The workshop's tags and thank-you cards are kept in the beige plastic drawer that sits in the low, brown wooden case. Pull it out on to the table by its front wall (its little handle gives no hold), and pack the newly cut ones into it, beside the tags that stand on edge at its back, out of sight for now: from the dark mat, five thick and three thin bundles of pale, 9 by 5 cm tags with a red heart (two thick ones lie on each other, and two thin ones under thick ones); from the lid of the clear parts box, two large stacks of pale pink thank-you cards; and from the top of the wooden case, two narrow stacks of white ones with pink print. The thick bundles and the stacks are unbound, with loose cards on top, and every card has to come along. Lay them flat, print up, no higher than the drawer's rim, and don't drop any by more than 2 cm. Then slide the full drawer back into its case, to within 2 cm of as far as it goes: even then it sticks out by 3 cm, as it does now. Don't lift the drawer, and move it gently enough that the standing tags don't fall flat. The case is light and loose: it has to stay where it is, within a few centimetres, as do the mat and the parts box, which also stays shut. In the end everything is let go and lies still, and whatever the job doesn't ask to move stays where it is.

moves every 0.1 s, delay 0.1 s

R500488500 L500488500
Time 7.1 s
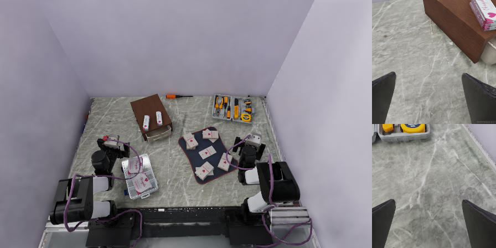C555 R588732383537526589593493464089 L420724381512514598599509486089

R500477500 L500477500
R499467501499496499500 L504469502499501501500
R498460505499493498500 L508466507497503502500
R494468510495486497500 L514480510490508505492
R490480511490482495500 L520496509483512508491
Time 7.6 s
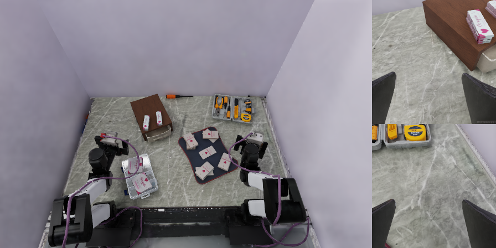C555 R588724382534526590594493467089 L421714382513512598598510485088

R484491511487477494500 L526506508479515510487
R480494511487474493500 L531509508478517512493
R477493512489473493500 L536510508478519512490
R476489514490472493500 L536510507478519513494
R473488516492472493495 L536508506478519512489
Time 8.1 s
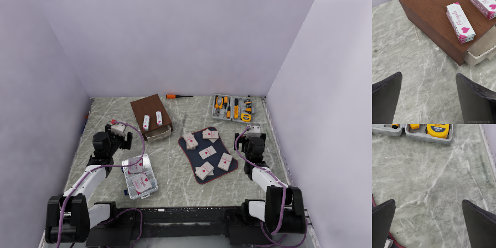C555 R583723385513539591599484493089 L430714386526534590593516467071

R473489517492472493495 L535506505479519512493
R473494516491472493495 L535505505479519512489
R473496515490472493500 L535505504479519512493
R473494515490472493500 L535505503479519512489
R473492515491473493500 L535504502480519512493
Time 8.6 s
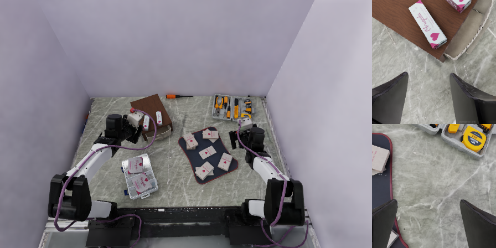C555 R574722391488550585594479526083 L443715391537558573582518445055

R472493514491472494500 L534505500480519512489
R472494512491472494500 L533505500479519512494
R470495511490471494495 L532505499479519512490
R469495510490471494495 L531506498479519512494
R469496509490471495500 L530507495478519512489
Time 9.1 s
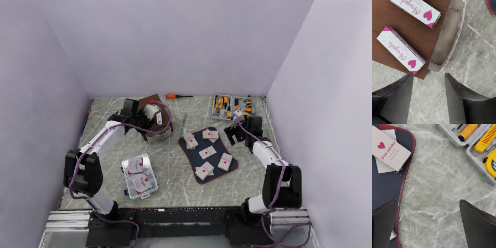C555 R566722397468562571581478555080 L456717396541577550566513426040

R470498508489471495500 L530508494478519513493
R471501506489471495500 L528508493478518512490
R472502505489471495500 L526508490478518512494
R472505502489471495500 L514506485483513510500
R473506501488471496500 L505503481487508507500
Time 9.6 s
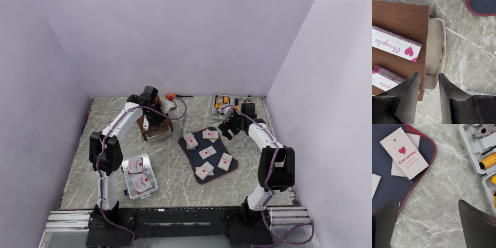C555 R557723403455573550558481579079 L469719401538589525548505412026

R473507500488471496495 L497500478491505505500
R474508499487472496495 L496496484494503503500
R480505495490479498500 L499494491497503501500
R482504493491480499500 L500493494
R484503491491482499500 L501494496
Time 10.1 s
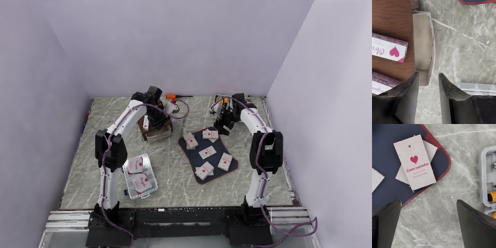C555 R549728407449582527531489594074 L469721397534593515544499410026

R483500496492482500500 L502497497
R484499496493486501500 L502500497
R486500493493487501500 L502501498
R488499492493489501500 L502501500
R487498495494489501500 L502501501
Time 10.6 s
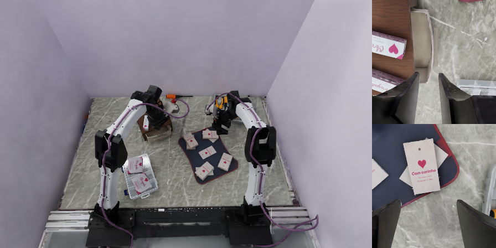C555 R546731407449585513516495599074 L469719396534593515543499409026

R486499495493488501500 L502501501
R486500495493488501500 L502500501
R488499494494491501500 L502501500
R491497491495494502500
R494495489495496502500
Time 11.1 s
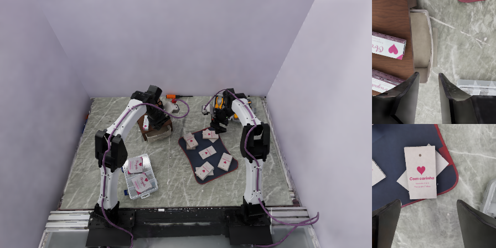C555 R543732409450587504505498600074 L469719396534593514542498409026

R494493492497497502500
R494493494497498503500
R494494495498498503500
R494495496498498503500
R495497497498499502500
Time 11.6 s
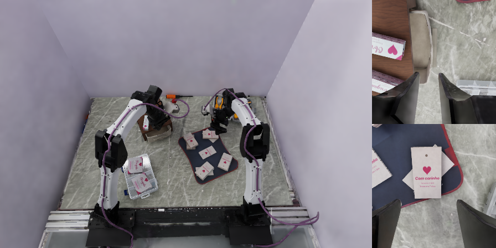C555 R542731408450586501503500600074 L469719396535593514542498409026

R496499498
R498500499
hold
hold
hold
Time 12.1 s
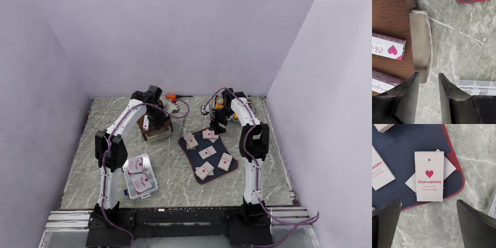C555 R541731407448586499502502600074 L469719396535593514542498409026

hold
L501510500
L502519501
L503528500
L503531501
L504529502
L503525504
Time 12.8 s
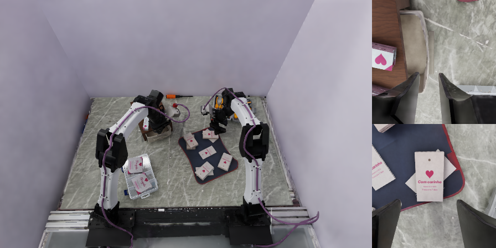C555 R541731407448586499502502600074 L470728395534593512542496409026

L503521504503498499500
L502512505503498499500
L502509504
L501507504
L500509501
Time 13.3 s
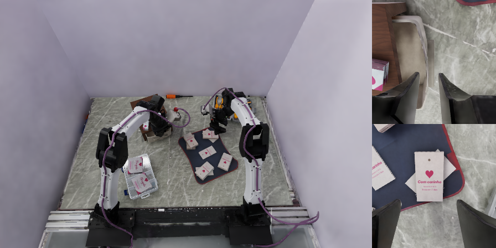C555 R541731407448586499502502600074 L471735396535593513541497409026

L499510499
L500510499
L500509499
L500507499
L500504499
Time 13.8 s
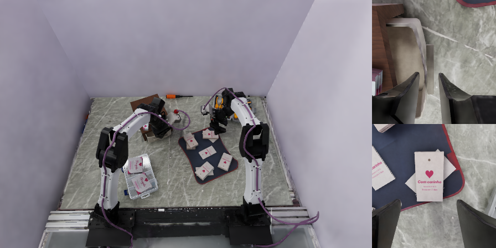C555 R541731407448586499502502600074 L471739395535593514541498409026

L499502500
hold
L498500499
L498501499
L498501499
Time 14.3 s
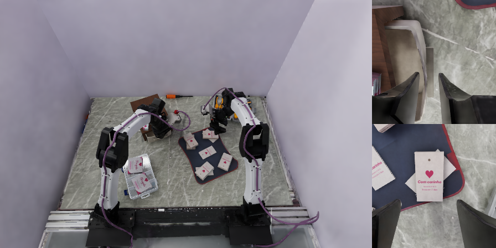C555 R541731407448586499502502600074 L471739395536592514541498409026

L498500499
L498499500
L498498500
L498497501
L498497502
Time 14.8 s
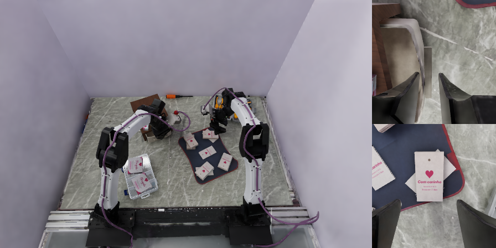C555 R541731407448586499502502600074 L471740395535593514543497410026

L499496502
L499496502
R494509499 L501496498
R488518500 L503496495
R486529499 L505497491
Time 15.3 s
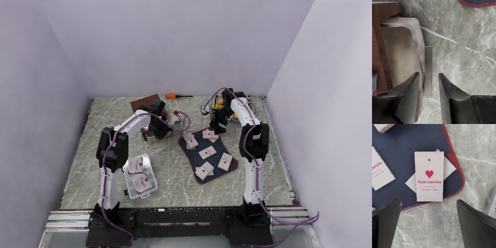C555 R541731407448586500502501600074 L471741395534593514543497410026

R485540498 L507495488
R490542497 L509492487
R495539500 L510492484
R499530502 L511493481
R500523502 L512494479
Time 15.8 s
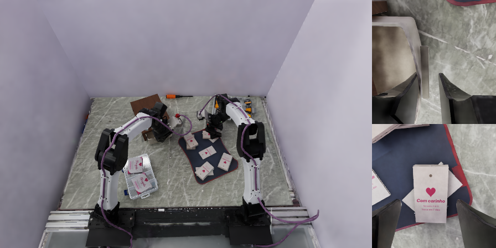C555 R536742406448586498501503600074 L473741390534593514543498410026

R500517501 L513494477
R501513499 L514495477
R501511498 L514495476
R501510496 L513495477
R501510495 L513495477
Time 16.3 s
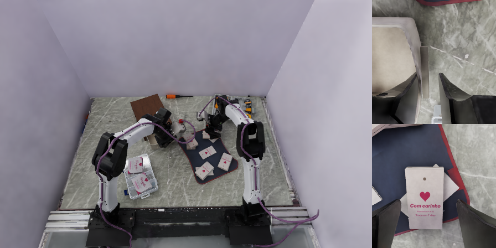C555 R536744408448585500501501600074 L477741381534593514542498409026

R501510495 L513496478
R501509496 L513496478
R501505498 L513496478
R501502500 L513496477
L513496477
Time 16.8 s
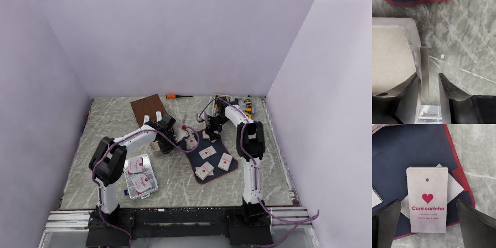C555 R537746407448586499502502600074 L481741372534593514542498409026

L513497478
L513497478
L513497478
L512498477
L513497477
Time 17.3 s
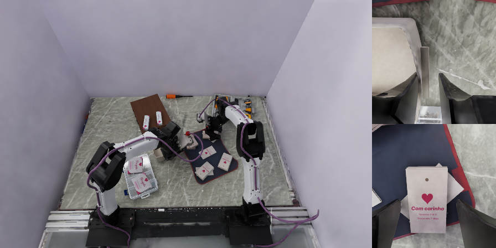C555 R537747407449586500502502600074 L486741363534593514542499409026

L512497478
L509497485
L508498487
L507498489
L507499487
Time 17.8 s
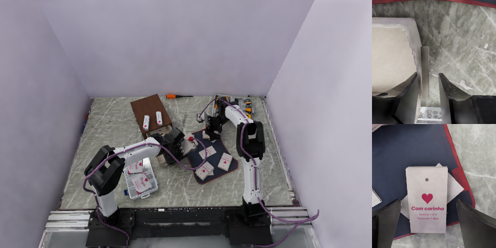C555 R537747407449586500502502600074 L489741356534593515542499409026

L507498488
L506498489
L505498491
L505498490
L505499489
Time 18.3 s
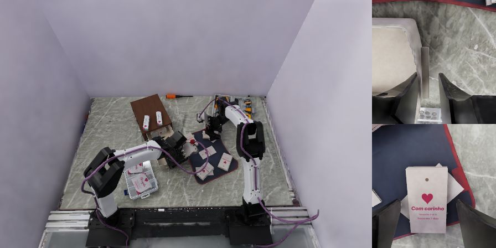C555 R537747407449586499502502600074 L491741353534593515543499410026

L505499491
L504498494
L503498497
L502498498
L502498498
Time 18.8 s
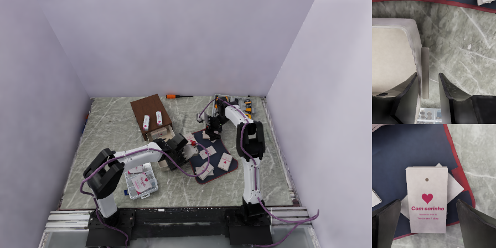C555 R537747407449586499502502600074 L492741351534593515543499410026

L502498498
L502498498
L502498498
L501499498
hold
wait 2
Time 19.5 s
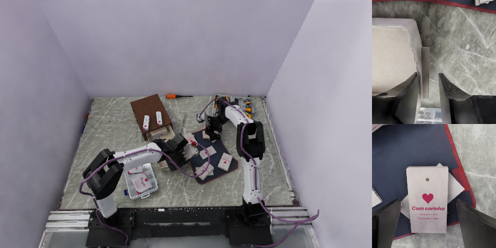C555 R537747406449586499502502600074 L492740350534593515543499410026

hold
R499500500501500500461 L501500500499500500519
R499500500501500500461 L501500500499500500519
R499499501501500500473 L501500500499500500514
R499498502501500500489
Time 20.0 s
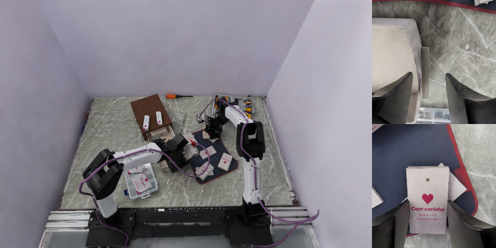C555 R537747406449586499502503600047 L493740350534593515543499410045

R499498502501500500489
R499498502501500500489
R499498502
R499486502 L500489501
R499474502 L500477501
R499454502501503501490 L500467502500496500500
R498436504502507501490 L501461502501492499500
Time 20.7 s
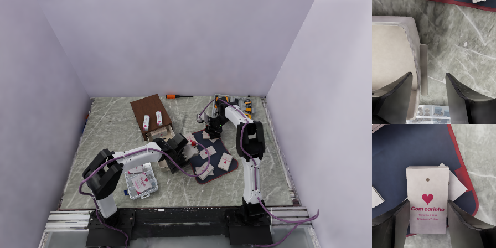C555 R537747405449586498502504600047 L492738350534593514543498410045

R492429504503515501490 L497463500501485500506
R487426502504521501490 L493467498501479501506
R488443500503518501490 L492477499501482502500
R478455499503520501490 L489482498501480502500
R472466498502523501490 L486483499502478502500
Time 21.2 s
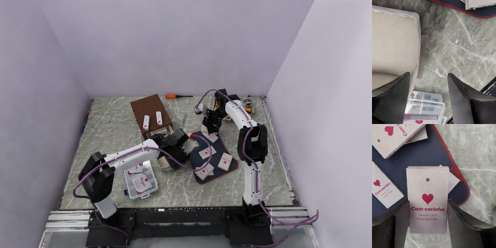C555 R533729405450586505516503599047 L493728349533593517556496418051

R477475501502521500490 L489485500503481501500
R470479500503521501490 L487485499503481501507
R468482502504522501490 L485489498503481501507
R468486502504522501490 L483492497502481502505
R464485502505523502490 L479496494502480503500
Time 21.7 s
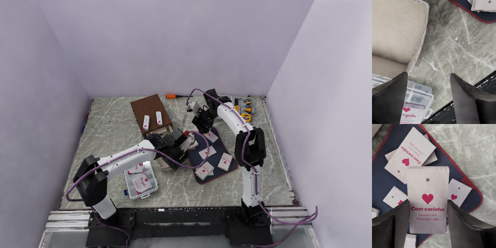C555 R521725401454588513536505593047 L491723348529592524572495431057

R459484503506524502490 L475501492501479504500
R462482505507524502490 L474504490501480505500
R461481506508525503490 L473504491501479505507
R460481506508526503490 L473503491501478504507
R463482507508525503490 L474504492501479504505
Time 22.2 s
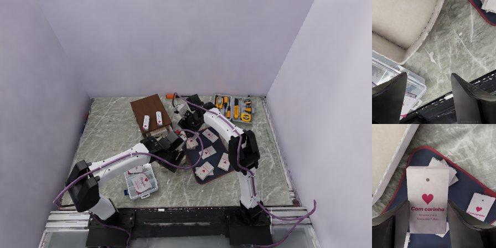C555 R506726395461590522556503583047 L486722344524593530586495448061

R460483507507525503490 L473504492501479504500
R458483510507526504490 L473504491502478504500
R458484514508525504490 L473505492502479505500
R458492511506526503490 L472504491502479505507
R459500508505526502490 L472504492501478505507
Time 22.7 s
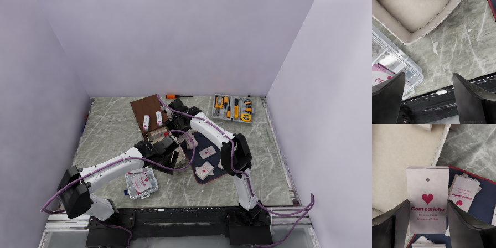C555 R490723392468588534573501568047 L480721341517593534595494469065

R463502507504525501490 L472505492501479505505
R466502506504524501490 L469505490501477505500
R468501506504524501490 L466505488501475506500
R481498509504519501490 L463505487501472506507
R492496511504514501490 L462505486501471506507
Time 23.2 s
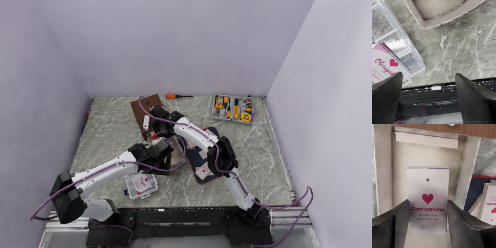C555 R475726389476588541586500551047 L473721337509593536600493494072

R502495511503509500490 L461506486501470507509
R504492514504507500490 L461506485501470507500
R503492515505506501490 L468506490501478507500
R501492516505505501490 L469506491501479507500
R501495514504504501490 L471506492501481508500
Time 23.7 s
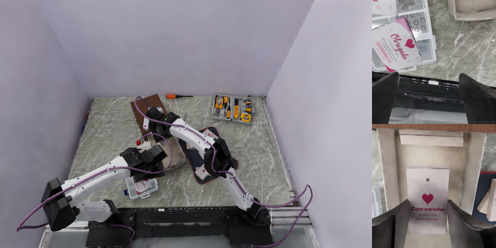C555 R473726388480588542590499545047 L465721332499594535597492525081

R500496512503503501490 L470506492501481508500
R501498507 L473506494501486508500
R501500503 L474506495501488508507
L475505496501489508507
R499500498 L475506495501489509505
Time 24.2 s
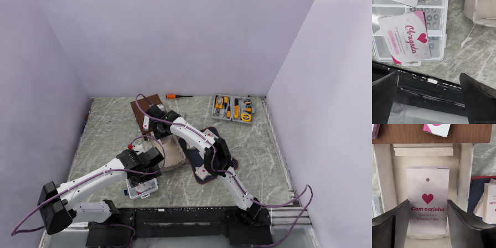C555 R474725391481587546591498541047 L461721330493594534591492541085

R499500498 L474506495501489509500
R499500498 L474506495501489509500
L475506496501490508500
L478505498501493508500
L480505499501495508500
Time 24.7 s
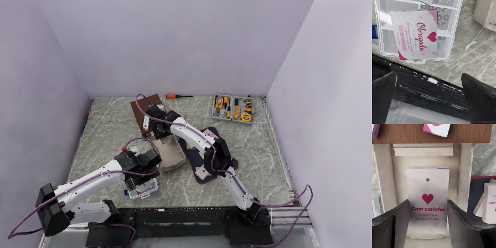C555 R474725391481587546591498541047 L458721328490594532586492550088

L482505500501497509500
L482505500501498509500
L483505501501498509500
L483505501501498509500
L485505501501499508500
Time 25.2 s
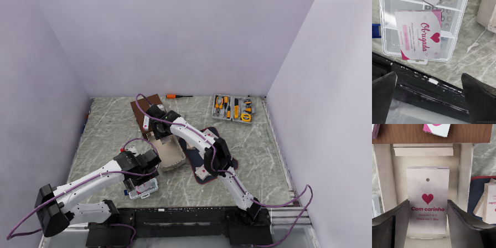C555 R474725391481587546591498541047 L457721328487594532585493552088

L489504500500499506500
L493503501500500504500
L497501501
hold
hold
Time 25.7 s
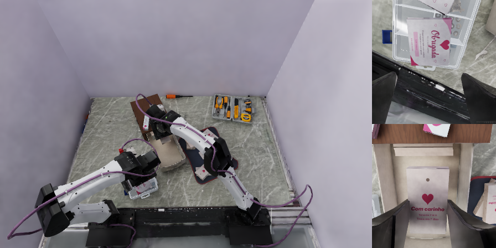C555 R474725391481587546591498541047 L453722328481593533585498553088

hold
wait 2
R500510501500499500490 L498509505
R499519502500498500490 L494518510
R499529504 L493529513
R498531505501497501490 L498532515501502497500
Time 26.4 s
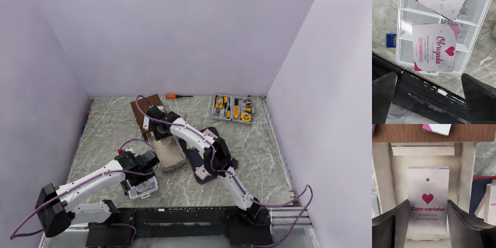C555 R474729391482588545591498541047 L450726328478593531583501555088

R496519507502497502490 L505522513502503496500
R496518508503498503490 L510518512503503495500
R496515509503498503490 L513514510503504495500
R498519508503499502490 L511515507503503495500
R499517506 L509513506502503496500
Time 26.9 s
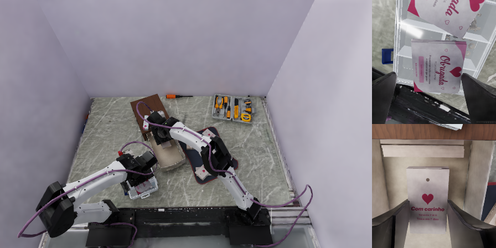C555 R474738390481588544590498543047 L448735330477593530583502555088

R499514507503499502490 L510509506502502496500
R499513507 L510506506502502496500
R500513506 L508507505502502496500
R500509506 L507507504501502497500
R500510506 L506506503501502497500
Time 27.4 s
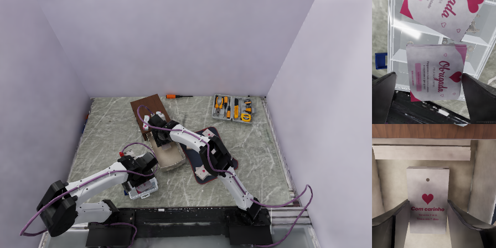C555 R473743391480587545590499543047 L448737331479592532584501555088

R501511505 L506506502
R502512504 L505506502
R503511504 L505506502
R503510504 L505506502
R503508504 L505506501
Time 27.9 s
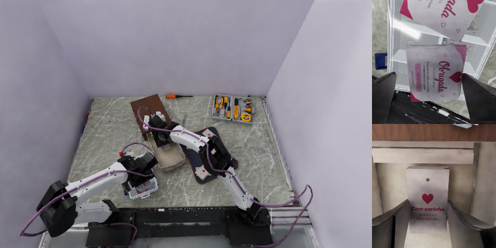C555 R473744391479587545590499543047 L448737331479592532584500554088

R502507504 L505506502
R503507504 L505506501
R503508503 L505506501
R503508503 L505506502
R503507502 L505506502
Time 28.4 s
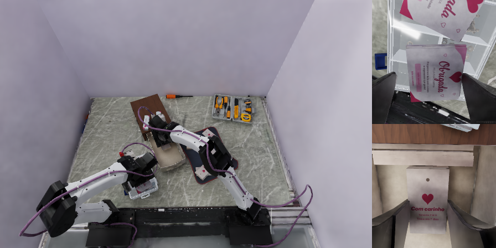C555 R473745392479586546590499543047 L448737331479592532584500554088

R502505501 L505506502
R501502500 L505506501
L505506501
L505506501
R499498500 L505506501
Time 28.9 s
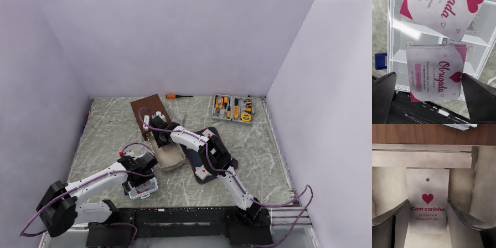C555 R474747392479587546590498544047 L448737331479592532584500554088

L505506501
L505506501
L505506501
L505506501
L505506501
L505506502
R499498500500500500514 L505506501500501498469
R499499500500500500511 L505506501500501498469
R499499500500500500509 L504505500500501499478
L502505499499501499492
L502505499499501499492
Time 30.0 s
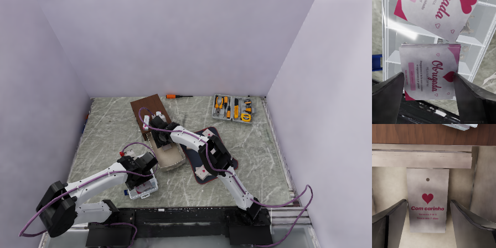C555 R474747392479587546590498544058 L449737332481592534584498554065

L502505499499501499492
R499487500 L502493499
R499476500 L502482499
R499459500 L503472499499505500490
R500447499 L503462500499509499490
R508444498499496499500 L508461504500514498490
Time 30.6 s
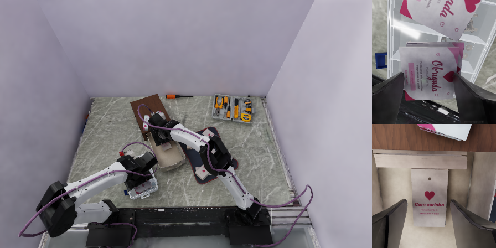C555 R473740393479586546590499544058 L449735332479592532585500553065

R516446497498492498500 L509465505500518497490
R522456495496490496500 L508472504500519498490
R535465498496489496500 L510477505499520497490
R543468502498488498500 L513478508500521496490
R549473503499487499500 L516478511501521495490
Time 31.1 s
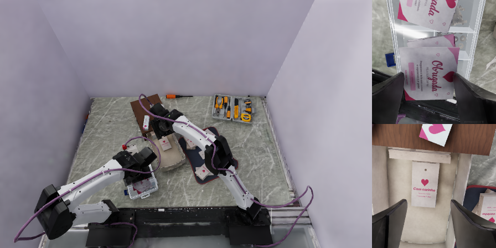C555 R477727395477588542586499551058 L449728333484593534593503537065

R552477503499486499500 L520480514502522495490
R547478505501485501500 L524482517502522494490
R543482505502484502500 L526484520502522494490
R542485505501484502500 L528485522503521493490
R541484506502483502500 L529486524503522493490
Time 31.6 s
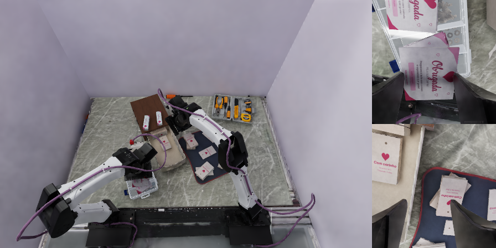C555 R497724397475590535579498561058 L451726335490594534599505516065

R540483507502484503500 L530485524504522492490
R542485504502483502500 L531485526504522492490
R542485503502483502500 L532485526504523492490
R541486501501484502500 L531484526504522492490
R538487498500485501500 L533484528504524491490
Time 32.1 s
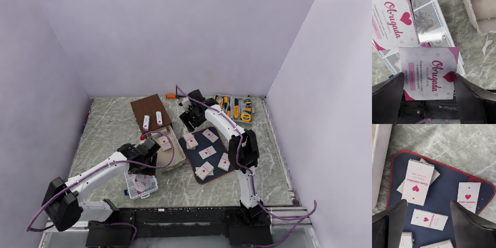C555 R514722403470590531570499572058 L456726339497594533600505493065

R535488495499485501500 L535484530504527491490
R522490491499488501500 L538484533504529491490
R510490488499491502500 L539484533504531491490
R501489488500493502500 L540484534505532491490
R498489488500495502500 L539484533505532491490
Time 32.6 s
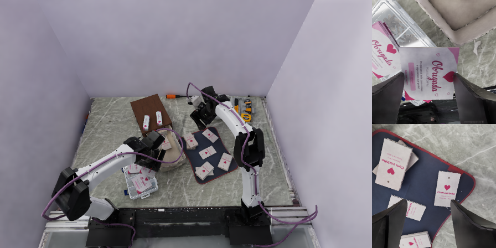C555 R525722406467591527562499578058 L463727346507595529594503465065

R498489488500496502500 L539484533505533491490
R498488488500497502500 L539485533504533490490
R499489490 L539486533504533490490
R499493493 L539487532504532490490
R499500496 L533486525505525490490
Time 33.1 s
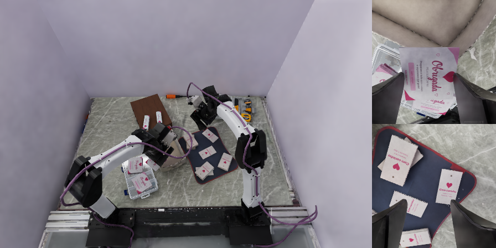C555 R525718404465590527560499580058 L470728355517596523577501436065

R500506497 L532486523505523490490
R500507499 L530485521505521490490
R500504500 L531485523505521491490
R499502502 L527486520504516491490
R499502502 L524486517504515491490
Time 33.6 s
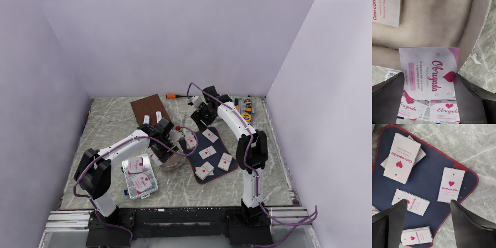C555 R525718402464590526559500581058 L475729360524596518560500420065

R499502502 L523485515504513491490
R499502502 L523485515504513491490
R499502502 L524485516503513491490
R500502502 L524486515503513491490
R500502502 L523485514502512492490
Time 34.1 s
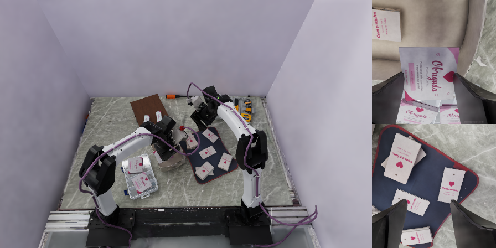C555 R525718402464590526559500581058 L478730363527595515550500413065

R500502502 L520485510502509492490
R500502502 L518484508502507492490
R500501502 L516484506502505492490
R500501502 L515484506502504492490
R500501502 L515484506502503492490
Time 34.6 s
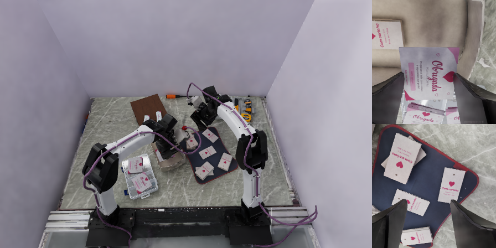C555 R525718402464590526559501581058 L479730365528595513544499410065

L515484506502503492490
R500499502 L514486505502503493490
R500498502 L510490503502502495490
R500498502 L505495501501501497490
R500498502 L503497501
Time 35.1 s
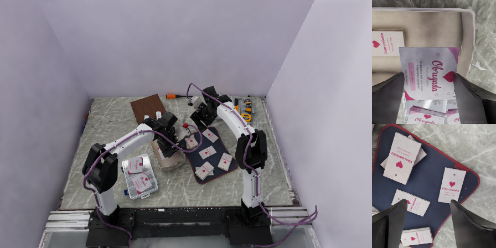C555 R525719402464590525559501581058 L482727366533593513542498409065

R500498502 L502497501
R500498502 L501497502
R500498501 L501497502
L501497502
L501498502
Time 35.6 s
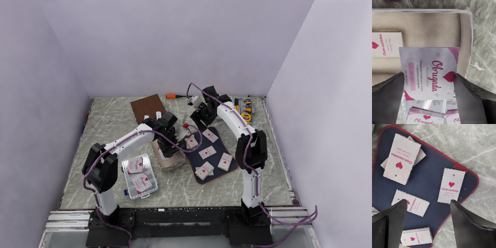C555 R524719403464590525559501581058 L483727366534593512541497409065

L501498502
L500498501
L500498501
hold
hold
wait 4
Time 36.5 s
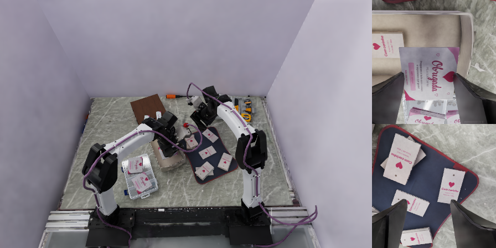C555 R524719403464590525559501581058 L483727366535593513541498409065

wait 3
L500509501
L501519502
L502530503
L500541501
L497549497497500503490
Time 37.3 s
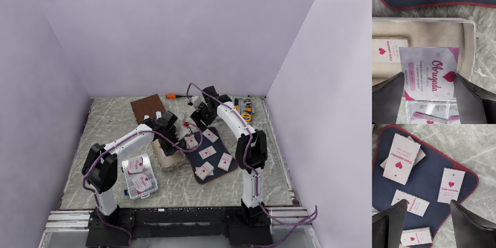C555 R525719403464590526559500581058 L485727369537591517541500409065

L497551496496500503490
L496548495496500504490
L496543495496500503490
L496538494496500503490
L495535494496500503490
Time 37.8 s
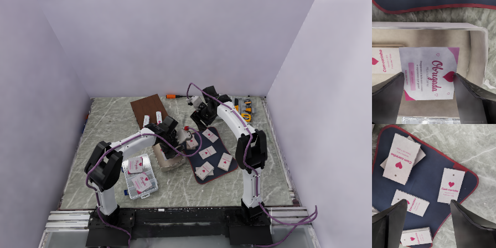C555 R525719403464590526559500581058 L485736369537591518541501409065

L494535492495500504490
L493534491495500504490
L493534490494500504490
L492534490494500504490
L492533490494500504490
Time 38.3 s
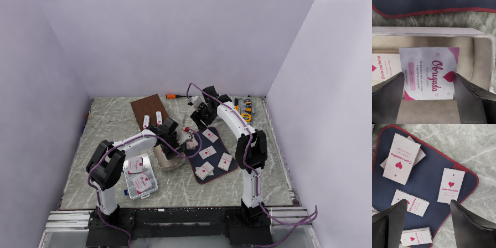C555 R525719403464590526559500581058 L486740370538591519541501409065

L492531489494500504490
L491529488494500504490
L491526488494500504490
L491526488494500505490
L491525488494500505490
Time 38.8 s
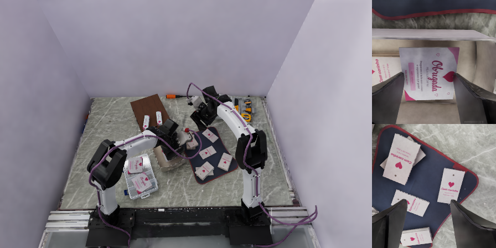C555 R525719403464590526559500581058 L486742371538590519541501409065

L491525488494500505490
L492523489494500504490
L494515492496500503490
L498505498
hold
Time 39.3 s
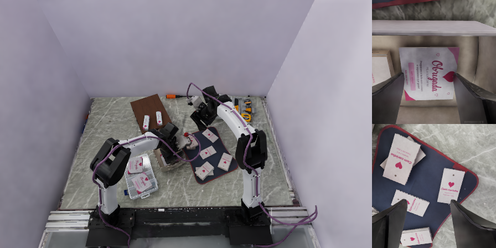C555 R525719403464590526559500581058 L484748367534593513541498409065

L501497501
L501498501
L501498501
L501498501
L501498501
L501498501
L501498501
L501498501
L501498501
L501498501500500500514
L501498501500500500513
L501498501501500500511
L501498501
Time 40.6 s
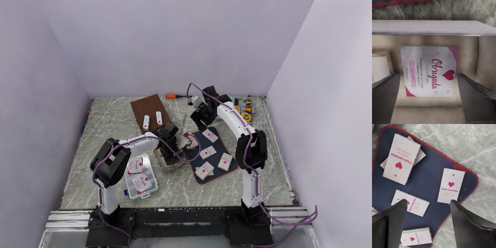C555 R525719403464590526559500581058 L484749367534593513541498409077

L500498501
L500498501
L500486501
L501474501
L501456501
L501441501
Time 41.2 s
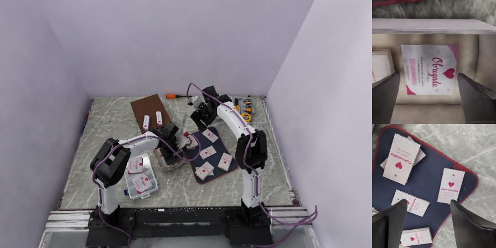C555 R525719403464590526559500581058 L484747368533593513542498409077

L499441499500495499500
L495450494499490500500
L490465488497482501500
L488475485495476502500
L487479483496472502500
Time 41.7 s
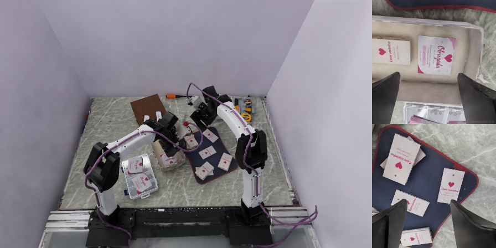C555 R525719403464590526559500581058 L484729370534592519549500413077

L488479482498471501500
L487482480499470500500
L484487476499470500500
L479496471498469501500
L475504468496469502500
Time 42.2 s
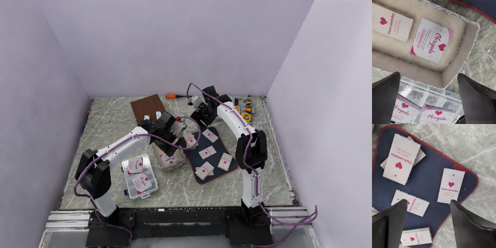C555 R525719403464590526559500581058 L481721365528591529574499433077

L475506468496469502505
L475506469497469502505
L476505470498468501505
L475505470498468502500
L474505470498468502500
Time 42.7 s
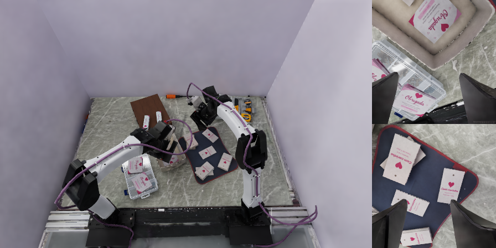C555 R525719403464590526559500581058 L474720355518592535592497461083

L473506470498468502500
L473507470498468503500
L472508469498468503500
L472508470498468504500
L470510469498468504500
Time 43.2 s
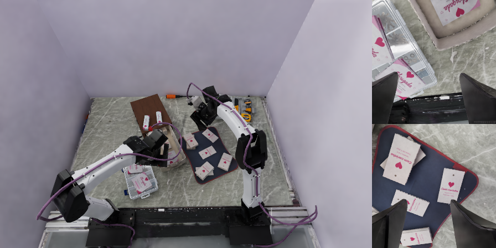C555 R525719403464590526559500581058 L468720346507592538600495495083

L469510469498468504500
L469511469498468505500
L474510477498476505500
L476510479498478506500
L476511481498479506500
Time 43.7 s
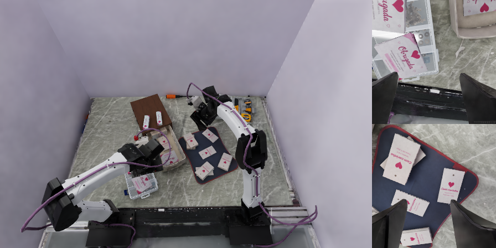C555 R525719403464590526559500581058 L462720338496593538596493527083

L476511479498480506500
L478510482498484506500
L479509484499487506505
L480509486499488506505
L480510486498489507500
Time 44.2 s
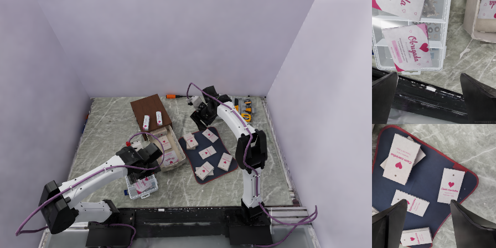C555 R525719403464590526559500581058 L459721334490593536590493544086

L480509486498489507500
L480509485498489507500
L480509485498490507500
L481508487498493507500
L483508490498495507500
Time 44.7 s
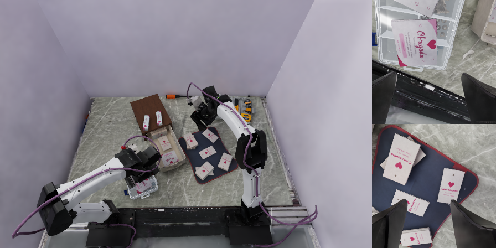C555 R525719403464590526559500581058 L457722331487593534584492554088

L484508492498497507500
L485508493498498508500
L485508493498498508500
L485507493498499508500
L487507493499499507500
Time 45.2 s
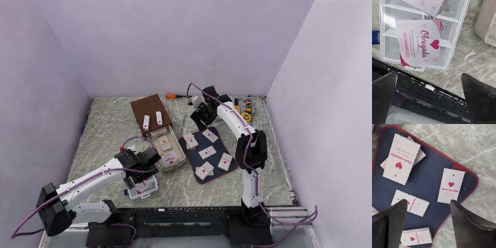C555 R525719403464590526559500581058 L455723331485593533583494556088

L491504496499500505500
L495502498
L498500500
hold
hold
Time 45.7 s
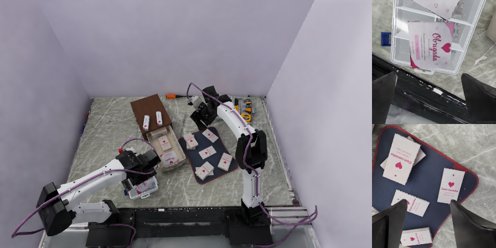C555 R525719403464590526559500581058 L452724329480593532583499556088

hold
L497508505
L494516510
L494524512
L498524514
L504520513502502497500
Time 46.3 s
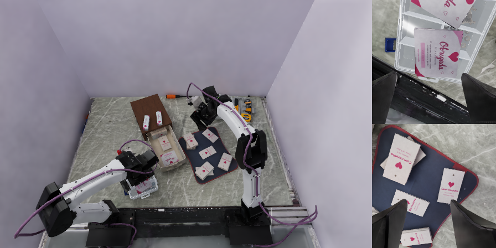C555 R525719403464590526559500581058 L449729329477593530581502558088

L507516512502502497500
L507513510502502497500
L506511509502502497500
L505510507502502497500
L505509507502501497500
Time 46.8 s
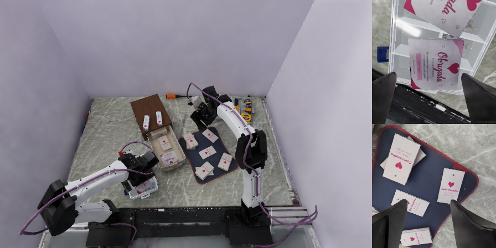C555 R525719403464590526559500581058 L449735331478593530582501558088

L505509506501501497500
L505509506
L505509506
L505507506
L505504506
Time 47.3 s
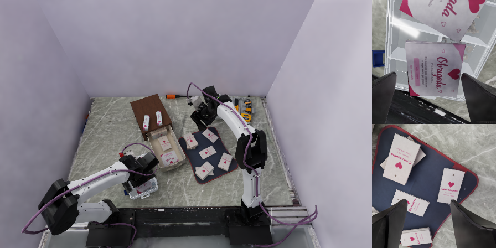C555 R525719403464590526559500581058 L449738331478593531582500558088

L505502505
L504501504
L503501504
L503502504
L503501503
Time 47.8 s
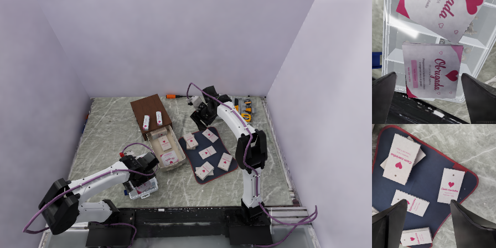C555 R525719403464590526559500581058 L449738332479593531582499558088

L503501501
L503501500
L502501499
hold
hold
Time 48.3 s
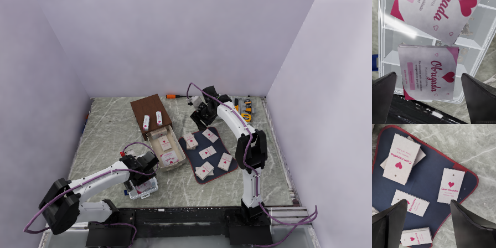C555 R525719403464590526559500581058 L450738333480593532582498557088

hold
hold
hold
L500500500500500501469
L500500500500500501469
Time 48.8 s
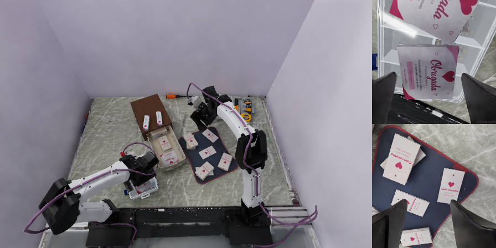C555 R525719403464590526559500581058 L450739333480593531582498557083

L499500500500500501478
L500499500501500500488
L500499500501500500488
L500499500501500500488
L499487500
L499475500
L499464501500503500490
L502455503501507499490
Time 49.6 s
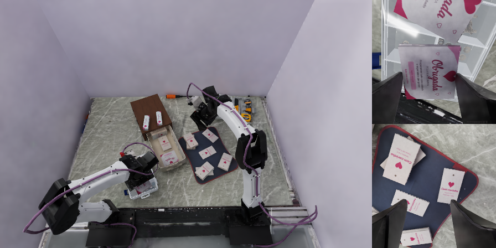C555 R525719403464590526559500581058 L450737332479593530582500557070

L505457506502515499490
L504464504501522500490
L506472507500527501490
L510476510500529500490
L516480516500530499490
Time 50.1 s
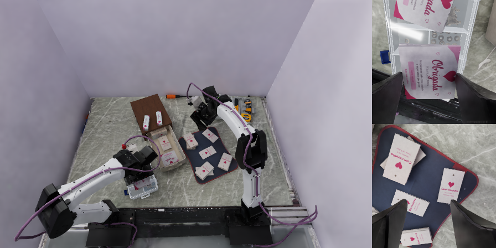C555 R525719403464590526559500581058 L451726334485593534591500540070

L521483521501531498490
L526487526501531497490
L530488530502532496490
L532488532503532495490
L533487534504532494490
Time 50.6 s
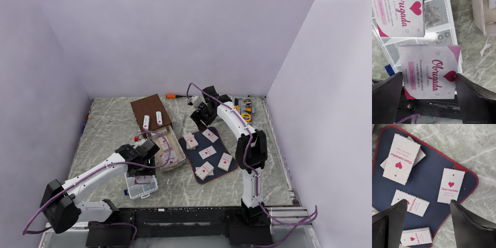C555 R525719403464590526559500581058 L455725338494594533600504508070

L533487534504532493490
L534487535504532493490
L534487534505532493490
L535486534505532493490
L535486534505532493490
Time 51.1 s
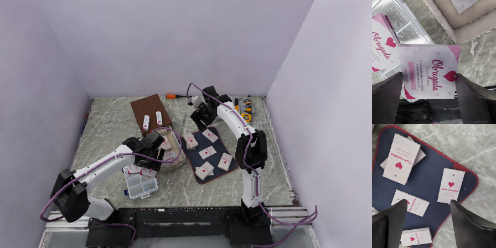C555 R525719403464590526559500581058 L463725345506595530596502473070

L534486535505532493490
L534487535505532493490
L533488534505532493490
L534489534505532492490
L534490533505532492490
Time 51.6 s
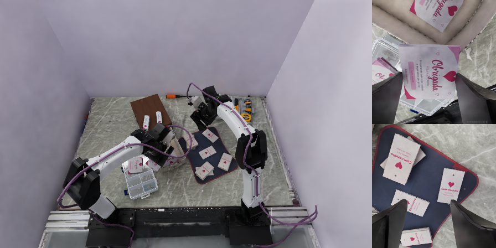C555 R525719403464590526559500581058 L470726354517595525581501442070

L528489526505524492490
L526489525505523492490
L525488523505521492490
L525488524505520493490
L522489520504516493490
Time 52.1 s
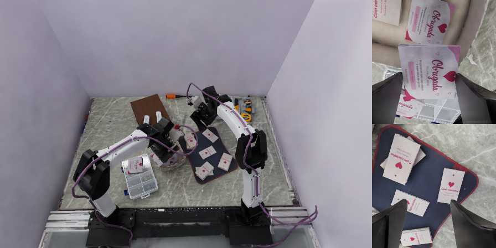C555 R525719403464590526559500581058 L476727360524595519563499422070

L519489517504514493490
L518488516503513493490
L518488516503512493490
L518488516503512493490
L517489514503512494490
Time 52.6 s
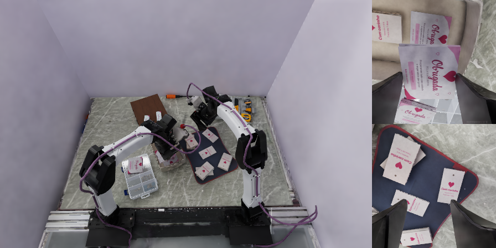C555 R525719403464590526559500581058 L479728364528595516551499414070

L516489513502511494490
L514488512502508494490
L512488509502506494490
L510487507502504494490
L510487507502503494490
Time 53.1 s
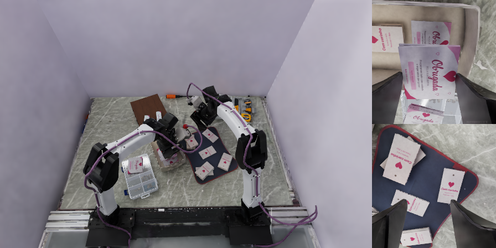C555 R525719403464590526559500581058 L481729366529595513544499410070

L510487507502502494490
L510487507502502494490
L509488507502502495490
L507492504501501496490
L504497502
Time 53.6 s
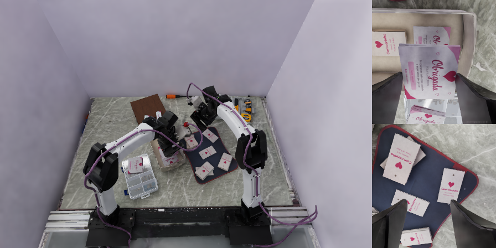C555 R525719403464590526559500581058 L483726367533593514542498409070

hold
hold
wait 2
L499510501
L500519501501501500490
L500529502
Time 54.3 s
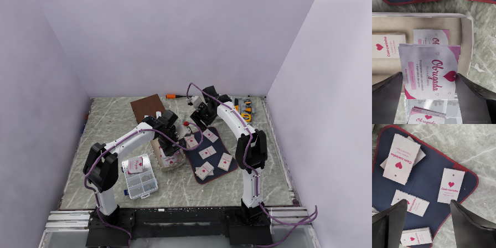C555 R525719403464590526559500581058 L484725368535593514542498409070

L498539500
L498541499
L499537500
L500530500
L501524501
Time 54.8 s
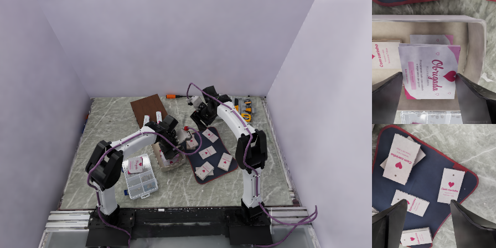C555 R525719403464590526559500581058 L484736368535593513541498409070

L500521500
L499520499
L498520497
L497517496
L497517496
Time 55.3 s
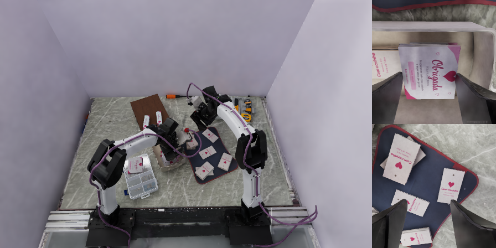C555 R525719403464590526559500581058 L485741369536592515541499409070

L497517496
L496517495
L496516494
L496513494
L496510495
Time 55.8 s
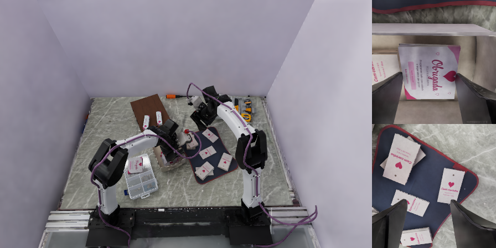C555 R525719403464590526559500581058 L485744369536592515541499409070

L496510495
L496510494
L496510494
L496509495
L497505497
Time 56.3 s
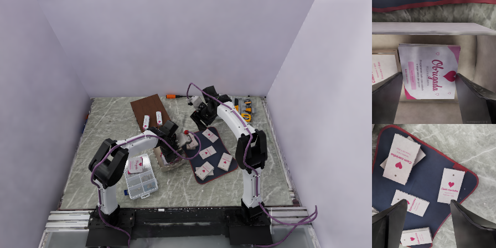C555 R525719403464590526559500581058 L484745368535592514541498409070

L499502499
hold
hold
hold
hold
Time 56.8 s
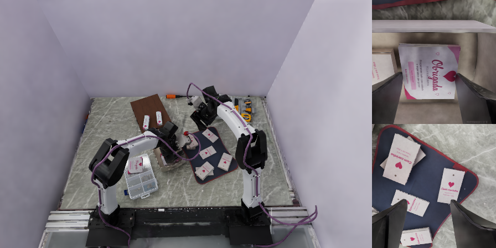C555 R525719403464590526559500581058 L484746368535593514541498409070

L500499500500500501514
L500499500500500501511
L500499500500500501509
hold
hold
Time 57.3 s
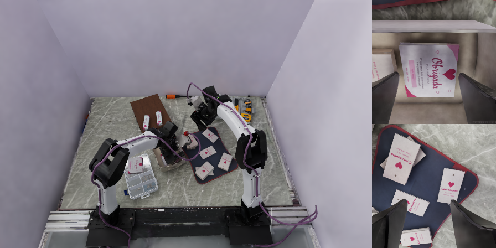C555 R525719403464590526559500581058 L484746368535593514541498409080

hold
L500487500
L500476500
L500461501
L502448504
L501450503
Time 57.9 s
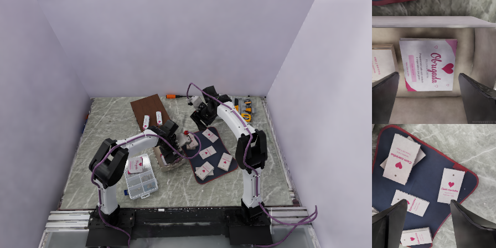C555 R525719403464590526559500581058 L483743367533594512541497409080

R493503495500506500500 L498451501503494498500
R486506491500511500500 L495455498502487499500
R479511486500518500507 L490459497502480499500
R474510486501522501507 L488460499503474499500
R474513489502526501509 L482465499504471498500
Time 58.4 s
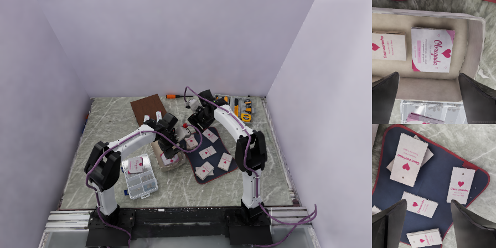C555 R521722398468591526564501577061 L482730368532593516549498413080

R476514493503528502505 L478470499504470498500
R480516496504528502506 L471477498504469497500
R483517498504527502500 L463487496503468498500
R489509503504521501500 L458494495502467499500
R494500507504515502500 L460495497503467499500
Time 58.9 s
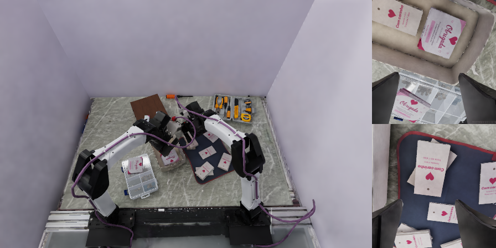C555 R513730390476592532581500559070 L474722367527592528573500432080

R498496510504510502500 L463494499504468498500
R500496509503507501500 L463493500505468498500
R500497507503505501500 L463493501505468498500
R500497506503504500500 L463493501506468498500
R500497506502503500500 L462494500506469498500
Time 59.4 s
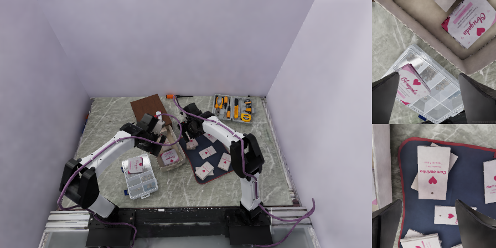C555 R511730391478591536586500552070 L460722365515592536592501460080

R500498504 L462495499505469498500
R500498503 L461494500505469498500
R499498502 L461495499505468499500
R499498502 L460496497504468499500
R499498502 L461497495504469500500
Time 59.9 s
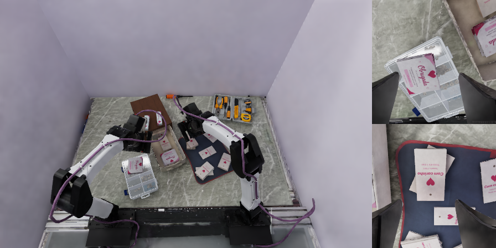C555 R512730392480590538587499550070 L447720365503590543600500493080

R499499501 L471498495503477500500
R499498501 L473499494503479501500
R499499501 L475499494502480501500
R499499501 L473499494502480501500
L477499495502483501500
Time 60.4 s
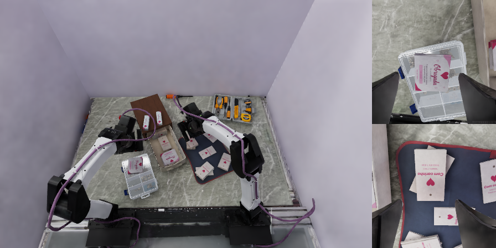C555 R511730392479590538587499550070 L437719364493589544598499518080

L480499495502485501500
L483500495501487501500
L483500495501488501500
L483500494501488501500
L484500494501488501500
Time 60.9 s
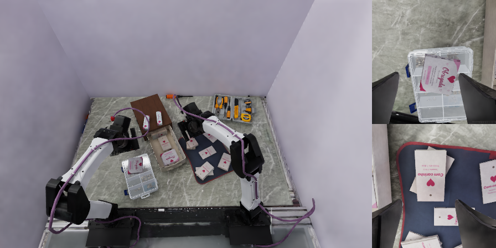C555 R511730392479590538587499550070 L432719364488589544595498531080

L484499494501488501500
L486500495501490501500
L489500495501492502500
L491500495501494502500
L493500495501495502500
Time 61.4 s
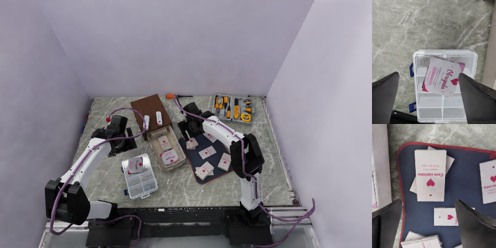C555 R511730392479590538587499550070 L429719364485589543593498537080

L493500495501495502500
L493500496501495502500
L494500497501496501500
L496499498
L498500499
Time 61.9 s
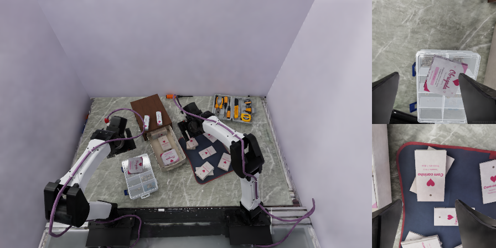C555 R511730392479590538587499550070 L428719363483589543591498540080

hold
hold
hold
R497508505
R495516511
R494524513
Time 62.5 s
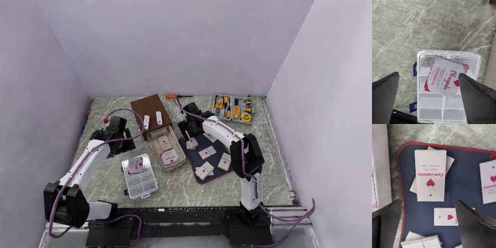C555 R511730393479590538587499550070 L427719363482588543591499542080

R495530512
R497529509500501500500
R499520507
R500519504
R503521500
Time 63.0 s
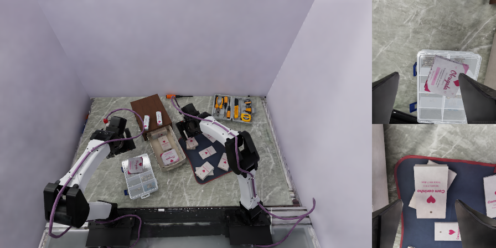C555 R509735397478589539587499550070 L427719363482588543591499542080

R504525498
R506529496497501498500
R506527495496501498500
R506527494496501498500
R506526494497501498500
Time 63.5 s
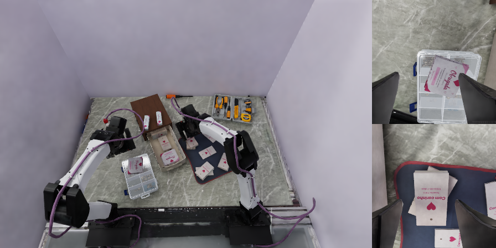C555 R508738398477588541587499550070 L427719363482588543591499542080

R507526494497501498500
R507524494496501498500
R506521495496501498500
R506519495497501498500
R506517495497501498500
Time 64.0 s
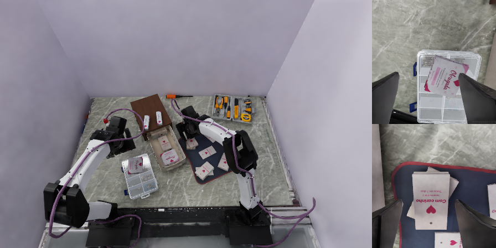C555 R508740398478589541587499550070 L427719363482588543591499542080

R506516495497501498500
R506517494497501498500
R506516494497500498500
R505512495497500498500
R503506498
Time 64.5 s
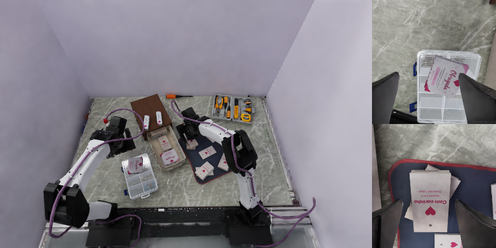C555 R509743396479590539587499549070 L427719363482588543591499542080

hold
R500497501
R499497501
R499497501
R500497501
R499497501
R499497501
R500497501
R500497501
R500497501
R500497501501500500465
R499498501501500500465
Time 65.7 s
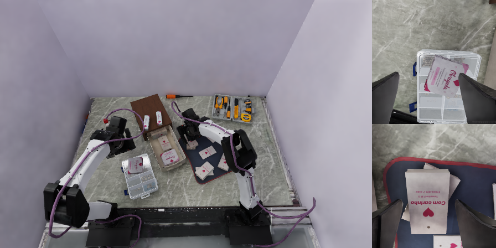C555 R510745396480590538587499549066 L427719363482588543591498542080

R499498501501500500475
R499498500501500501489
R499498500500500501489
R499498500500500501489
R499487500
R500476501
R499456500501501500490
R497438501
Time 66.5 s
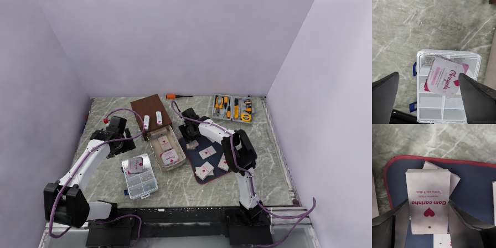C555 R510743396480591537587499549047 L427719363482588543591498542080

R488431490502503501490
R480430476502505501490
R475450463501506501490
R469471455499505500490
R471487456498506499490
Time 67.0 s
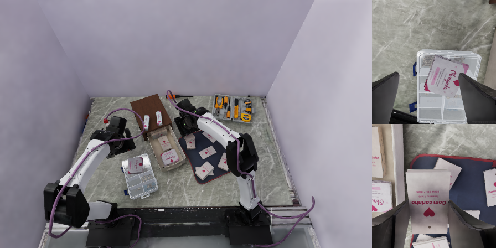C555 R503724392479589540588499548047 L427719363482588543591498542080

R476497463499508499490
R480498470500508499490
R483499476501508500490
R488500479501508500490
R492501483501507500490
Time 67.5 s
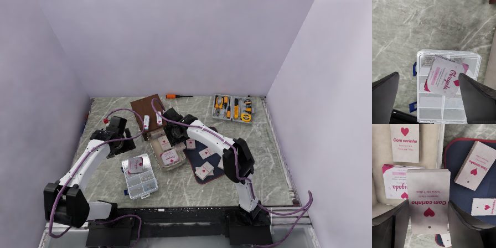C555 R492723379480590538588499547047 L427719363482588543591498542080

R495502485501506499490
R497503487501506499490
R497503488501505499490
R498503488501504499490
R498503489500504499490
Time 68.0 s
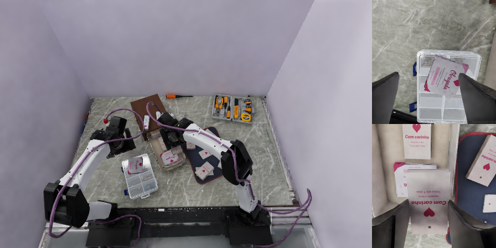C555 R488723375481590539590500544047 L427719363482589543591498542080

R498504489500504499490
R498503490501504499490
R500503492501504498490
R502503493501503498490
R503503495501503498490
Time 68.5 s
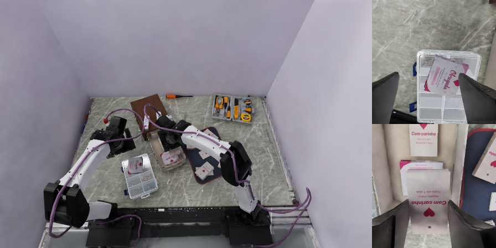C555 R486724373481590540590500543047 L427719363482589543591498542080

R504504496500503498490
R504503496500503498490
R504504496500503498490
R504504496
R504503496
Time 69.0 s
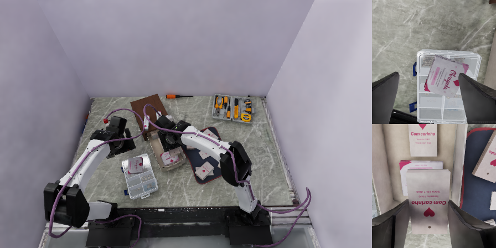C555 R486724373483590540591499541047 L427719363482589543591498542080

R502501497
R501498499
R501498500
R500498500
R500498500
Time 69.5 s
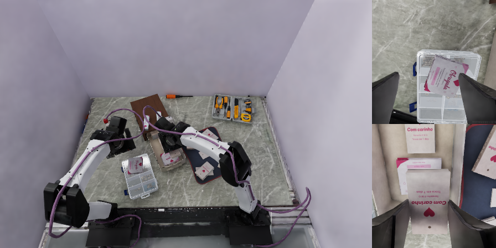C555 R487725372485590540592498540047 L427719363482589543591498542080

R500498500
R500497501
R500498501
R500498500
R500498500
R500498501
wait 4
R499510501
R498520501
R497530502
R495531503
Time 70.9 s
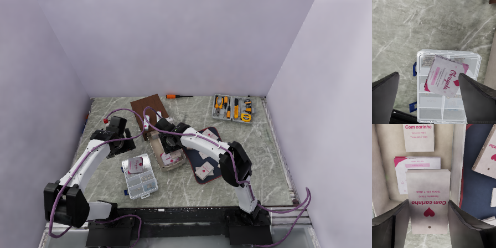C555 R488727371486591540592497540047 L427719363482589543591498542080

R492527506502500502490
R491525507502500503490
R491524507
R493524506
R493523505
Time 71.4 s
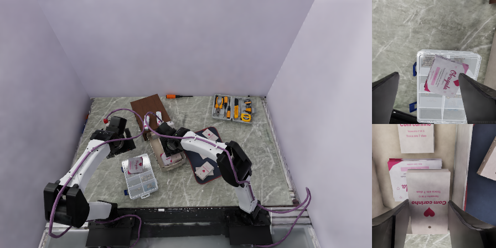C555 R488734371484590540592498540047 L427719363482589543591498542080

R494523504
R495524504
R496526503
R497527503
R496526502
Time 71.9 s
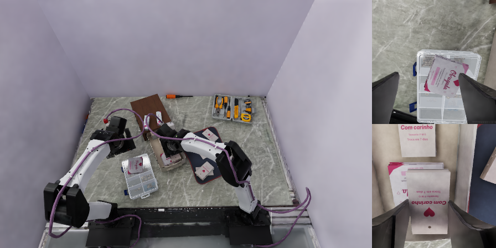C555 R487736372483589542592499540047 L427719363482589543591498542080

R497524502
R497522501
R498520502
R498520501
R498520501
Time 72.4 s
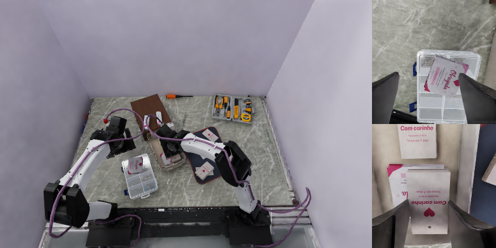C555 R487737372482589542592499540047 L427719363482589543591498542080

R499518501
R500512500
R499504500
R498498501
R498497501
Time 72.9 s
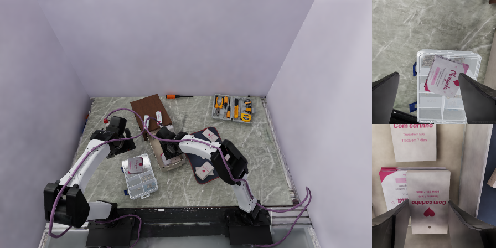C555 R487743372484590540592498540047 L427719363482589543591498542080

R499497500
R499498500
R499497500
R500498500
R500498500
R499498500
R499498500
R499498500
R500498500500500500514
R500498500500500500511
R500498500500500500509
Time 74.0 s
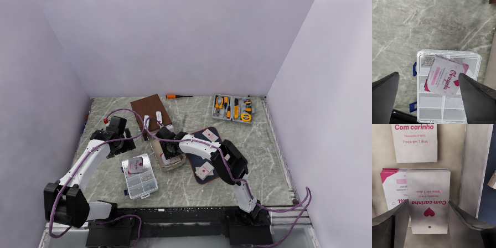C555 R487743372484590541592498540053 L427719363482589543591498542080

R500498500
R500498500
R500498500
R500487500 L501490503
R500476500 L502480505500501500500
R499464501 L509479519500505500492
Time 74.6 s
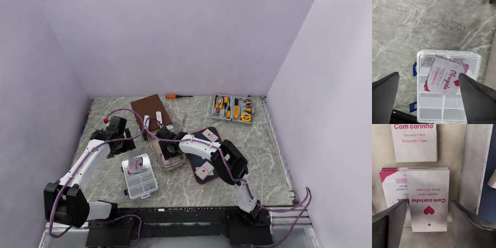C555 R487743372485590540592498540058 L427719363482589542591499542080

R499454501501501501500 L515478533502509500492
R500452500 L519484538501512500495
R510453497501507501500 L523489539501514500493
R519456495502512500500 L526488542502515499493
R527460494502516500500 L527486546503515499495
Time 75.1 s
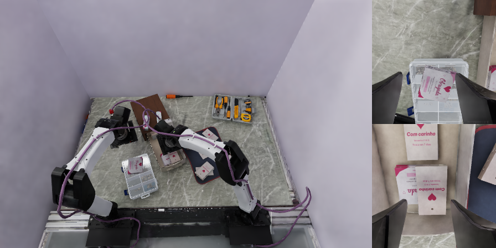C555 R486730373484590541592498539058 L431716373484590541594501534069

R523469496502513499500 L521486536504511499500
R530478497503514500500 L522487536504511499493
R538486498504515499500 L523487536504512498493
R549491497504517499500 L527485544504514498495
R542494499503514499500 L522488533503511498500
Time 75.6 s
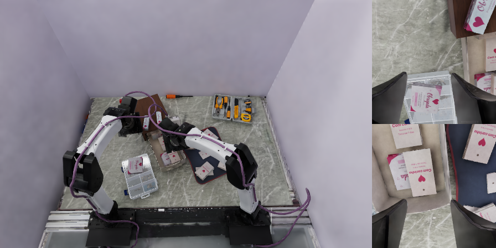C555 R494722369490590543597498526058 L437715387490589544597500522059

R541496500504514499506 L522488532502512499494
R542499500504515499506 L523488532501512499494
R549503496503516498500 L526486540502514499495
R553501497504517499500 L525489535502513499500
R553498499505518500500 L522492525500512499500
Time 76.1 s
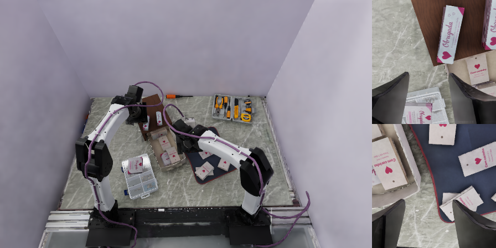C555 R510721367498589545599497511063 L444714403496588546599499511053

R551498499505518500500 L519491519500510500500
R550499498505518499500 L515489512500508499500
R551501498505518499500 L511490504500506499500
R551503496504517498500 L508491498500504499500
R552508496504517498506 L507490498501503499500
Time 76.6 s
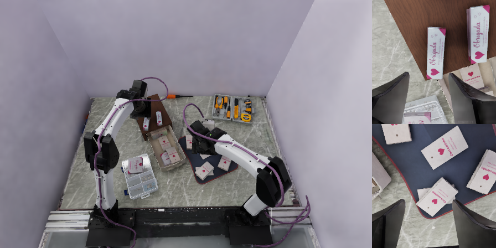C555 R528719364506588547600498492063 L448714409499589546600499503053

R551513497504518498506 L507490500501503499500
R549518496504517498500 L507490500501503499500
R543523497504517498500 L507490500502503499500
R536523499504515498500 L505493501
R529523501504513498500 L503498499
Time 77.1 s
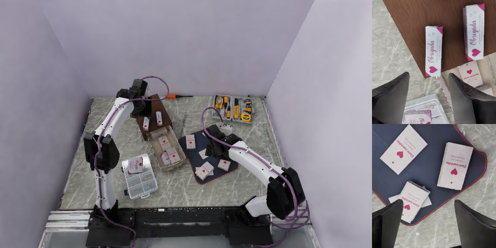C555 R545724361516587547596497473069 L449713409500589546600499501053

R524520502504511498500 L500498500
R520516502504509498500 L499498500
R517513502505508499500 L499498500
R516511502504508499500 L499498500
R516510502504507498500 L499498500
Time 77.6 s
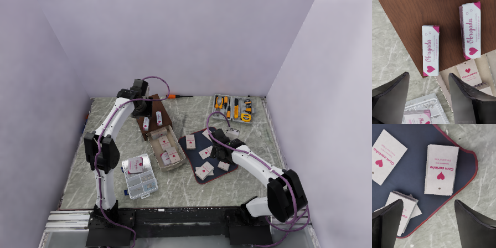C555 R551730360520586546593498464069 L450713409502589546600498500053

R515510502503507498500 L499498500
R515510501503506498500 L500498500
R515510500502506498500 L500498500
R515510499502506497500 L500498500
R512507499502505497500
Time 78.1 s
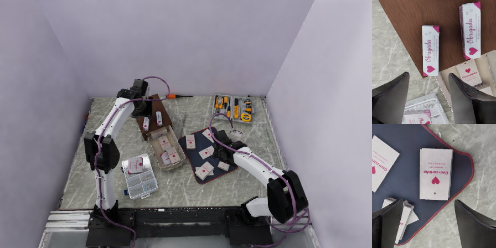C555 R554733361522586546592499460069 L450713409502589546600498500053

R510506499502504497500
R509505499502504498500
R509505499502504498500
R509505499501503497500
R509505499501503497500
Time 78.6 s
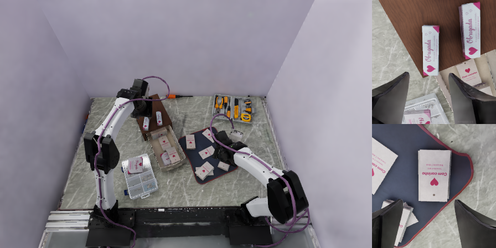C555 R555733361522586547591499458069 L450712409502589546600498500053

R508504499501503497500
R506503500
R503501500 L499502500
hold
hold
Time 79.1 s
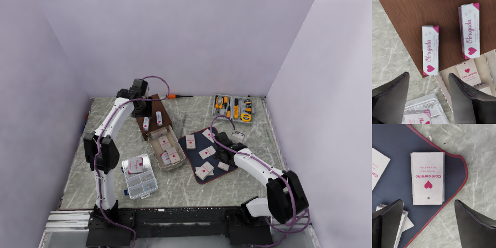C555 R557734360526584547590497456069 L450712409502588547600498500053

hold
hold
L500510506
L500519511
L500528512
L500534512
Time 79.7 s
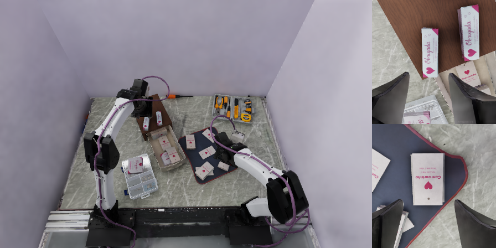C555 R557734361526584547590497456069 L450712410502588548600498500053

L500537510
L500534508
L500532507
L500529505
L500526505
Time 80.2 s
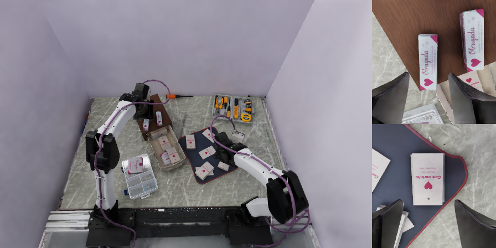C555 R557734361526584547590497456069 L450720411502587548600498499053

L499523505
L499523504497500501500
L499525503497500501500
L499527502496501501500
L498525501496500501500
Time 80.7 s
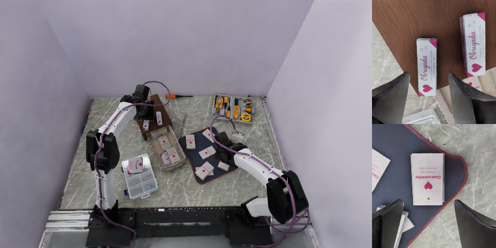C555 R557734361526584547590497456069 L451722412503587550600497499053

L498521502496500501500
L499519502497501501500
L498518502496500501500
L498518501496500501500
L498518501496501501500
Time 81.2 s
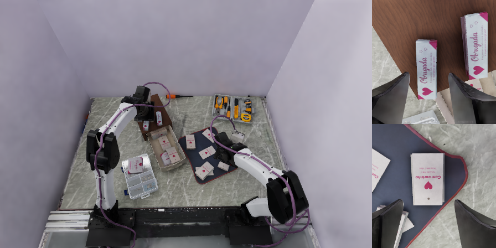C555 R557734361526584547590497456069 L451724412503587549600497499053

L498515501497501501500
L498509501
L498502501
L498499501
hold
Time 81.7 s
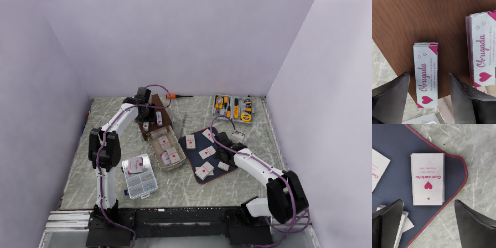C555 R557734361526584547590497456069 L450728413502588547600499499053

hold
hold
hold
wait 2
L501498500500499500460
L501498500500499500460
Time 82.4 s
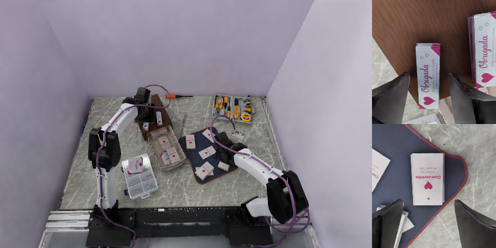C555 R557734361526584547590497456069 L450728413502588547600499499047

L501498500500500500471
L501498500500500500488
L501498500500500500488
L501498500500500500488
L501487500
L501476500
L507466490500496500490
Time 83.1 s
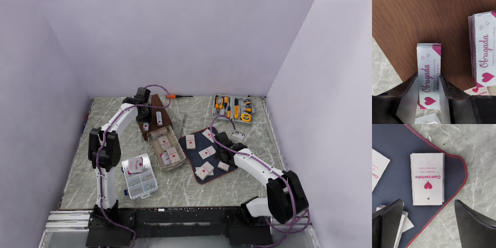C555 R557734360526584547590497456069 L450728412501589546600499499026

L514462480501493499490
L518473466500489500490
L524477457501488500490
L524481453502487500490
L521487453502485501490
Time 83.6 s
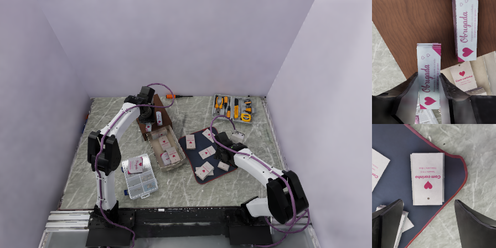C555 R557734360526584547590497456069 L456720404500589545600498505026

L518491456502484501490
L516494458502483501490
L516495458502483501490
L516495457502483502490
L516496457503483502490
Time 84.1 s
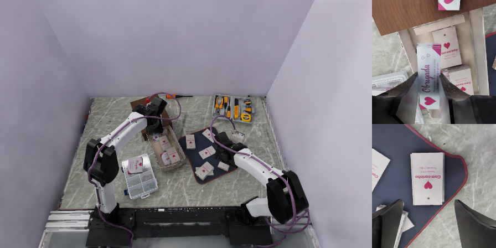C555 R557734360526584547590497456069 L466719388494590544598498517026

L514501459502483502490
L509505464502484502490
L505506471503485502490
L501506476503487503490
L500502481503489503490
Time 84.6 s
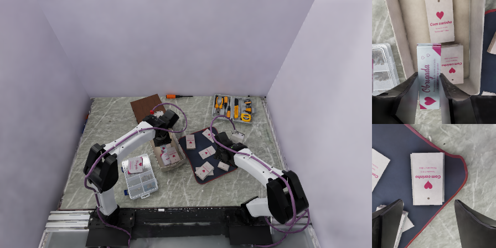C555 R557734360526584547590497456069 L475723375489590542595498530026

L499500485504491502490
L497499487504492502490
L496500488503493503490
L497498490503494503490
L497498490503495503490
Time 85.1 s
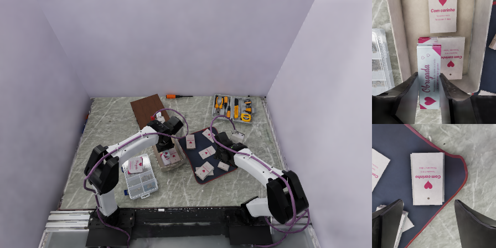C555 R557734360526584547590497456069 L477725370486590542593497537026

L496500489503495503490
L495501489502495504490
L494499492502496504490
L494496495503497503490
L492496496503498504490
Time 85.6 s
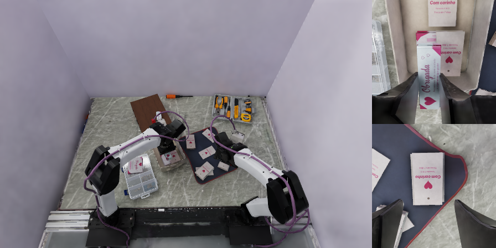C555 R557734360526584547590497456069 L479726368485590541592497540026

L492496496503498504490
L492496496503498504490
L492496496502498504490
L492496497502499503490
L494496498
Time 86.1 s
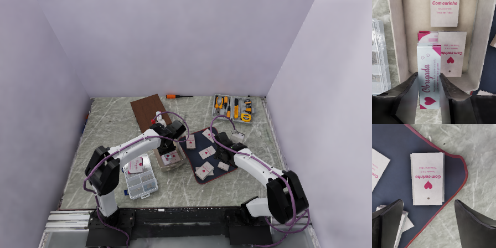C555 R557734360526584547590497456069 L478726367483589542591498541026

L496498499
hold
hold
hold
hold
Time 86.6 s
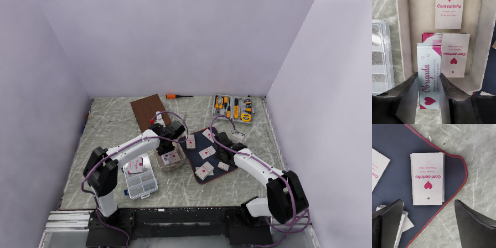C555 R557734360526584547590497456069 L476725367482588544591498542026

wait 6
R503509508 L499510499
R505518516500499500500 L498518499
R505526517 L497526499500501500490
R503531516 L499527503
R499526512 L503526506502502497490
R497518512503498502500 L505523509503502497490
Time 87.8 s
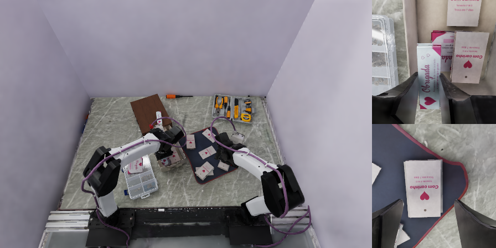C555 R559741362527585545589495456069 L473733364479589540591503542026

R497512511503499502500 L506519510503501497490
R498508510503499501500 L506513510502501497490
R498509508 L505513508
R499510506 L503514507
R500511504 L503516505
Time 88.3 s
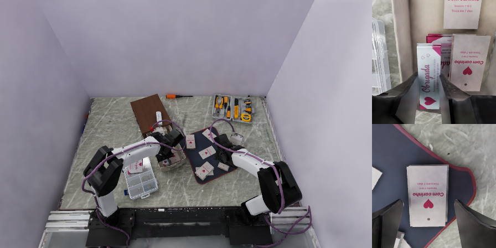C555 R558745364525584547590497456069 L474738365481588543591499542026

R500511504 L502516505
R500508504 L502516505
R500506505 L502515505
R500505505 L502513504
R500505504 L502511504
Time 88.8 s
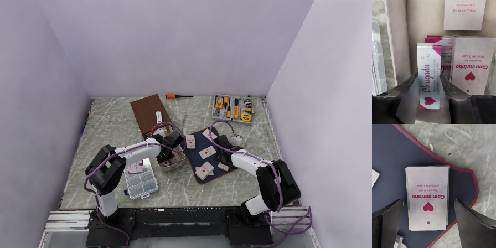C555 R558746364525584547590498457069 L475742365481588543591499542026

R500505504 L502508504
R500505503 L502506504
R501504502 L501506504
R501502502 L500506504
L500506504
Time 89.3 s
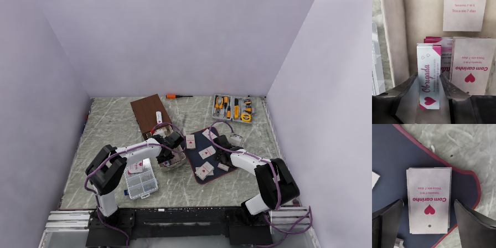C555 R558748365525584547590497457069 L475743365481588543591499541026

L501506503
L501503502
hold
hold
hold
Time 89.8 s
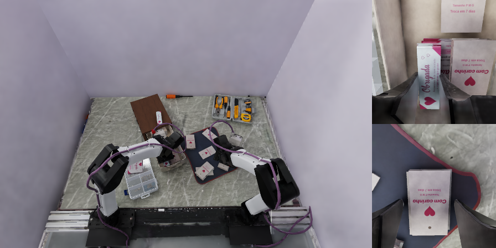C555 R558748365525584548590498457069 L475744365482588543592500540026

hold
R500500499499500500467 L500499501500500500514
R500500500499500500467 L500499501500500500511
R500500500500500500476 L500499501500500500509
R500500500500500500489
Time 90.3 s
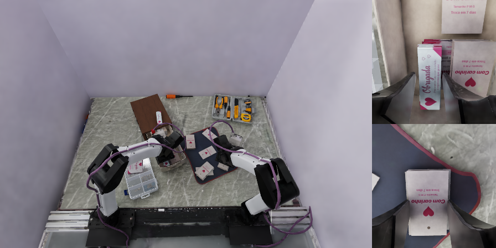C555 R558748365525584548590497457047 L475744366482589543591500540037

R500500500500500500489
R500500500500500500489
R500488500 L501487500
R500477500 L501475500
R500458500 L502455500502502499504
R499440502 L501438500503503499500
R492432507503495502490 L487439494504506500519
R488435506502490501490 L474447487505509501517
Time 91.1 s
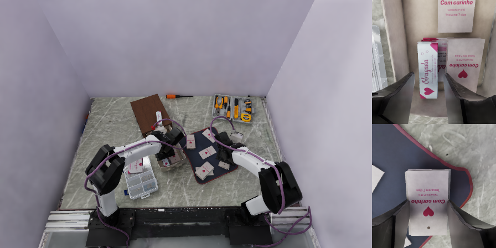C555 R558739365525585547590497457047 L476735367483588544592498539042

R486446501499487500490 L463461481505511503512
R476462501498485499490 L454479477503511504514
R466470504499484499490 L450492477502511505513
R457477508500483500490 L451499478503511505509
R467484507499487500490 L467500486503509503500
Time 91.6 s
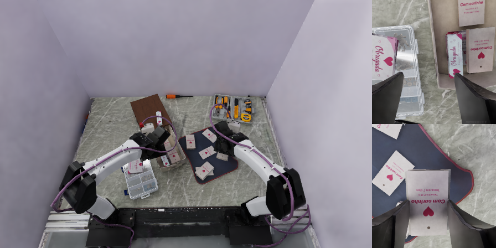C555 R551723369518584551595498470047 L462723360487586550596498529069

R466489510500489500490 L472498489504509501512
R463490511501489500490 L472498490505510500512
R454489515502488501490 L463501485505510501509
R462489512502490501490 L473498488504508500500
R462488514503491502490 L481497493504508500507
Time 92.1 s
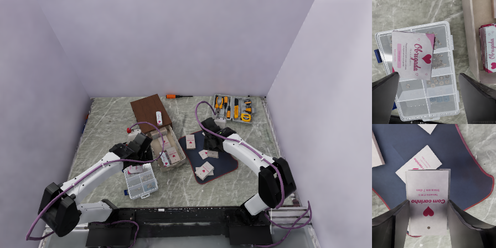C555 R537723372511586550599496485047 L447723353489583554598499520081

R460487515503490502490 L486499495503508500507
R452487518503488502490 L482504492502508501505
R460488513503490502490 L487502493502506500500
R461489512503490502490 L495500498503505499500
R460488513503490502490 L501501501502503499500
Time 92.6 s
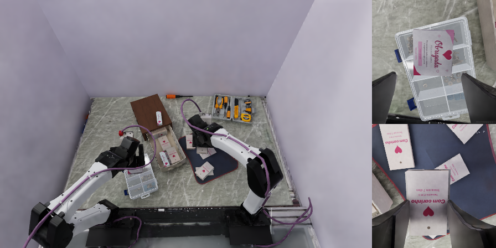C555 R524723376505586551600496497047 L440722350492582557599500514087

R451487517503488503490 L502503501
R460488513503490503490 L501502501
R460489510502490502490 L501502501
R459488511502489502490 L501502501
R450486516503488503490
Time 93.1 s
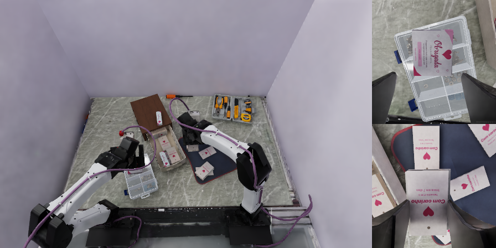C555 R512723381500586551600496507047 L440723350494582557599500512087

R459488510503490503490
R461490507502489502490
R460490508501489501490
R451488514502487502490
R460489509502489502490
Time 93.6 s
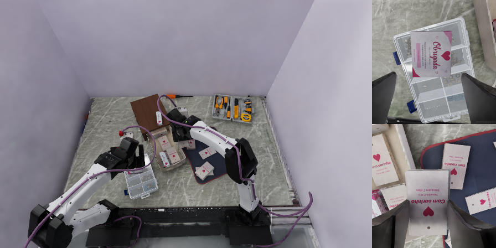C555 R498723387493586551598497519047 L440722351494581559599499512087

R463494504501489501490
R468494503500490501490
R464493507501490502490
R466494506502491502490
R472494502501492501490
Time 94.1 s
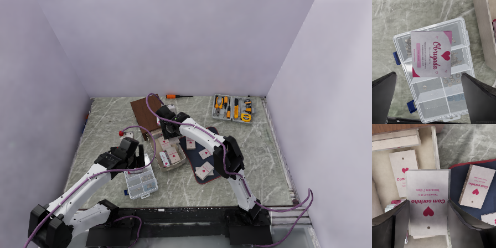C555 R485725391487586550595497530047 L440722351494581559599499512087

R476492501501493501490
R479490501501494502490
R481490500502495502490
R483491499502495502490
R482491499502495502490
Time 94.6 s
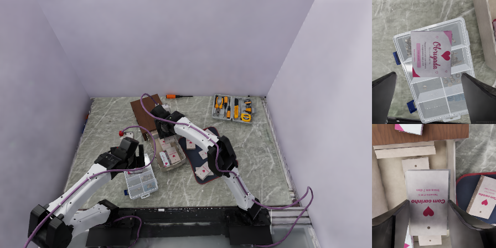C555 R479726393485586549594497535047 L440722351494581559599499512087

R481491500502495502490
R481490500502495503490
R485490499501496503490
R488489497501497502490
R490488498501498502490
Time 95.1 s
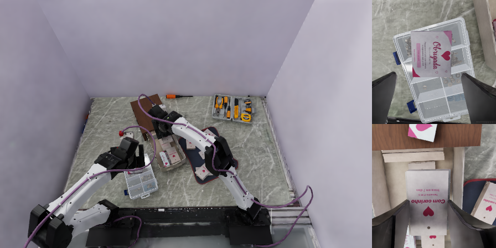C555 R476727394483586548592497538047 L440723351494581559599499512087

R490488498502498503490
R491488497502498503490
R491489497502498503490
R492489498502498502490
R493489499502499502490
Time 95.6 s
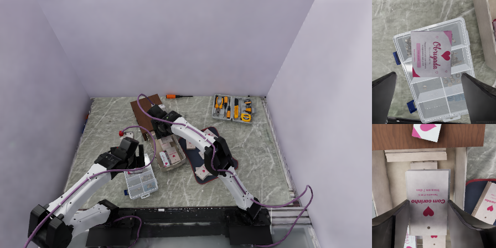C555 R475727393483586548592497539047 L440723351494581559599499512087

R495489501502499502490
R499493502
R501498501
R502499501
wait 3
R501509500
R501520500
R501530500
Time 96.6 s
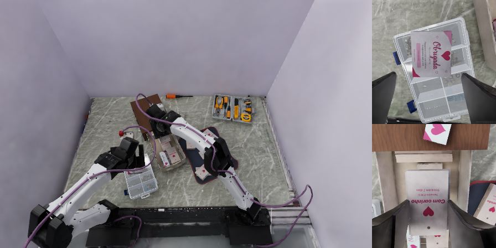C555 R473725393480585549591498540047 L440723351494581559599499512087

R501533499
R498522502502501502490
R495513504503501504490
R494509505504501505490
R496509504503501504490
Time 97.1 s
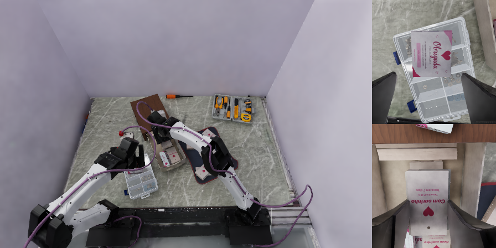C555 R474737392482587547591497541047 L440723351494581558599499512087

R498509502502501503490
R497505503502501503490
R498506503502501503490
R499508501
R500511500
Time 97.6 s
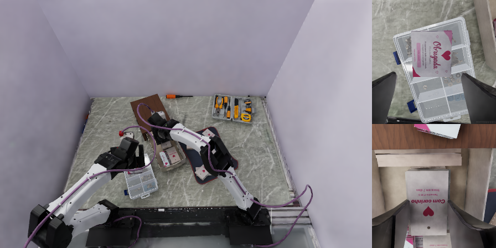C555 R473740393481586548591498540047 L440723351494581558599499512087

R500508500
R499505500
R500504500
R501505499
R501505499
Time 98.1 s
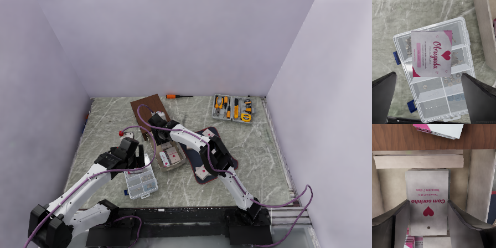C555 R473741393480585549591498540047 L440723351494581558599499512087

R501504499
R501502499
hold
hold
hold
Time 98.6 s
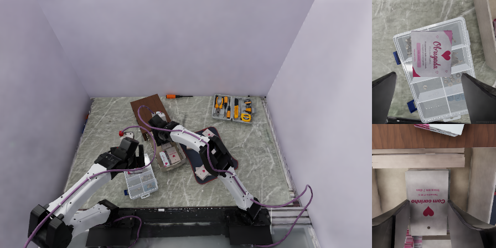C555 R473743393480585549591498540047 L440723351494581558599499512087

hold
R501499500500501500514
R501499500500501500511
R501499500500501500509
hold
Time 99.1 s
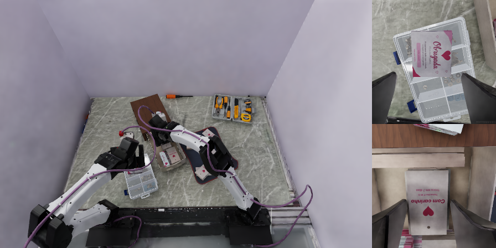C555 R474743393480585549591498540058 L440723351494581558599499512087

hold
hold
R500487500
R500475500
R501458500500502500500
R499440502501504501500
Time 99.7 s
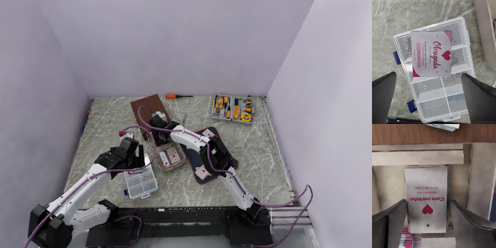C555 R474742392481586548592498540058 L440723351494581558599499512087

R505437498502512501500
R514445491501519499500
R531468479499524497500
R539483471498526496500
R535494475498520496500
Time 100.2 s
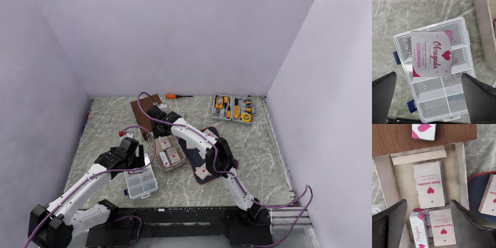C555 R476723391486584552597501525058 L440723351494581558599499512087

R536498476499520496505
R535501479500521497505
R534507479500519496500
R535504477500520496500
R536501476501521497500
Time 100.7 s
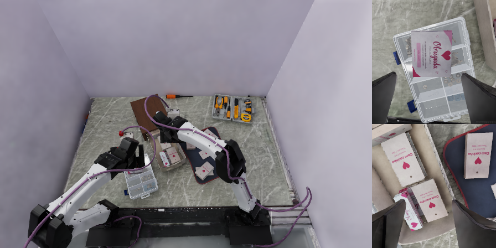C555 R488721381499585552600500502062 L440723351494581558599499512087

R534502478501519497500
R538502476501521496500
R539503476501522496500
R536505478500520495500
R539505475500520494505
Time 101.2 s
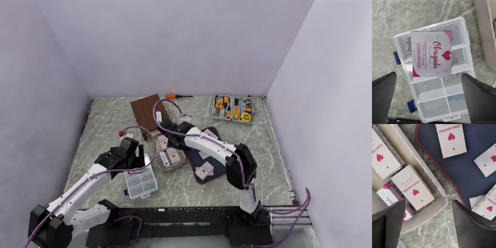C555 R499720371510585552598502479062 L440723351494581558599499512087

R541504474500521494505
R539506475499519494500
R541508474499520494500
R542512474500522493500
R538514477499519492500
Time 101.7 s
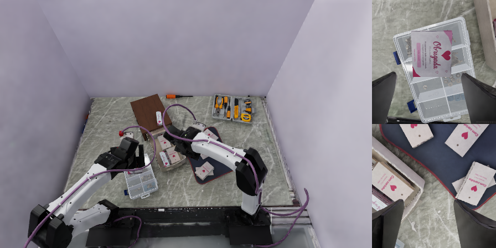C555 R510720362520585548590503457067 L440723351494581558599499512087

R536517478499518492500
R532517482499516493500
R532519482499515493500
R528516484500513493500
R522511489500509493500
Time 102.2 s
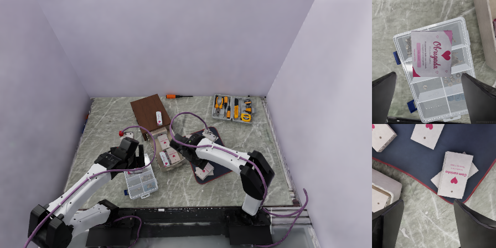C555 R519725354530586542579502439067 L440723351494581558599499512087

R520510490500507493505
R519509492499506492505
R520510491499506492500
R518509492499505492500
R519509491498505491500
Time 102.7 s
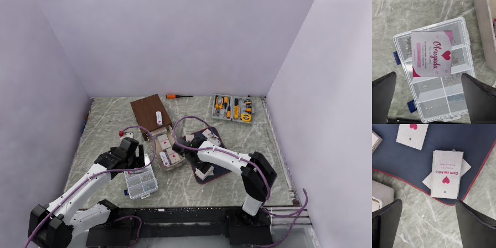C555 R522728352533586540573503432071 L440723351494581558599499512087

R519508491498504492500
R519508491498504492500
R518507491498503491500
R515505494498502492500
R513504495498500492500
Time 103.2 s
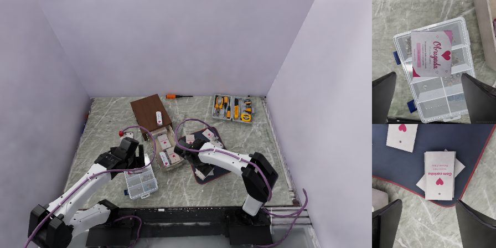C555 R524729350535586538569504428071 L440723351494581558599499512087

R513504495498500491500
R513504495497499491500
R513504495497499491500
R512504495498499491500
R510504496498499493500
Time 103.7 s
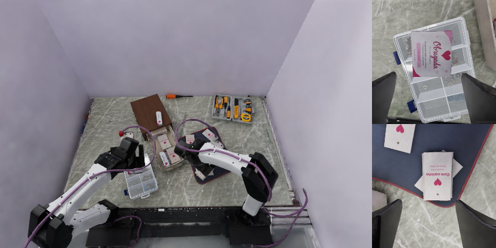C555 R526729350536585538569502428071 L440723351494581558599499512087

R507505498498499494500
R504505499498500496500
R502505500
R500502501
hold
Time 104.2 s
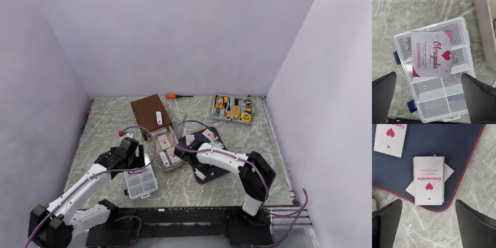C555 R528730349542583536569496428071 L440723351494581558599499512087

R499499501
R498499501
R498499501
R498499501
R498499501
R498499501
R498499501
R498499501
R502509505
R506519509
R506520508
R507525507
R503525506
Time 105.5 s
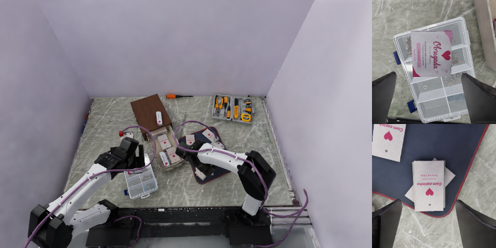C555 R529734350541584536569497427071 L440723351494581558599499512087

R502525505
R503523504
R502520503
R501514503
R502513502
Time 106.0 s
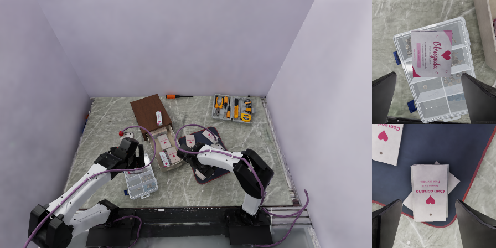C555 R529740351541584536569497428071 L440723351494581558599499512087

R502513501
R504514501
R504515500
R504515500
R504514500
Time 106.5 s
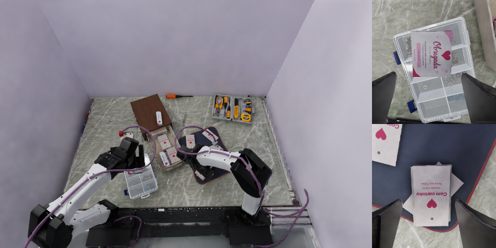C555 R529743351540584537569498428071 L440723351494581558599499512087

R504511500
R504508500
R504506500
R504506500
R505506500
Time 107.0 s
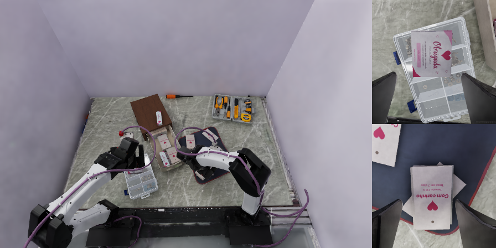C555 R529745351540584537569499428071 L440723351494581558599499512087

R504505500
R503503500
hold
hold
hold
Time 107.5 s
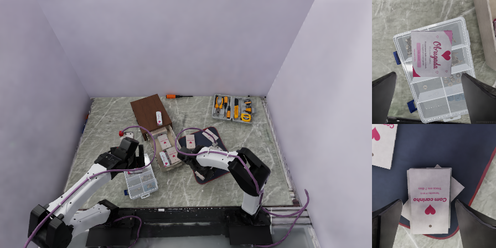C555 R530746351541584536570497428071 L440723351494581558599499512087

R501500500501500500464
R500500500500500500464
R500500500500500500475
R499499500500500501489
R499499500500500501489
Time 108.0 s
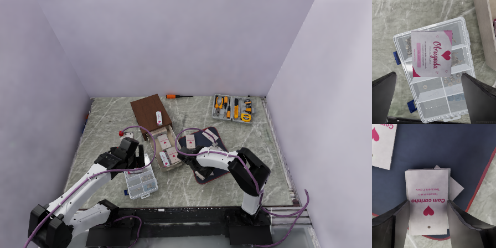C555 R530747351541584536570497428047 L440723351494581558599499512087

R499499500500500500489
R499488500
R500476500
R499457500500498500490
R497439502501496502490
R491431507502489503490
R490432507502482502490
R486446510500476500490
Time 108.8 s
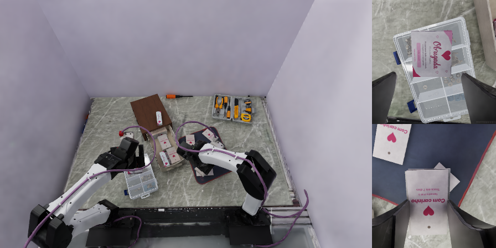C555 R529734352538584539573498432047 L440723351494581558599499512087

R481457514499473498490
R471468520500472499490
R462475526500472500490
R466485522500478500490
R461492525500479501490
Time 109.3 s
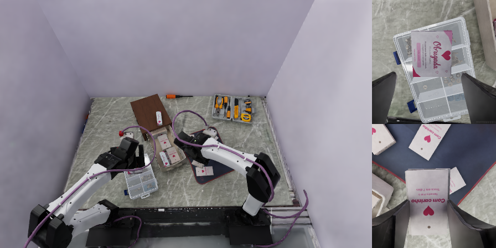C555 R522721358528583548590495456047 L440723351494581558599499512087

R457494526500479503490
R456491525500480505490
R451490529501479507490
R450490529501478507490
R453490527501480507490
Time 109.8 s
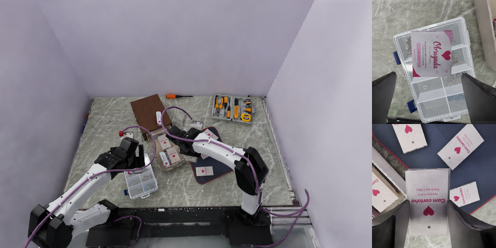C555 R512722366520584551597491478047 L440723351494581558599499512087

R450490529501479507490
R449489530500478507490
R452488528501480508490
R450489529501479508490
R450490528501477508490
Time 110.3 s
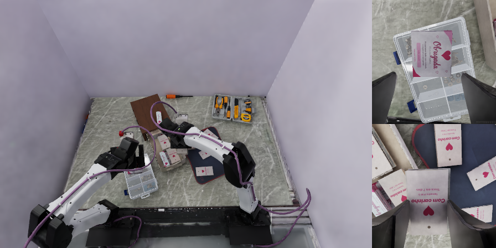C555 R499723376508585552600491500047 L440723351494581558599499512087

R451489527501479508490
R452491526501479508490
R456492523501481508490
R458491522501482508490
R462491519501484508490
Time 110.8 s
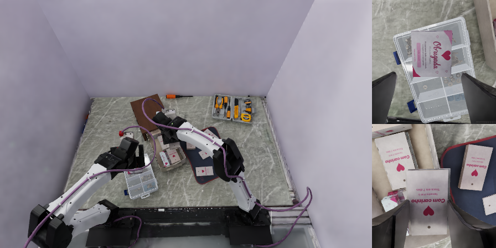C555 R487725385497586551597492521047 L440723351494581558599499512087

R469489514501488508490
R473489511501489508490
R475488510501491508490
R475488510501491508490
R476489510501492507490
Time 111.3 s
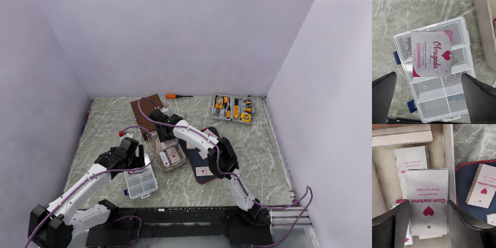C555 R481726389490586550594493532047 L440723351494581558599499512087

R477490509501492507490
R478490508501492507490
R479490508501493507490
R481488507501494507490
R482487506501495507490
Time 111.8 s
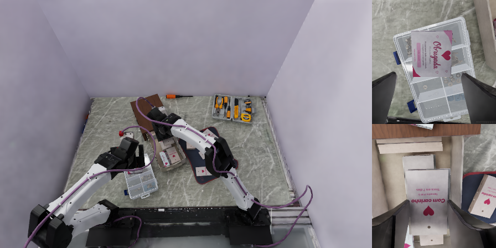C555 R477728391487586549592493538047 L440723351494581558599499512087

R485486504501496507490
R486486503500497507490
R486486503500497508490
R486486503501498508490
R488488503501498507490
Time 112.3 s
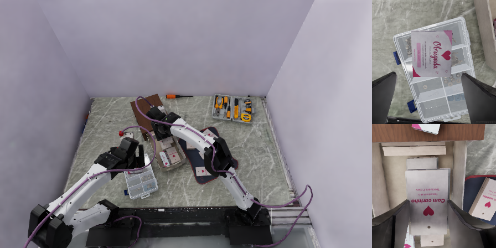C555 R476727392485586548592494540047 L440723351494581558599499512087

R490491502501499505490
R491491503502499505490
R494494503502500503490
R497499502
hold
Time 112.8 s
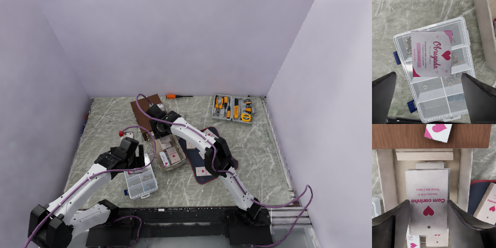C555 R473725392480585548591499541047 L440723351494581558599499512087

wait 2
R500509501 L500510507
R501516501500502500490 L500519514
R501517501 L500519514
R504525499499502498490 L502521512
R505526498499503498490 L505519510502502498500
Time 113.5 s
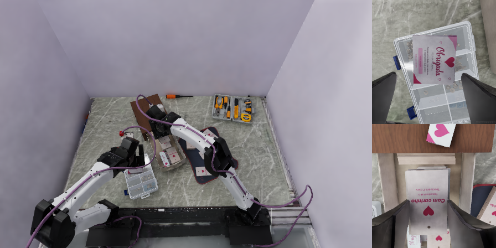C555 R472726393478584549591499541047 L439728353492582557599501514087

R505527499499503498490 L505517509503502498500
R505522498499503498490 L505512508503502498500
R504518499500503499490 L505510507502502498500
R504518499500503499490 L504508506503502498500
R506521498499503498490 L504510504
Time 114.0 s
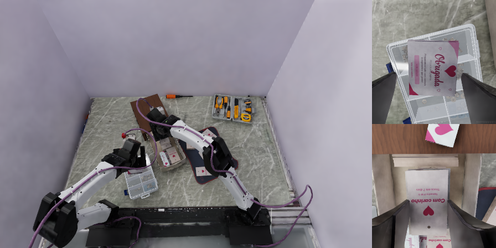C555 R472732394478584549591499541047 L439733354492582557599500514087

R506518497499503498490 L503510502
R505516498499503499490 L503510502
R506517497499503498490 L503509503
R506518497499503498490 L503510503
R506516496499503498490 L503507503
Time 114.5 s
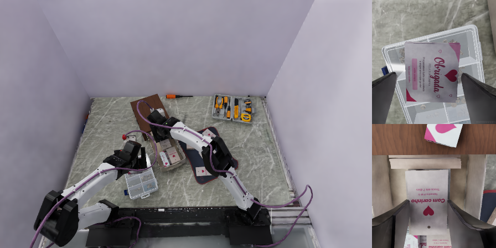C555 R472735394478584550591500541047 L439737354492581558599500514087

R507514496499503498490 L503504503
R507512496499503498490 L503501503
R507510496499503498490 L503501502
R507509497499503498490 L502502501
R507508496499503497490 L502502500
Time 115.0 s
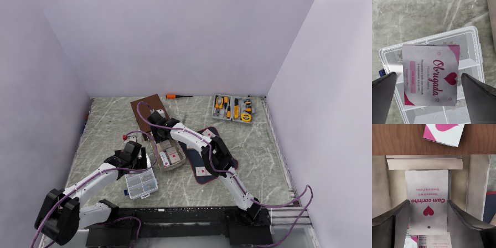C555 R472737394478584550591500541047 L440738355493581559599499513087

R506507496499502497490 L501501500
R504503498
R503502498
R503501498
R502501498
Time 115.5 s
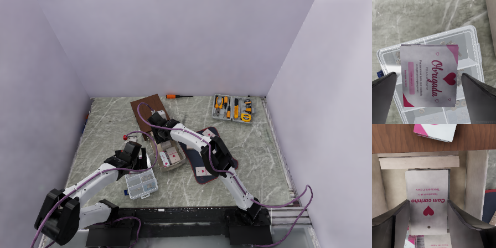C555 R473739393480584550592498539047 L440738355494581559599499512087

R501500498
hold
hold
hold
hold
hold
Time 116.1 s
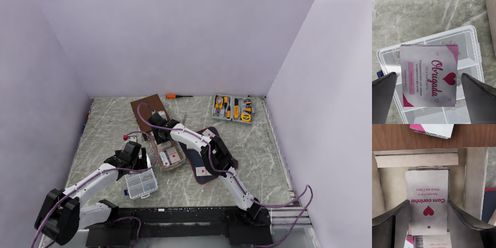C555 R474739393481585550592498539047 L440738355494581559599499512087

hold
R500499500500500500514 L500500500500499500469
R500499500500500501511 L500500500500499500469
R500499500500500501509 L500500500500499500478
L500500500500499500488
L500500500500500500488
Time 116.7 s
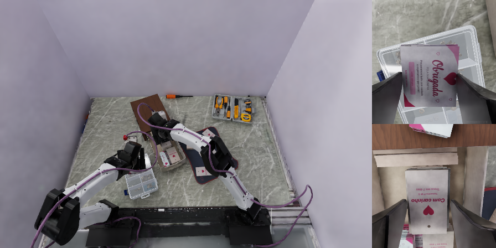C555 R474739393482585549592498539058 L440738355494581559599499512070

R498499499 L500500500500500500488
R499487500 L500488500
R499475500 L500477500
R504455501499495500500 L501464501500504500490
R507436503499490501500 L503453503501509499490
R519440507499486501500 L506457506501514499490
R536456507498484500500 L507467506500517500490
R549472506497483498500 L509478505499520501490
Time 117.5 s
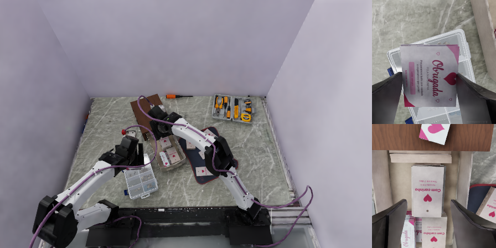C555 R476726394478585547590498544058 L441727356498580559600498506070

R551484505497482497500 L513484508499521501490
R547491504497481498500 L517486513500522500490
R542494504498480498500 L520487517500522499490
R526494502499483500500 L516488515501517499490
R525491505500483501500 L518487518503516498490
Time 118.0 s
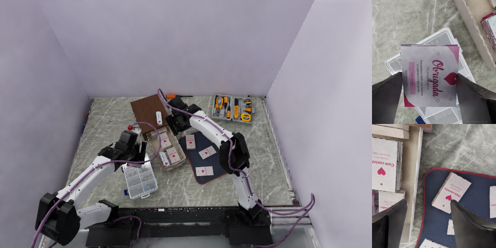C555 R497722397476589539583497556058 L444725358508583555599500486070

R527490506500483502500 L521487521504517498490
R535490506500481502500 L524486526505519497490
R529490506500485502500 L521486524506516497490
R530490505500485502500 L522485524506517496490
R529491502500483501500 L523484525506518496490
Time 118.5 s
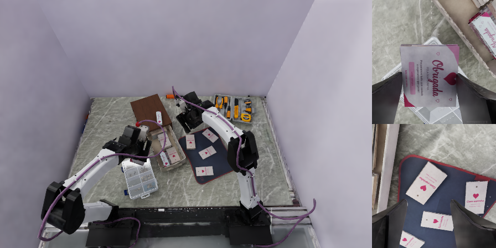C555 R510721401472589535575498566058 L449726362516584551595500470070

R534493500498481501500 L526484529506519496490
R538493500498482501500 L531485533506523496490
R539493502498483501500 L534485535506526496490
R524494498498486501500 L537486537506529496490
R508494494498488502500 L538486538506531496490
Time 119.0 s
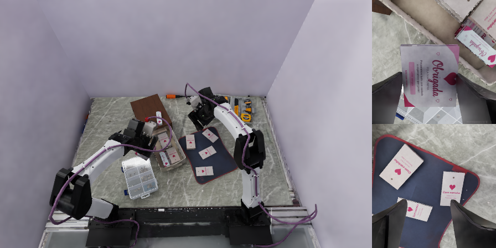C555 R524720404469590530566498575058 L456726370527585546587499450070

R497493493499491503500 L538487536506532495490
R492492494500492503500 L537489534505532495490
R493492495500494503500 L528489523504525496490
R493492496500495503500 L525491518503523496490
R493492497500496503500 L522492514502521496490
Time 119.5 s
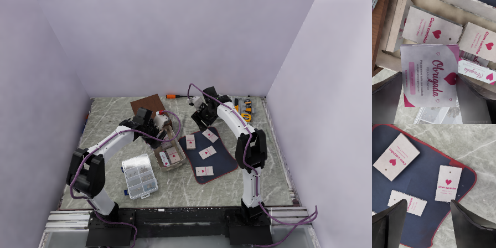C555 R527721403468591526562500579058 L466726382541583537568499426070

R494492498501497503500 L523493514502520496490
R496492500502498502500 L519493512502517496490
R498492502 L517493508501515497490
R499495503 L516492507501513496490
R500499503 L516491508501512496490
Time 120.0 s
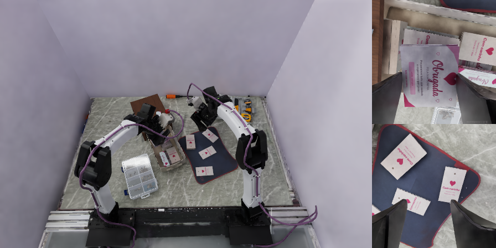C555 R525719402464590525559501581058 L471728386547583530555499416070

R500501503 L515492506501512496490
R500502502 L515492506501512496490
R500502502 L515492506501511496490
R500502502 L514491505501510496490
R500502502 L512491502501508496490
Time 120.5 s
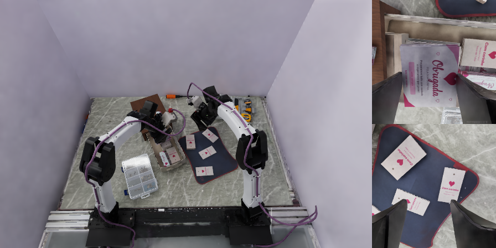C555 R525718402464590525559501581058 L473728389550583526547499412070

R500502502 L511490500501507496490
R500502502 L510490499501506496490
R500502502 L510489499501505496490
R501502501 L510489500501505496490
R501502501 L508490500501504496490
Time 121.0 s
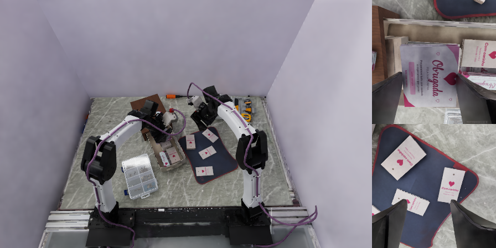C555 R525718402464590526559501581058 L474728390551583524544499410070

R501503501 L506494500500503497490
R501503501 L503498498
R501503501
R501503501
R501503500
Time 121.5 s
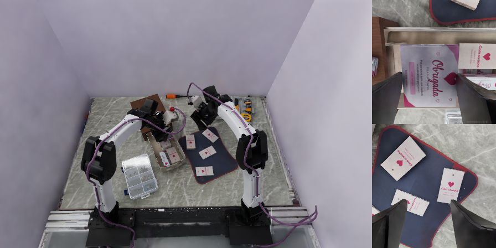C555 R525718403464589526559500581058 L476726389554581523541498409070

R501503500
R501503500
R501503500 L500509501
R501503500 L501516501
R501503499 L501519501
R501503499 L501522501
R501503499 L500524498
R500503499 L499523497
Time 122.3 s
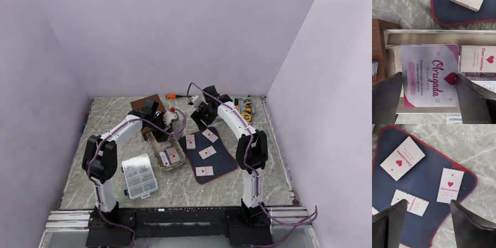C555 R525718403464589526559500581058 L477728391555581523541498409070

R500502499 L499522497
R500502499 L499518497
R500502499 L499518497
R500502499 L499518496
R500502499 L499519496
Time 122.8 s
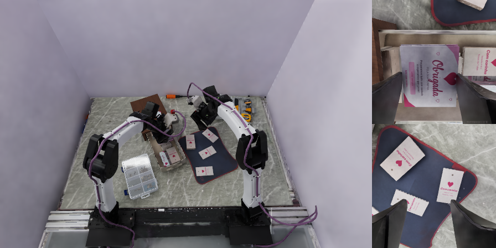C555 R525718403464590526559500581058 L477732391555580523541498409070

R500502499 L499517496
L499514496
L498512495
L498511495
L498509495
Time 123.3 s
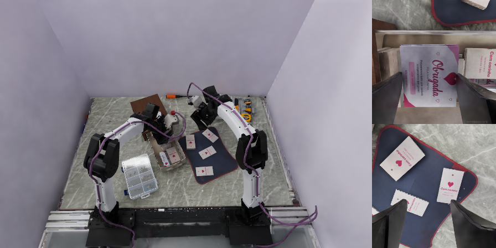C555 R525718403464590526559500581058 L477735391555581523541498409070

L500504498
hold
hold
hold
hold
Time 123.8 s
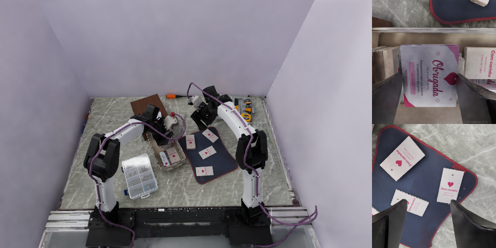C555 R525718403464590526559500581058 L476737390555581523541498409070

hold
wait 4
L499500500500500501514
L499500499500500500511
L499500499500500500509
hold
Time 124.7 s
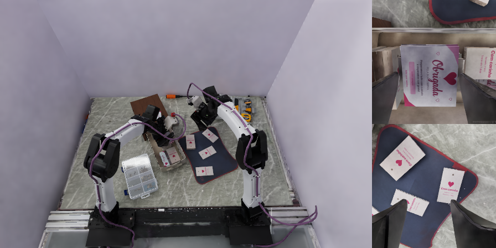C555 R525719403464590526559500581058 L477737390554581523541498409081

hold
hold
R495502497500507500500 L500487500
R489503493500514500500 L500475500
R484505490500521500500 L498464500500495500500
R482499491502525501500 L498453502500490500500
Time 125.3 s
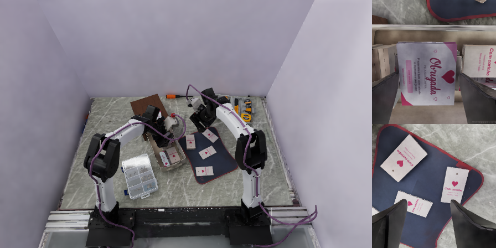C555 R524723400467591525563502577058 L476737389553582521541497409080

R483492495505527502505 L494451501502483500500
R486487499507529503505 L489455498501478500500
R487486501508530503507 L482466493500475500500
R487487501508530503500 L476478489498472501500
R488492501508531503500 L469490484497471501500
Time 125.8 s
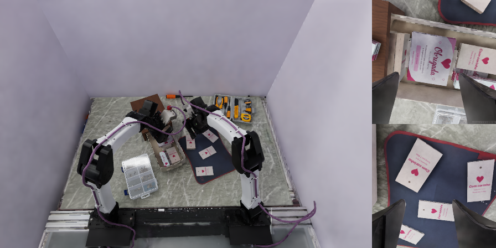C555 R517729395478593530582501557064 L474724388548582532558497419080

R489495500507531503500 L466495483496470502500
R491496501507531503500 L464494486498470501500
R491496503507531503500 L464490490500469501500
R491499503507530502506 L462490491500469501500
R492503502506530501506 L462491492501468501500
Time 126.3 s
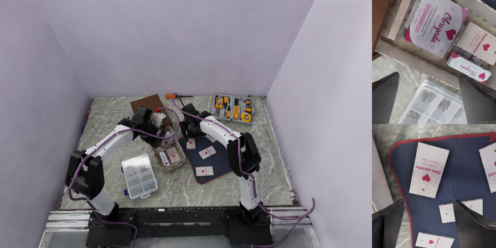C555 R512733391490592538596499529066 L463724379534585540581495441080

R496503502505523501500 L462492490500469501500
R500504504503516500500 L461494488499469501500
R504502506503510499500 L461494487499469501500
R505500506503507499500 L460495485498468502500
R504498506503505499500 L460496483498468502500
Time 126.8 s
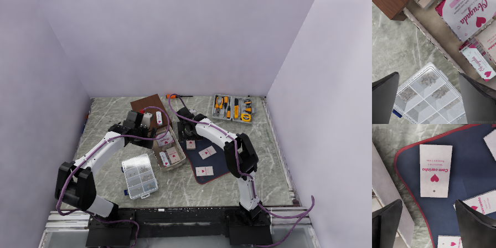C555 R509734390496591542599499510071 L452721375520585548596494471080

R504498506502504499500 L459497482497468503500
R503498505502502499500 L458498481497469503500
R502498504 L458498481497469503500
R501498503 L468499485497477503500
R500499502 L471498486497478503500
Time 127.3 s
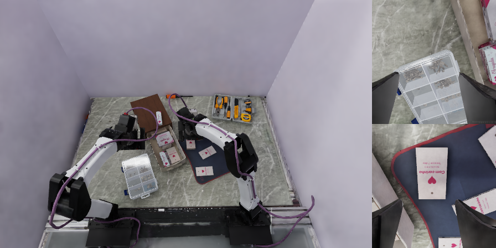C555 R510734390499590543600498507071 L440720369502587550600495505080

R500499502 L473499487497480503500
L472499487498480503500
L475499488498484503500
L478498489498486503500
L480499491498488503500
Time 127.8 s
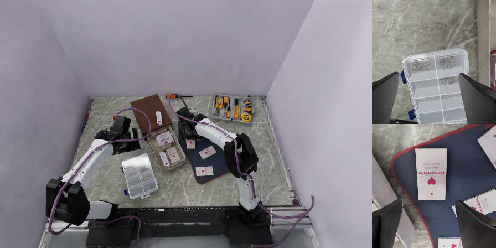C555 R510734391499590544600498507071 L434720366493588547597495524080

L481499491498488503500
L481499491499489503500
L481499491499489503500
L481499491498489503500
L483499492498491503500
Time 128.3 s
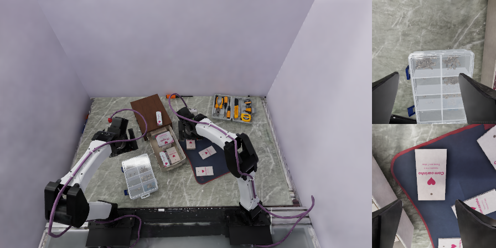C555 R510734391499590544600498507071 L431720364488588545594495534080

L486499494498493503500
L488498495499495503500
L489498496499496504500
L489498497499496504500
L490498497500496503500
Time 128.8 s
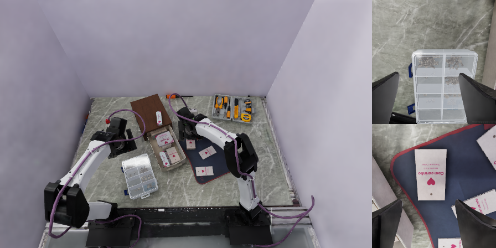C555 R510734391499590544600498507071 L429720363486589544593496538080

L491498497500497503500
L494498499
L497499499
hold
hold
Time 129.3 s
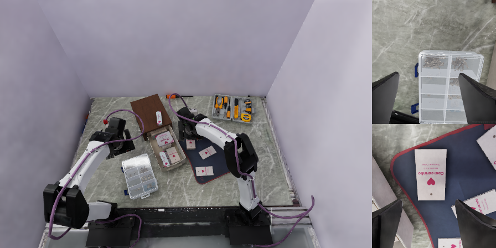C555 R510734391499590544600498507071 L426720362482588543591499541080

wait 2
R499507507
R500515514
R500523516
R500525513
R499520509
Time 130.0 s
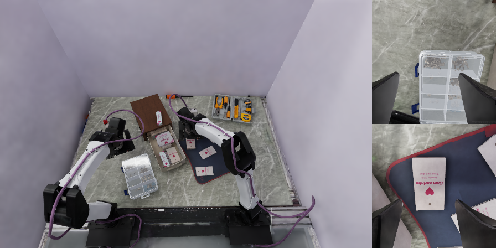C555 R511739394500590543600497506071 L426720362482588543591499541080

R497511504
R498511501
R500513498
R502517496
R503520494
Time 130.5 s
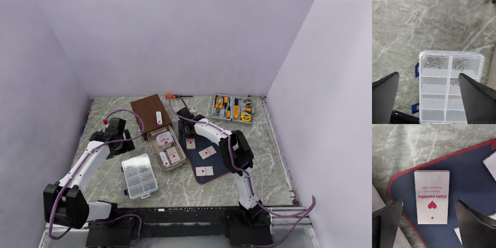C555 R509741398498589546600499507071 L426720362482588543591499541080

R505519492497499499500
R505519491497499499500
R505518492497499499500
R505518492497500499500
R505516492497500499500
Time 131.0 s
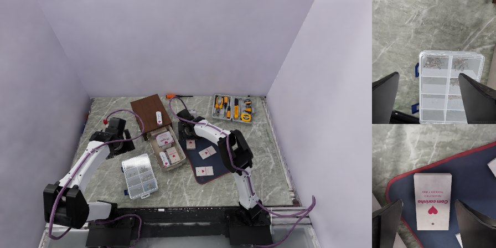C555 R509744398497589546600499508071 L426720362482588543591499541080

R505514492497500498500
R505513491497500498500
R505511492497500498500
R505511492497500498500
R505510492497500499500
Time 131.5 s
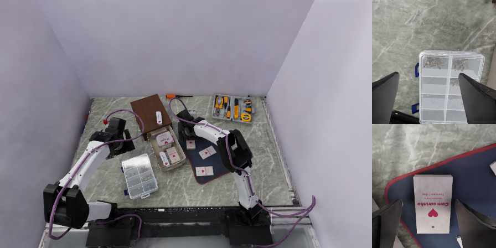C555 R509746398497589546600499508071 L426720362482588543591499541080

R505510492
R504507493
R502502497
hold
hold
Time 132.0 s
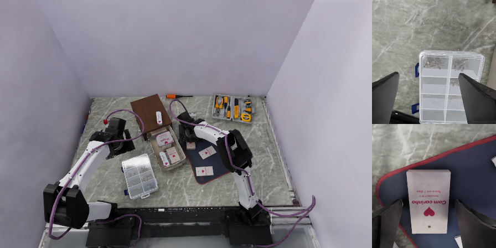C555 R511748396498590543600498508071 L426720362482588543591499541080

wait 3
R499499500501500500465
R499499500501500500465
R500499500501500500475
R499498501500500500489
R499498500500500500489
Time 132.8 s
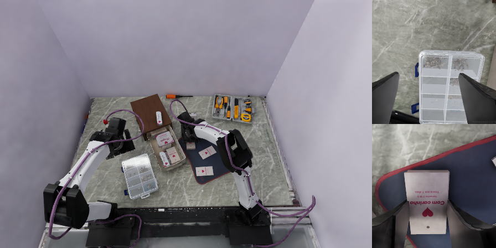C555 R511749396498590543600498508047 L426720362482588543591499541080

R499498501501500500489
R500486501
R500474501
R499454500500499500490
R499434500500498500490
R490417496502491501490
R491428495503492502490
R487429484502486501490
R480451473500486500490
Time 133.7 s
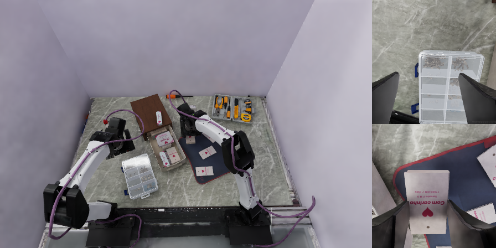C555 R510732396497590544599498511047 L426720362482588543591499541080

R470465464499484500490
R464474459500485501490
R473477468501489501490
R477481472501491501490
R481486474501492501490
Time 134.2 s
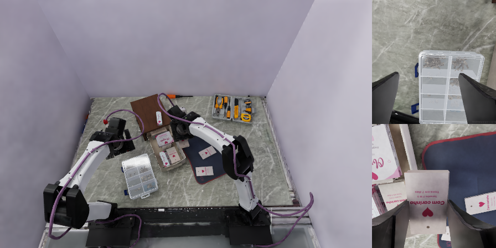C555 R498725385490590542596498528047 L426720362482588543591499541080

R482490474501493501490
R483492474501493501490
R484490478501494502490
R485488485502495502490
R488486490503497503490
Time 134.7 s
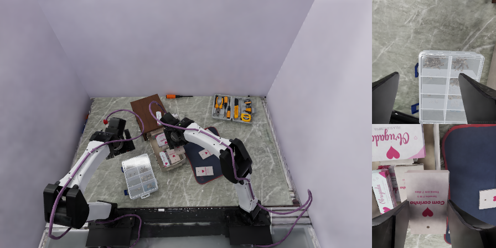C555 R492727377488591539593496536047 L426720362482588543591499541080

R489486491503497503490
R490487492503498503490
R489488491503498503490
R490488492503498503490
R490488492503498503490
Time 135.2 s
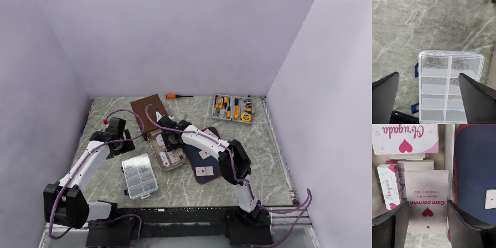C555 R490728374487591539592496539047 L426720362482588543591499541080

R492487495503499503490
R494487496503500503490
R495486498502500503490
R497486499502500503490
R497486499502501503490
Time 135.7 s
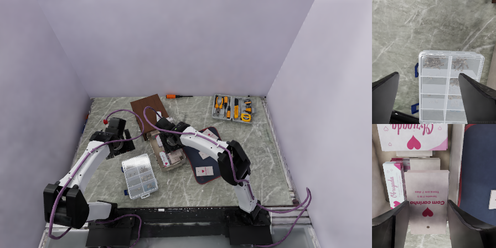C555 R488728373486591539591497541047 L426720362482588543591499541080

R497486499502501503490
R497487499502500503490
R497488499502500503490
R498492499
R499497500
hold
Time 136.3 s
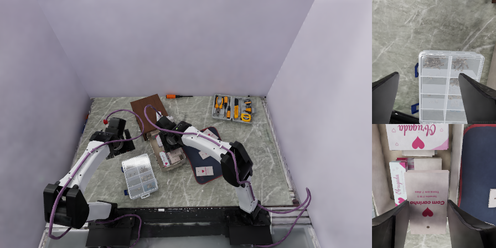C555 R487724372483590541591498541047 L426720362482588543591499541080

R500504501
R500504501
R500504501
R500503501
R500504500
R500503500
R500504500
R501504500
R500512500500501499490
R500520501
R500527501
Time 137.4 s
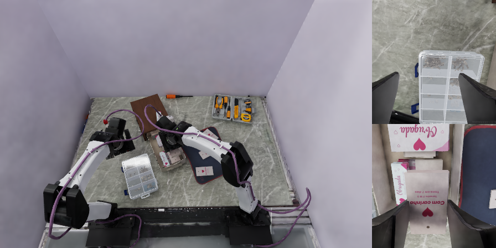C555 R487724372483590541591499541047 L426720362482588543591499541080

R499528501500502499490
R498526503
R498520503
R498519503
R499518502
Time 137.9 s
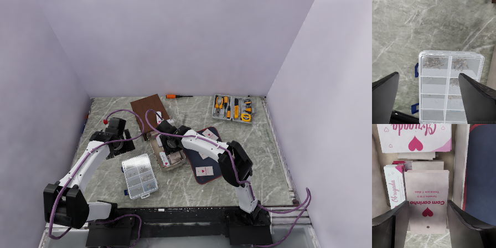C555 R487731372483590541592500540047 L426720362482588543591499541080

R500518501
R501519501
R501520501
R501519501
R501518500
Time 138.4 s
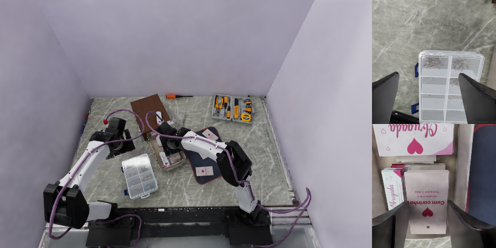C555 R487734373482589541592500539047 L426720362482588543591499541080

R501515500
R501512500
R501510501
R502510500499500497490
R502510500499500497490
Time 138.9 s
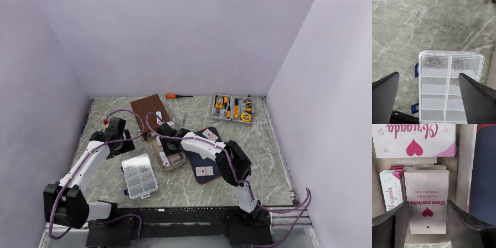C555 R487736373482589542592500539047 L426720362482588543591499541080

R502510500499500497490
R502508500
R502504500
hold
hold
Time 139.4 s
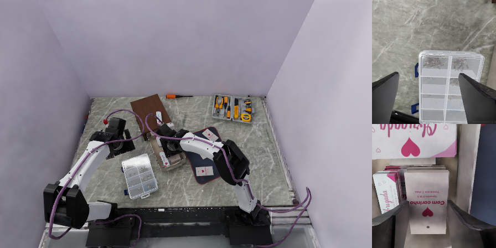C555 R487739373484590540592499539047 L426720362482588543591499541080

hold
hold
hold
hold
R500499500500500500514
R500499500500500500511
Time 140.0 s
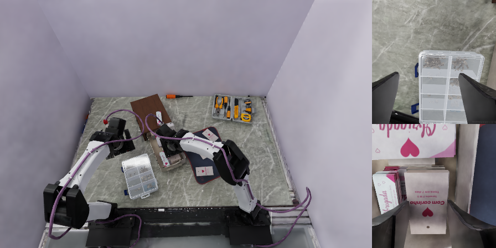C555 R487739373484590541592498539047 L426720362482588543591499541080

R500498500500500500509
hold
hold
hold
R500488500 L501490501
R500477500 L502481503
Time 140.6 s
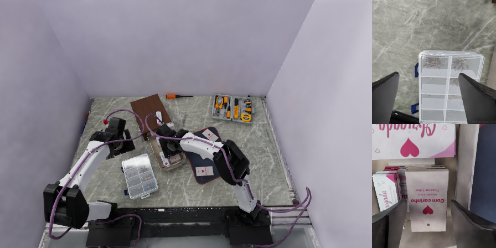C555 R487739373484590541592498539058 L426720362482588543591499541080

R501463501500498500500 L511479515500502500495
R501451504501497501500 L519481526501504500495
R503450504501496502500 L523489528500505500500
R517457509501494501500 L525495528500504500494
R530464514500492502500 L526494531501504500495
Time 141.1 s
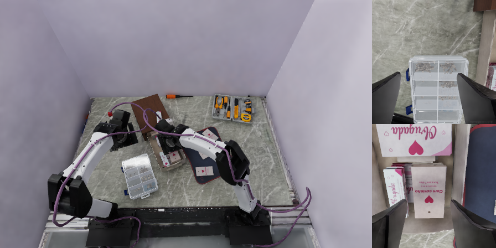C555 R487730373485590540591497541058 L431716370484588544593499536075

R537470519500492502500 L526492534503503500500
R542478522500492502500 L528492536503503500495
R542487519499490502500 L527492537504503500495
R539495515498488501500 L527491537504503500500
R538497516499488502500 L527491538504503500495
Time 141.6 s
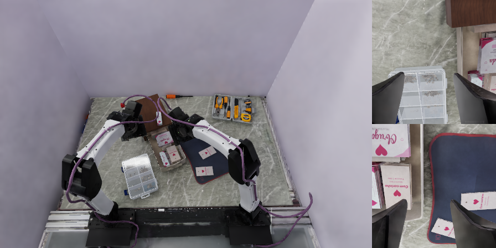C555 R501722382483590540589497545058 L442716383487588545595499530066

R537496519500488503500 L527491538504503500495
R535493519501488504500 L527491536504503500500
R534491522502488504504 L526493534503504501495
R533491523502488505500 L526493533502504501495
R532492521502488504500 L526493532501504502500
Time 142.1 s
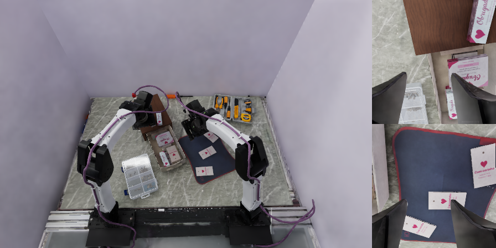C555 R517723390482591536586497552059 L453715398491587549597496525058

R532499520502487505500 L526494531501504502495
R530506520502487504500 L525495529500505502495
R528511519502487505500 L523495526500505503500
R524519517501488504500 L517496520500505503500
R518525514501488504500 L513496512499504503500
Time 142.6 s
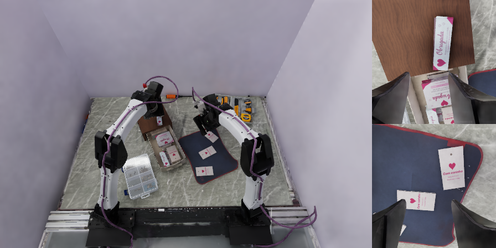C555 R532724398478591535581497558061 L463714414494585552598494521052

R512528512500489504500 L508497505498504503500
R508529510499490504500 L507495504499503503500
R505525508499492504500 L506496502499503503500
R505520507500493504500 L504497498498503503500
R504517506500494504500 L502497497499503502500
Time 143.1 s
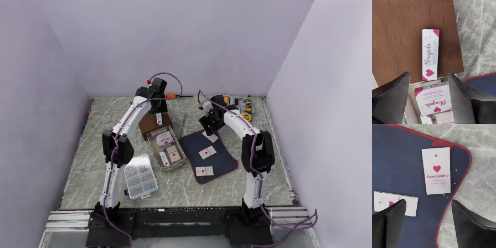C555 R538730402475591534577497564061 L467714418494585553598495519052

R503516505500495504500 L501497496499502502500
R503517505499495504500 L500497496
R503518503499495504500 L500497496
R503518503498495504500 L500497496
R502516502498496504500 L501497496
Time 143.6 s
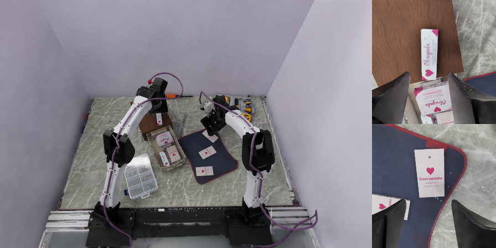C555 R541733404474590534574497567061 L467714418494585552598496518052

R500513502499497504500 L501497497
R498511501499497505500 L501496498
R497509501499497505500 L500496500
R497509500499497505500 L499496501
R498509499499498504500 L498496502
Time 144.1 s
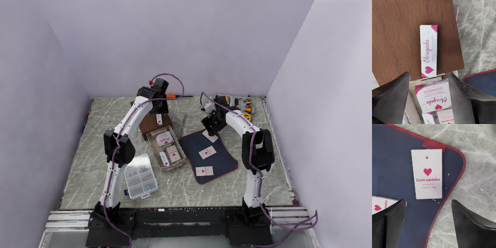C555 R541735405473590533574497568061 L467715417494586551599497516052

R499508499499498503500 L499496502
R499506499 L499496502
R498502500 L499496502
L499496502
L500496502
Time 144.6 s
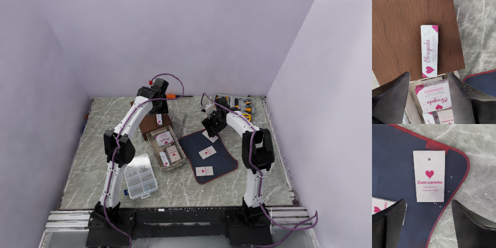C555 R541737405469590532572500569061 L467714417494586551599497517052

L500497501
L500497501
hold
hold
L498508507499500501500
L497516513497500501500
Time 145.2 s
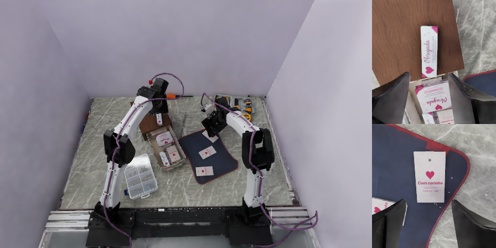C555 R541737405469590532572500569061 L467714417494586551599497517052

L497518513497500501500
L497533509494500502500
L493543501491500503500
L493541500492500503500
L494542500493500502500
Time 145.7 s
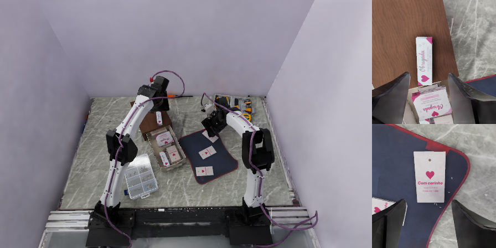C555 R541737405469590532572500569061 L468714421495584554599496516052

L495539500494500502500
L496534501495500501500
L497525502
L497523503
L496525501
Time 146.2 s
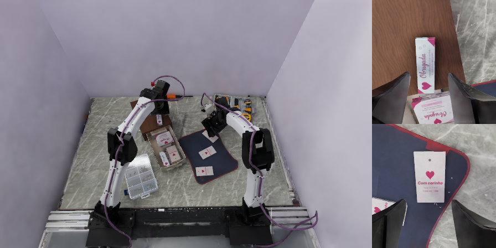C555 R541737405469590532572500569061 L468721421493586551599498516052

L495526499497500500500
L495522499497500500500
L496515500
L497506502
L497505501
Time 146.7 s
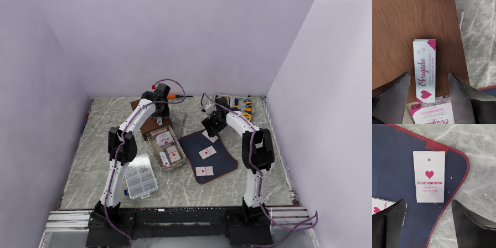C555 R541737405469590532572500569061 L468727421493587549599499516052

L496505500
L496505499
L496506498
L498505498
L500501498
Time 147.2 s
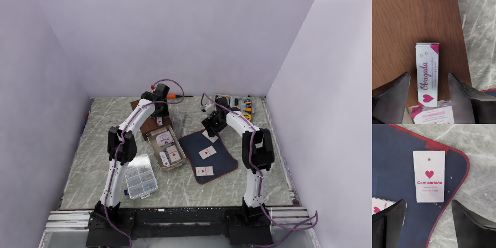C555 R541737405470590532572500569061 L466728421492587549599500517052

L502497500
L502497500
L502497500
L501497500
L501497500
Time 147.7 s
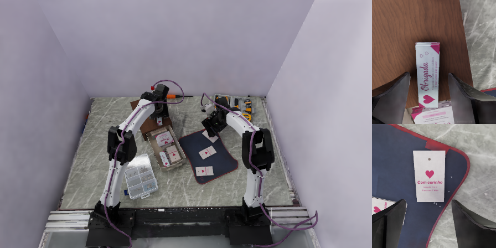C555 R541737405470590532572500569061 L466729421493587548599499516052

L501497500
L501498500
hold
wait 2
L500499500500499500461
L500499500500499500461
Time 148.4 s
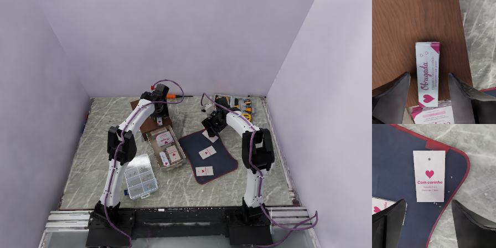C555 R541737405470590532572500569061 L466729421493587549599499516046

L501499500500500500472
L501499500500499500488
L500499500500499500488
L500499500500499500488
L499488500
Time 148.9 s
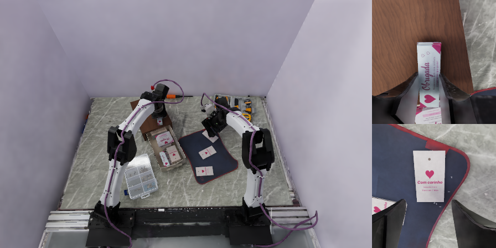C555 R541737405470590532572500569061 L466728421493587549599499516026

L499477498501500500490
L502470485501497500490
L504475470498495501490
L504486454496493502490
L507495447497493502490
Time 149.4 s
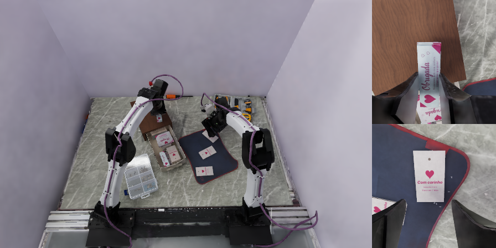C555 R541737404470590532572500569061 L467718419494586551598496518026

L507505444497492503490
L505509465499493502490
L505509472501492501490
L505510471502491501490
L504512460501491502490
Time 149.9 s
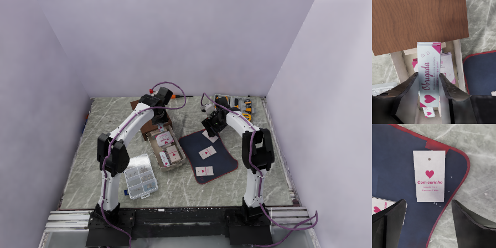C555 R541737404470590532572500569061 L470715400491588547597498523026

L505508469501493501490
L506507470502493501490
L504510469502492501490
L502516458500491503490
L503515467500493503490
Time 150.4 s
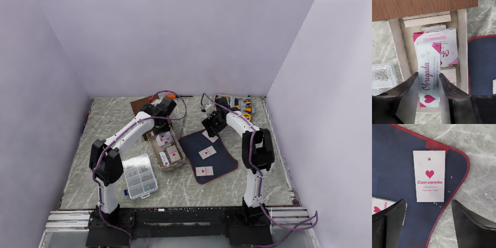C555 R541737404470590532572500569061 L473715387488587547596497529026

L503517470501492502490
L499522473501492503490
L497528471499492504490
L500525474500493503490
L500520482501494503490
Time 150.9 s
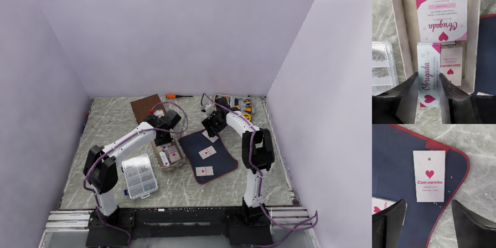C555 R541737404470590532572500569061 L475718374486588546594498534026

L497518485501494503490
L496517488501495503490
L496517488501495503490
L496517489501496504490
L496517489501497504490
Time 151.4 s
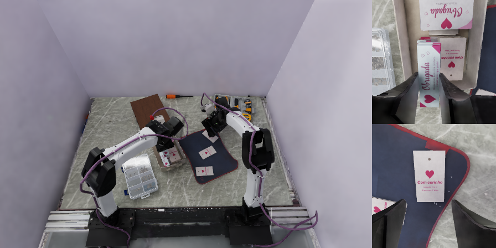C555 R541737404470590532572500569061 L477721369485588546592496538026

L496517490500497504490
L495517489500497504490
L494515492500497504490
L493514493500498505490
L493512496500498505490
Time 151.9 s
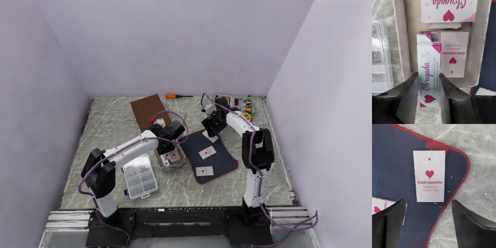C555 R541737404470590532572500569061 L478723367484588546592496540026

L493512496500498505490
L493512496500499505490
L493512496500499505490
L494511496500499504490
L496508498
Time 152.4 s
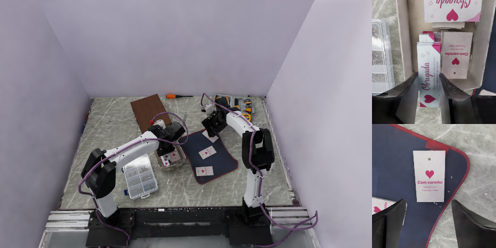C555 R541737404470590532572500569061 L476724366482587546591498541026

L498504500
L499502501
hold
hold
hold
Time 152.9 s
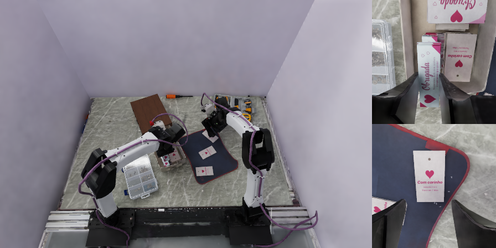C555 R541737405470590532572500569061 L476725366480586546591499541026

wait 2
R495509506 L500509500
R491517510 L500516500
R491518511 L500516500
R491526512 L501517501499501500490
R492530511 L503517503
R494531511 L503519502
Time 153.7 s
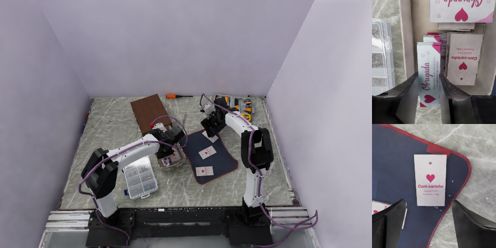C555 R540739405469590532572500570061 L475729365480587546591499541026

R495529508 L502518502
R497529506 L502516502
R497529503 L502514502
R498529503 L502514501
R498527502 L501513501
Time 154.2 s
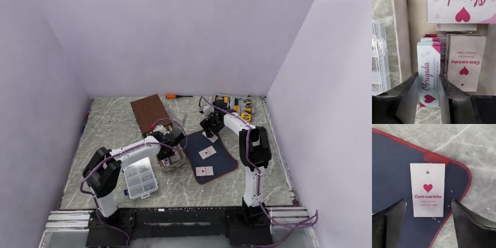C555 R539743407469589533571499570061 L476734365481586546591498541026

R498524502 L501514501
R498521501 L501514501
R498520501497501500500 L500513500
R498520501497501500500 L500510500
R499518500497501500500 L500507500
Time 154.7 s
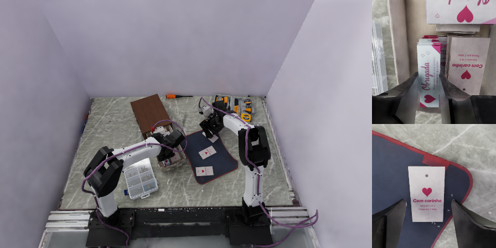C555 R539746408469589533572499570061 L476737365481586546591498541026

R499510500 L501506501
R499503501 L500506500
R499503501 L500506500
R499502501 L500505500
R499502500 L500503500
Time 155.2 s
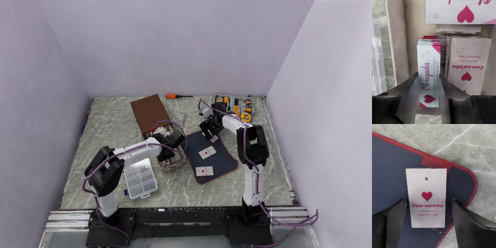C555 R539749408469590532572500569061 L476738366480587546591498541026

R499502500
R499502500
R499502500
R499502500
R499502500
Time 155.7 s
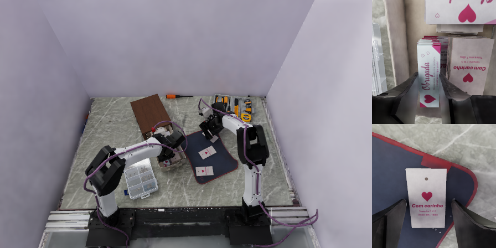C555 R539749408469590532572500569061 L476739365480587546591499541026

R499502500
R499502500
R499502500
R499502500500499500492 L501499500500500500514
R499502500500499500492 L501499500500500500511
R499502500499499500494 L501499500500500500509
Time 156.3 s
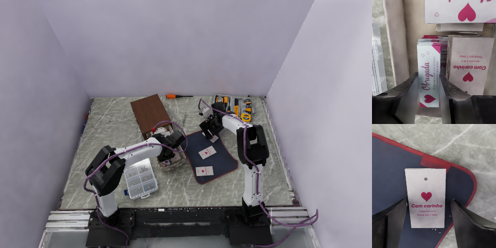C555 R539749408470590533573499569057 L476739365480587545591500540032

R498502498
R498502498
R498501498 L501499501
R498502498499499501482 L501499501
R498502498499499501482 L501499501
R499502497498499500486 L501499501
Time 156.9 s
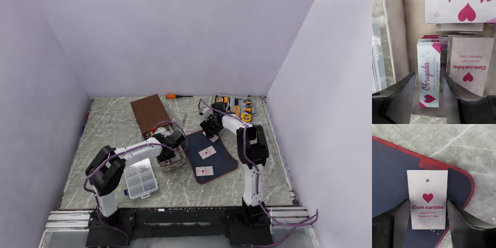C555 R539749409470589533573499569048 L476739365480587545591500540036

R499502496498499500490 L501499501
R499502496498499500490 L501499501
R499502496498499500490 L501499501
R499490496 L501486502
R499479496 L501474501
R499461496 L492457495
R499442496 L480447486
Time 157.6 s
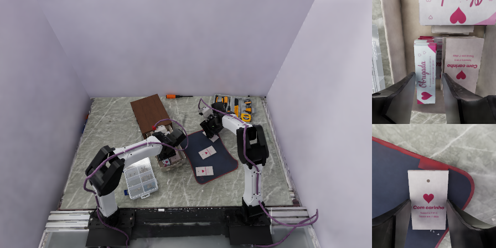C555 R538749408470590533572499569047 L477735367482587547591498540036

R496431496499502500490 L465456475
R495427494501504501490 L457467469498500501500
R494428488501507501490 L451482467497500501500
R497436487501507500490 L456499469494500503500
R490438485503508500490 L457506469494500504500
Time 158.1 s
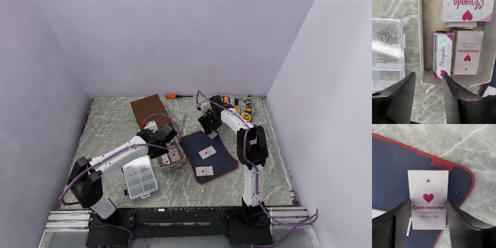C555 R535738407470591529573503568047 L468720361484586549591494541036

R484443482505509499490 L459506470495501503500
R478446477504510499490 L454505466495501503500
R483450480505509499490 L462502473497501502500
R484457478504510499490 L463501473497501502500
R485463478504511499490 L461505470496501502500
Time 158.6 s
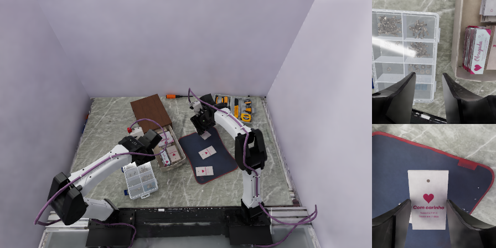C555 R524730401471591530576503565047 L455719353483586547591495542036

R481467475504512499490 L454508465494501503500
R487470477504510499490 L463507471495501503500
R483471477504510500490 L470506474495502503500
R483470479505511500490 L474509476494503503500
R479468478506513500490 L472511475494502503500
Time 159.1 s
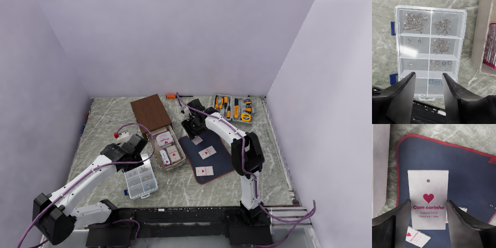C555 R513729392474592530580503560047 L444717346484587547590494542036

R487468484506511500490 L477510479495501503500
R484468482506511501490 L485509484495502503500
R484469483506512501490 L492511488495502503500
R481469481507513500490 L493512489495501503500
R477471479507512500490 L493512490495501502500
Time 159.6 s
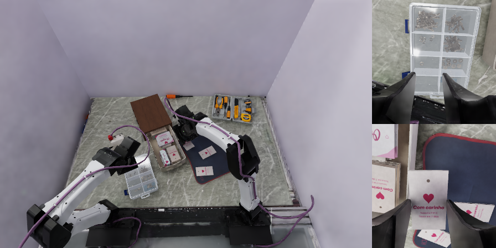C555 R502729384478592532584502554047 L439717342483587547591495542036

R477473480506511500490 L493512490495501502500
R483475486506511501490 L495509492496501502500
R490475493506512500490 L497504495
R495477499506511500490 L499500498
R497478502505510500490
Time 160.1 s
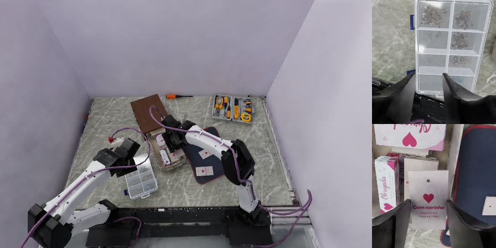C555 R490729374479592535587501549047 L437720340482588543591499541036

R499479502505508499490
R499479502505507499490
R500478502505506499490
R500478502505506499490
R500478502505506499490
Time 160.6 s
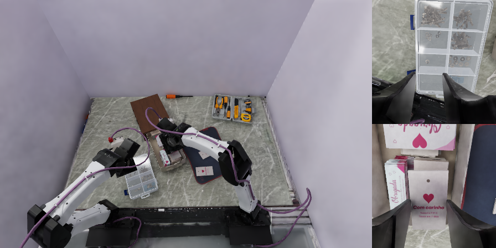C555 R487730372481591536589501545047 L437720340482588543591498541036

R501478503505506499490
R503478504505505499490
R506477506505504499490
R508476507505504499490
R508476508505504499490
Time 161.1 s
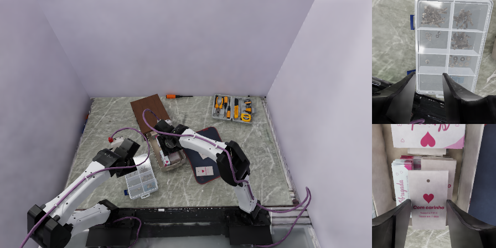C555 R485730370482591536590501543047 L437720340482588543591498541036

R508476508505504499490
R508476508505504499490
R507478507504503499490
R506482504503502500490
R505487501
R503490500
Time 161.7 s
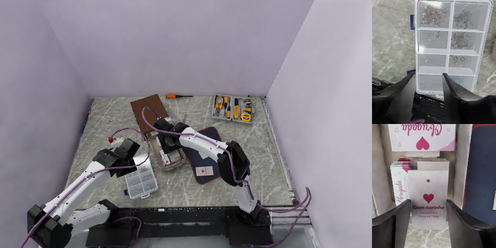C555 R486727372485591539591498541047 L437720340482588543591498541036

R501491500
R500492501
R500495501
hold
R500503501
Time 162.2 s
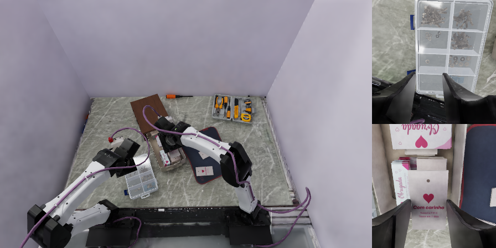C555 R486724371484590541591498541047 L437720340482588543591498541036

R500504501
R500503500
R500503500
R499503500
R499503500
R499503500
R499503500
R499503500
R499512501
R500519502
R501522501
R501523500
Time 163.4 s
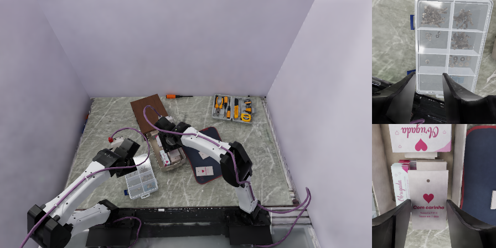C555 R487725372483589541591499541047 L437720340482588543591498541036

R499520500
R498519500499498499490
R499520499
R500519499
R501521498498498498490
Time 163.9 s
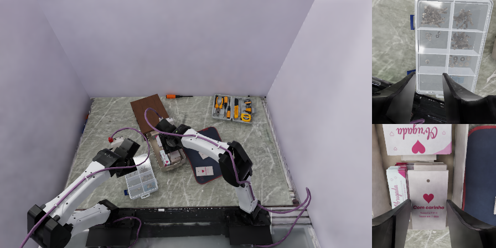C555 R486729373482589542592499540047 L437720340482588543591498541036

R501522498498498498490
R501522498498498498490
R501519498498498498490
R501516498498498498490
R501515498498498497490
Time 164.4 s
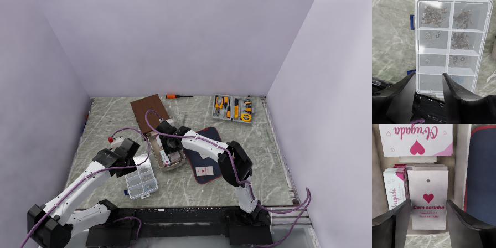C555 R486731373482589543592500540047 L437720340482588543591498541036

R502515497498498497490
R502515497497498497490
R502515497497498497490
R502514497497498497490
R502511497498498497490
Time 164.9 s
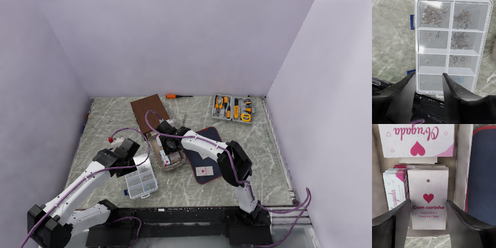C555 R486733373482589542591500541047 L437720340482588543591498541036

R502506498
hold
hold
hold
hold
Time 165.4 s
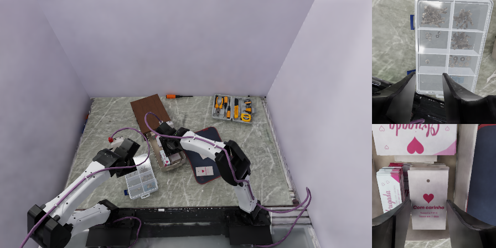C555 R487735372483590540591498542047 L437720340482588543591499541036

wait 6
R500499500500501500514
R500499500500501500511
R500499500500501500509
hold
hold
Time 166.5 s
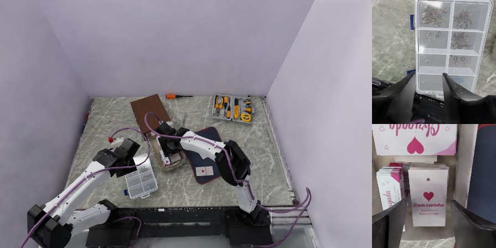C555 R487735372483590540591498542057 L437720340482588543591499541036

hold
R500487500
R500474500
R501464501501505500500
R500455503502511502500
R508461503502518501500
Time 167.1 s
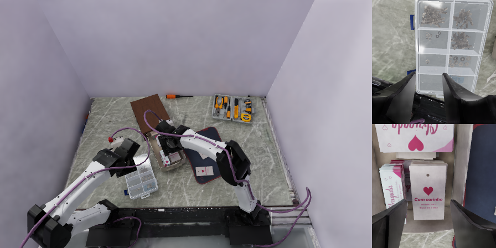C555 R487731372484591540591498541057 L437720340482588543591499541036

R517468502501524500500
R526477502501528500500
R531481502501530500500
R536483506502532500500
R540481508504533501500
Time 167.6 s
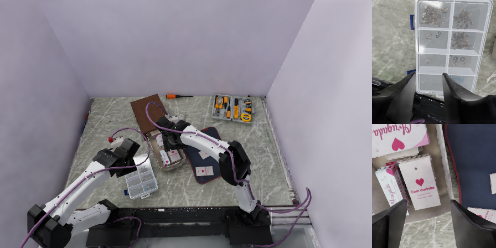C555 R492725372496591541598497517057 L437720340482588543591499541036

R543482508504533501500
R544484506504532501500
R546489503503532499500
R546493502502532498500
R544497501502532498504
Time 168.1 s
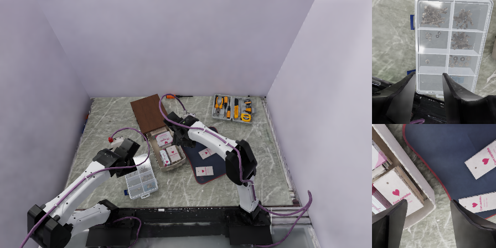C555 R505722375510591541598498481057 L437720340482588543591499541036

R544499501502532498500
R542503500503532498500
R541506500503531498500
R538511500503531498500
R536513500503531498500
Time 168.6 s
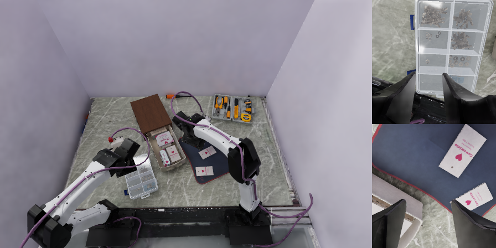C555 R517726376524591534585497448061 L437720340482588543591499541036

R527507500503523498500
R525509500503521497500
R524510499502519496500
R525513498501519496500
R523512498500516495500
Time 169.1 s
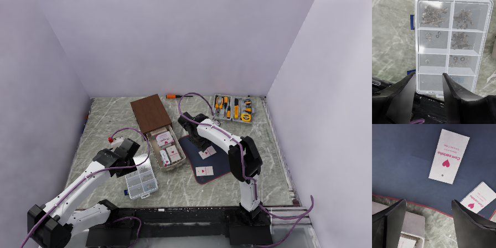C555 R523730376531591529569499428061 L437720340482588543591499541036

R521512497500514495500
R519513497499512495500
R520514495498511494500
R520515496498511494500
R520515495498510494500
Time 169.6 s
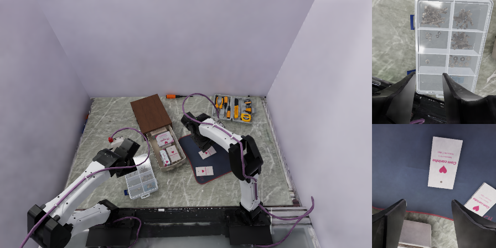C555 R526732377534591526558502419061 L437720340482588543591499541036

R520515494497510494500
R518513494497508494500
R516510495498506494500
R514509494498504494500
R513508493497503494500
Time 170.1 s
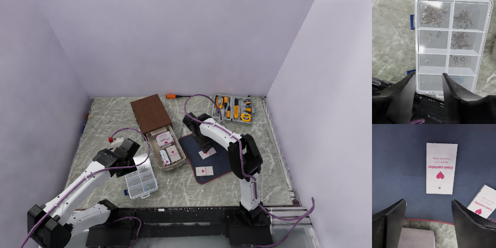C555 R528734378536591523551502414061 L437720340482588543591499541036

R513507494497502494500
R512507494497502494500
R512506494498502494500
R510504495498501495500
R506501497499501497500
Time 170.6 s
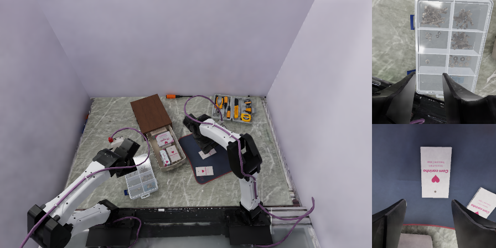C555 R530736376539590521550499413061 L437720340482588543591499541036

R502499499
hold
hold
hold
R498499501
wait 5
R505509504
R510517506
R511518507
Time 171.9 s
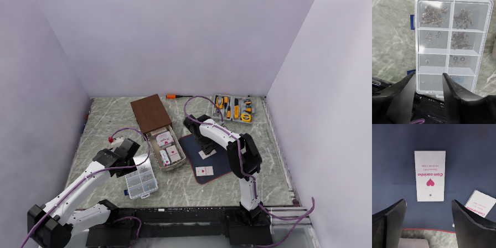C555 R532736376542589520549497413061 L437720340482588543591499541036

R510522506
R503520505
R500520504501497501500
R500519503500497501500
R500514503
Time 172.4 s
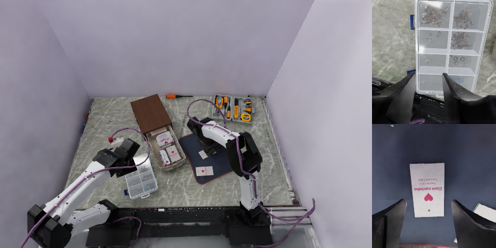C555 R535743377542589519547497412061 L437720340482588543591499541036

R500512503
R500512502
R500511501
R500513501
R500513500
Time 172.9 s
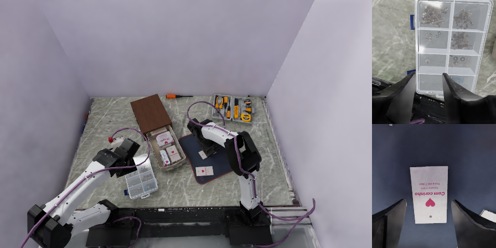C555 R535746377542589519547497412061 L437720340482588543591499541036

R500511500
R501508500
R501505500
R500504500
R501504500
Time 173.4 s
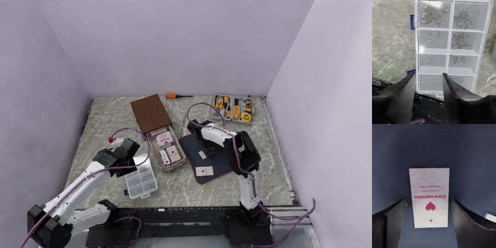C555 R535748378541589520547498412061 L437720340482588543591499541036

R501504500
R501503500
R500502499
R501502498
R501502498
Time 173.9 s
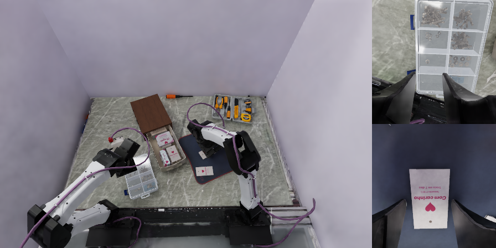C555 R535749378541589520549497413061 L437720340482588543591499541036

R501502498
R501502498
R501502498
R501502498
R501502498500500500493
R501502498500500500493
R501502498500500500494
R501502497
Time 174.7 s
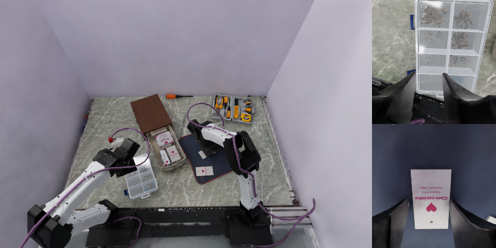C555 R535749378541589521549498413054 L437720340482588543591499541036

R501502497
R501502496
R502502496498500499481
R502502496498500499481
R501502496498500499487
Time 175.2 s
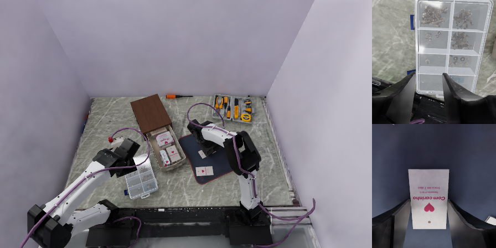C555 R535749378540589522549499413048 L437720340482588543591499541036

R501502497499501499490
R501502497499501499490
R501502497499501500490
R501490497
R501478497
R501460497
R501443497
R496434504502493502490
R492431509505487504490
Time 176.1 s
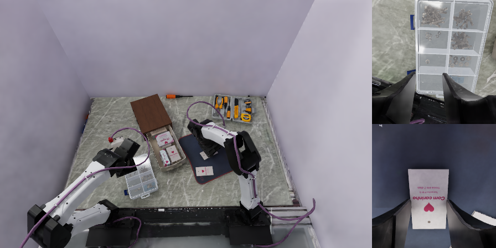C555 R537745376544588516549491413047 L437720340482588543591499541036

R489436507505480504490
R486442506504475504490
R480449506504472504490
R476453506505470505490
R467456505505469506490
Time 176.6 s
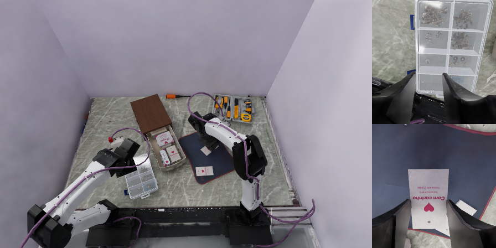C555 R537731376540589523567490426047 L437720340482588543591499541036

R461458505506469507490
R455462506507469508490
R451465507508469509490
R447467508508469510490
R444468509509469510490
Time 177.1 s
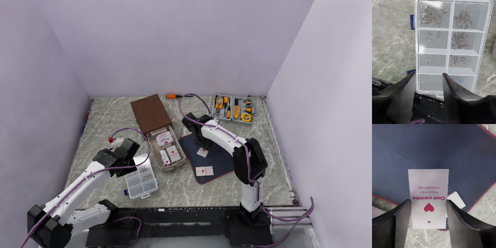C555 R528728373531590530588486454047 L437720340482588543591499541036

R442468509509470511490
R442470509508470511490
R442472508507470511490
R441475508507470510490
R441480507506470510490
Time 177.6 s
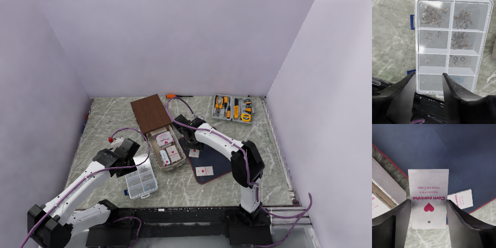C555 R515725372515591538598489486047 L437720340482588543591499541036

R440485506505470509490
R451484507505477509490
R453483509506479510490
R456481509506481511490
R455480509506481511490
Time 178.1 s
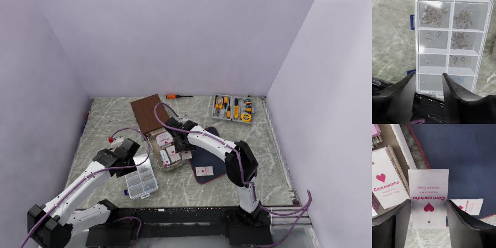C555 R504727371504592538598489515047 L437720340482588543591499541036

R457480509506484511490
R459480508506486511490
R462479508506488511490
R463479508506488511490
R463478509506489511490
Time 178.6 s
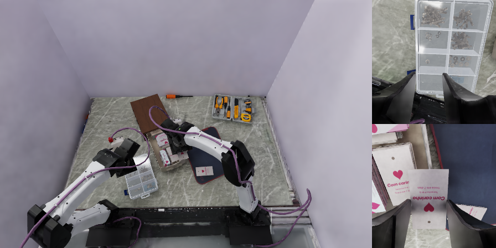C555 R498728370498593537595491529047 L437720340482588543591499541036

R463479509506489511490
R463479509506490511490
R465478508506491511490
R468477508506493511490
R471476509506494512490
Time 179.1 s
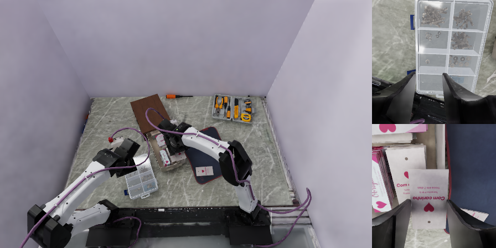C555 R495729370495593536592491537047 L437720340482588543591499541036

R472476510507496512490
R473476510507496512490
R476477509506497510490
R482481506505498508490
R491487503503499505490
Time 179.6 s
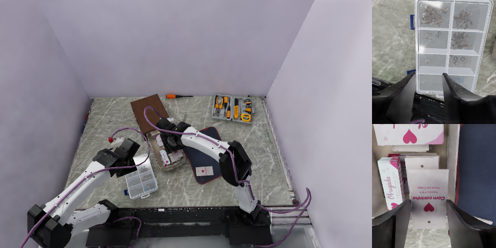C555 R489726372486591539591496541047 L437720340482588543591499541036

R498495501
R503497499
R503497499
R504498499
R503498499
R503498499
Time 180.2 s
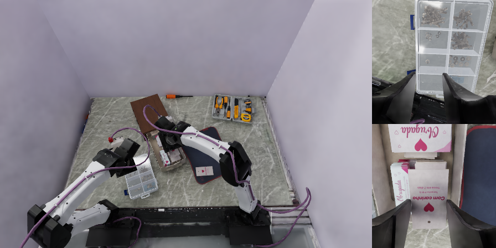C555 R486724373483590540591499541047 L437720340482588543591499541036

R503499499
R503501499
R503503498
R503504498
R503504498
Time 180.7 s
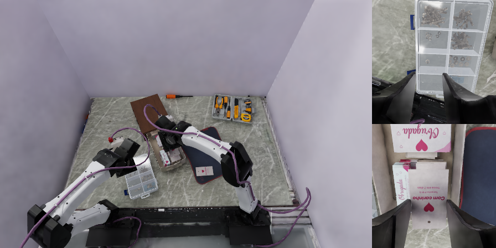C555 R486723373482589541591499541047 L437720340482588543591499541036

R503504499
R502502499
hold
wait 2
R501509500
R500516500
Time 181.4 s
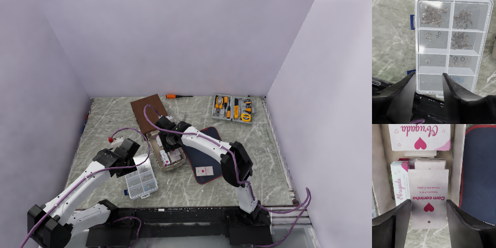C555 R487724372483590541591499541047 L437720340482588543591499541036

R499518501
R496515503
R494512505
R494512505
R494512505
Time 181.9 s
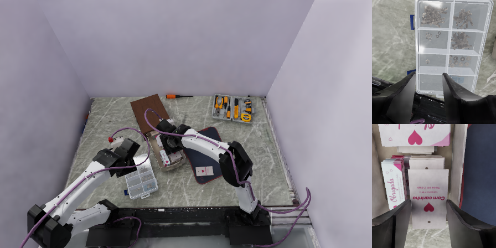C555 R488729371484591539591498541047 L437720340482588543591499541036

R494510505
R494510505
R495513504
R496514504
R497512504
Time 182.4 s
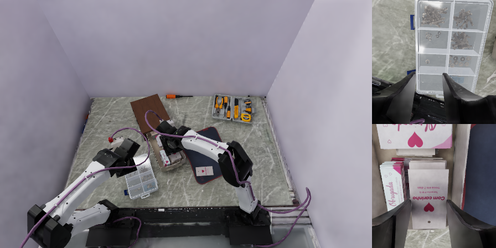C555 R488731371483590540591498541047 L437720340482588543591499541036

R496510504
R496508504
R496508503
R497508503
R497508503
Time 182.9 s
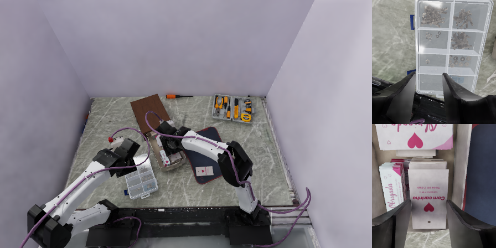C555 R488732372483590541591499541047 L437720340482588543591499541036

R498508502
R499509502
R499509501
R501508500
R501505499
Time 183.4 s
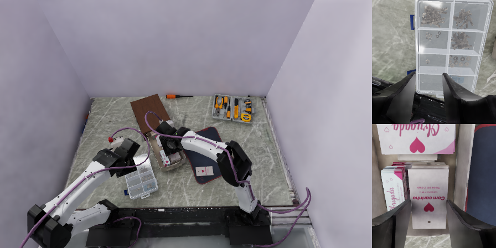C555 R487733372482590541591499541047 L437720340482588543591499541036

hold
hold
R500498500
R500498501
hold
R500498501
R500498500
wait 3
R500498501500500500514
R500498500500500500511
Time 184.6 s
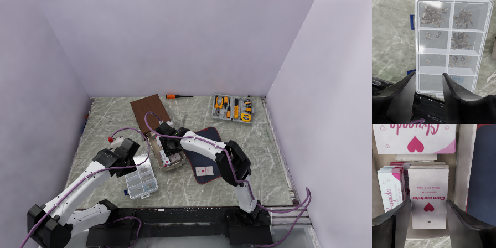C555 R487735372483590540591498541047 L437720340482588543591499541036

R500498500500500500509
hold
hold
hold
R500486500
R500473500
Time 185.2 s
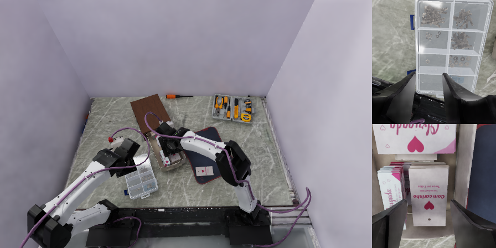C555 R487735372483590540591498541057 L437720340482588543591499541036

R503461499500495500500
R505454499501489501500
R515462492500481501500
R523468487500475501500
R532475484500472503500
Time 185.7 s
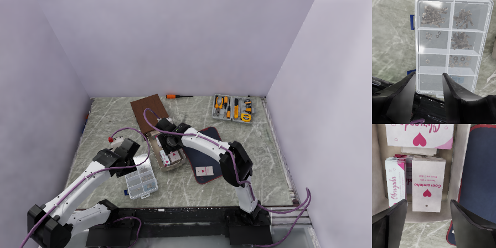C555 R488726372481590539587497550057 L437720340482588543591499541036

R538486480499469502500
R538494478499468502500
R534496480499466503500
R532496480500466504500
R531495480500465505500
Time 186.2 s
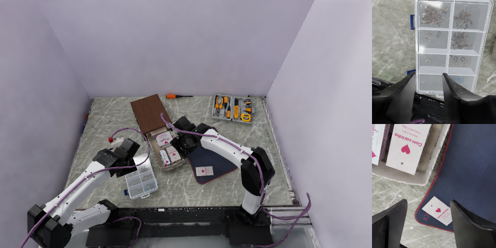C555 R505722365473592529567497574057 L437720340482588543591499541036

R530498480501465506505
R530502479500465506505
R528511478499465505505
R526518478499465504500
R516515480498472504500
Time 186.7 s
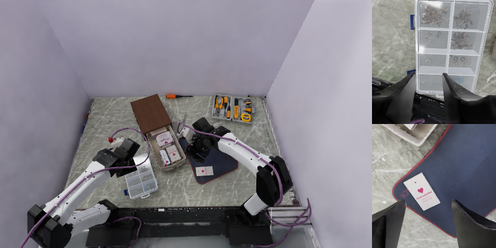C555 R519722361463591518538498592062 L437720340482588543591499541036

R512516481498474504500
R509514483498477505500
R510515483498478505500
R509512485498482505500
R505509486498484506500
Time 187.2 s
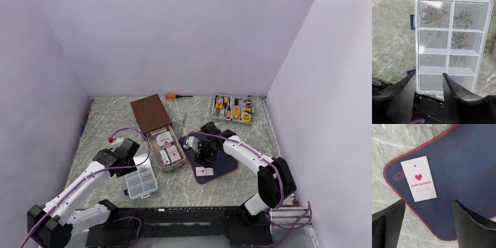C555 R526729357461592507514499599063 L437720340482588543591499541036

R503507486497486506500
R503507486497488506500
R503507486497490505500
R503507485496490505500
R503506485496491505500
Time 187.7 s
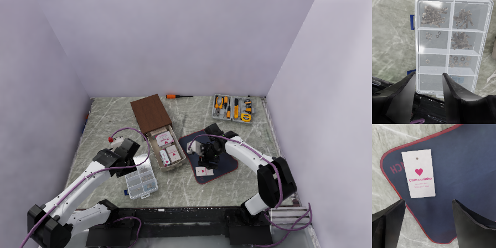C555 R529732356459591502501498600063 L437720340482588543591499541036

R502506486496491505500
R501505485496493505500
R499503485495495505500
R498502486495496505500
R497500487495497505500
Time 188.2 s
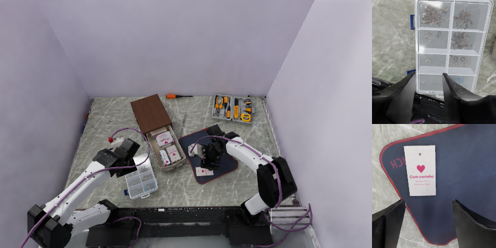C555 R530734355459591500494497600063 L437720340482588543591499541036

R497500487495498505500
R497500487495498505500
R498500489495499504500
R498500492496499503500
R498499495498500502500
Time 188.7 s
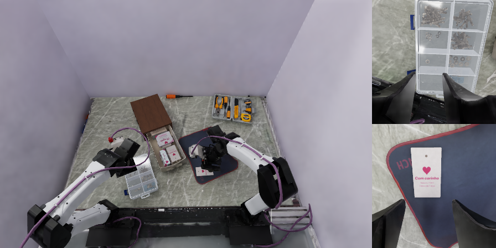C555 R530734353457590497493500600063 L437720340482588543591499541036

R499500497
hold
hold
hold
hold
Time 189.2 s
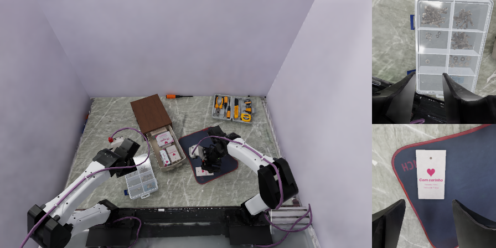C555 R529734352455589495492502600063 L437720340482588543591499541036

R494508501
R488516501
R486524501
R486528503
R489527505
R492524507
R494519508502502500500
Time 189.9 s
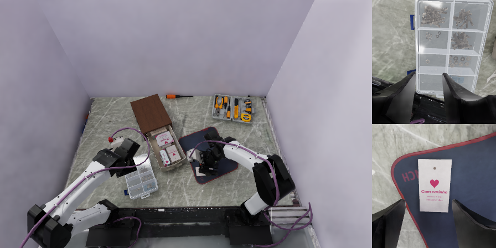C555 R527741350455589494491503600063 L437720340482588543591499541036

R495517507
R496516506
R497515506
R497514505
R498514504
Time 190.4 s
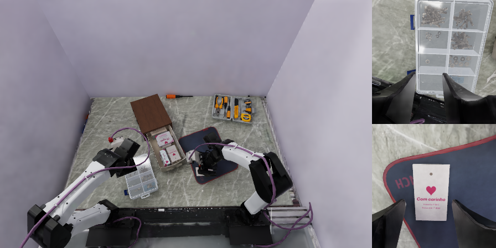C555 R526745351454589495492501600063 L437720340482588543591499541036

R498514504
R498512503
R498510503
R498508503
R498507503
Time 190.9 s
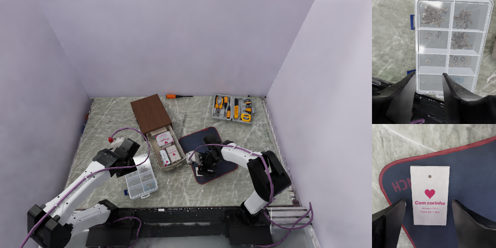C555 R526747351454589495492501600063 L437720340482588543591499541036

R499507502
R499507502
R499506502
R500504502
R501503502
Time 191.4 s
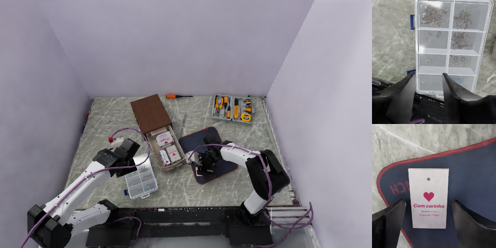C555 R525749352454589495492502600063 L437720340482588543591499541036

R501502502
R501502502
R501502502
R501502502
R501502502
R501502502
R501502502
R501502502
R501502502
R501502502501500499491
R501502502501500499491
R501502501500500499493
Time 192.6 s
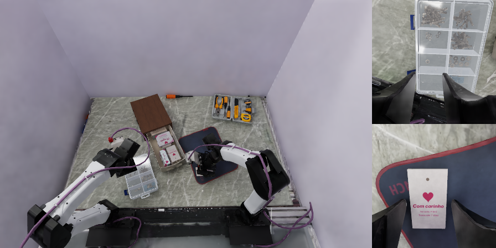C555 R525749352454589496493501600058 L437720340482588543591499541036

R501502498
R501502498
R501502498
R501502498499500499481
R501502498499500499481
R501502496498500499487
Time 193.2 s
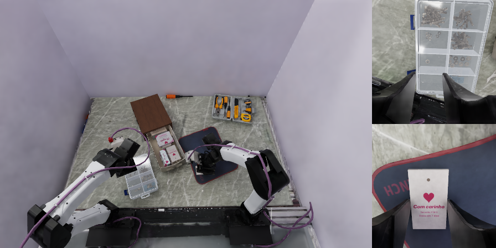C555 R525749353454589498493499600048 L437720340482588543591499541036

R501501495498500499489
R502501495498500499489
R501501495498500499489
R501489495
R502477495
R501459495
R500441498
R496432505503507502490
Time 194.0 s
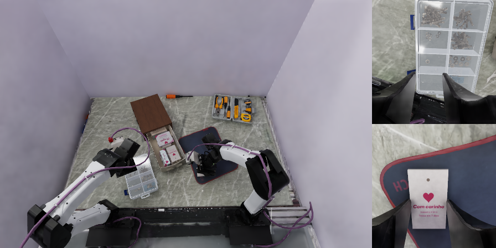C555 R526747351457590493493505600047 L437720340482588543591499541036

R495431508505515503490
R494442506503522502490
R492451506502526501490
R486457512502529501490
R481460516504530502490
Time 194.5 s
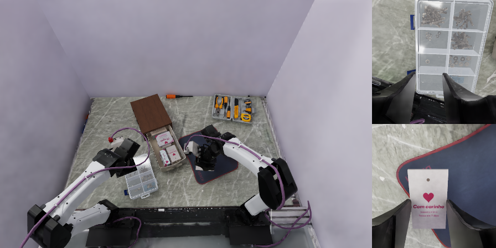C555 R524730352458591500510504599047 L437720340482588543591499541036

R475463521505532503490
R470468524505532503490
R464475529505533503490
R460480533506533503490
R458482535507534504490
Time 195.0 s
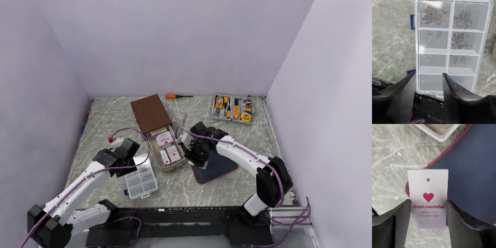C555 R515725355464593512541504591047 L437720340482588543591499541036

R457480536508534505490
R456479538509534506490
R456479538510533506490
R468479532509526506490
R472481529509524506490
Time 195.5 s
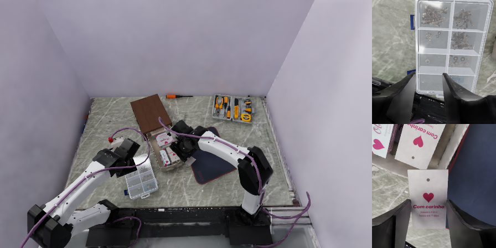C555 R501726362474594524569501572047 L437720340482588543591499541036

R476481526509522506490
R474480526509520505490
R478481522508517505490
R482481520507514504490
R487481518507513504490
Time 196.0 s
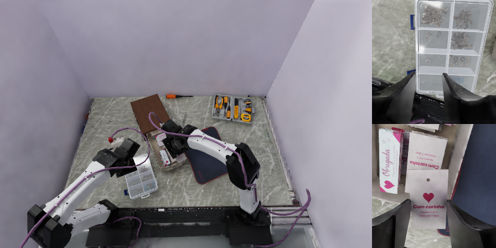C555 R493728366480593532582499557047 L437720340482588543591499541036

R488480518507512504490
R488481517507511504490
R488481516506510504490
R488480517506509504490
R489480516506508504490
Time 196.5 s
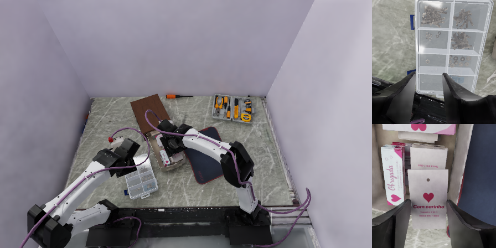C555 R489729368484593534588498547047 L437720340482588543591499541036

R492479514507506503490
R494479512507505503490
R496479512507504503490
R496478512507503504490
R496478513507503504490
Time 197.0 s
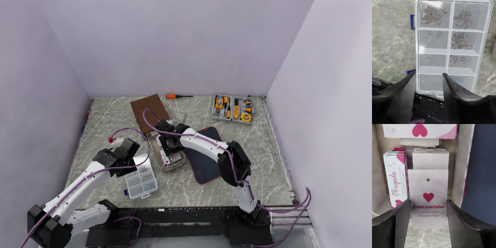C555 R488729369485593535590498544047 L437720340482588543591499541036

R496478513507502504490
R496479512506502504490
R498483509505502503490
R499488505503501502490
R500492502
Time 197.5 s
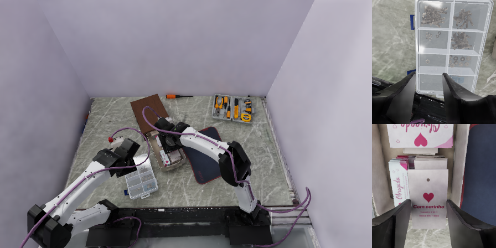C555 R487726371485591539591497542047 L437720340482588543591499541036

R499492501
R499493501
R499493500
R500494500
R500496500
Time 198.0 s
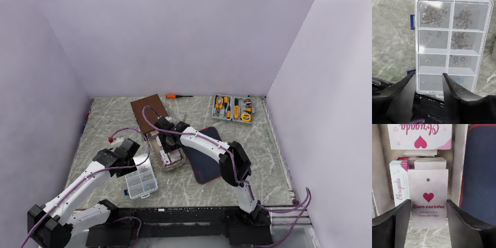C555 R487725372484590540591498542047 L437720340482588543591499541036

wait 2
R500502499
R500502499
R500502499
R500502499
R500502499
R500502499
R500502499
R500502500
R501510500
R501516501
R501520501
R502524501
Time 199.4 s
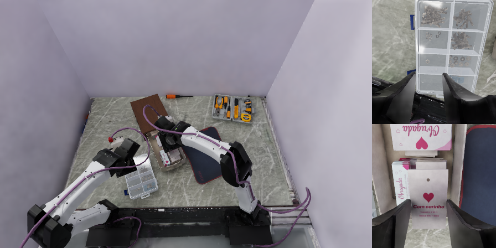C555 R486724372483590541591498542047 L437720340482588543591499541036

R503526500
R502525500
R502524501
R502520501
R502521501
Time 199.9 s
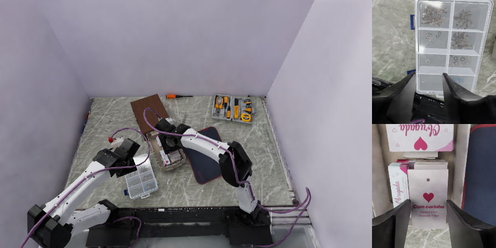C555 R486728372483590541591498542047 L437720340482588543591499541036

R503523500
R504524500
R504522499
R503519500
R503518500
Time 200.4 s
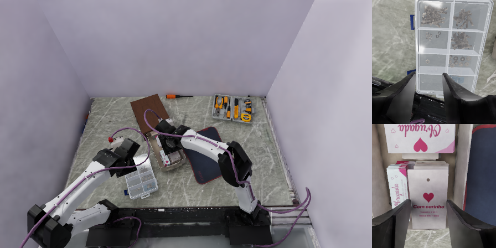C555 R486729372482589542591499542047 L437720340482588543591499541036

R504518499
R504518499
R504517499
R503512500
R501509501
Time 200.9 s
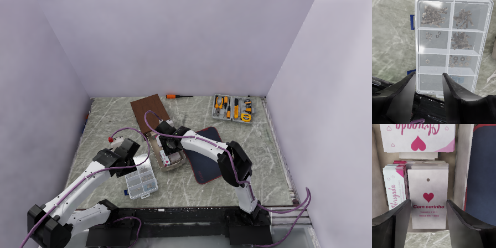C555 R487732372483589541591499542047 L437720340482588543591499541036

R501507500
R500504499
R500502498
hold
hold
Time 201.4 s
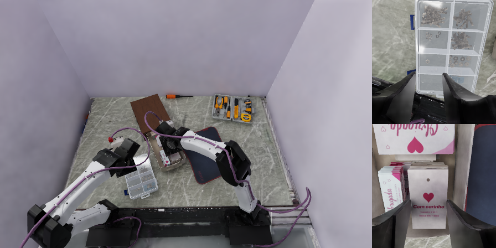C555 R487734372483590540591498541047 L437720340482588543591499541036

hold
hold
R500499500500499500514
R500499500500499500511
R500499500500499500509
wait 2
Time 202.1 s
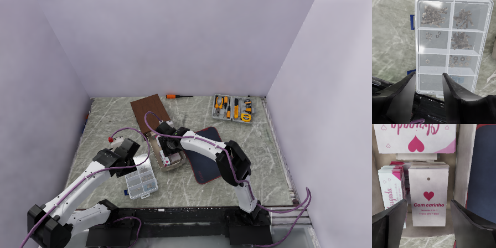C555 R487734372483590540591498542058 L437720340482588543591499541036

hold
R500487500
R500475500
R509464501500496500500 L511501501501500500505
R516452504501493501500 L522502503502500501505
R517454505502492502500 L523501503
R527457506502490503500 L530500507504497501511
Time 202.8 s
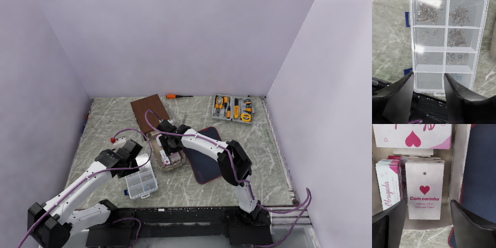C555 R490731372484591537589497545058 L441720339483588544592499538040

R533463506503488504500 L535497511507495501511
R541472505502486503500 L544495512509496500508
R533482502501489502500 L532494511509495499500
R529485503502488502500 L531495511509494499511
R528487503502487502500 L534494512509494500511
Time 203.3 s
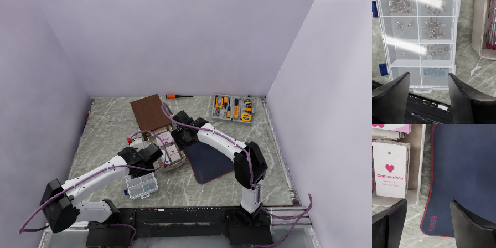C555 R504723376480591536584498553058 L454723340481587545593502537053

R535487503502485503500 L545495513509496500507
R528484504503488503500 L535496511508496500500
R529482507504488504500 L531497510508495501510
R528484505504486504500 L533497510508495501511
R534487503503484504500 L543498511509497501508
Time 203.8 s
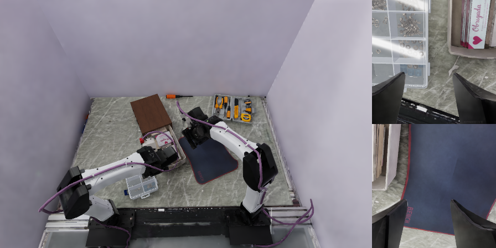C555 R517722378476592532578499563058 L468723343479585549592501539068

R528487503503488503500 L532499508507497501500
R527486504503487503500 L527503507507497502510
R523487501502486503500 L524505508507497501510
R524489498501486503500 L527507508507498502508
R526490496500489502500 L525508507507498502500
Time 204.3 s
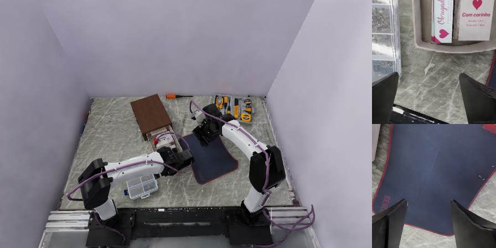C555 R529721381470591530569499572058 L481726345477582553592500540082

R519490494500490502500 L521504507507498500500
R513490493500490502500 L518501507507498499506
R509490492500491502500 L515499507506498499505
R508490492500493502500 L515499507506499499500
R508490493500494502500 L514500507505499500500
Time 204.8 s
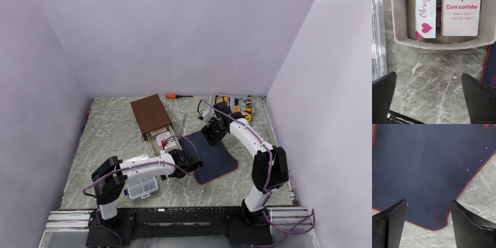C555 R537721383468591527563499578058 L488730346475580555591501541087

R507490493500495503500 L512500506505499500500
R507490493500496503500 L512500505505499500500
R507490493500496503500 L511500505505499500500
R504490493500496503500 L510499504505500500500
R501490492499497503500 L507498504505500500500
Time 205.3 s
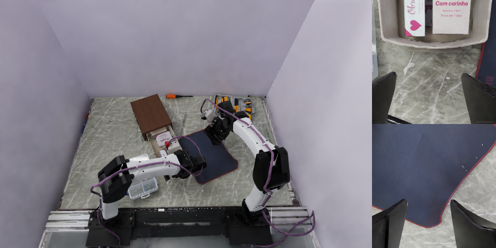C555 R541721383466590527560499580058 L491732346474579556591501541087

R498491492499497502500 L505496504504500499500
R497491492499498502500 L504495504504499499500
R497490493500498503500 L504495504504499499500
R497490493500499503500 L504495504504499499500
R497490495 L503496504503500500500
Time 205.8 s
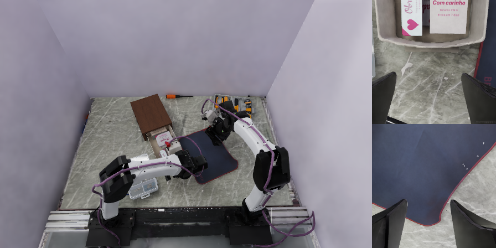C555 R542720382465590525558500581058 L492732347474578557591500541087

R498492496 L502498502
R499496498
hold
hold
hold
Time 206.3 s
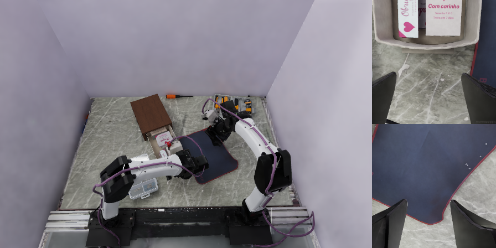C555 R541718381463590525558501582058 L493731348474577559591499541087

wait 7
L498510501
L497519502
L496529505
L493537506
L491534511
L490526516
L490516520
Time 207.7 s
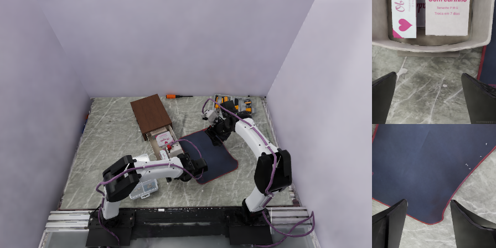C555 R541718381463590525558501582058 L492739348474577558591500541087

L490511519
L490508515
L490507513
L488507515
L486507518
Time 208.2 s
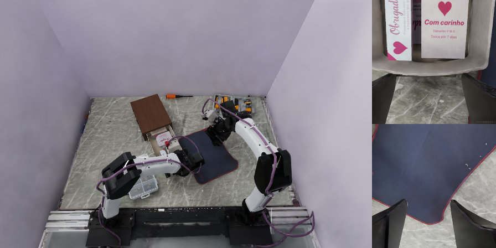C555 R541718381463590525558501582058 L491741354474577559591498542087

L484506521
L484506525
L484505528
L484505528
L485505528
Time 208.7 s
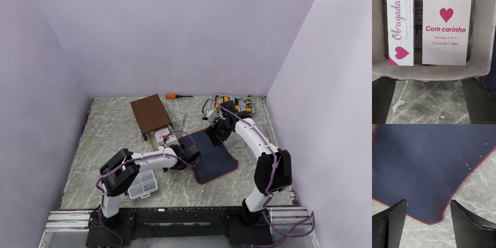C555 R541718381463590525558501582058 L487741362473577558591500542087

L485505528
L485505528
L485505528
L486506528
L487506529500501499500
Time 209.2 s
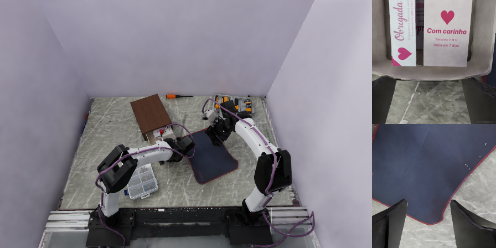C555 R541718381463590525558501582058 L482741370473577558591501542087

L488505530
L489503531
L490501533
L492499534502500497500
L492498535502500497500
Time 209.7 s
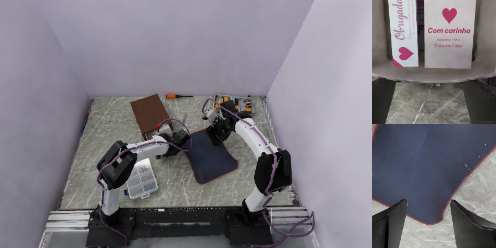C555 R541718381463589525558501582058 L476743378471577557591503542087

L492498536503500497500
L492498536503500496500
L491498535503501496500
L494498529503501496500
L495498527503501496500
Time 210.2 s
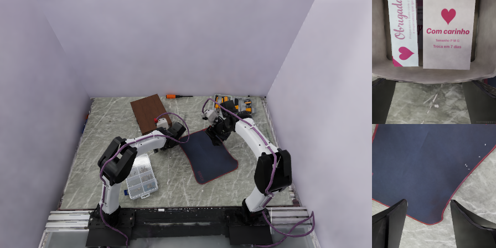C555 R541718381463589525558501582058 L472743387471578556591503542087

L496498526503501496500
L496497526503501496500
L497497525503500496500
L498497523504500496500
L498497522504500496500
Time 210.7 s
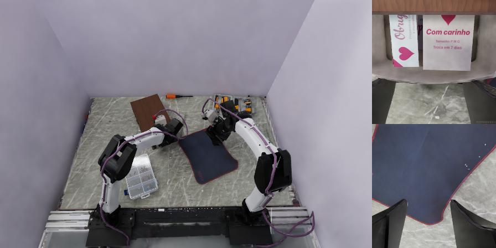C555 R541718381463589525558501582058 L470744391471578556591504542087

L497497522503501496500
L497497523504501496500
L497496523504500496500
L499496520504500496500
L500496517504500496500
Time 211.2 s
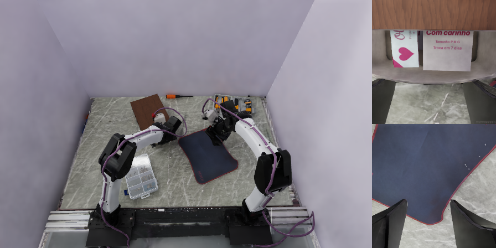C555 R541718381463590525558501582058 L469744394471578556591504542087

L501496515504500496500
L501497514504501496500
L501496514504501496500
L501496514504501496500
L501497513503500496500
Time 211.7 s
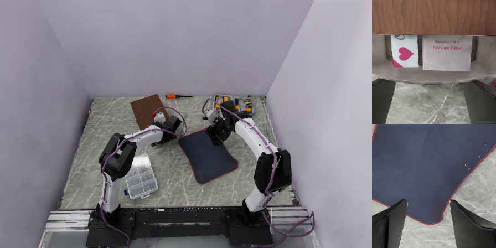C555 R541718381463590525558501582058 L469744395471578556591503542087

L502497511503500497500
L503498507502500498500
L503498504
L503499502
L503499501
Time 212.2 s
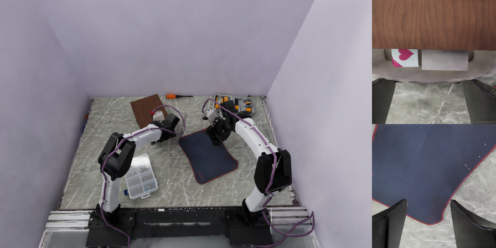C555 R541718381463590525558501582058 L468743398473577558591500542087

L503499500
L502500500
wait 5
L505499490
L509498481
L510491470
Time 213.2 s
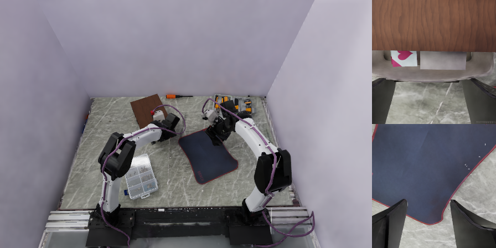C555 R541718381463590525558501582058 L469743398474577558591499542087

L510484458
L504482456
L491467454499497502500
L481458455499496503500
L474452453498496505500
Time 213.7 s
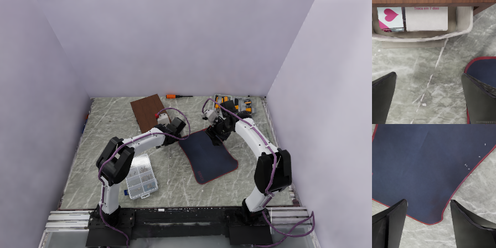C555 R541718381463590525558501582058 L477736390479577561592495539087

L473450451497497505500
L474460455496497506500
L476470460495497507500
L479483471496497507500
L483490479497497506500
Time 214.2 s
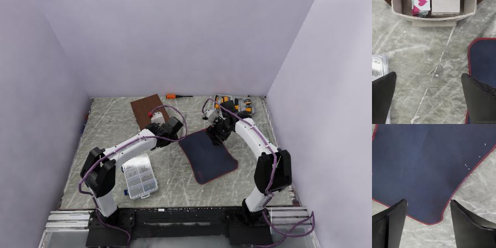C555 R541718381463590525558501582058 L473720378478577560591494540087

L486493485498498505500
L488493488499498504500
L489492489500498503500
L490492490500498503500
L491493492501498503500
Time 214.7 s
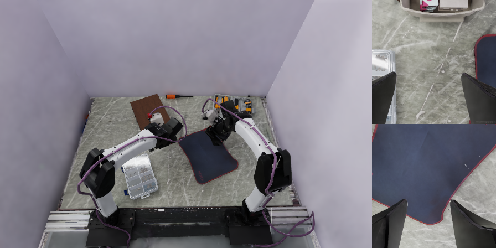C555 R541718381463590525558501582058 L472719376476578558591497541087

L493496494
L495500496
L497503498
L498504499
L499504499
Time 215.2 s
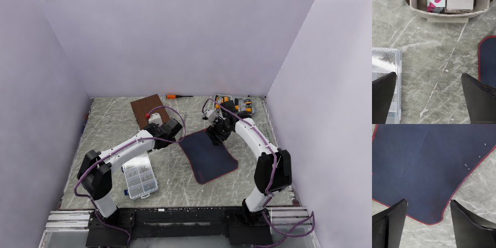C555 R541718381463590525558501582058 L470717374474576559590498543087

L500504499
L500504499
L500503499
L500503499
L500503499
L500503499
L500503499
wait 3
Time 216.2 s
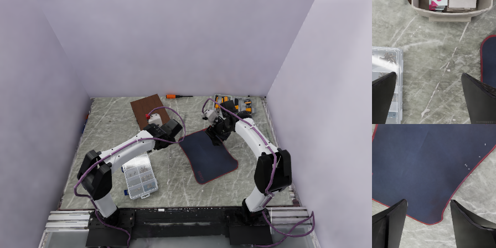C555 R541718381463590525558501582058 L469718374473576558591500542087

hold
hold
hold
hold
hold
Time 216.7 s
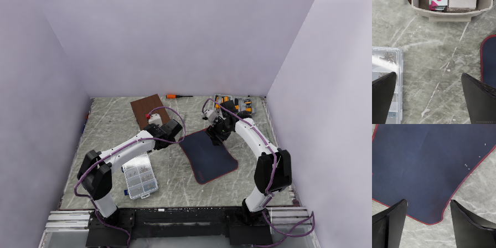C555 R541718381463590525558501582058 L469718374473576558591500542087

hold
hold
hold
hold
hold
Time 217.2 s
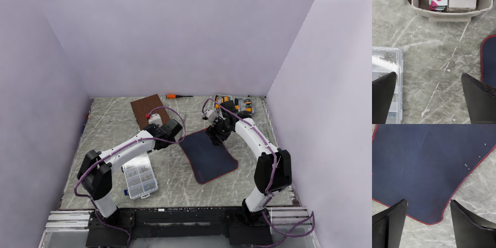C555 R541718381463590525558501582058 L469718374473576558591500542087

done
